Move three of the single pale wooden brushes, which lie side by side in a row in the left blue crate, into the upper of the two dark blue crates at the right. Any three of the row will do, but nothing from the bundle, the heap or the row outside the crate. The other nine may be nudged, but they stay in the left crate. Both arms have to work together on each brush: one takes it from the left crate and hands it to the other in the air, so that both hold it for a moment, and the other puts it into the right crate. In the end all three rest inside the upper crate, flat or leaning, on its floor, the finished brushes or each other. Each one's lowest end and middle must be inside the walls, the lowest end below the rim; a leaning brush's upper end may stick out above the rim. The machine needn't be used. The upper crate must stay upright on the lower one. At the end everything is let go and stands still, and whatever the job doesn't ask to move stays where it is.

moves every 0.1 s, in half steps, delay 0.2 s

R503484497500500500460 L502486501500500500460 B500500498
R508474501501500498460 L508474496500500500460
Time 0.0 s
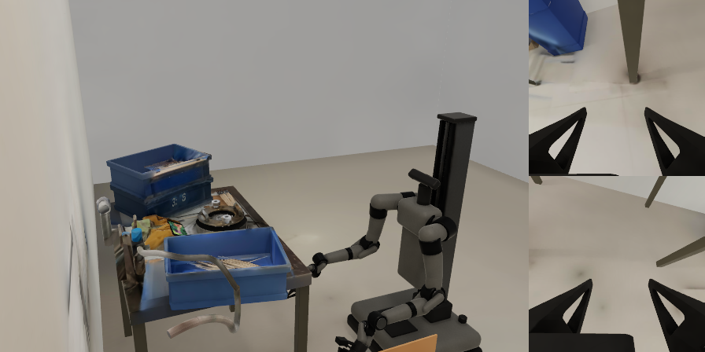C519 R522835764426565486465480592090e636782794 L577841631439570463469522592089e680783681

R511450493498500499467 L510450497502502501460
R520444492499500497487 L519444494503502499469
R522436493500502496500 L522436493501502498485
R519434494 L519436494501502498500
R518434492499500497500e507506494 L518438496503502499500
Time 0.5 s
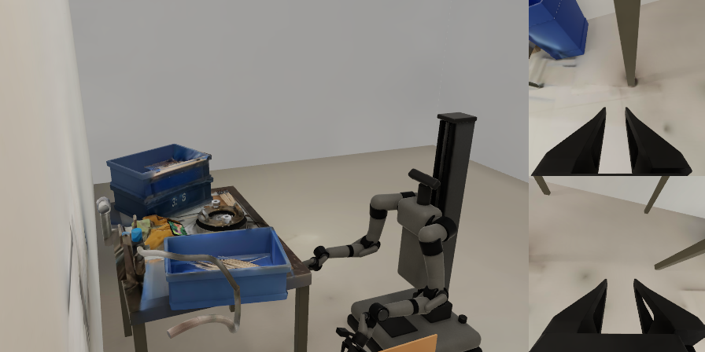C519 R523820761425565485465481592042e637782795 L578827632437569464469520593024e683782680

R518432492e505504491 L519436494503502499500
R519434490497502497500 L517436496503502499500
R518434492 L517436496503502499500
R514430490 L515432495503502499500
R511420489497500501500 L513428494502504501500
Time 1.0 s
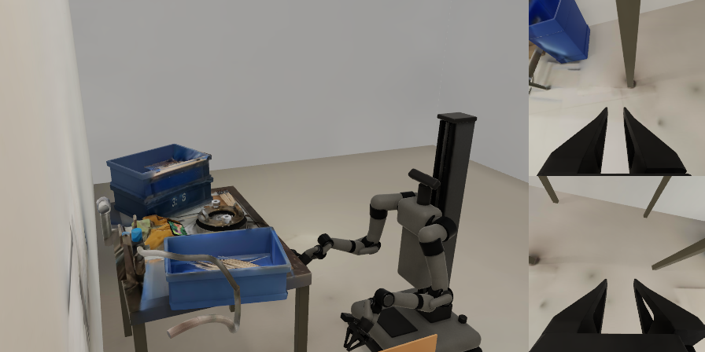C519 R529801757427566484465483592042e636782793 L582809632437571468471517594024e686781676

R511420487 L510424495
R512424490496500499500 L511426493502502501500
R512424490 L510428495
R512422490 L511424493502502501500
R513420488498502499500 L510424495
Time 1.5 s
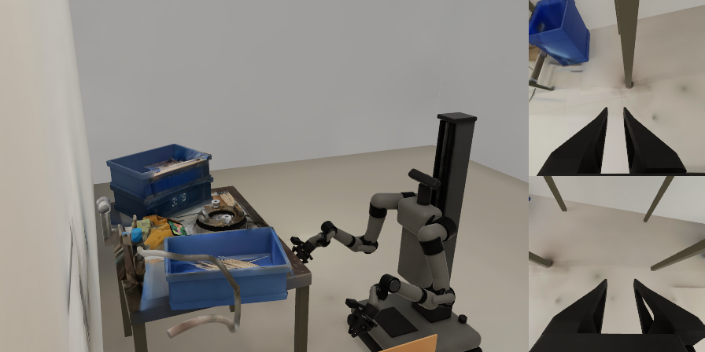C519 R532782753427566482464486592042e631779791 L585791632436571471473515595024e686777671

R512420485 L508424495501504503500
R511420489 L508424496
R511418493498502499500 L512422496503502499500
R510420495497498503500 L512414496e508424479
R511444500501502496500 L508438495e516428485
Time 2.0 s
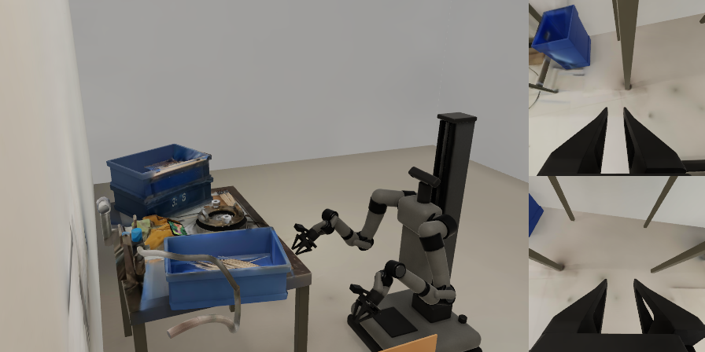C519 R535764749426564480464488593042e627771788 L587775633435571475476512596024e685769667

R510446495501500498500 L511438487497500501500
R511464500503504493500 L509462493
R512454496499502497500 L512450492
R511466498501502492500 L508464496
R512450496502502494500 L510450495503500499500
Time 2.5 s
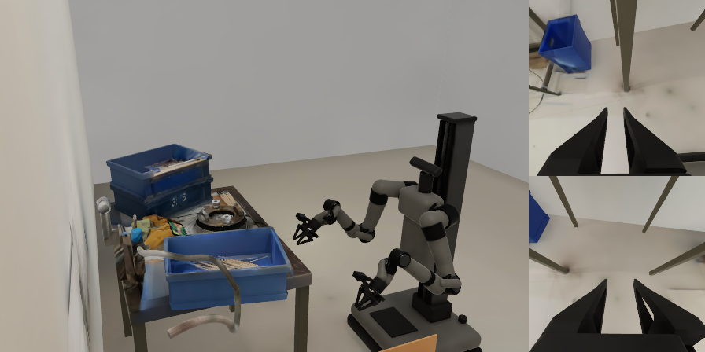C519 R536753747426564479465490593042e627760787 L588764632433570475476512596024e688757666

R514436492499500502500 L514436497
R514452497502502494500 L511450493e521426484
R512448496501500498500 L508444496503502499500e521422482
R511466500503502491500 L513466488
R512454496501502496500 L514450490
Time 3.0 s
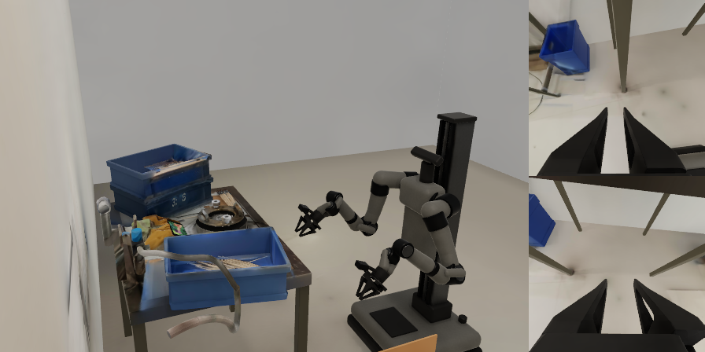C519 R538740745426564478464491593042e630748784 L589751633433570478478509597024e691743665

R511464500502504494500 L510468495
R515452495501502492500 L511450493500502500500
R514436492498500499500 L512434496502502501500e519424488
R512452496502500494500 L511450493
R512448496501500498500 L511444489498500499500
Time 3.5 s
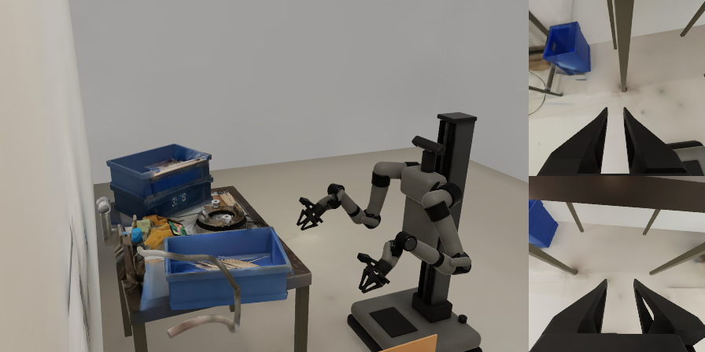C519 R540729742426564477464493593042e632737782 L591741633432571481479507598024e694730664

R510468502503504493500 L512464490
R513454494503502493500 L512450492
R514436492500500500500 L512436496503500499500
R514452497502502494500 L510450495
R512448496499502497500 L510444497502502501500e518426492
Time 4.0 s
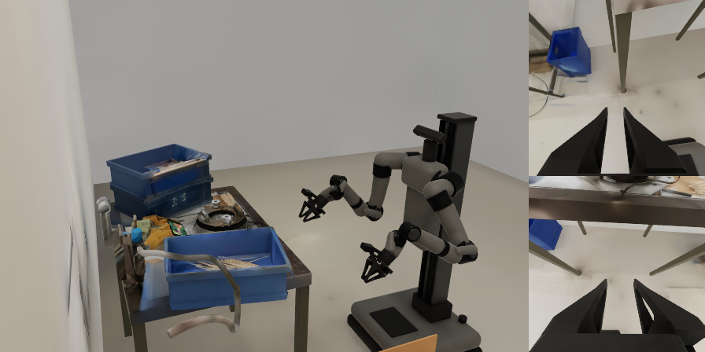C519 R542717740427564476464493593042e634726780 L593730632432571480479508597024e698717663

R511466500503502493500 L508468501e524428494
R512450496503502493500 L512450492
R514436492500500500500 L518436487501498498500
R515452495502500494500 L512450490
R514446497503502493500 L508442495
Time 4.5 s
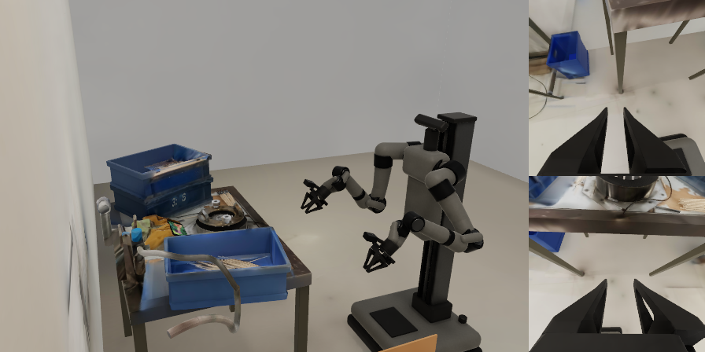C519 R544707738427564476464495593042e635715778 L594721633431571483481505598024e700705662

R515438495498502499500 L512436502503502499500
R513452494501500492500 L511454498e517426494
R511448498501502496500 L510444497501502498500e517422489
R511466500503502491500 L512468496
R515452495503500493500 L511452493501500498500
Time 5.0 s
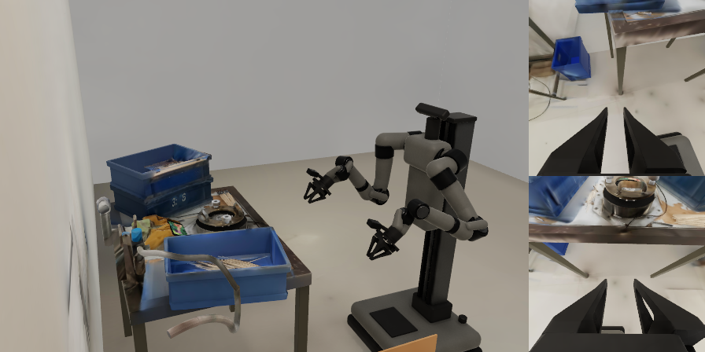C519 R546695736427564475465496593042e637704776 L595709633430570485482504598024e703692662

R514436492500500500500 L514436492
R513452494502502494500 L512450492
R514444497501502492500 L510444497502502501500
R515438495498502499500 L515436501
R514452497503500493500 L510450495
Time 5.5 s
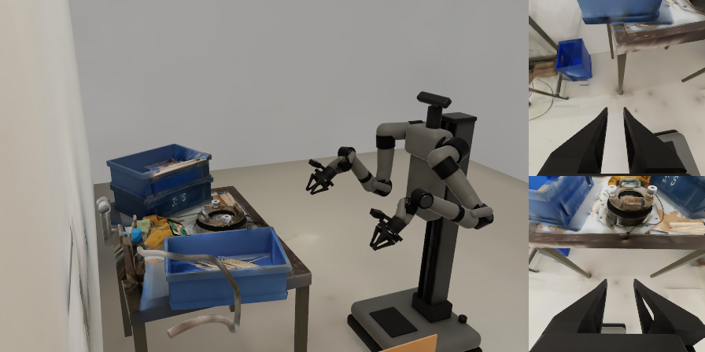C519 R549682733427564474465498594042e639691774 L598697633430570486482502598024e706677661

R512448496501500496500 L507444498501504498500e514422490
R511466500503502493500 L508466501e517424494
R513452494503502493500 L510450495
R514438492501502498500 L515436495503500499500
R513450494502500494500 L510450495
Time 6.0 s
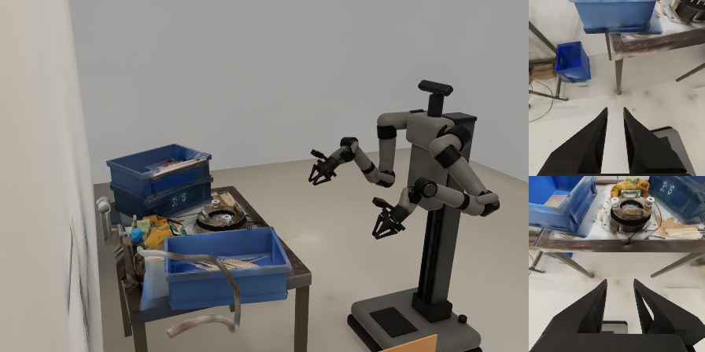C519 R551670731428564474465499594042e642679772 L599686633430570488484501599024e708663661

R513446499501500492500 L509444499502502501500
R515438495498502499500 L512438502
R514452497502500494500 L510450495e515424493
R513446494503500493500 L509444499502502501500e516422491
R511464500503502493500 L510464497
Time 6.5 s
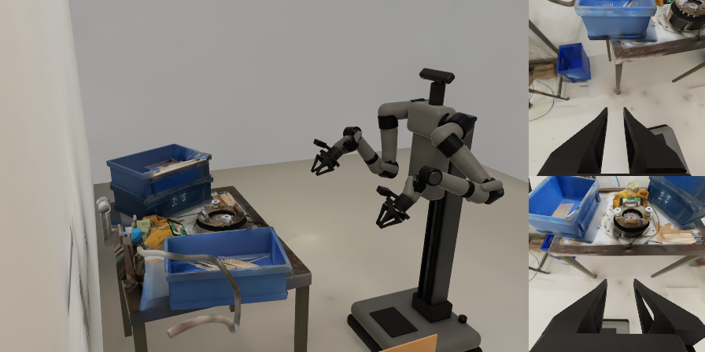C519 R553657728428564472464500593042e644667770 L601673633429570490486500599024e711651661

R507484503503502493500 L509480493
R504500506504500495500e502496501 L505492493e499494497
R504508506e501510503 L505502493e497508497
R504510506e502514501 L504506495e496512499
R502510505e502514501 L504504495e497512497
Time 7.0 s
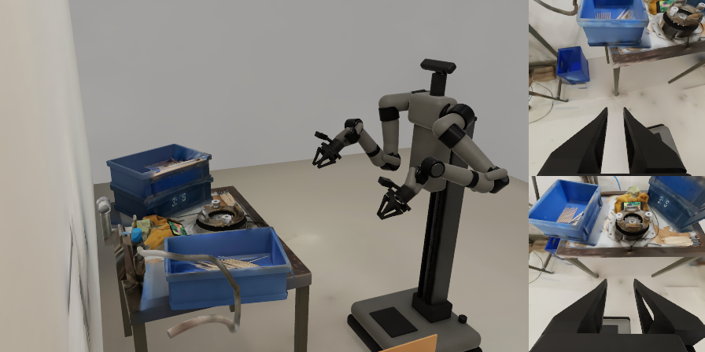C519 R554653728429565472465501594042e644661769 L601669633429570490486499599024e712643660

R503508503e500514500 L503504497e497512497
R501504503e500514500 Le495512496
Re500514500 Le495512496
Re501514498 Le495512496
Re499514497 Le495512496
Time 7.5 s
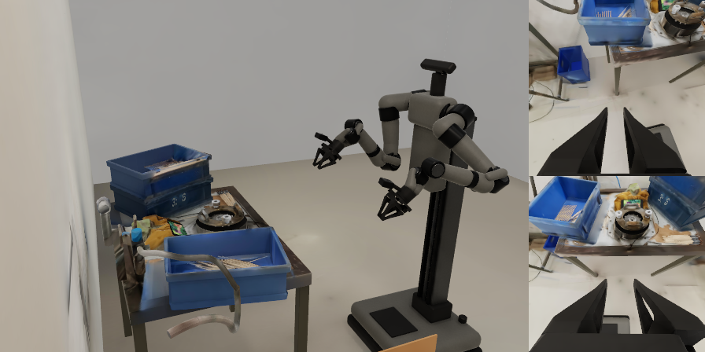C519 R554654728430566473465500594042e644661769 L602670633429570490486499599024e712643660

B505499500
B510498500
B515498500
B518497500
B519496500
B519496500
B519496500
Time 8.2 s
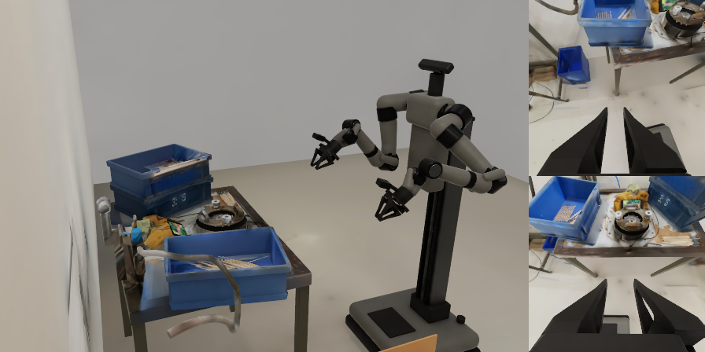C519 R550654727430566473465500594042e640661768 L597670632429570490486499599024e708643659

B519496500
B519496500
B520496500
B520496500
B520496500
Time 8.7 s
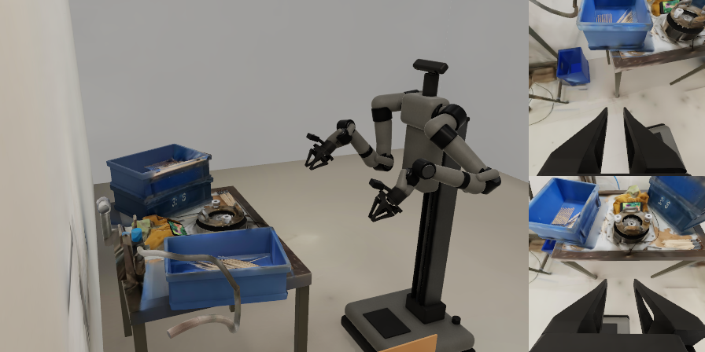C519 R544654726430566473465500594042e635661767 L592670630429570490486499599024e702643658

B519496500
B519496500
B519496500
B519496500
B519496500
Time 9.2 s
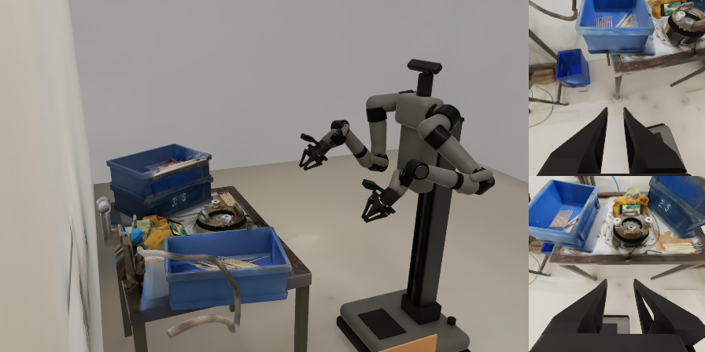C519 R538654724430566473465500594042e628661765 L586670629429570490486499599024e696643657

B519496500
B519496500
B520496500
B520496500
B520496500
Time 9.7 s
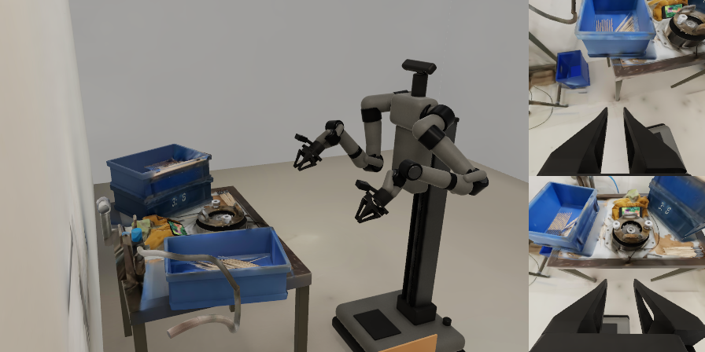C519 R532654723430566473465500594042e622661764 L579670628429570490486499599024e690643656

B520496500
B519496500
B519496500
B519496500
B519496500
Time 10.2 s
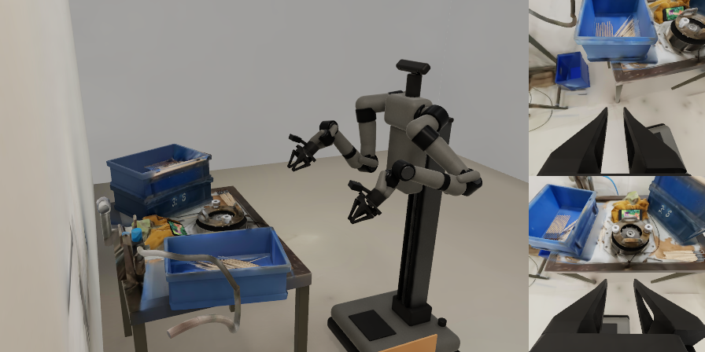C519 R525654722430566473465500594042e616661763 L573670626429570490486499599024e684643654

B519496500
B519496500
B519496500
B519496500
B520496500
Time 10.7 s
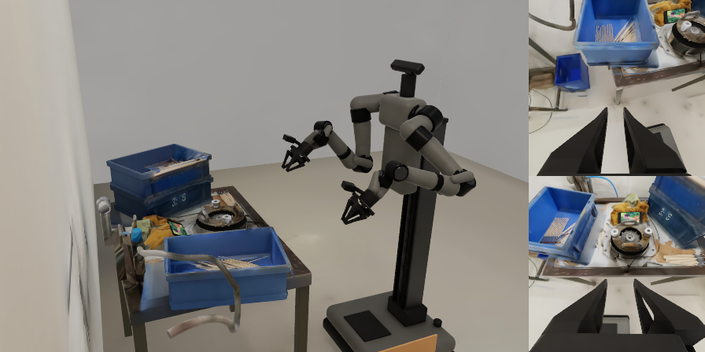C519 R519654720430566473465500594042e609661761 L567670625429570490486499599024e677643653

B520495500
B520495500
B519496500
B519496500
B519496500
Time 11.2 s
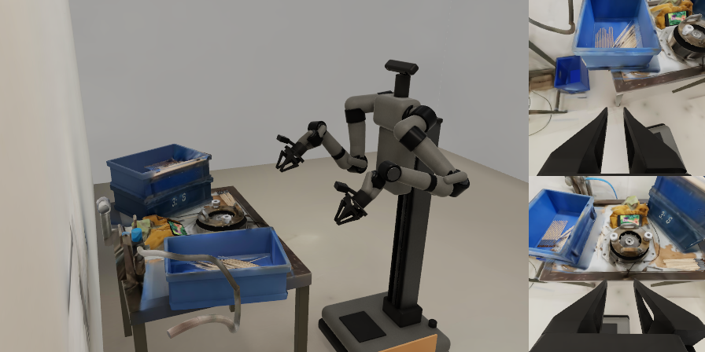C519 R512654719430566473465500594042e603661760 L560670624429570490486499599024e671643652

B519496500
B519496500
B519496500
B519496500
B520496500
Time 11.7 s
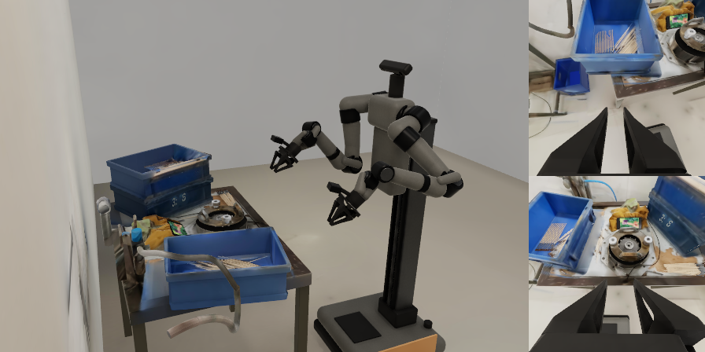C519 R506654718430566473465500594042e597661759 L554670623429570490486499599024e665643650

B520496500
B520496500
B519496500
B519496500
B519496500
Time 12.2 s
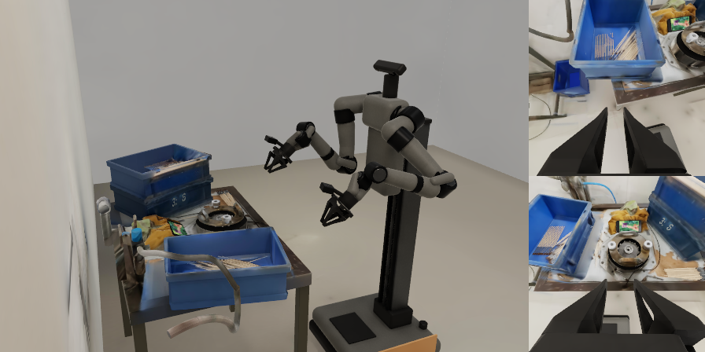C519 R500654717430566473465500594042e591661757 L548670621429570490486499599024e658643649

B519496500
B520496500
B520496500
B520496500
B519496500
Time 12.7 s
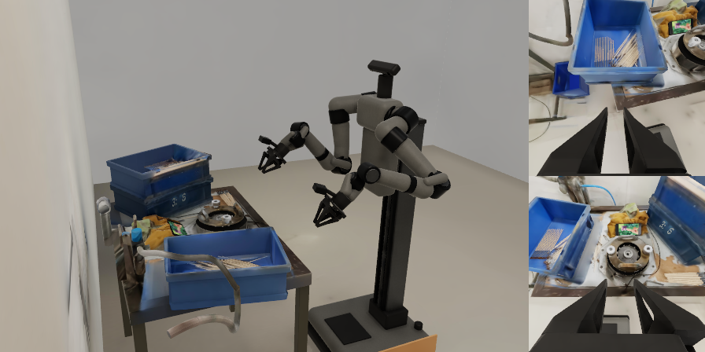C519 R494654715430566473465500594042e584661756 L541670620429570490486499599024e652643648

B519495500
B519495500
B519496500
B520496500
B520496500
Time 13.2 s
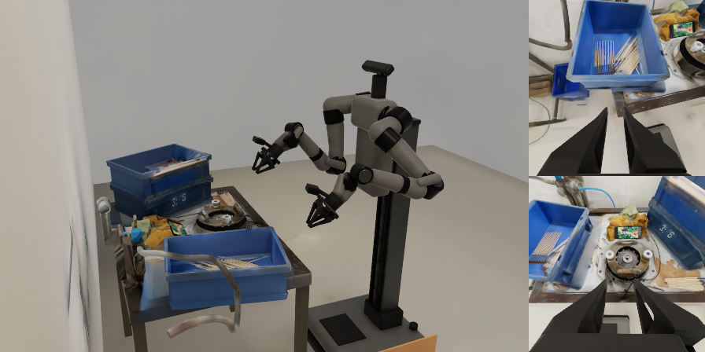C519 R487654714430566473465500594042e577661755 L535670619429570490486499599024e645643646

B519496500
B519496500
B519496500
B519496500
B520496500
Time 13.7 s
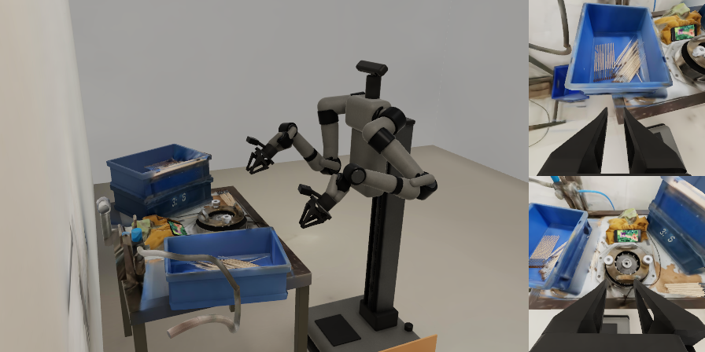C519 R481654713430566473465500594042e571661754 L528670617429570490486499599024e639643645

B520496500
B519496500
B519496500
B519496500
B519496500
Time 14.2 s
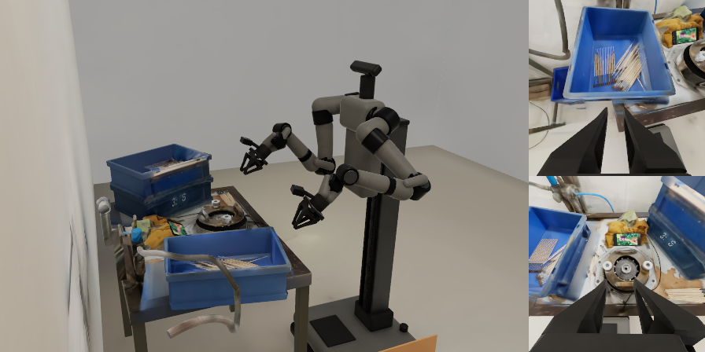C519 R474654711430566473465500594042e565661752 L522670616429570490486499599024e633643644

B520496500
B520496500
B520496500
B519496500
B519496500
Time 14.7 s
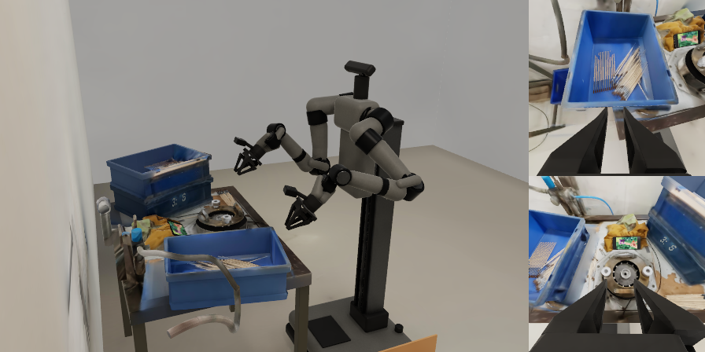C519 R468654710430566473465500594042e558661751 L516670615429570490486499599024e626643642

B519496500
B519496500
B519495500
B519495500
B519496500
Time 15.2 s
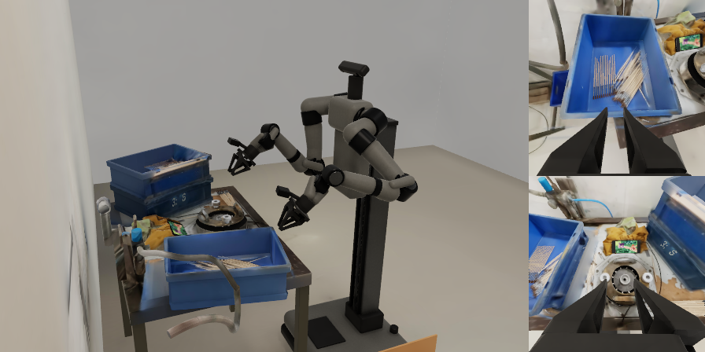C519 R462654709430566473465500594042e553661750 L510670613429570490486499599024e621643641

B520496500
B520496500
B520496500
B519496500
B519496500
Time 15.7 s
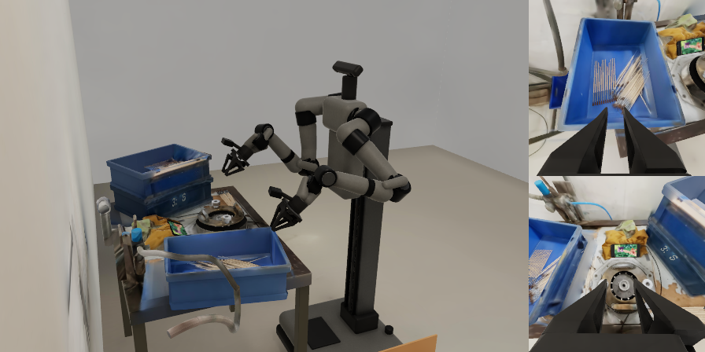C519 R455654707430566473465500594042e546661748 L503670612429570490486499599024e614643640

B519496500
B519496500
B519496500
B519496500
B520496500
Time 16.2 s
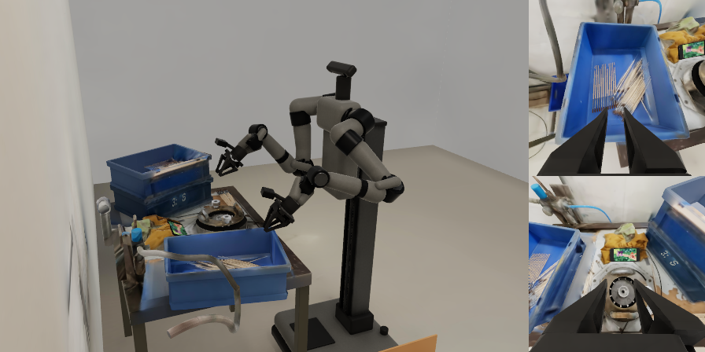C519 R450654706430566473465500594042e540661747 L497670611429570490486499599024e608643639

B520496500
B520496500
B520496500
B519496500
B519496500
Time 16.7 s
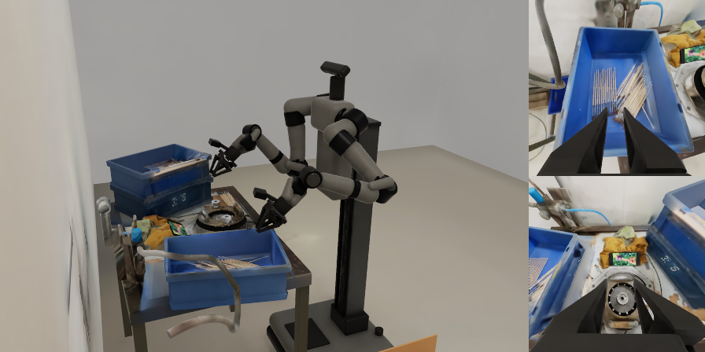C519 R443654705430566473465500594042e534661746 L491670610429570490486499599024e602643637

B519496500
B519496500
B519496500
B519496500
B519496500
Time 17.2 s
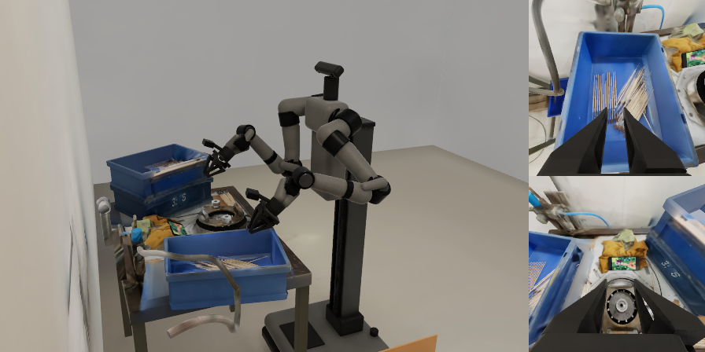C519 R436654704430566473465500594042e527661744 L484670608429570490486499599024e595643636

B519496500
B520495500
B520495500
B520496500
B519496500
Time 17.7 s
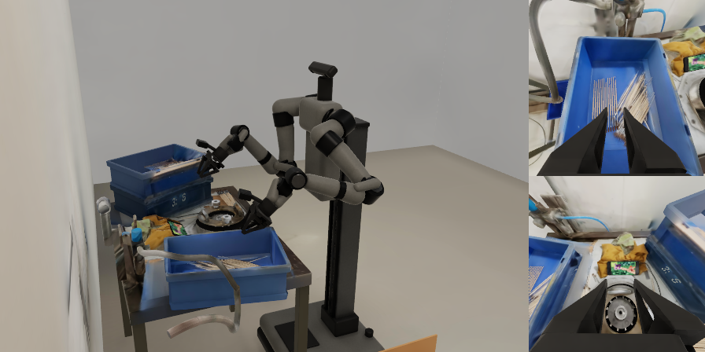C519 R431654702430566473465500594042e521661743 L479670607429570490486499599024e589643635

B519496500
B519496500
B519496500
B520496500
B520496500
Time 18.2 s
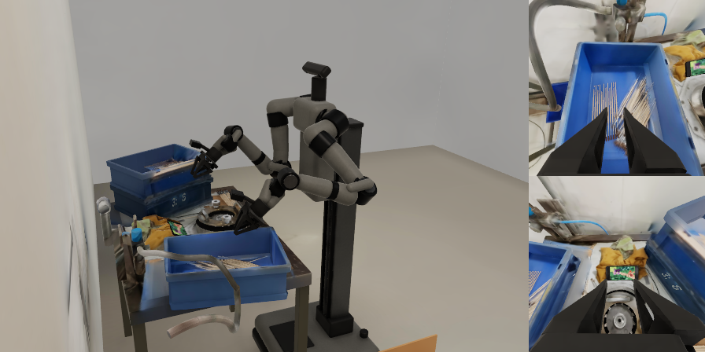C519 R425654701430566473465500594042e515661742 L472670606429570490486499599024e583643634

B519496500
B519496500
B519496500
B519496500
B520496500
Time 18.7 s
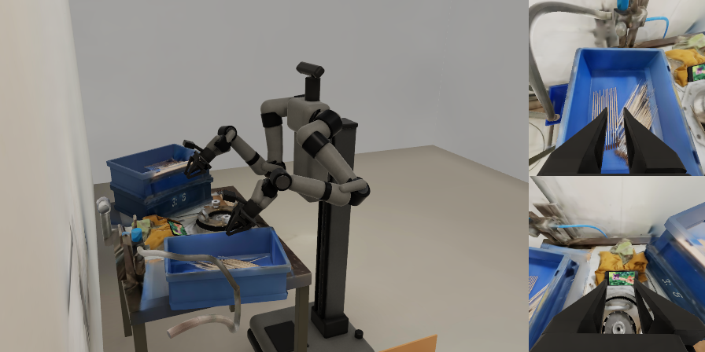C519 R418654700430566473465500594042e509661741 L466670605429570490486499599024e577643632

B520496500
B520496500
B519496500
B514496500
B509497500
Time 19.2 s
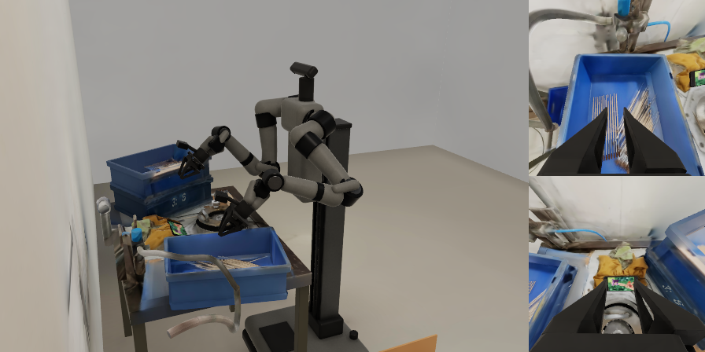C519 R412654698430566473465500594042e503661740 L460670603429570490486499599024e571643631

B505498500
hold
hold
hold
hold
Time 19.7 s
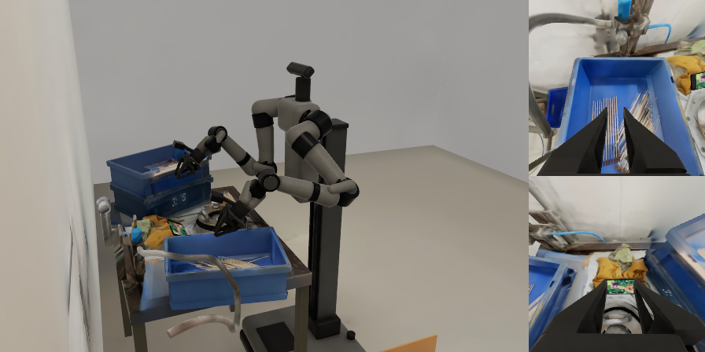C519 R410654698430566473465500594042e500661739 L457670603429570490486499599024e567643630

L493516502500500494500
L486534503501498485500
L478550501501496479500
L472548496499494478500
L474538497498494482500
L474538497499494485500
L472548496500494483500
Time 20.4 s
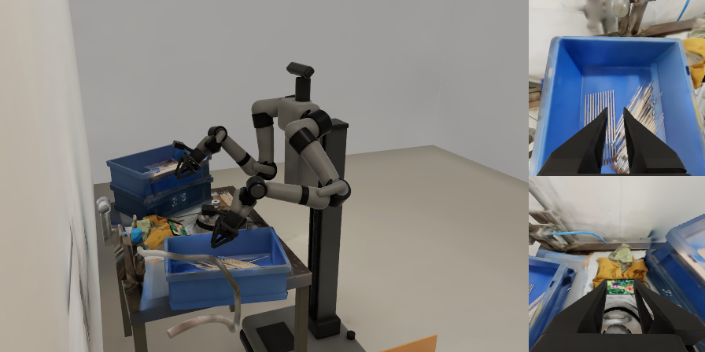C519 R410654698430566473465500594042e500661739 L454684605443582492484499599024e558642628

L477546500502496484500e445510511
L478544501501496485500e448510515
L477548504505498487500
L482550508505498487500
L485522501502498494500
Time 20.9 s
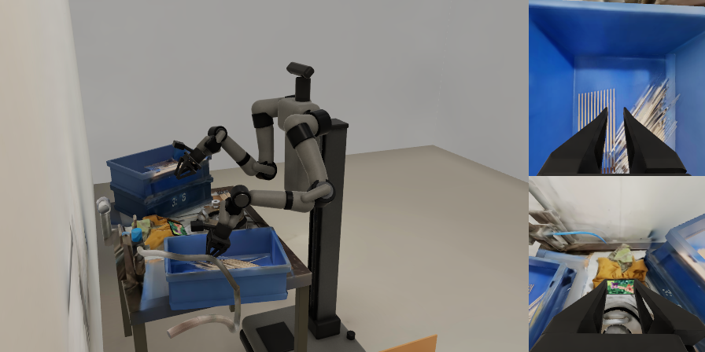C519 R410654698430566473465500594042e500661739 L450699605458590491481501598024e546643629

L485512501501500498500
L489518502501500496500
L492524505
L490518505503500499500
L490512503503502499500
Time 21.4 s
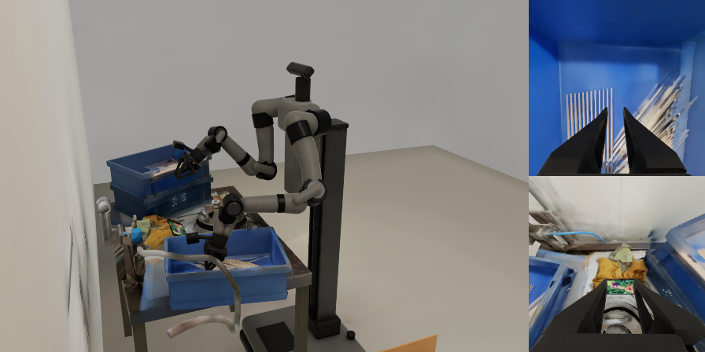C519 R410654698430566473465500594042e500661739 L449707605464593492480501598024e540643629

L490508505
L488506504503500499500e486504510
L490508503e484504509
L491508507503500499500
L493502502
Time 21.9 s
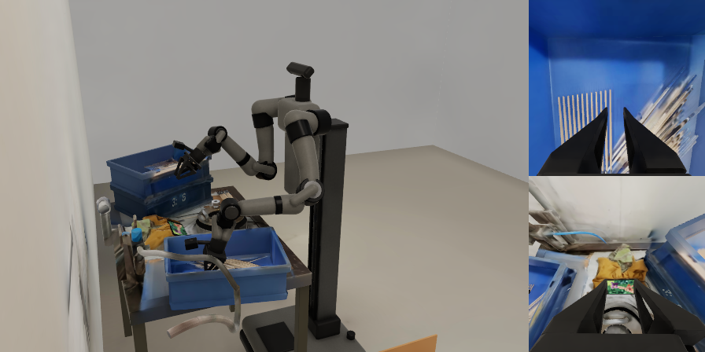C519 R410654698430566473465500594042e500661739 L449711605467594493480500598024e538643630

L490498505
L490496505
L492494504
L492494504
L492496504
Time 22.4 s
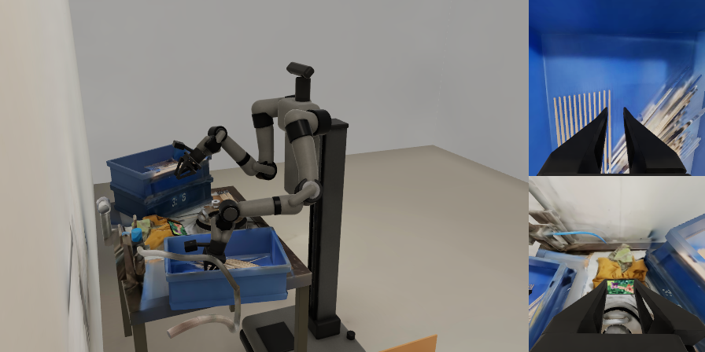C519 R410654698430566473465500594042e500661739 L449712605467594493480500598024e537643630

L492496504
L495496502
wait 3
L502510501
L500524500500498500500
L501522503
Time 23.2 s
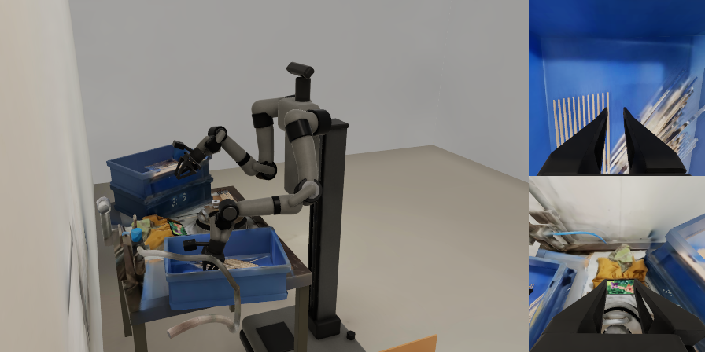C519 R410654698430566473465500594042e500661739 L447712605466594493480500598024e536643631

L500514504
L505508504
L509506503
L509504503
L511508504
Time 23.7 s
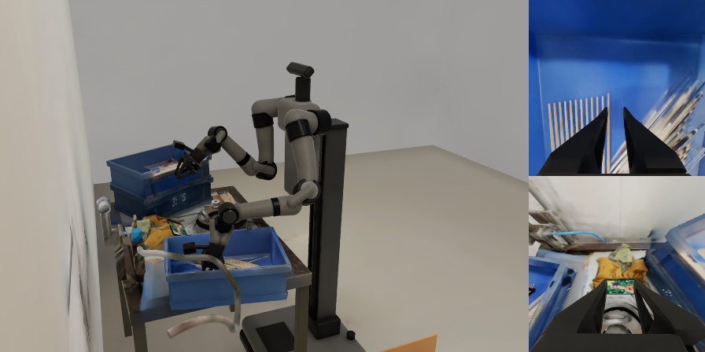C519 R410654698430566473465500594042e500661739 L447714605466594493479500598024e536644631

L511508510
L513508518
L512508519
L514508520
L512496515
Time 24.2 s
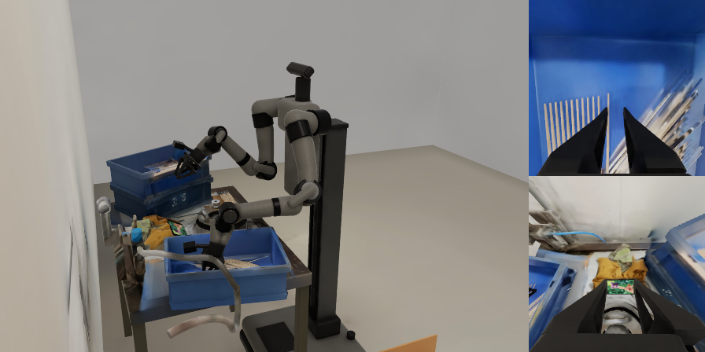C519 R410654698430566473465500594042e500661739 L447714607465593493480500598024e537645632

L512482509
L509482493
L504488482
L505494481
L505494481
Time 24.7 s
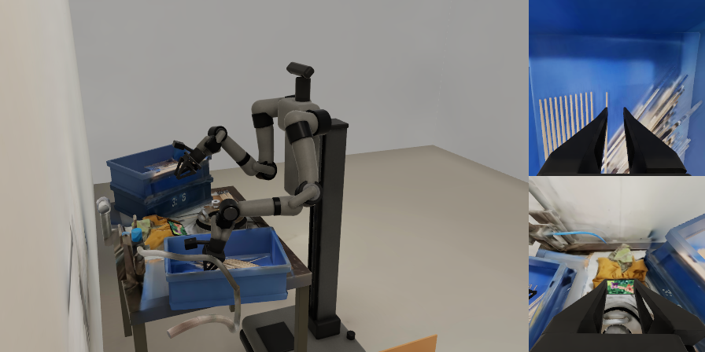C519 R410654698430566473465500594042e500661739 L448713610466594494480499598024e537645632

L504500484
L501506485
L502512488
L501512492
L501506496
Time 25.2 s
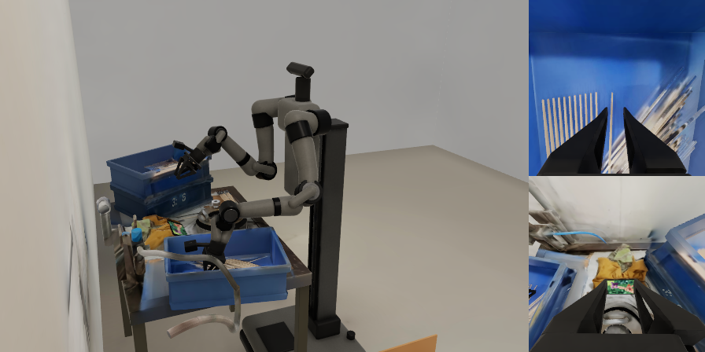C519 R410654698430566473465500594042e500661739 L448714607466594494479499598024e537645632

L499502497
L499502497
L500504496
L500500500
L500500500
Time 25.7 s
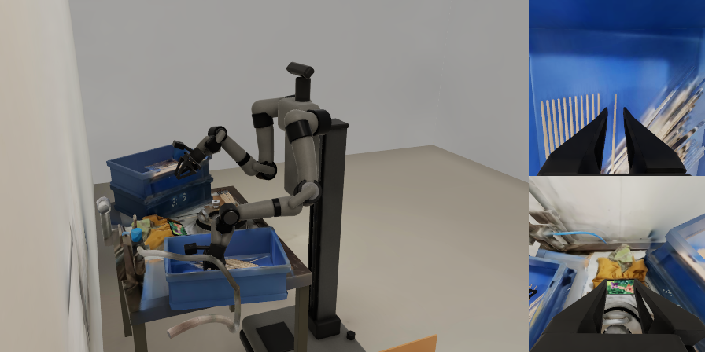C519 R410654698430566473465500594042e500661739 L448716606466594494480499598024e536644632

hold
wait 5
L502500501500500500476
L502500501500500500476
L500500500500500500488
L500498500
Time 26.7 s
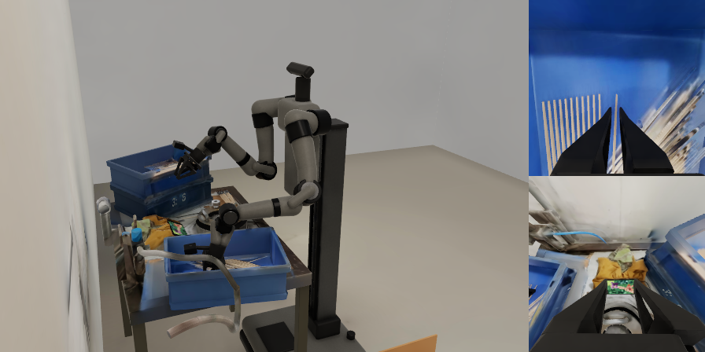C519 R410654698430566473465500594042e500661739 L448715606466594493479500598004e536644632

hold
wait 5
R503498499494496498500 L499474502502500505497
R503498497491492497500 L500452504505500510497
R504498500489490494500 L503432503506500513497
R505496498488488493500 L511428493504500512497
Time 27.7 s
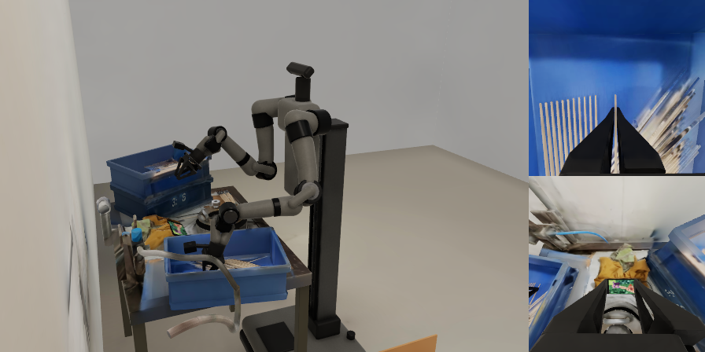C519 R410655698432567469462505592042e500661741 L446710609460592497481495598004e539644631

R506492496485486494500e487502525 L512424502507500511497e534504494
R505494498491490497500e487508519 L507446498504500508497e521510495
R502500501493492497500 L502458505505500508497
R503500497489490496500 L503454516509500510497
R503498499487488495500 L497430514510500514497
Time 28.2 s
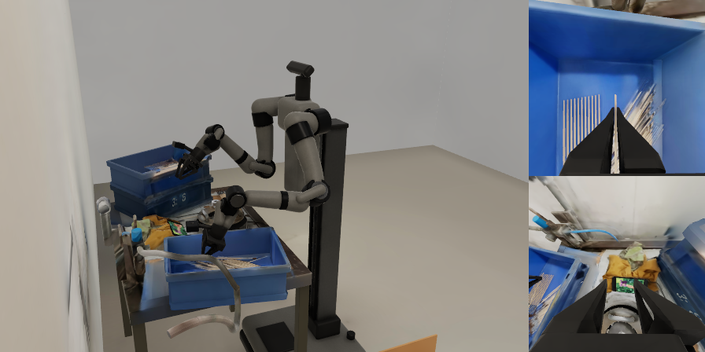C519 R412655696439566456454516587042e499660745 L446696610453588501482490598004e544644631

R504498495491490497500 L497452507507500511497
R504498495491492497500 L494460517509502510497
R505498491487490495500 L490458533514502509497
R507498494485488494500 L479438539516502514497
R506498496491490497500 L483454523510500512497
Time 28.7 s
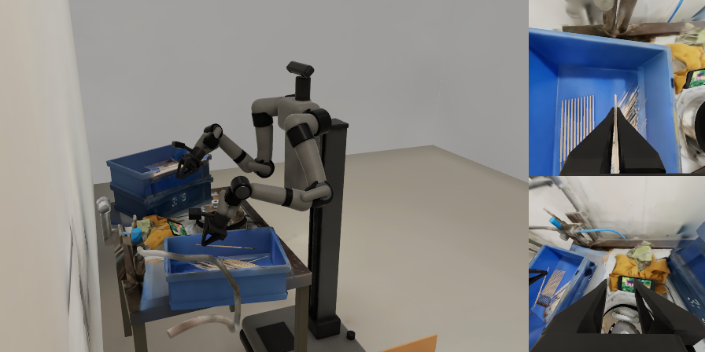C519 R413654696445564446448525582042e498661748 L445683614445583508485480597004e546646632

R506500496491492497500 L479462527511500510497e490506503
R508498490485490494500 L473460537515502512497e483508506
R510500491483488494500 L464450544516502514497
R507504494489492496500 L474466529511502510497
R507504494489492496500 L473468533512502509497
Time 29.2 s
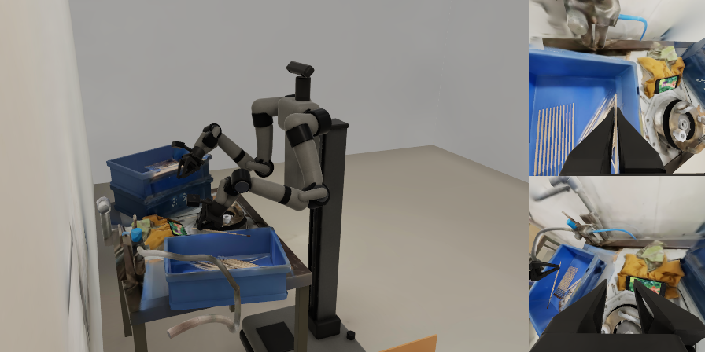C519 R415654695453559434442536573042e497661751 L439673625437575520489466594004e542649635

R512504492486490493500 L467468543515502510497
R514506492484490492500 L458462555519502513497
R511504493489492496500 L472476534512502507497
R511506493489494496500 L473478537512502507497
R514504490486492493500 L468472546516502508497
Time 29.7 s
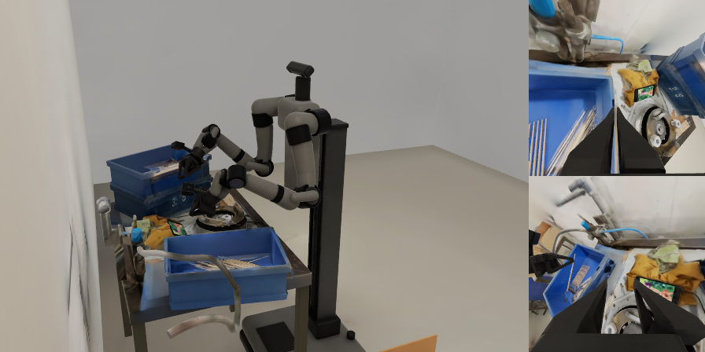C519 R417654693461554425439546565042e498661754 L432665635432567530495455589004e535652642

R519506490482492491500 L461466560521504512497
R513506494488494493500e504504525 L473478539514504507497e479504511
R514506490488496493500e505506527 L474478535512502507497e481504512
R513508494488498493500 L468474541514502509497
R519506490484496492500 L458466557519502511497
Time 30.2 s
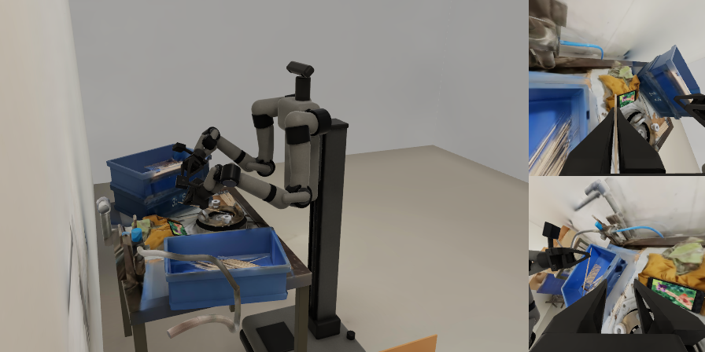C519 R421653690469545416438557554042e500662757 L425659647428557540501443582004e528653648

R515508495489498494500 L471474538514502507497
R519504490488498493500e516508514 L472474536512502509497
R523502483482500491500e522510515 L466470545515502510497
R526510486485502490500 L462468556519504511497
R521512489490500492500 L472474536514502509497
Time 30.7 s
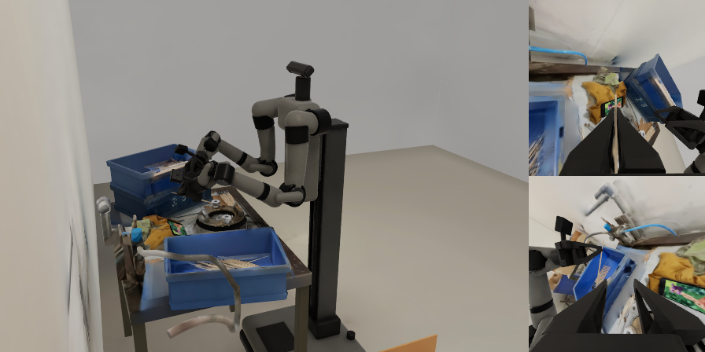C519 R425653688472535411441567545042e504663759 L417653659425545549508432573004e523654653

R517506489489502494500 L477480528511502506497
R518498485489502496500e519508507 L479480528511502506497
R523500485489500496500e520508510 L478478530511502506497
R516504491493502495500 L483482523509502505497
R512504492495502496500 L487486519509502505497
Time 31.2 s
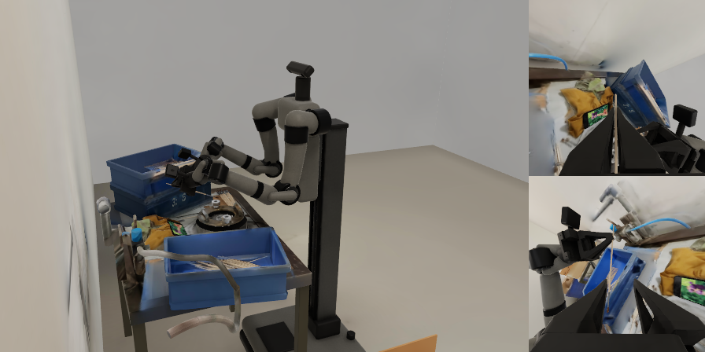C519 R429654685472530409445573540042e508664759 L412649666424538553511427568004e519654657

R511502493494500498500 L488488515507502505497
R508498495494500500500e508504507 L491488514505502504497
R508500495494502498500 L491490514505502504497
R512500492 L489488513505502504497
R512498492494500498500 L489490513505500504497
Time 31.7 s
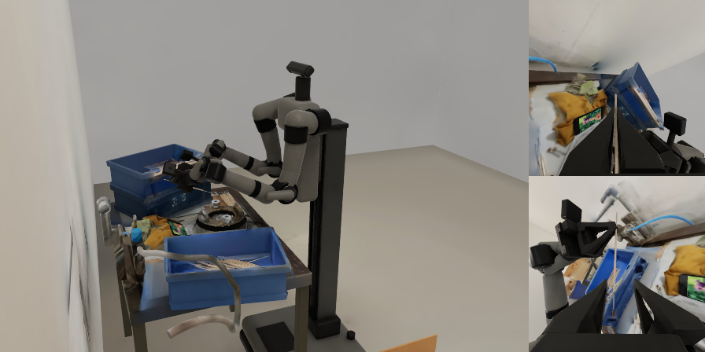C519 R431655684472527408447576538042e511665760 L409647669424533556514424564004e517653659

R506500496 L493492508
R503500497 L496494505
R503498497
R503498497
R503498497
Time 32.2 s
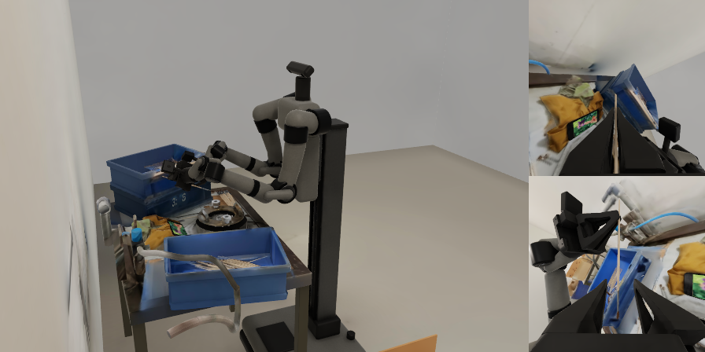C519 R432655684472526408448576538042e513665760 L408645671424531557515423562004e517653660

hold
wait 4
R498504489
R495506479501502498500
R493508478
R488510491
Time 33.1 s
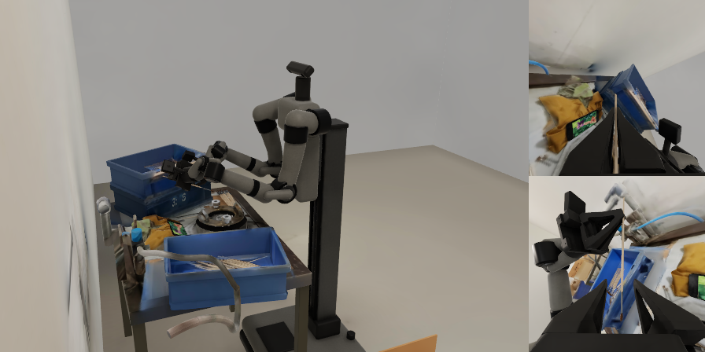C519 R433654680473524407448578535042e513665759 L408645671424530557516423562004e517653660

R489506494503504499480
R491506490503504499480
R492508486501502498490
R490508488
R490508488502504501500
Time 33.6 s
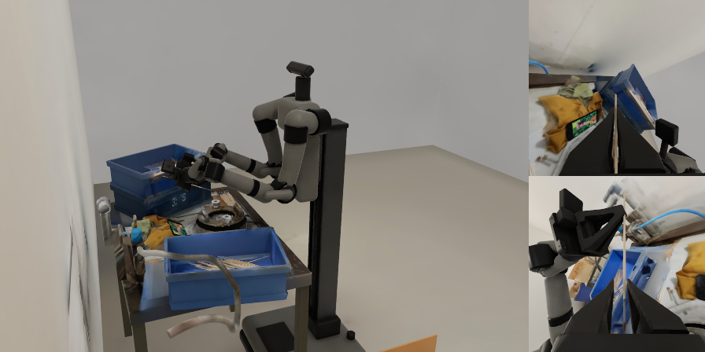C519 R432655678472525407450579536021e513665756 L408645671424530557516423562004e517653660

R492504493502502501479e499502485
R494506500502502501479e500502487
R496502500502500501491 L502504501
L502504501
L501504498
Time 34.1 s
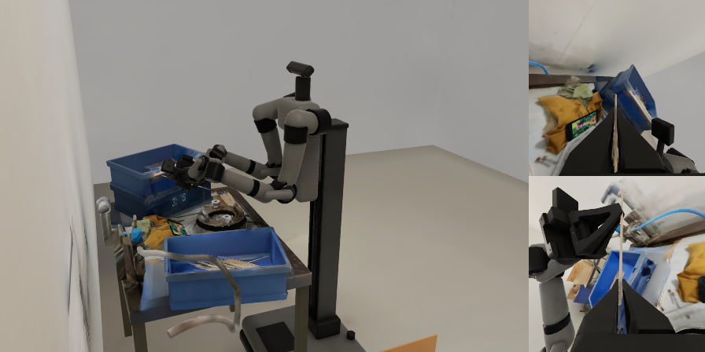C519 R430656676470525408451578538006e512665754 L408645671423530557516423562004e516653660

R497504501
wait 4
L500502500500502500522
L500502500500502500522
L501502503500500500517
hold
hold
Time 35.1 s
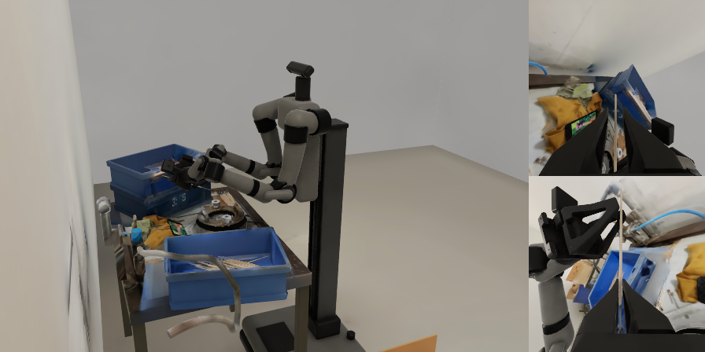C519 R430656676470526408450578538006e511665754 L408644671423530557516423562024e517653660

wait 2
R492494521504496501496 L513496488
R484486539509492503496 L527490478
R473476554513488505496 L535496462496498499500
R474476559517484506496 L539508459493498495500
R468478563519486507496 L540514455491496495500
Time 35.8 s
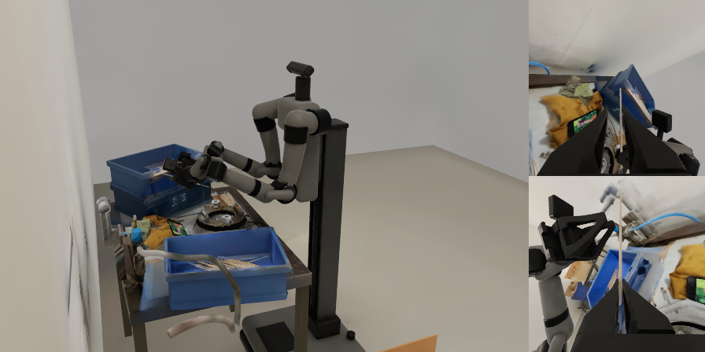C519 R427653684476531408446574539006e506663757 L413642667424531557516424563024e518654659

R482486536511492504496e455480547 L524512470495496496500
R482484536509492503496e456476561 L521520472491498495500
R478492554516490504496 L525528460486496493500e530500464
R465488572521490506496 L531532445484494492500e538500454
R482486538511492504496 L520522465489496496500
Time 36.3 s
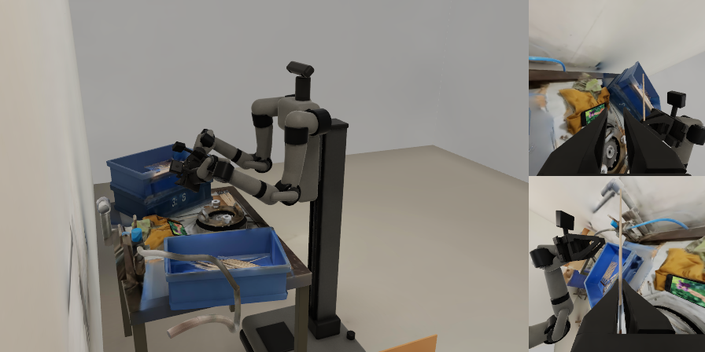C519 R421649697483542411440567543006e493656768 L419646658424539552512430570024e522654656

R482490538512494502496e466458568 L519520466489496496500
R479490552516492504496e465442587 L523522462487496495500
R464492574523494506496 L530528449486496493500
R476492547513498505496 L521524467489496494500
R477498545514500503496e485448558 L520522469489496496500
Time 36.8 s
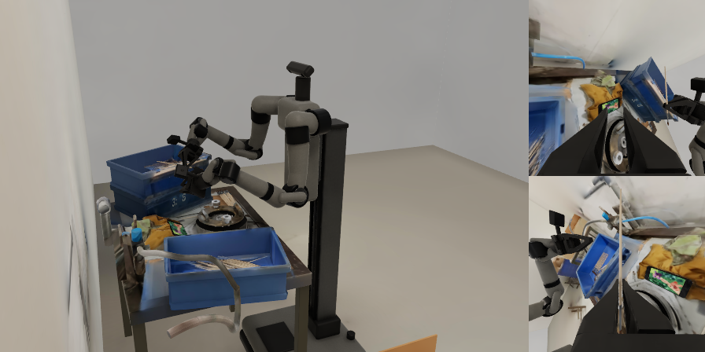C519 R416645709487552415434559547006e485645784 L424651649424548545506437578024e529653648

R475500557518498503496e484432573 L524526460487496495500e536494466
R465496577523500506496 L530532447484496492500e541488458
R476492547513500505496 L520520465489496494500
R477502545514502503496e496442545 L519518471491496497500
R473504556518504504496e498428552 L524522460487496495500
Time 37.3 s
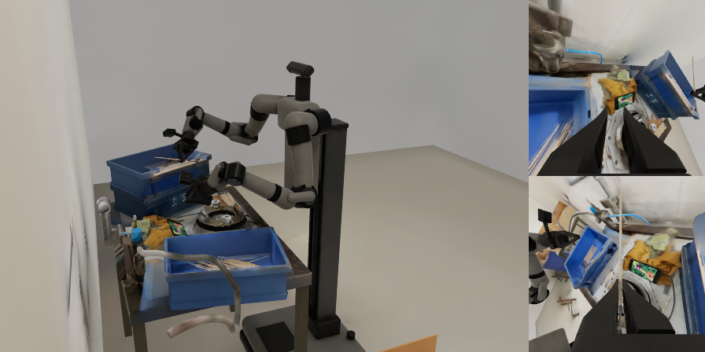C519 R411644721486562422433552553006e481632796 L429656641426556538501445584024e535652642

R468502575523504506496 L531532445483494494500
R479498545513502505496 L520520465489496496500
R476500547513504505496 L519520471489498496500
R473502556516504504496e500440530 L523522462485496494500
R461502575521508506496e501424532 L530530447483494494500
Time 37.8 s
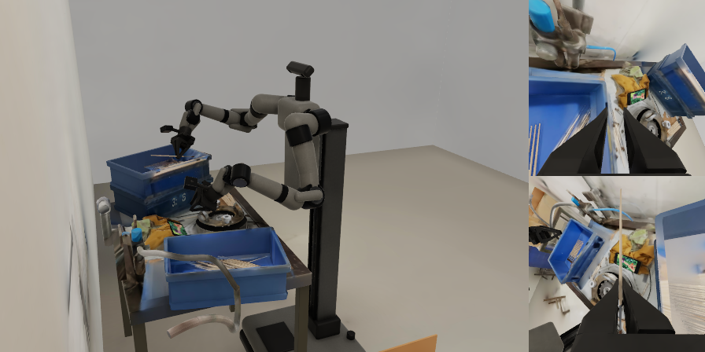C519 R405645734483571431432542560006e480617805 L435661632428563529497455589024e541650637

R476500549516504504496 L519520466491496497500e528486476
R482504542514502503496 L518520468489498494500e525484477
R477508556518504504496 L524524460486496493500
R466504575521506506496 L528532453484496492500
R467502573521506506496e500446511 L528540453485496490500
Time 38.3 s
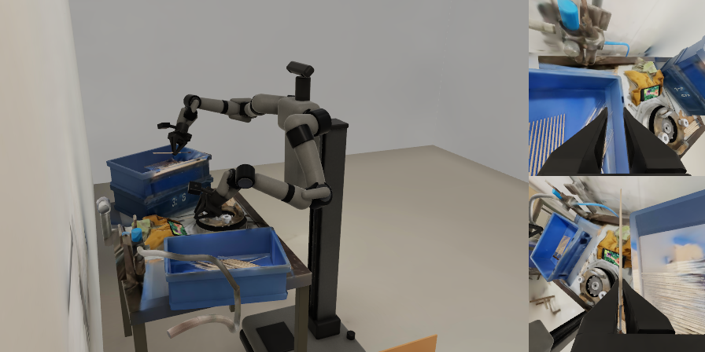C519 R399645746478579442433531567006e480607809 L439665623430568520492465593024e547647633

R465502572521506506496 L526540454483496489500
R467500573521506506496 L523542455483496489500
R477498545513504505496 L515532476492498493500
R478502541513502505496 L513536483493498489500
R473514554516502504496 L513542477490498488500
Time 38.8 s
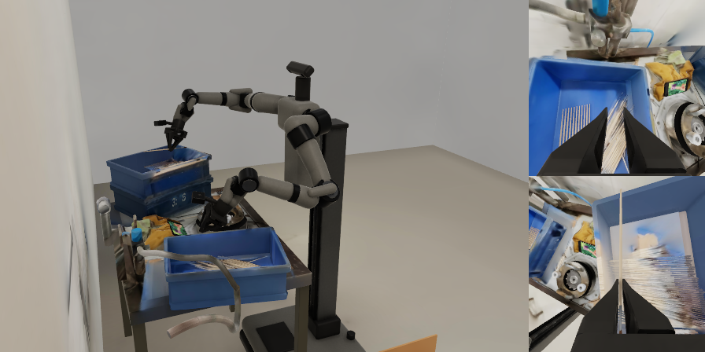C519 R391645763472586457435516574006e480597810 L445673613435576508486479597024e551643629

R467516571519506505496 L516550468487496484500
R468524563517504506496 L511546466484496486500
R472538552513502505496 L504548472485496484500
R477552549512504502496 L503546474487496484500e478504502
R482562532506502502496 L501546475488496485500e474508507
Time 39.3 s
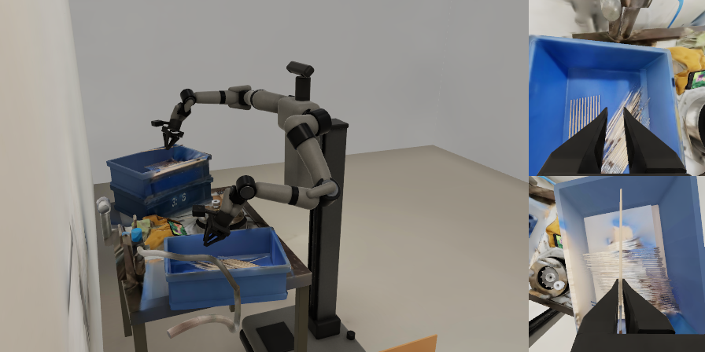C519 R384652779468590472437502578006e479596809 L449686607447585498482491598024e549642628

R487568519 L496548488491496484500
R491576514502500501496 L494554500494498483500
R498576510 L493538495495498490500
R504570500 L494522493
R503546499 L495518496501500498500
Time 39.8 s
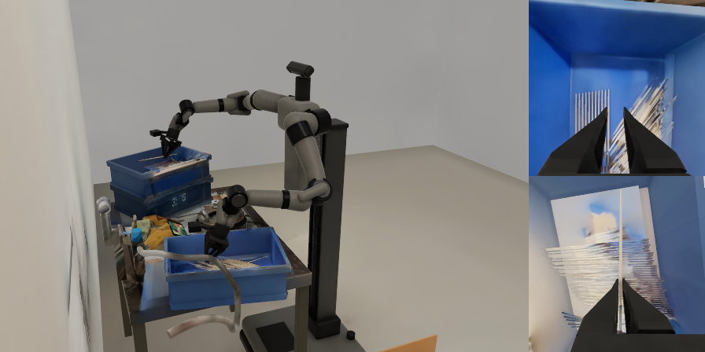C519 R381666783467591474438500578006e478602808 L449697604459591491479500598024e544642628

R502536501 L496524500
R500524504500500500516 L493524502501500496500e486510510
R500518504500500500516 L492522504e485512512
R503510503502500501513 L493522508505500498500
R503508503 L496524505503502497500
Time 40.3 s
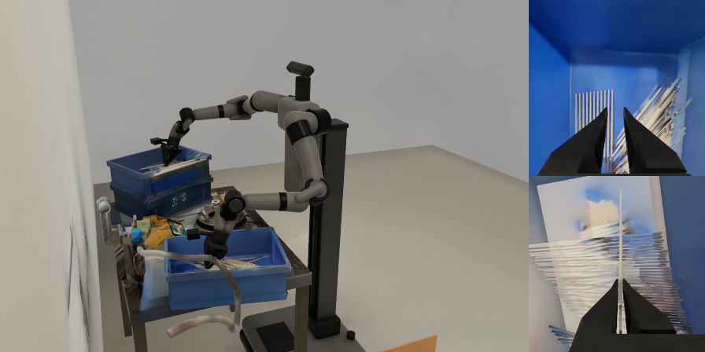C519 R381671783467590473438500578018e478605807 L449702603461592490479501598024e542642629

R504488501 L495522502501502496500
R501466498 L494522504
R501442496 L492520504503500499500
R499428497 L494518504
R497424497 L492514505
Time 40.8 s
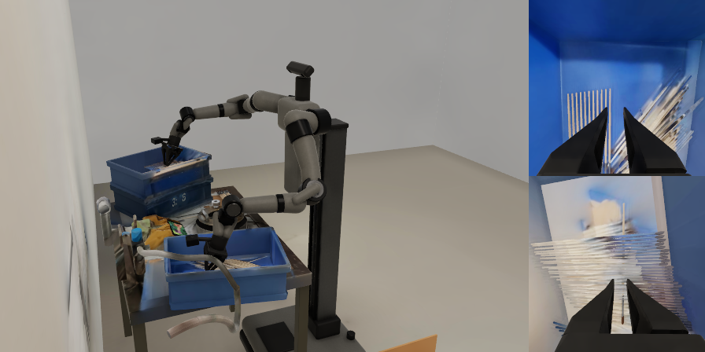C519 R383665782468591473437501578020e478602808 L450708603465593492479501598024e540642629

R498450499 L492508504
R501464498 L494510504503502499500
R503468497 L494508504
R502466494 L492508504
R499466497 L492506504
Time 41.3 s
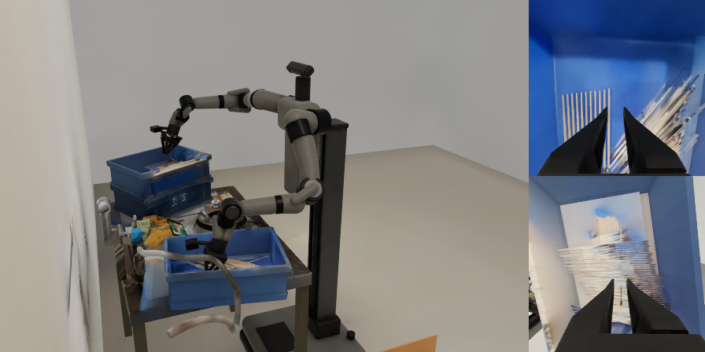C519 R382654782467591474438500578020e479596809 L449710603466594493479500598024e538642630

R500476496 L494508504
R501482496 L494506504
R501484496 L496506505
R501484496 L494506504
R501482498 L494506504503500499500
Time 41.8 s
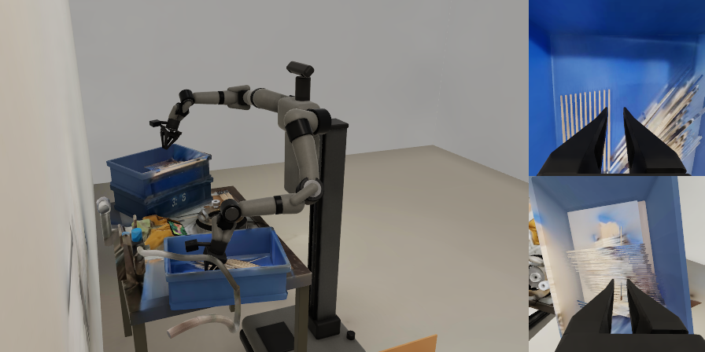C519 R382649781467591474438499578020e479594809 L449711603466594493479500598024e538642630

R499482497 L496506505
R501490498 L493502506
R501496498 L495502507
L496504505
L497504503
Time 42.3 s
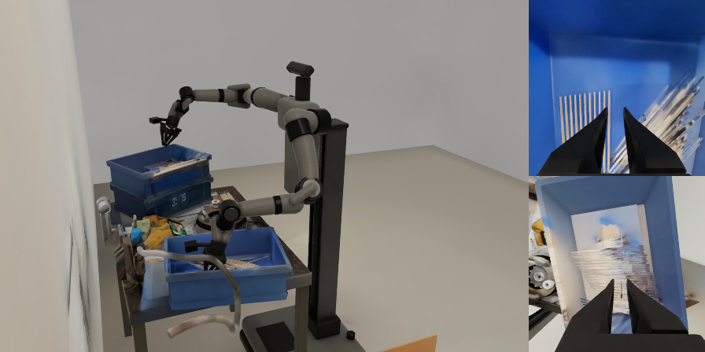C519 R382646781467591474438499578020e479592809 L449711604466594493479499598024e537642630

L499502502
hold
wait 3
L498512499
L496524499499502502500
L496528500
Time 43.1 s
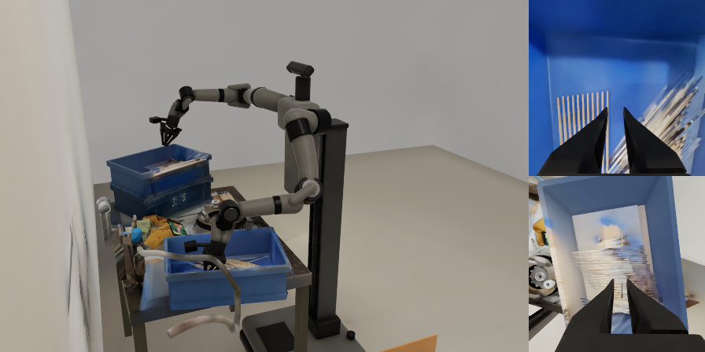C519 R382645781467591474437500578020e479592809 L448712604466594493479499598024e537642630

L500518500
L502510501
L504510501
L506510502
L507510503
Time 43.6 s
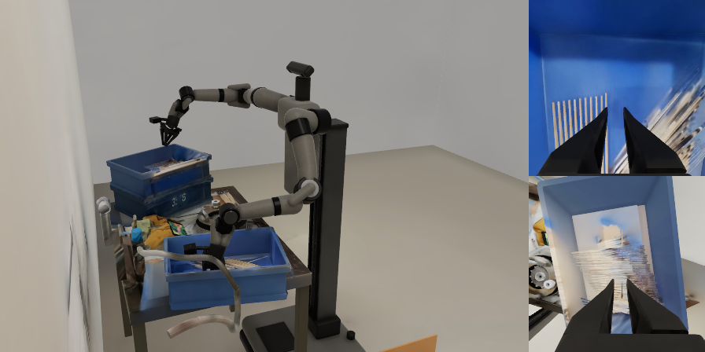C519 R382645781467591474437500578020e479592809 L448714603465594493480500598024e536642630

L507510511
L508512518
L511512521
L511512523
L512498515
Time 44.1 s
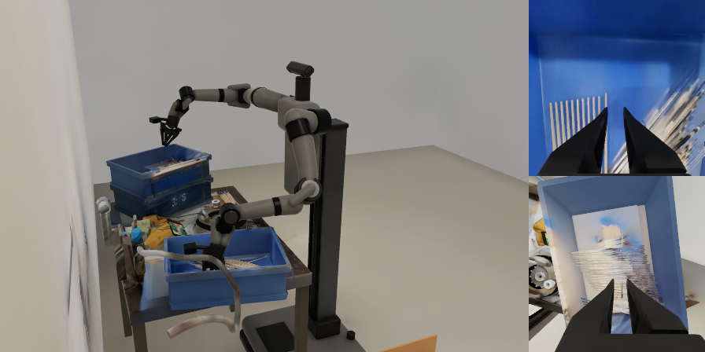C519 R382645781467591474437500578020e479592809 L447714605465593493480500598024e537642631

L509486510
L507486494
L503492480
L503500480e496500499
L501502479e496500499
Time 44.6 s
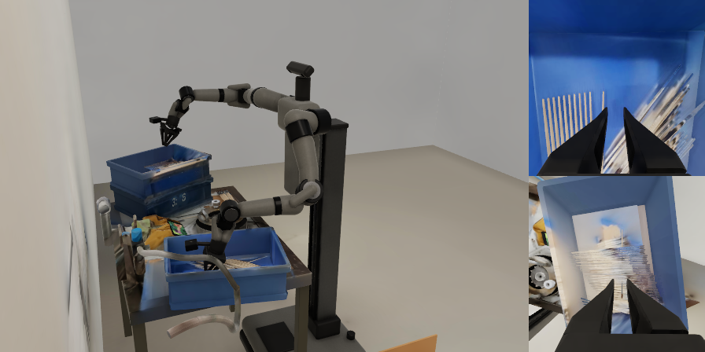C519 R382645781467591474437500578020e479592809 L448713608465594495481499598024e538644631

L501506481
L500512487
L497512490
L496512494
L496508500
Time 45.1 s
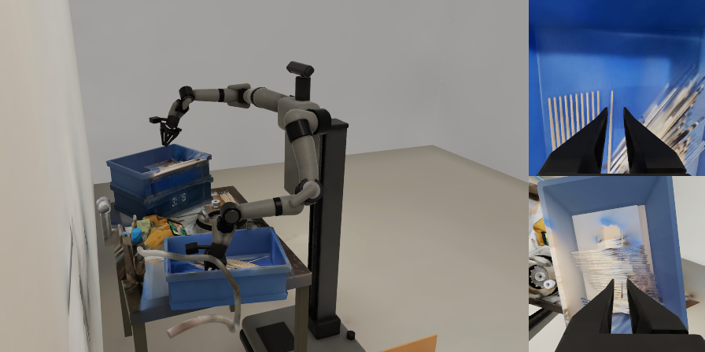C519 R382645781467591474437500578020e479592809 L449715604466594493479499598024e537643631

L496506500
L496508500
L496506500
L500500500
L500500500
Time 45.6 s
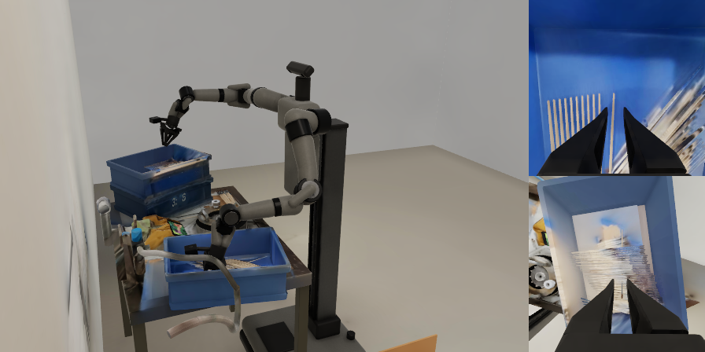C519 R382645781467591474437500578020e479592809 L448716604466594493479499598024e536643631

hold
hold
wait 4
L500502500500500500476
L500502500500500500476
L500502500500500500488
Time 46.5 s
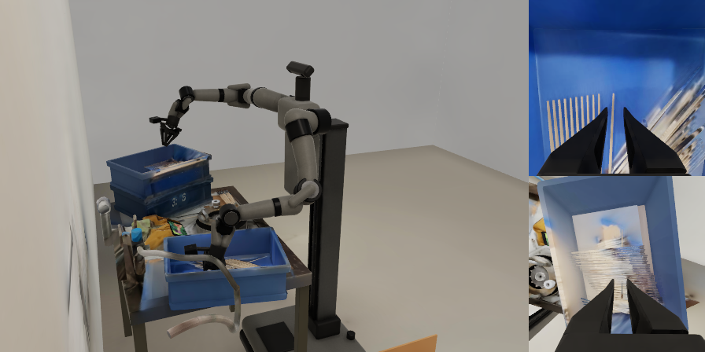C519 R382645781467591474437500578020e479592809 L448716604466594494480499598012e536643631

hold
hold
hold
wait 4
R511500483494500498523 L499480502500500504497
R524500464491500497523 L500458504504500508497
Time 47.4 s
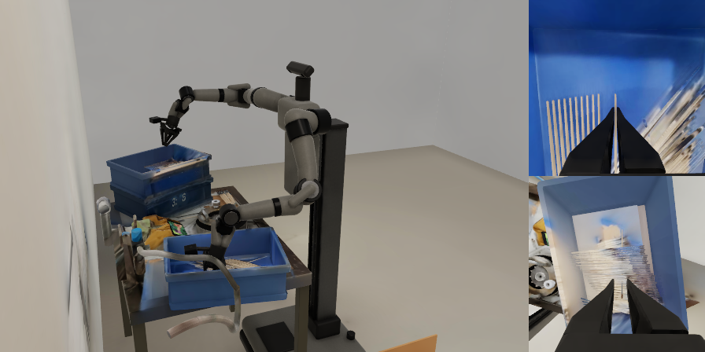C519 R383645780467590473437501578024e479592810 L448715605465594494480499598004e538643631

R536504449488500498514 L501436503506500513497
R544512446489500496500 L512436496504498512497
R547518447489500494500 L515440501504498512497
R545518446488500493500 L511442506507500511497
R545516446488500493500 L507440509507500511497
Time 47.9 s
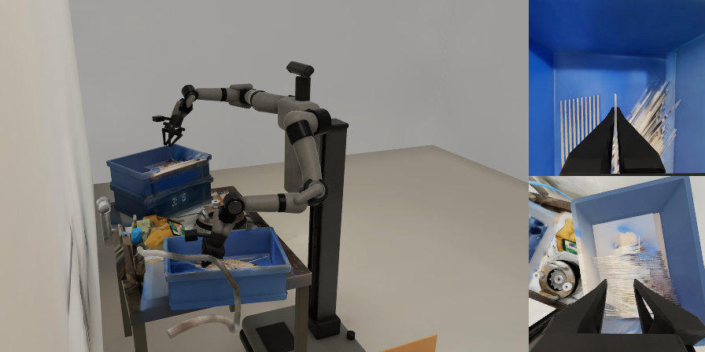C519 R391643766468587462437511577042e481595811 L446698607454589500482491598004e543643630

R544516444488498493500 L502436511508500512497
R546514440487498495500 L497440520510500512497
R544510439484500496500 L492444527512500513497
R542508439484500496500 L488446532512502513497
R542510439485500494500e507530498 L481450540514502514497e495508507
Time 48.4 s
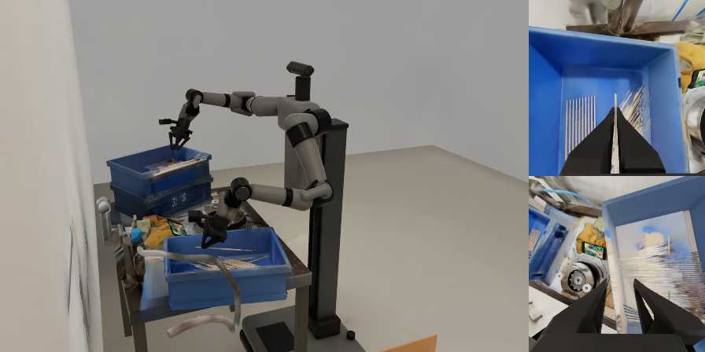C519 R402643752471583452437521575042e483605812 L445682612444583508485481597004e546645631

R541504436484498496500e509514503 L476454542517500513497e488510510
R538504444486500497500 L473454539517500513497
R540506444486500497500 L467456543516500514497
R539502440484500496500e509510503 L463458548516500514497
R539502440484500496500e508494507 L463466553517502511497
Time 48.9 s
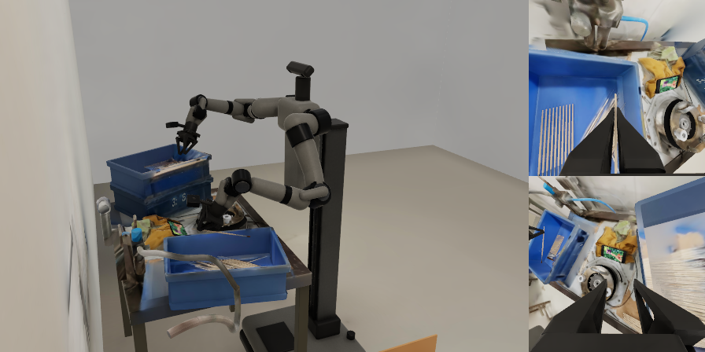C519 R412643736475577441437533570042e485611811 L439671624436574521490465593004e542648635

R540506444489500496500 L464466551517502511497
R542508443489500496500 L461466554517502511497
R541506441487500495500 L462474556518502509497
R539504440484500496500e502482507 L462474556518504509497e468510524
R540502438484500496500e498468510 L463472554517502511497e470508523
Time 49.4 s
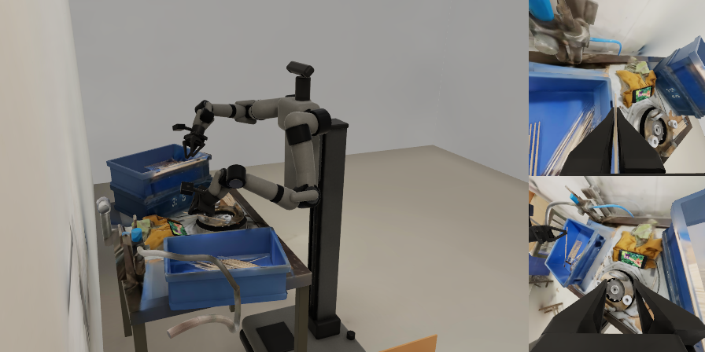C519 R422642721477570432438543565042e486611812 L430663638430563534497451587004e534651642

R544506444487498495500 L462470552517502511497
R539510440485500494500 L461470554518502509497
R533506435480502497500e488482498 L460470556519502511497
R526504437481502499500e487484495 L461470554519502511497
R516508444478502501500 L463472554520502510497
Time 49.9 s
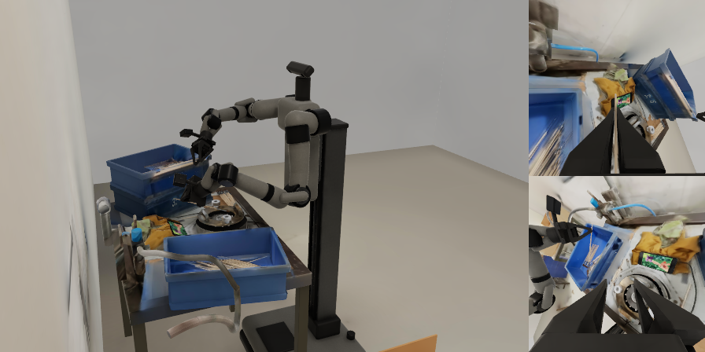C519 R432644705480560423441555558042e485612811 L421656652427551545504438578004e526653649

R506510445475506499500 L460468556520502510497
R504512444473506498500e501552481 L460468556517502511497
R501520451475506497500e501540481 L462470552517502511497
R488516464478508501500 L467476548516502508497
R487512467479508499500 L471478543514502507497
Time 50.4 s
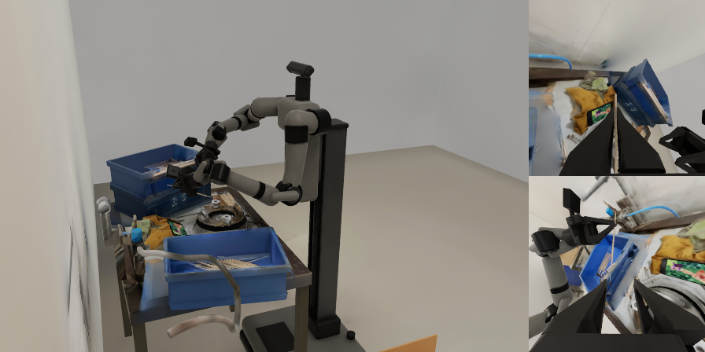C519 R435648693478545414443566549042e485618808 L412649665424537553512427568004e520653655

R496514471482504497500e500524487 L475480533512502507497
R497512484490502498500e495498496 L485488518509500505497
R494510487491502501500 L492494505
R485506484489504502500
R489516483489504500500
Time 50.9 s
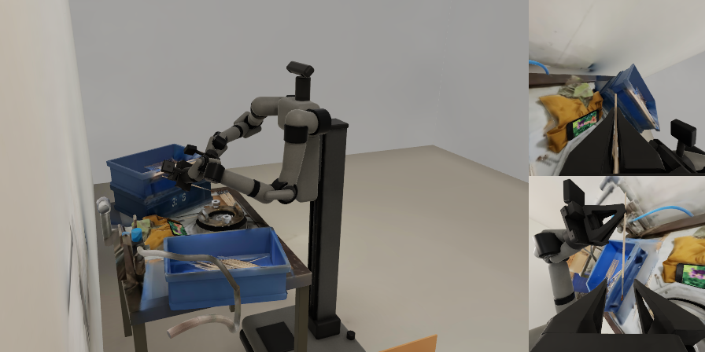C519 R434650688475536410445572543042e485623805 L408645671424530557516423562004e517653658

R497514484490504498500e496506492
R499514487490504498500e493498495
R494508487491502501500 L500504500
R489506490493504502500
R494506487492502499500
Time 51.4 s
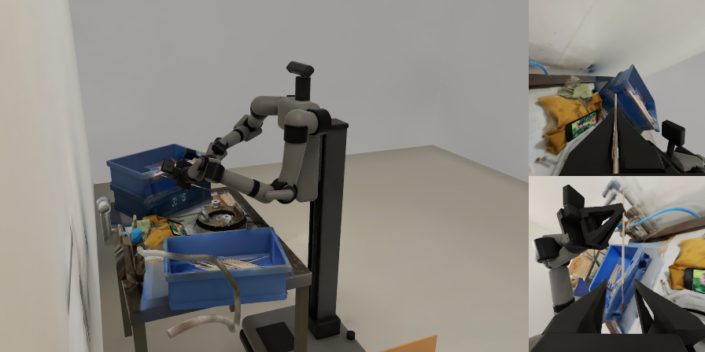C519 R433654685473529408448576539042e485626803 L408645671423530557516423562004e517653659

R499506491
R499506497e496496499
R501504498e496492500
hold
R496502500
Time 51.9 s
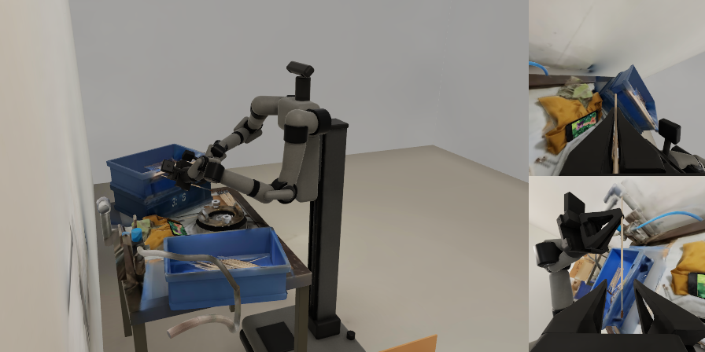C519 R433654683473525407449578536042e485627802 L408644671423530557516423562004e517653659

hold
hold
hold
hold
R495504490
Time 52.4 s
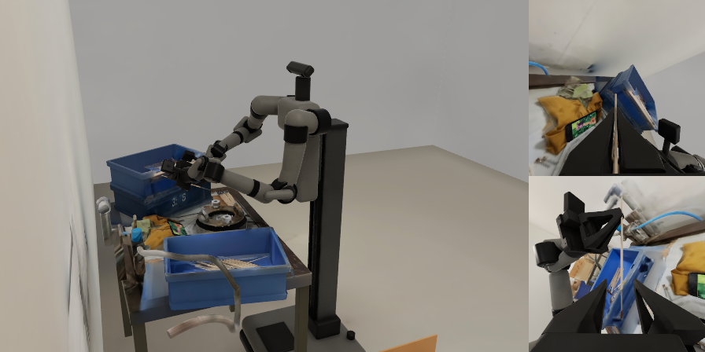C519 R432654683472525407448578536042e485627802 L408645671423530557516423562004e517653659

R492506480500502500500
R491506478
R499502487e489498490
R495506492503502499480e488490493
R493504491501502498480
R490504488501504498490
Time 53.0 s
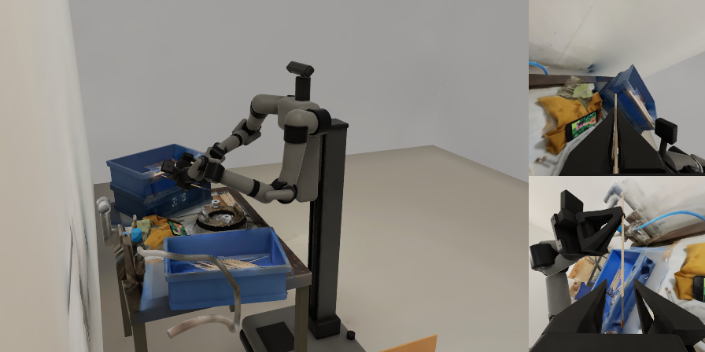C519 R431655679472525407448578536027e483629799 L408645671423530557516423562004e517653659

R495506485
R495504485
R496504494500500500479e489494494
R499504497500500500479e492490499
R498500499500500500491
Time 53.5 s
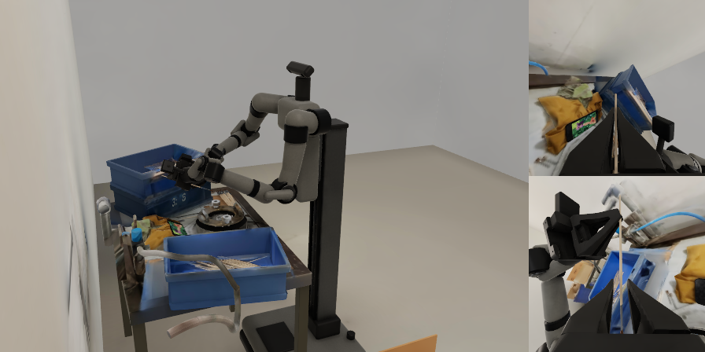C519 R430656677471525408450578537010e482629797 L408645671423530557516423562004e517653659

hold
hold
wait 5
L501502498498500499522
L501502498498500499522
L500502500500500500517
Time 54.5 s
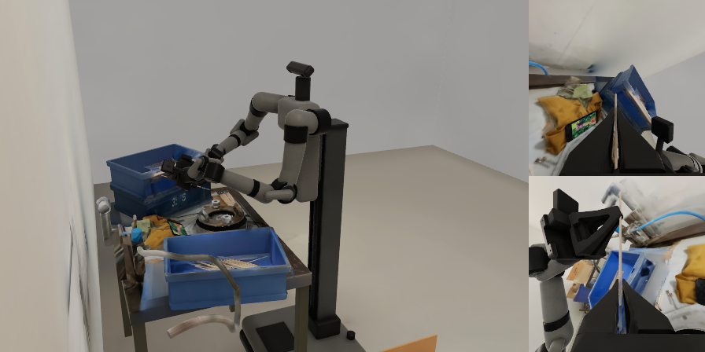C519 R429656677471525408449578537006e481628797 L407645671423530557516423562007e517653659

hold
hold
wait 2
R492494521506496500496 L515496488
R484486539512492502496 L530490477
R472476558516488508496 L539496457494498498500
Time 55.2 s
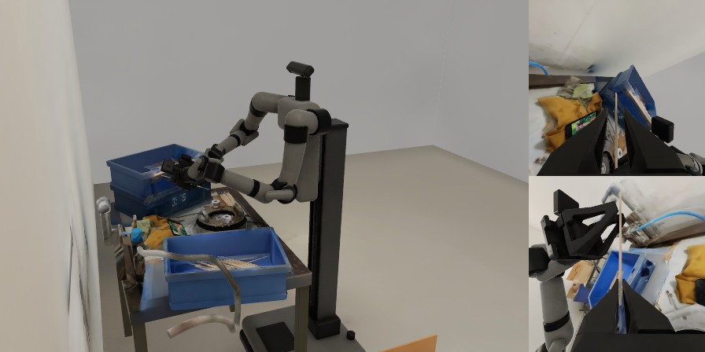C519 R429656678472526408450578538006e480625798 L408644671424530557516423562024e518653658

R473470560516484508496 L540508451491498497500
R474474563517484506496 L541516447489496494500
R481482540511490504496 L528512464493496495500
R480486544513492505496 L523516466489496494500
R480484554516488504496 L529522457485498494500e531498462
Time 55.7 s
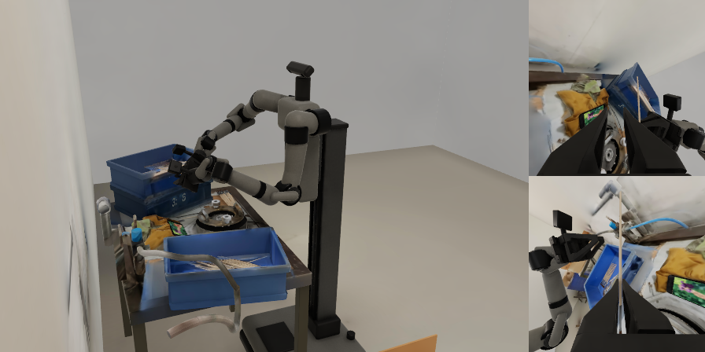C519 R422650692479537410442570542006e478610804 L417645661423535553513427567024e522654655

R468480569519488507496 L535528440481494493500e539496453
R474484546513494505496 L524520458489496496500
R484490543514494503496 L520518463491496497500
R480490552516492504496 L525520456487496495500
R467486571521494508496 L532526443483494494500
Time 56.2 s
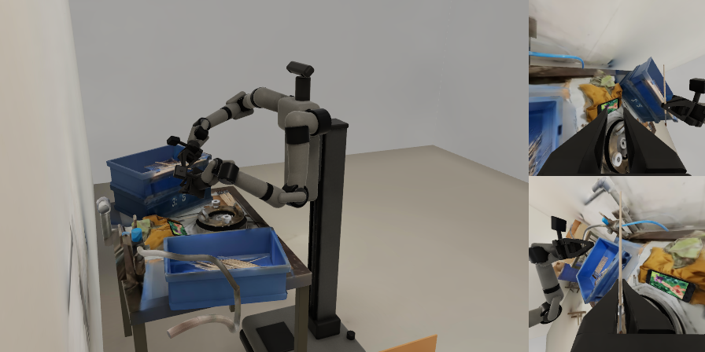C519 R418647705487548413437563545006e478598807 L423650651424546546507435576024e528654648

R476490549515498506496 L523520462489496496500
R481494546516498504496 L522520463489498494500
R479498556518498504496 L527522455485496494500e535488462
R467492571522498508496 L532526442481494493500e544484457
R477494549517498506496 L523518462489496496500
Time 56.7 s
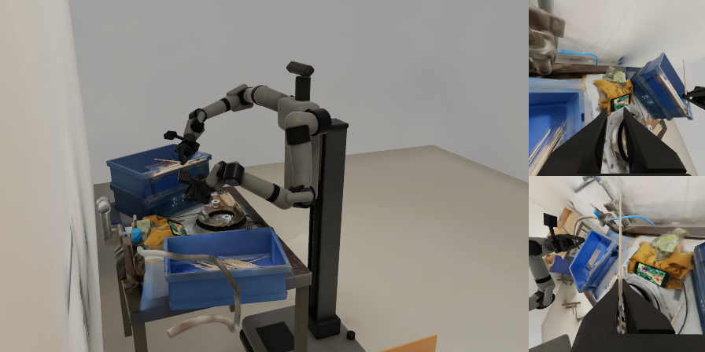C519 R411645719486560421434554552006e479590809 L429656640426556537501446584024e534652642

R481498546516500504496 L522516463491498497500
R478502558519502505496 L525518456487498495500
R468500574523504506496 L533528440481494493500
R477498549517504506496 L522518463489496496500
R481500546516502504496 L521518465489496496500
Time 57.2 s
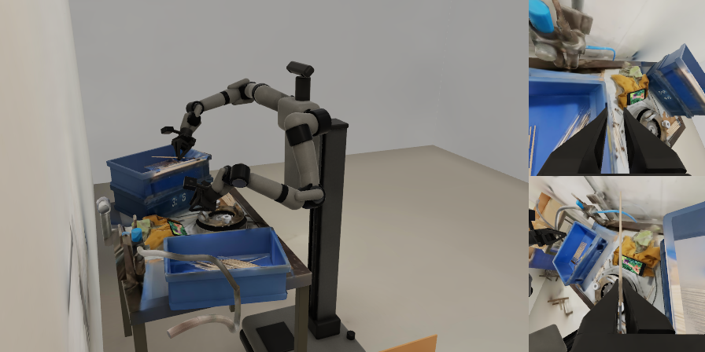C519 R406645732483570431433543560006e481585809 L435661631428563529497455589024e541649636

R477502557519502505496 L525520456485496494500
R468500574525506507496 L532526442481496493500
R480498548517504506496 L521516461489498496500
R481500546516502504496 L520520465489496496500
R474502559519504505496 L522528459486496493500
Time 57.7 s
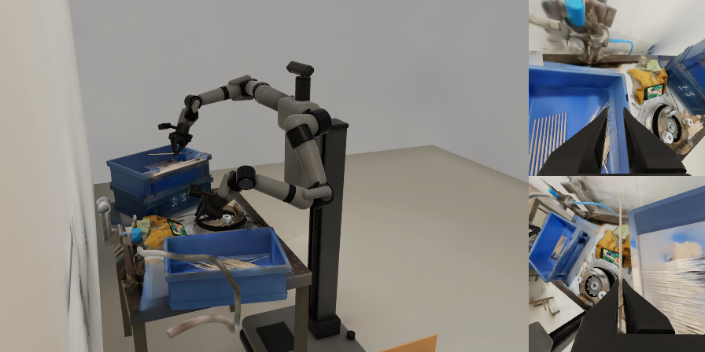C519 R401645745478578442434532568006e482582810 L440666622430569520492465593024e548646632

R467500573523506506496 L530538449483496489500
R481498544515502506496 L519522466488498493500
R481504546516502504496 L516530470488498491500
R477510557519504505496 L514538467487496489500
R470512570523506506496 L518550462487496484500
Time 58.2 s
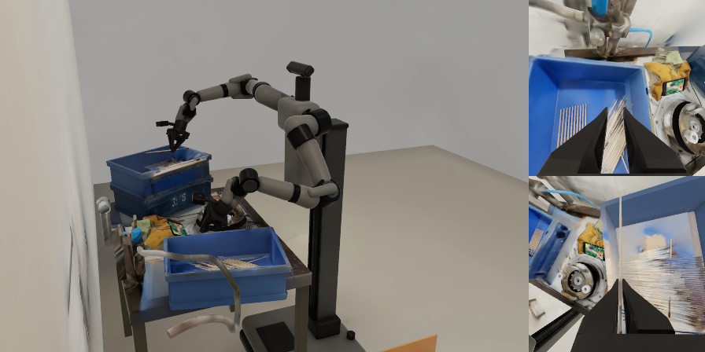C519 R394646760472586457435516574006e482581810 L445674612435576508487479597024e552643628

R482510542514502503496 L512528474490498492500
R485526535510502502496 L507528475489498490500
R484544539512502502496 L505538474488496487500
R481560551515504501496 L507552470485496482500
R490542528509502499496 L502528477491496490500
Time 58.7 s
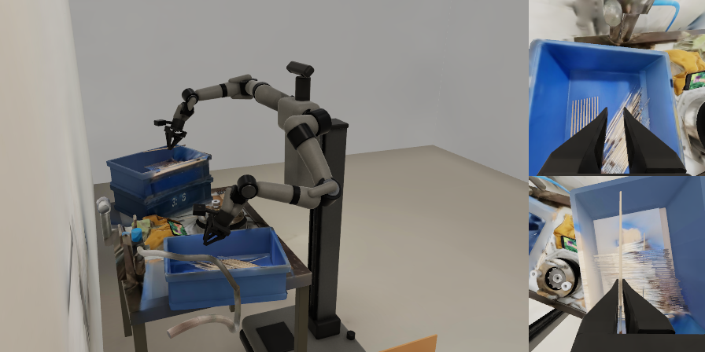C519 R389650773467590471438503578006e481583809 L449685607446584500483489598024e551641627

R493548514 L496524482491496490500
R493562512 L494536481490496488500
R493582519503500499496 L495552483489496483500e462510511
R498558510 L495532492493498489500e474514514
R503550497 L491516501
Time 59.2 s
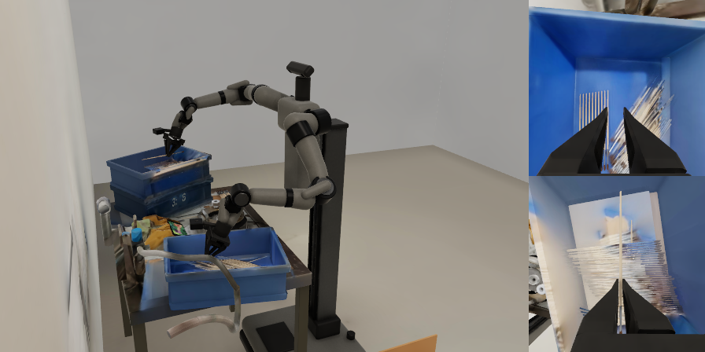C519 R385661779466590474438499579006e479589809 L450695602456589490479500598024e547640626

R503550497 L490512503503500499500
R503548499 L493520502
R506542500 L493520502503500497500
R503524499500498500516 L492518504
R502514501502500501516 L493516502503500499500
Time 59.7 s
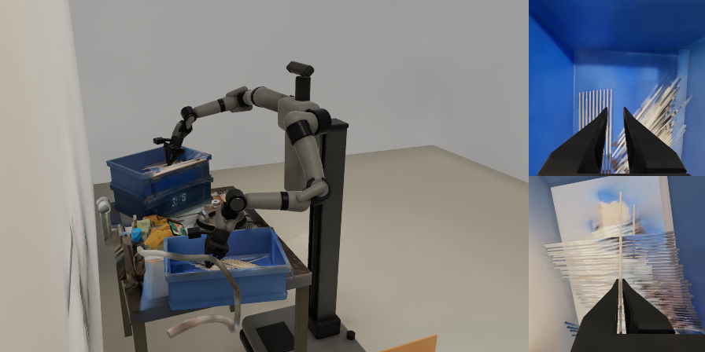C519 R386671778467591473438501579006e478595808 L450701602461591490479502598024e543641628

R503510503503500499513 L493520502503500499500
R504508501 L492520504505502498500
R503486499 L490518503
R503466497 L489516500503500499500e486506508
R504442495 L493516502e486508510
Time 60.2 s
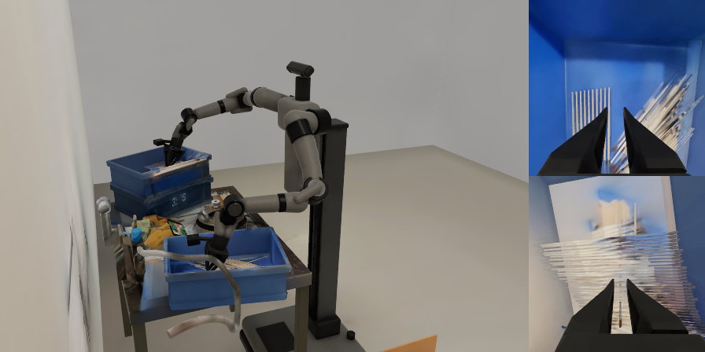C519 R386670778467591473438501578020e479594808 L450706601464593492479501598024e541641628

R500422494 L493516508
R500426496 L495512502503500499500
R497450497 L494510504
R500458496 L490502503
R505464493 L493504502
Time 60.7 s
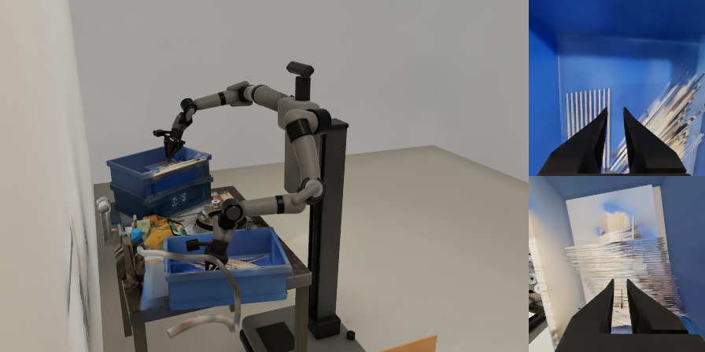C519 R386657777467591474438500579020e479588809 L450710602466594492479500598024e539641629

R500460494 L493506502502502501500
R498466495 L494506504
R500472496 L492502504
R502478494 L491500501
R502480494 L493502502
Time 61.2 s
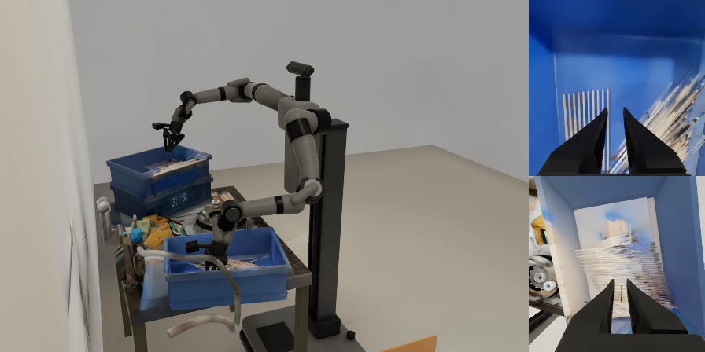C519 R386651777467591474438500579020e480585809 L450711602466594493479500598024e538641629

R500480494 L492502504502500501500
R501480496 L492502504
R501480496 L492502504
R501486496 L495500502
R500492494 L495500502
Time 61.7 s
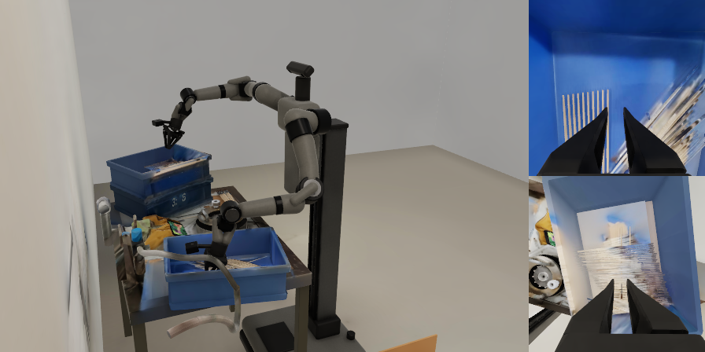C519 R387647777467591474438500579020e480583809 L450712602467594492479500598024e538641629

R502496494 L494498504
R500494494 L494498504
R500496494 L495498502
R500496496 L495500502
R501498498 L496500500
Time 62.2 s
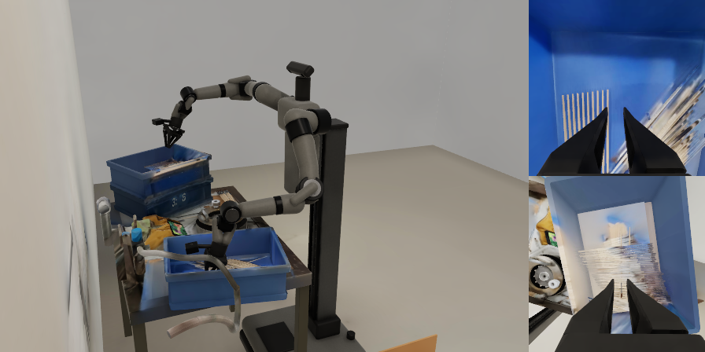C519 R387646777467591474438500579020e480583809 L450712602467594493479500598024e538641629

R501498498
hold
hold
hold
hold
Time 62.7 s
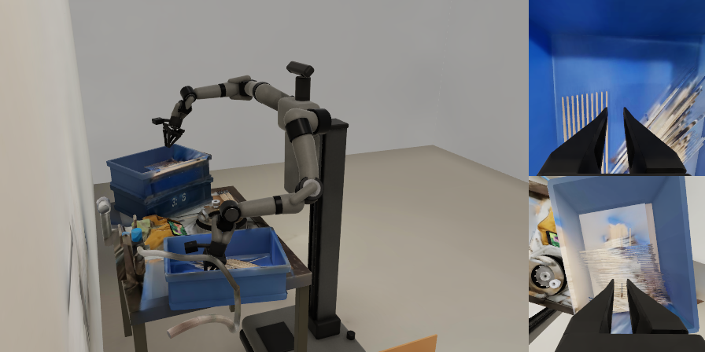C519 R387645776467591474438500578020e480582809 L449711602466594493479500598024e537641629

hold
L501512498
L500524496
L501526498
L497520501
L500514504
L506512507
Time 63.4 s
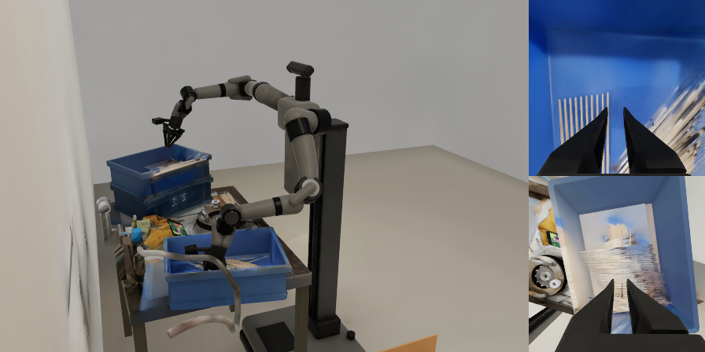C519 R387645776467591474438500578020e480582809 L448714601465593492479500598024e536641629

L511510506
L512512507
L512514513
L512514519
L514512520
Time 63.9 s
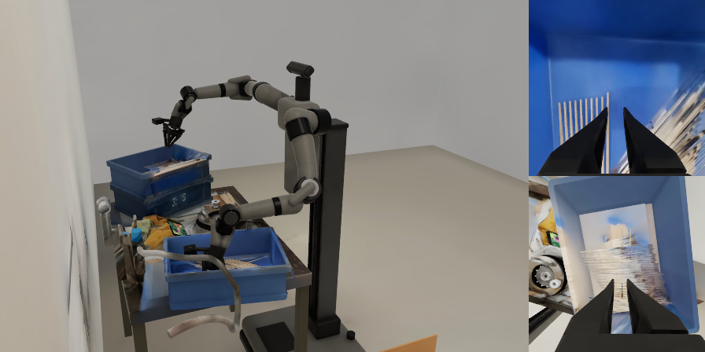C519 R387645776467591474438500578020e480582809 L448714601465593493480500598024e536641630

L516512521
L515500518
L513486511
L510486495
L505492481
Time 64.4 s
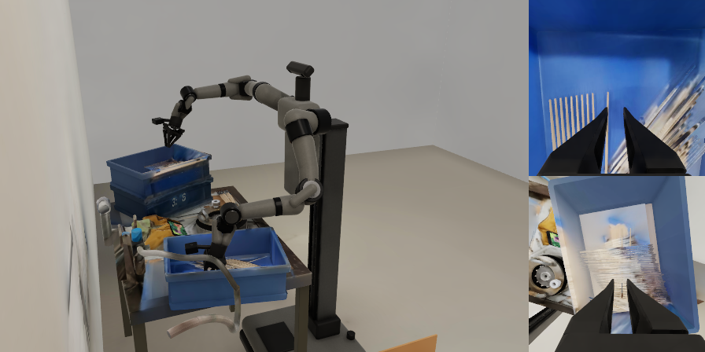C519 R387645776467591474438500578020e480582809 L449714606466594494481499598024e538643631

L504500478
L504502478
L500506483
L500510487
L503516493
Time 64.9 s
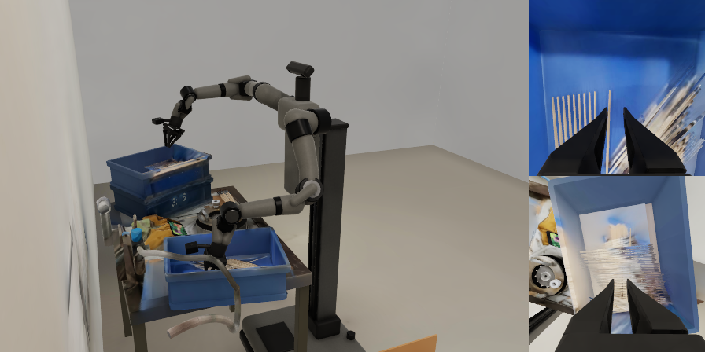C519 R387645776467591474438500578020e480582809 L449714603465594494479498598024e537642630

L501516496
L500510496
L500506496
L500510500
L500510500
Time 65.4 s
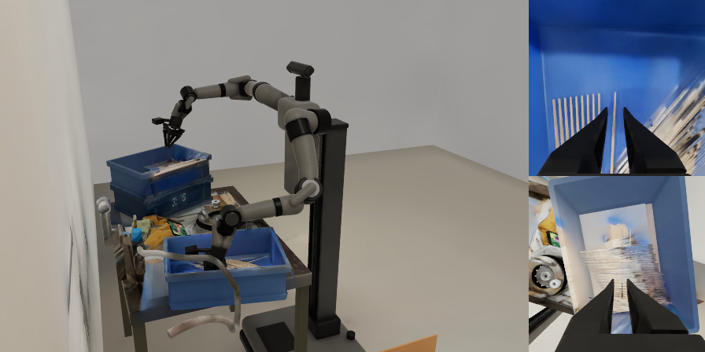C519 R387645776467591474438500578020e480582809 L449716602466594493479499598024e537642630

L500500500
L500500500
hold
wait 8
L502502501500500500476
L500502500500500500476
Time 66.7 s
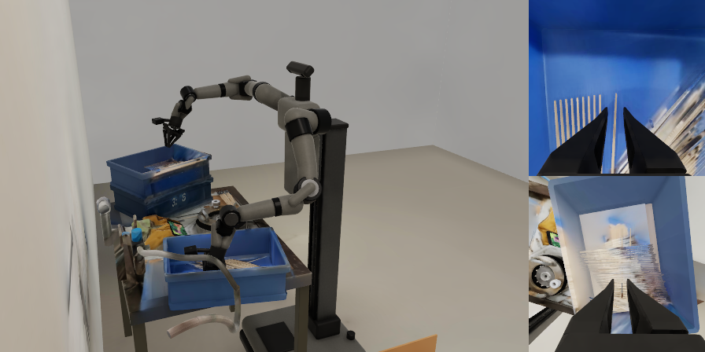C519 R387645776467591474438500578020e480582809 L448716602466594493479500598024e536641630

L500502500500500500488
hold
hold
hold
hold
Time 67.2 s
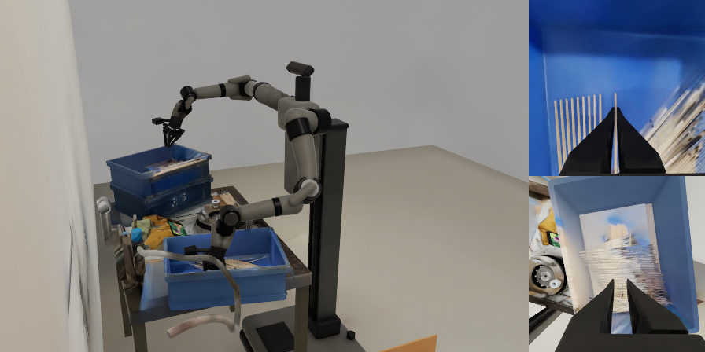C519 R387645776467591474438500578020e481581809 L448715601466594493479500598004e537642630

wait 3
R513502483496502500523 L499480502502500505497
R526500465489502500523 L500458506503500510497
R536500454487502500513 L500436504506500513497
R543510454487504495500 L512432492504500512497
R544508450486504497500 L511432493502500511497
R542504450487504500500 L507436503504500512497
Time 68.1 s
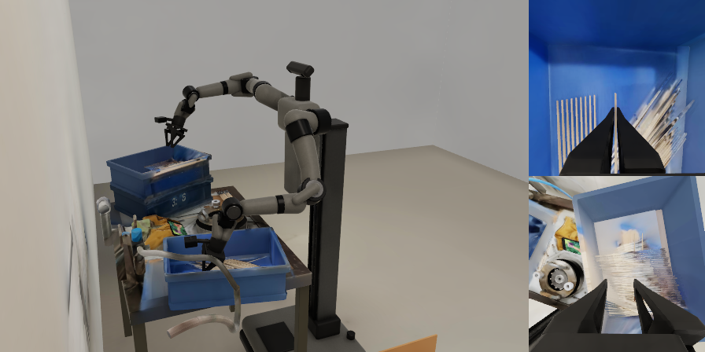C519 R393644766468588465439509579042e483577810 L447704605457590498481493598004e541642629

R542502450487504500500 L505436510506500513497
R538498448485504499500 L503436510506500513497
R539496446485504499500 L498438516508500514497
R539496446485504499500 L492440522510500512497
R541498447485504499500 L488444527512500513497
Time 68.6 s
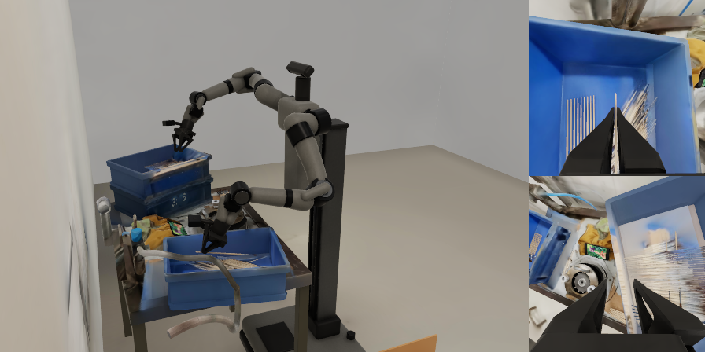C519 R405644751469583454441521578042e487572810 L446686608446584506484483597004e546643629

R538498448485504499500 L478448537514500514497
R539498446485504499500 L473452543514502514497e488512510
R539498446485504499500 L472454547514502514497e484510509
R541498447485504499500 L468456546514502514497
R539498446485504499500 L460458549517502513497
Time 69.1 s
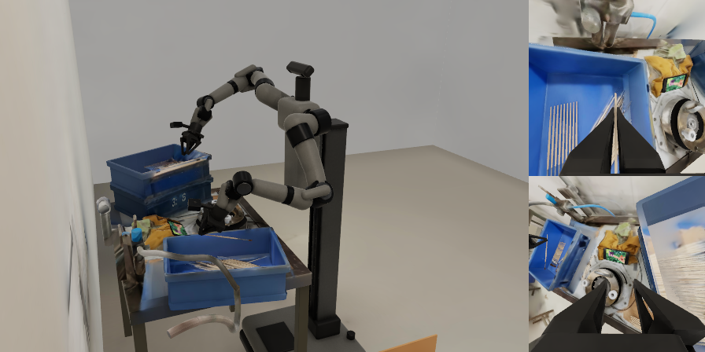C519 R417643734469575442444535575042e489569810 L441674620438576519489468594004e544646632

R539498446485504499500 L460462549515500510497
R540500444485506499500 L460462551515500512497
R542500443485506499500 L460468556517502513497
R542500443484504498500 L464470557517504511497
R539506440482502497500 L462468556517504511497
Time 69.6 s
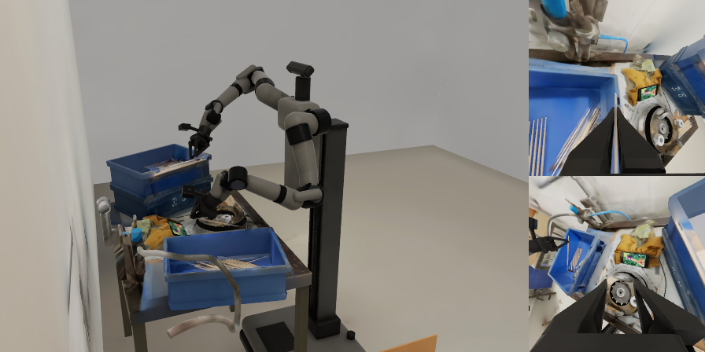C519 R426641721467568435446543572042e489571811 L433666632431566529494455589004e537650638

R536514439481502495500 L460470556517502511497
R536516437481502495500 L460472556518502509497
R526520437477502498500e479546488 L460470556518502509497e471504521
R517526438475500497500e474550484 L460466556517502511497e472502517
R498512435475498504500 L462468552515502510497
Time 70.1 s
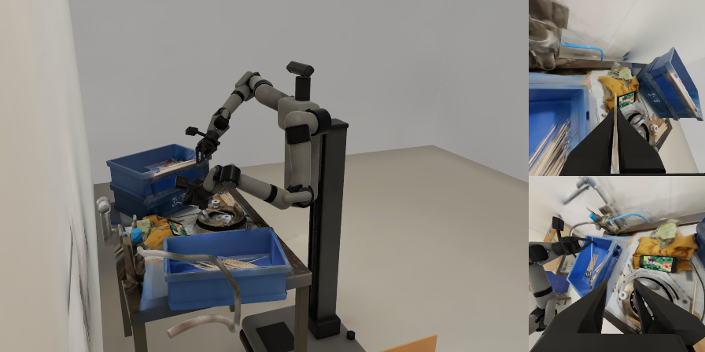C519 R436646705469556423451560564042e485581810 L423657649427553543503439579004e529652646

R488504434472498507500 L462470552517502511497
R496528443475496499500 L461468554517502511497
R491540456477498498500e472556477 L464470551515502510497
R495524468484498498500e482530480 L476480531511502506497
R497514473489496500500 L481484523509500505497
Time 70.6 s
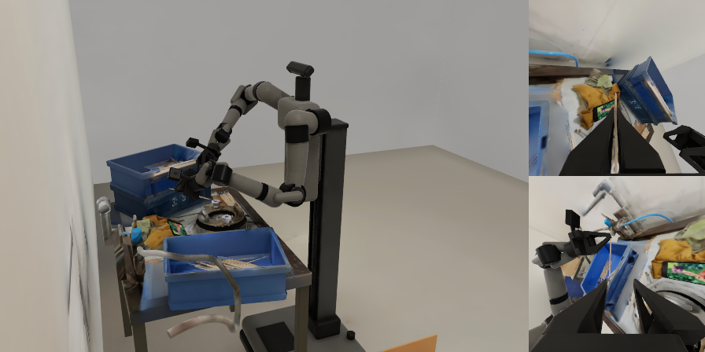C519 R434649693469540413449570550042e480592806 L415651661425542552510430571004e523653651

R489504472486498503500 L481486523509500505497
R490514475487498501500 L481484529509502505497
R494520483491498501500 L483488522507500505497
R495514485493500502500 L484486515507500505497
R496512488493500502500 L489490513505500504497
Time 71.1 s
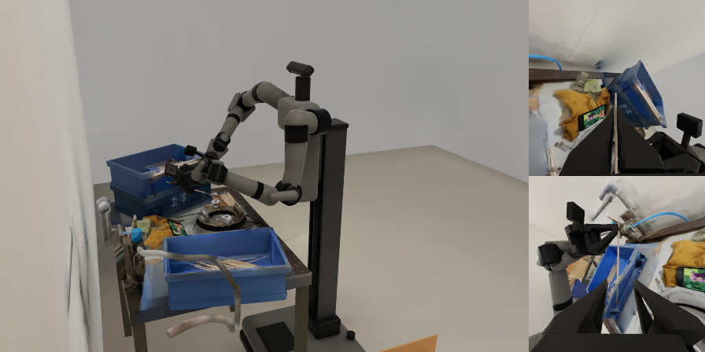C519 R433652687472532409448574542042e476599803 L411648667424535555513426566004e520653654

R496512488494500500500 L490492509503500503497
R495512492494500500500 L490492511503500503497
R495510490494500500500 L490492511505500504497e488502515
R495510492494500500500 L490494511e489502517
R498508495 L494498504
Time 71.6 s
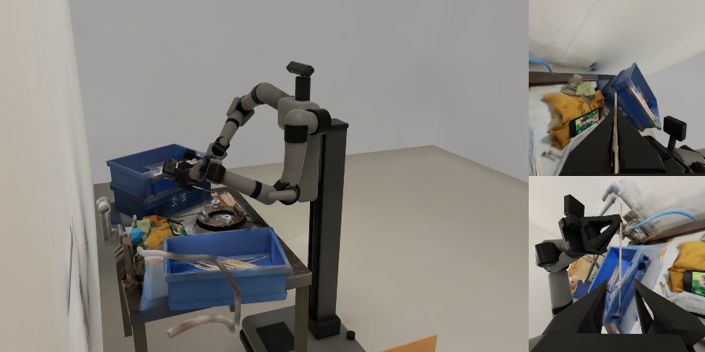C519 R433654684472527408449577538042e476603801 L409645671424531557516424563004e519653656

R498506499 L499504497
R497504501 L500506496
R498504499 L500506496
R498504499 L500506496
R500504500 L500506496
R499504502 L499506497
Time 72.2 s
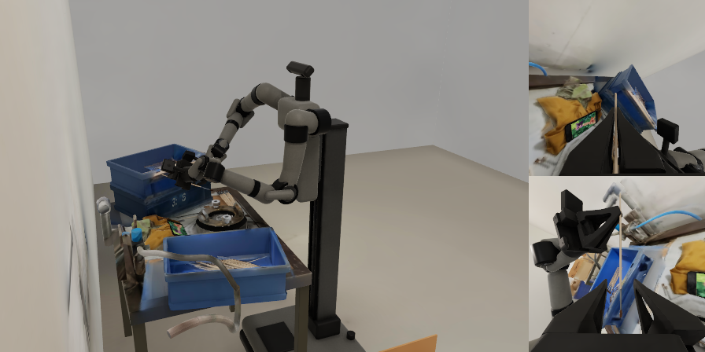C519 R432655683472526407448577537042e475605801 L408644672423529557517423562004e518653657

L499504497
hold
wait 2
R495504490
R492506480
R494506476
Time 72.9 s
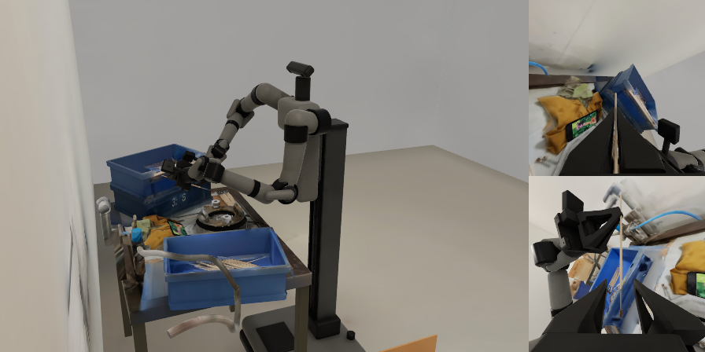C519 R432655682472525407448577537042e475606800 L408645671423530557516423562004e518653657

R499504485
R497508490503502499481
R497508490503502499481
R497508486501502498490
R495508485
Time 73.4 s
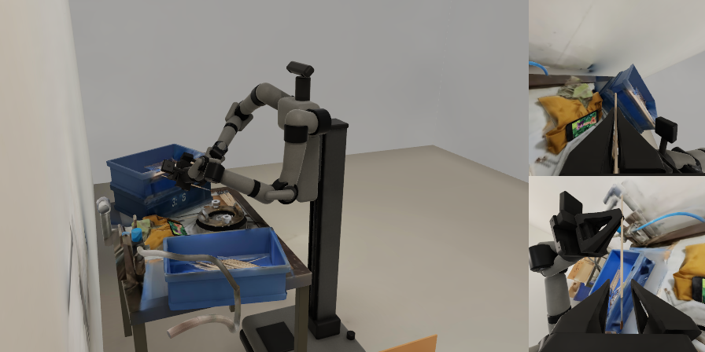C519 R431655679471524407448578536021e474609798 L408645671423530557516423562004e518653657

R497510486
R499506491503502499479
R501504496503500499479
R502504501501500498491
hold
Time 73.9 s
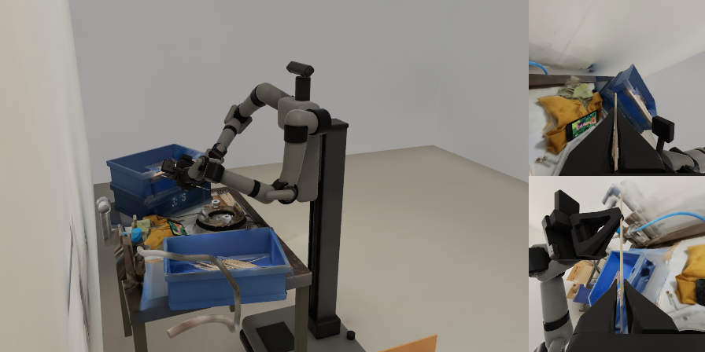C519 R429656677470525408449578537006e473611796 L408645671424530557516423562004e518653657

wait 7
L500502500500500500522
L500502500500500500522
L500502500500500500517
hold
hold
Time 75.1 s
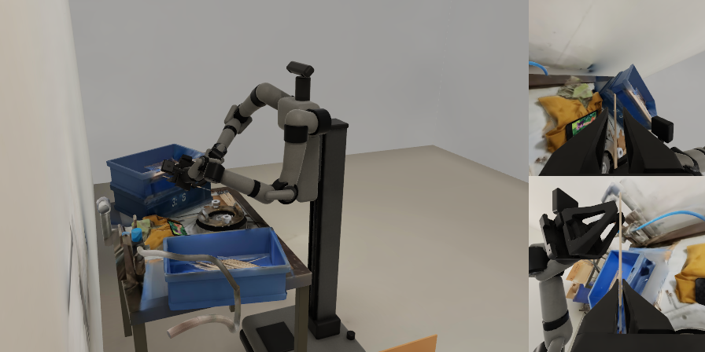C519 R430656677471525408449578537006e473610796 L408645671424530557516423562024e518653657

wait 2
R491494518506496502496 L506498496
R482486536511492504496 L514496492
R470474557515488506496 L520494486
R464462563514486507496 L522494487
R465466566516486508496 L523494485
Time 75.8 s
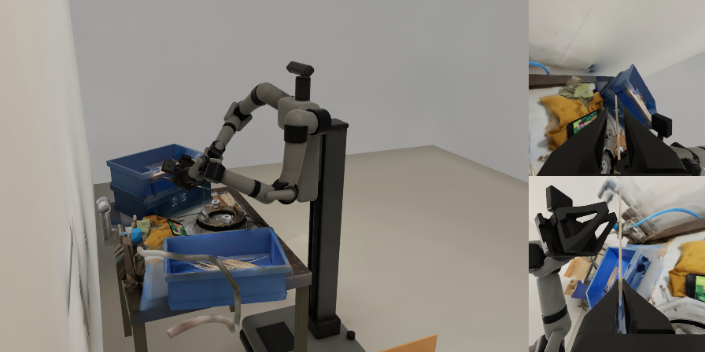C519 R428656683475531408447575540006e473605798 L409644670423530557517423562024e518653657

R465470566516488508496 L517498489
R464474568519488507496 L509502493
R464474568519488507496 L508504496499500497500
R464474570518492509496 L508502495
R464478570519494507496 L507500494498500499500
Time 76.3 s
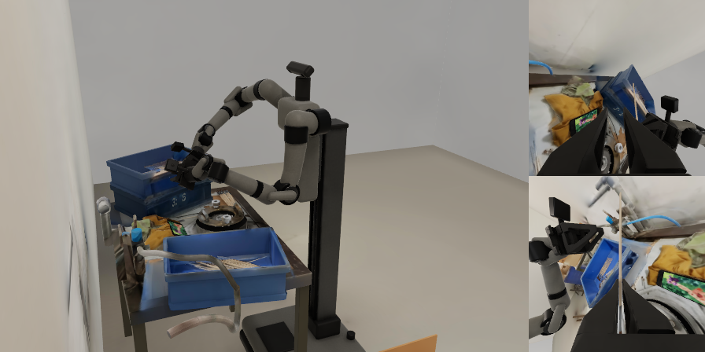C519 R420649700485545412439566544006e476589803 L412643667423530557516423562024e519654657

R465482570521494508496 L505500493e506498483
R465482570523496508496 L507500494496502499500e507498481
R467484571523498508496 L505502493
R465486572523498508496 L504498495
R465488572523500508496 L503498497
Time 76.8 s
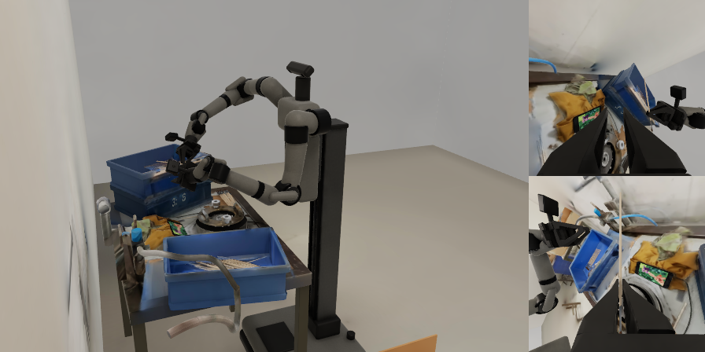C519 R413647717486560421434554552006e479581805 L413643665424532556515424564024e520654655

R467490571523502508496 L506500496498500499500
R469492572523504508496 L505500493
R467494573525506507496 L505500491496500499500e508496479
R467494573525506507496 L505500491e508494477
R467494571524504509496 L503498492
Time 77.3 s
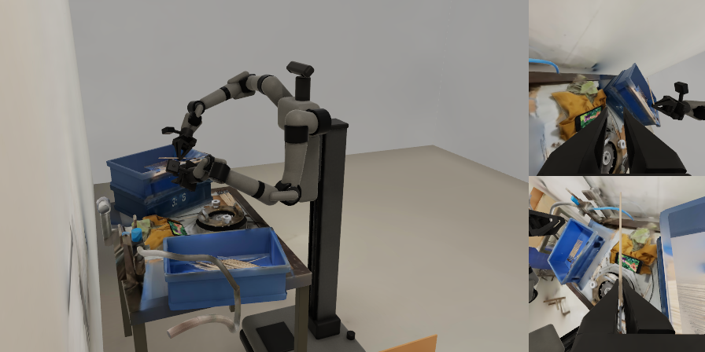C519 R406646734482574435433539563006e481576806 L414644664424533556515425565024e521653654

R467494573526506510496 L504498500498502499500
R466494575526506510496 L505498498
R465492572524506509496 L504498495496500499500
R466500575524506509496 L504498495
R468506574524506509496 L505498493e509492476
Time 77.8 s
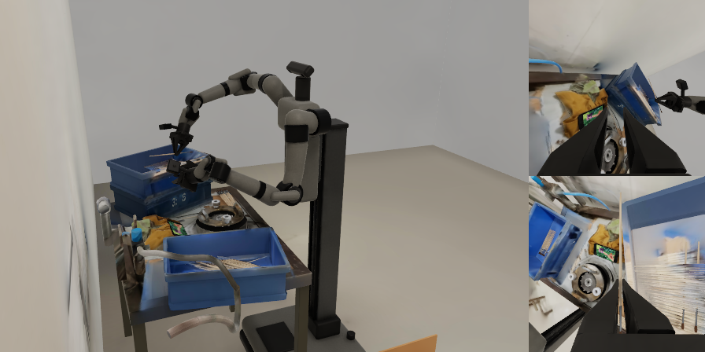C519 R400646750475584451434523572006e482574806 L415644663424534555514426566024e522652651

R469508572523506506496 L505498493496502500500e510492472
R469524565521506506496e492520504 L503502492
R473540556517504506496e490530505 L503498499
R485562552515504501496 L504496500498502499500
R494576540511502500496 L504498500
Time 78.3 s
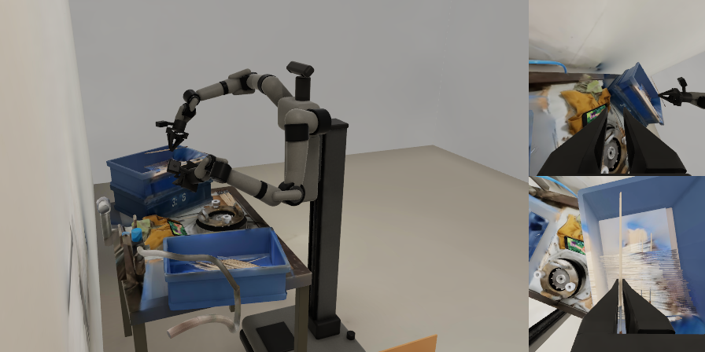C519 R391649767467589468437504577006e481576806 L415643660424536554514427567024e523651648

R486572527506502502496 L503498497e508492477
R490574515 L505498493496500499500e512490473
R495570509 L505502491
R499560504 L504502495
R499542497 L504498495496502499500
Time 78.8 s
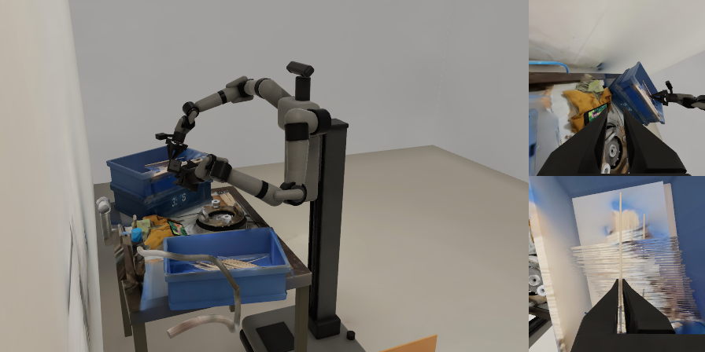C519 R389667774467590473438501578006e479584806 L416644659424538553513429569024e525650645

R500532500 L507498494
R499518504504500501516 L507498494e511490476
R499512504504500501516 L507500492496500499500e512488474
R499504504502500501513 L505498491
R499502502 L504498495
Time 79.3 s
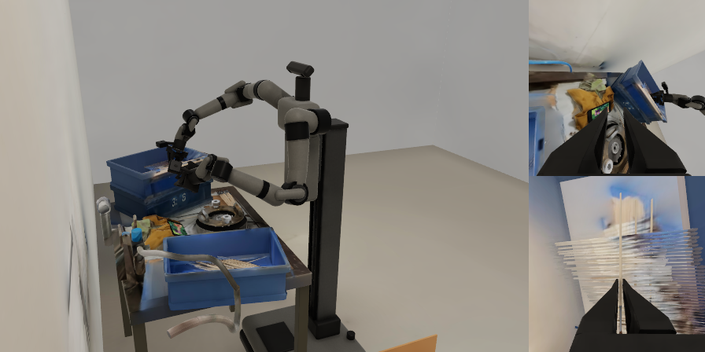C519 R389672773467590473438501578018e478587806 L417644656425540553512430570024e526649642

R499482502 L504498495496502499500
R500462500 L506498496
R500436496 L506496496e510486478
R498420495 L507498494498502499500e512486474
R497422497 L504498495
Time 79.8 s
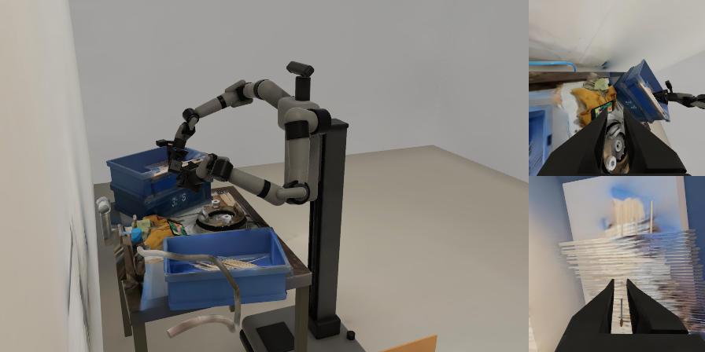C519 R390665773468591474438501578020e478584806 L418644654425542551511432572024e527647639

R497448497 L502496505
R498458495 L502498507
R500460494 L502498505500502500500
R498458493 L502498505e506490483
R497460497 L503498503e509488482
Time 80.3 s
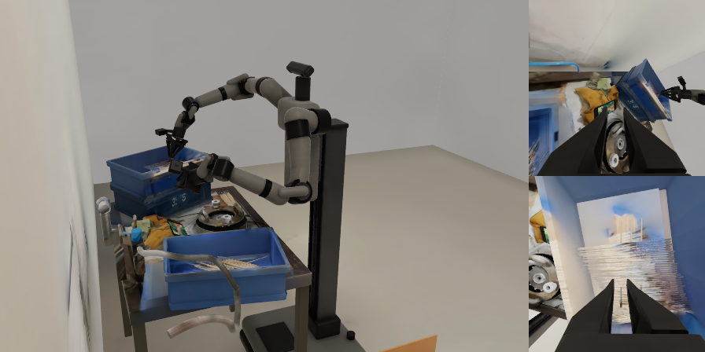C519 R391656772468591474438500578020e480579807 L419644653425543551511433573024e528645636

R500470496
R500476496 L501496503
R498476495 L500496504
R500476496 L500496504
R500476496 L500496504e506488483
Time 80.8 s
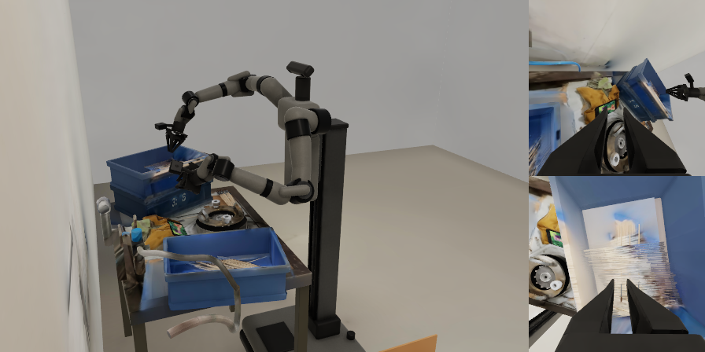C519 R390649772467591474438500579020e481576807 L419644653425544551511433574024e530644634

R499478497 L500496504e508484479
R497484497
R497488497
R499492497 L500502504
R499494497
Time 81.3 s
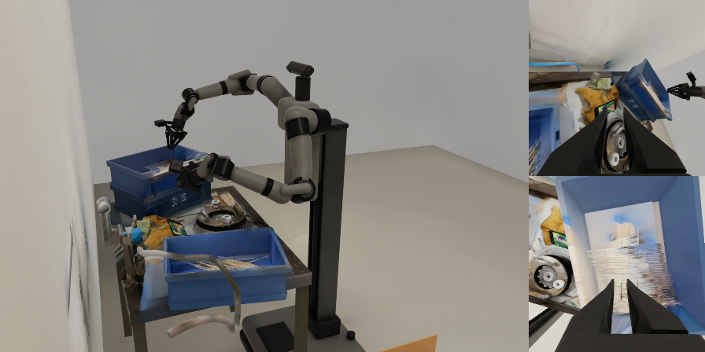C519 R390647772467591474438500579020e481575807 L419644653426543551512433574024e530642632

R499494497
R499494497
R499494497
R499496497
hold
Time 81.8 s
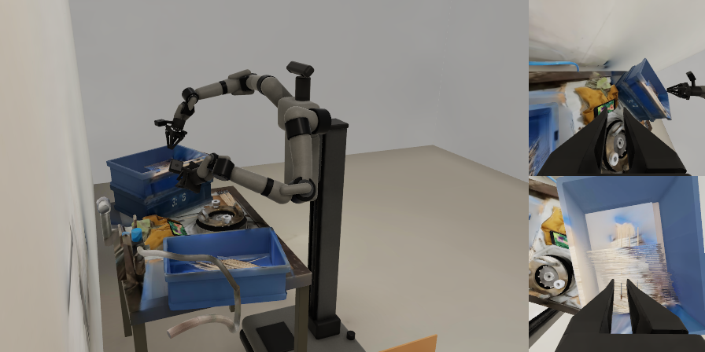C519 R390646772467591474438500578020e482575807 L419644653426543551512433573024e531642632

hold
hold
hold
hold
hold
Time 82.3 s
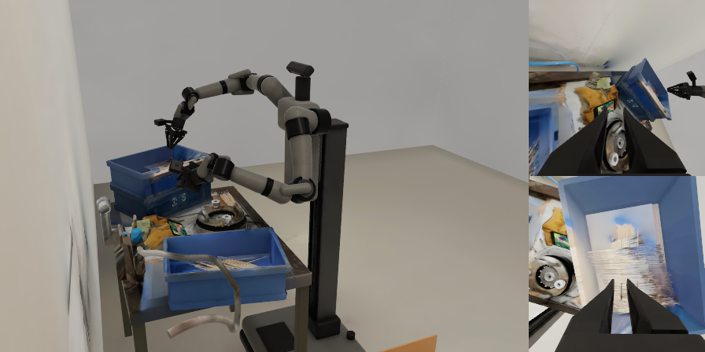C519 R390646772467591474438500578020e482575807 L419644653426543551512433573024e531642632

hold
hold
hold
hold
hold
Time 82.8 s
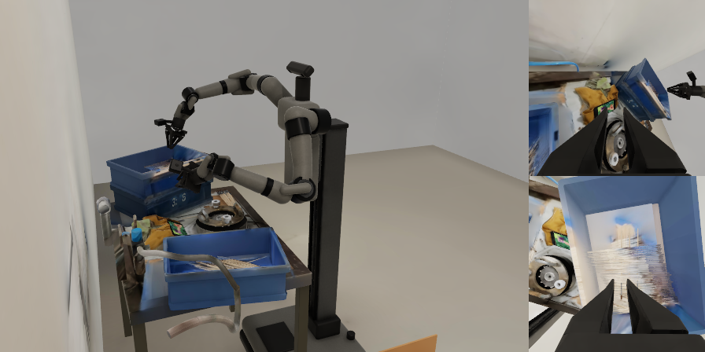C519 R390646771467591474438500578020e482575807 L419644653426543551512433573024e531642632

hold
hold
hold
hold
hold
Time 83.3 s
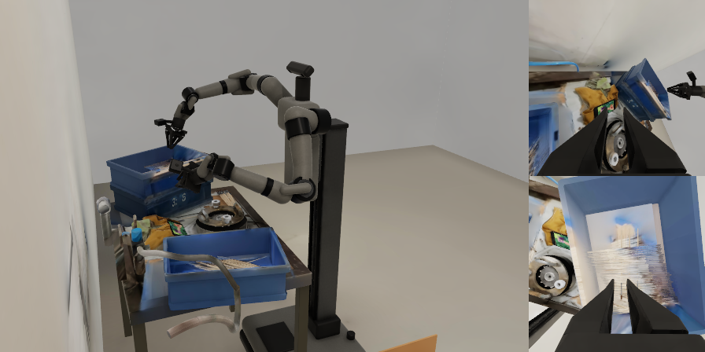C519 R390646771467591474438500578020e482575807 L419644653426543551512433573024e531642632

done
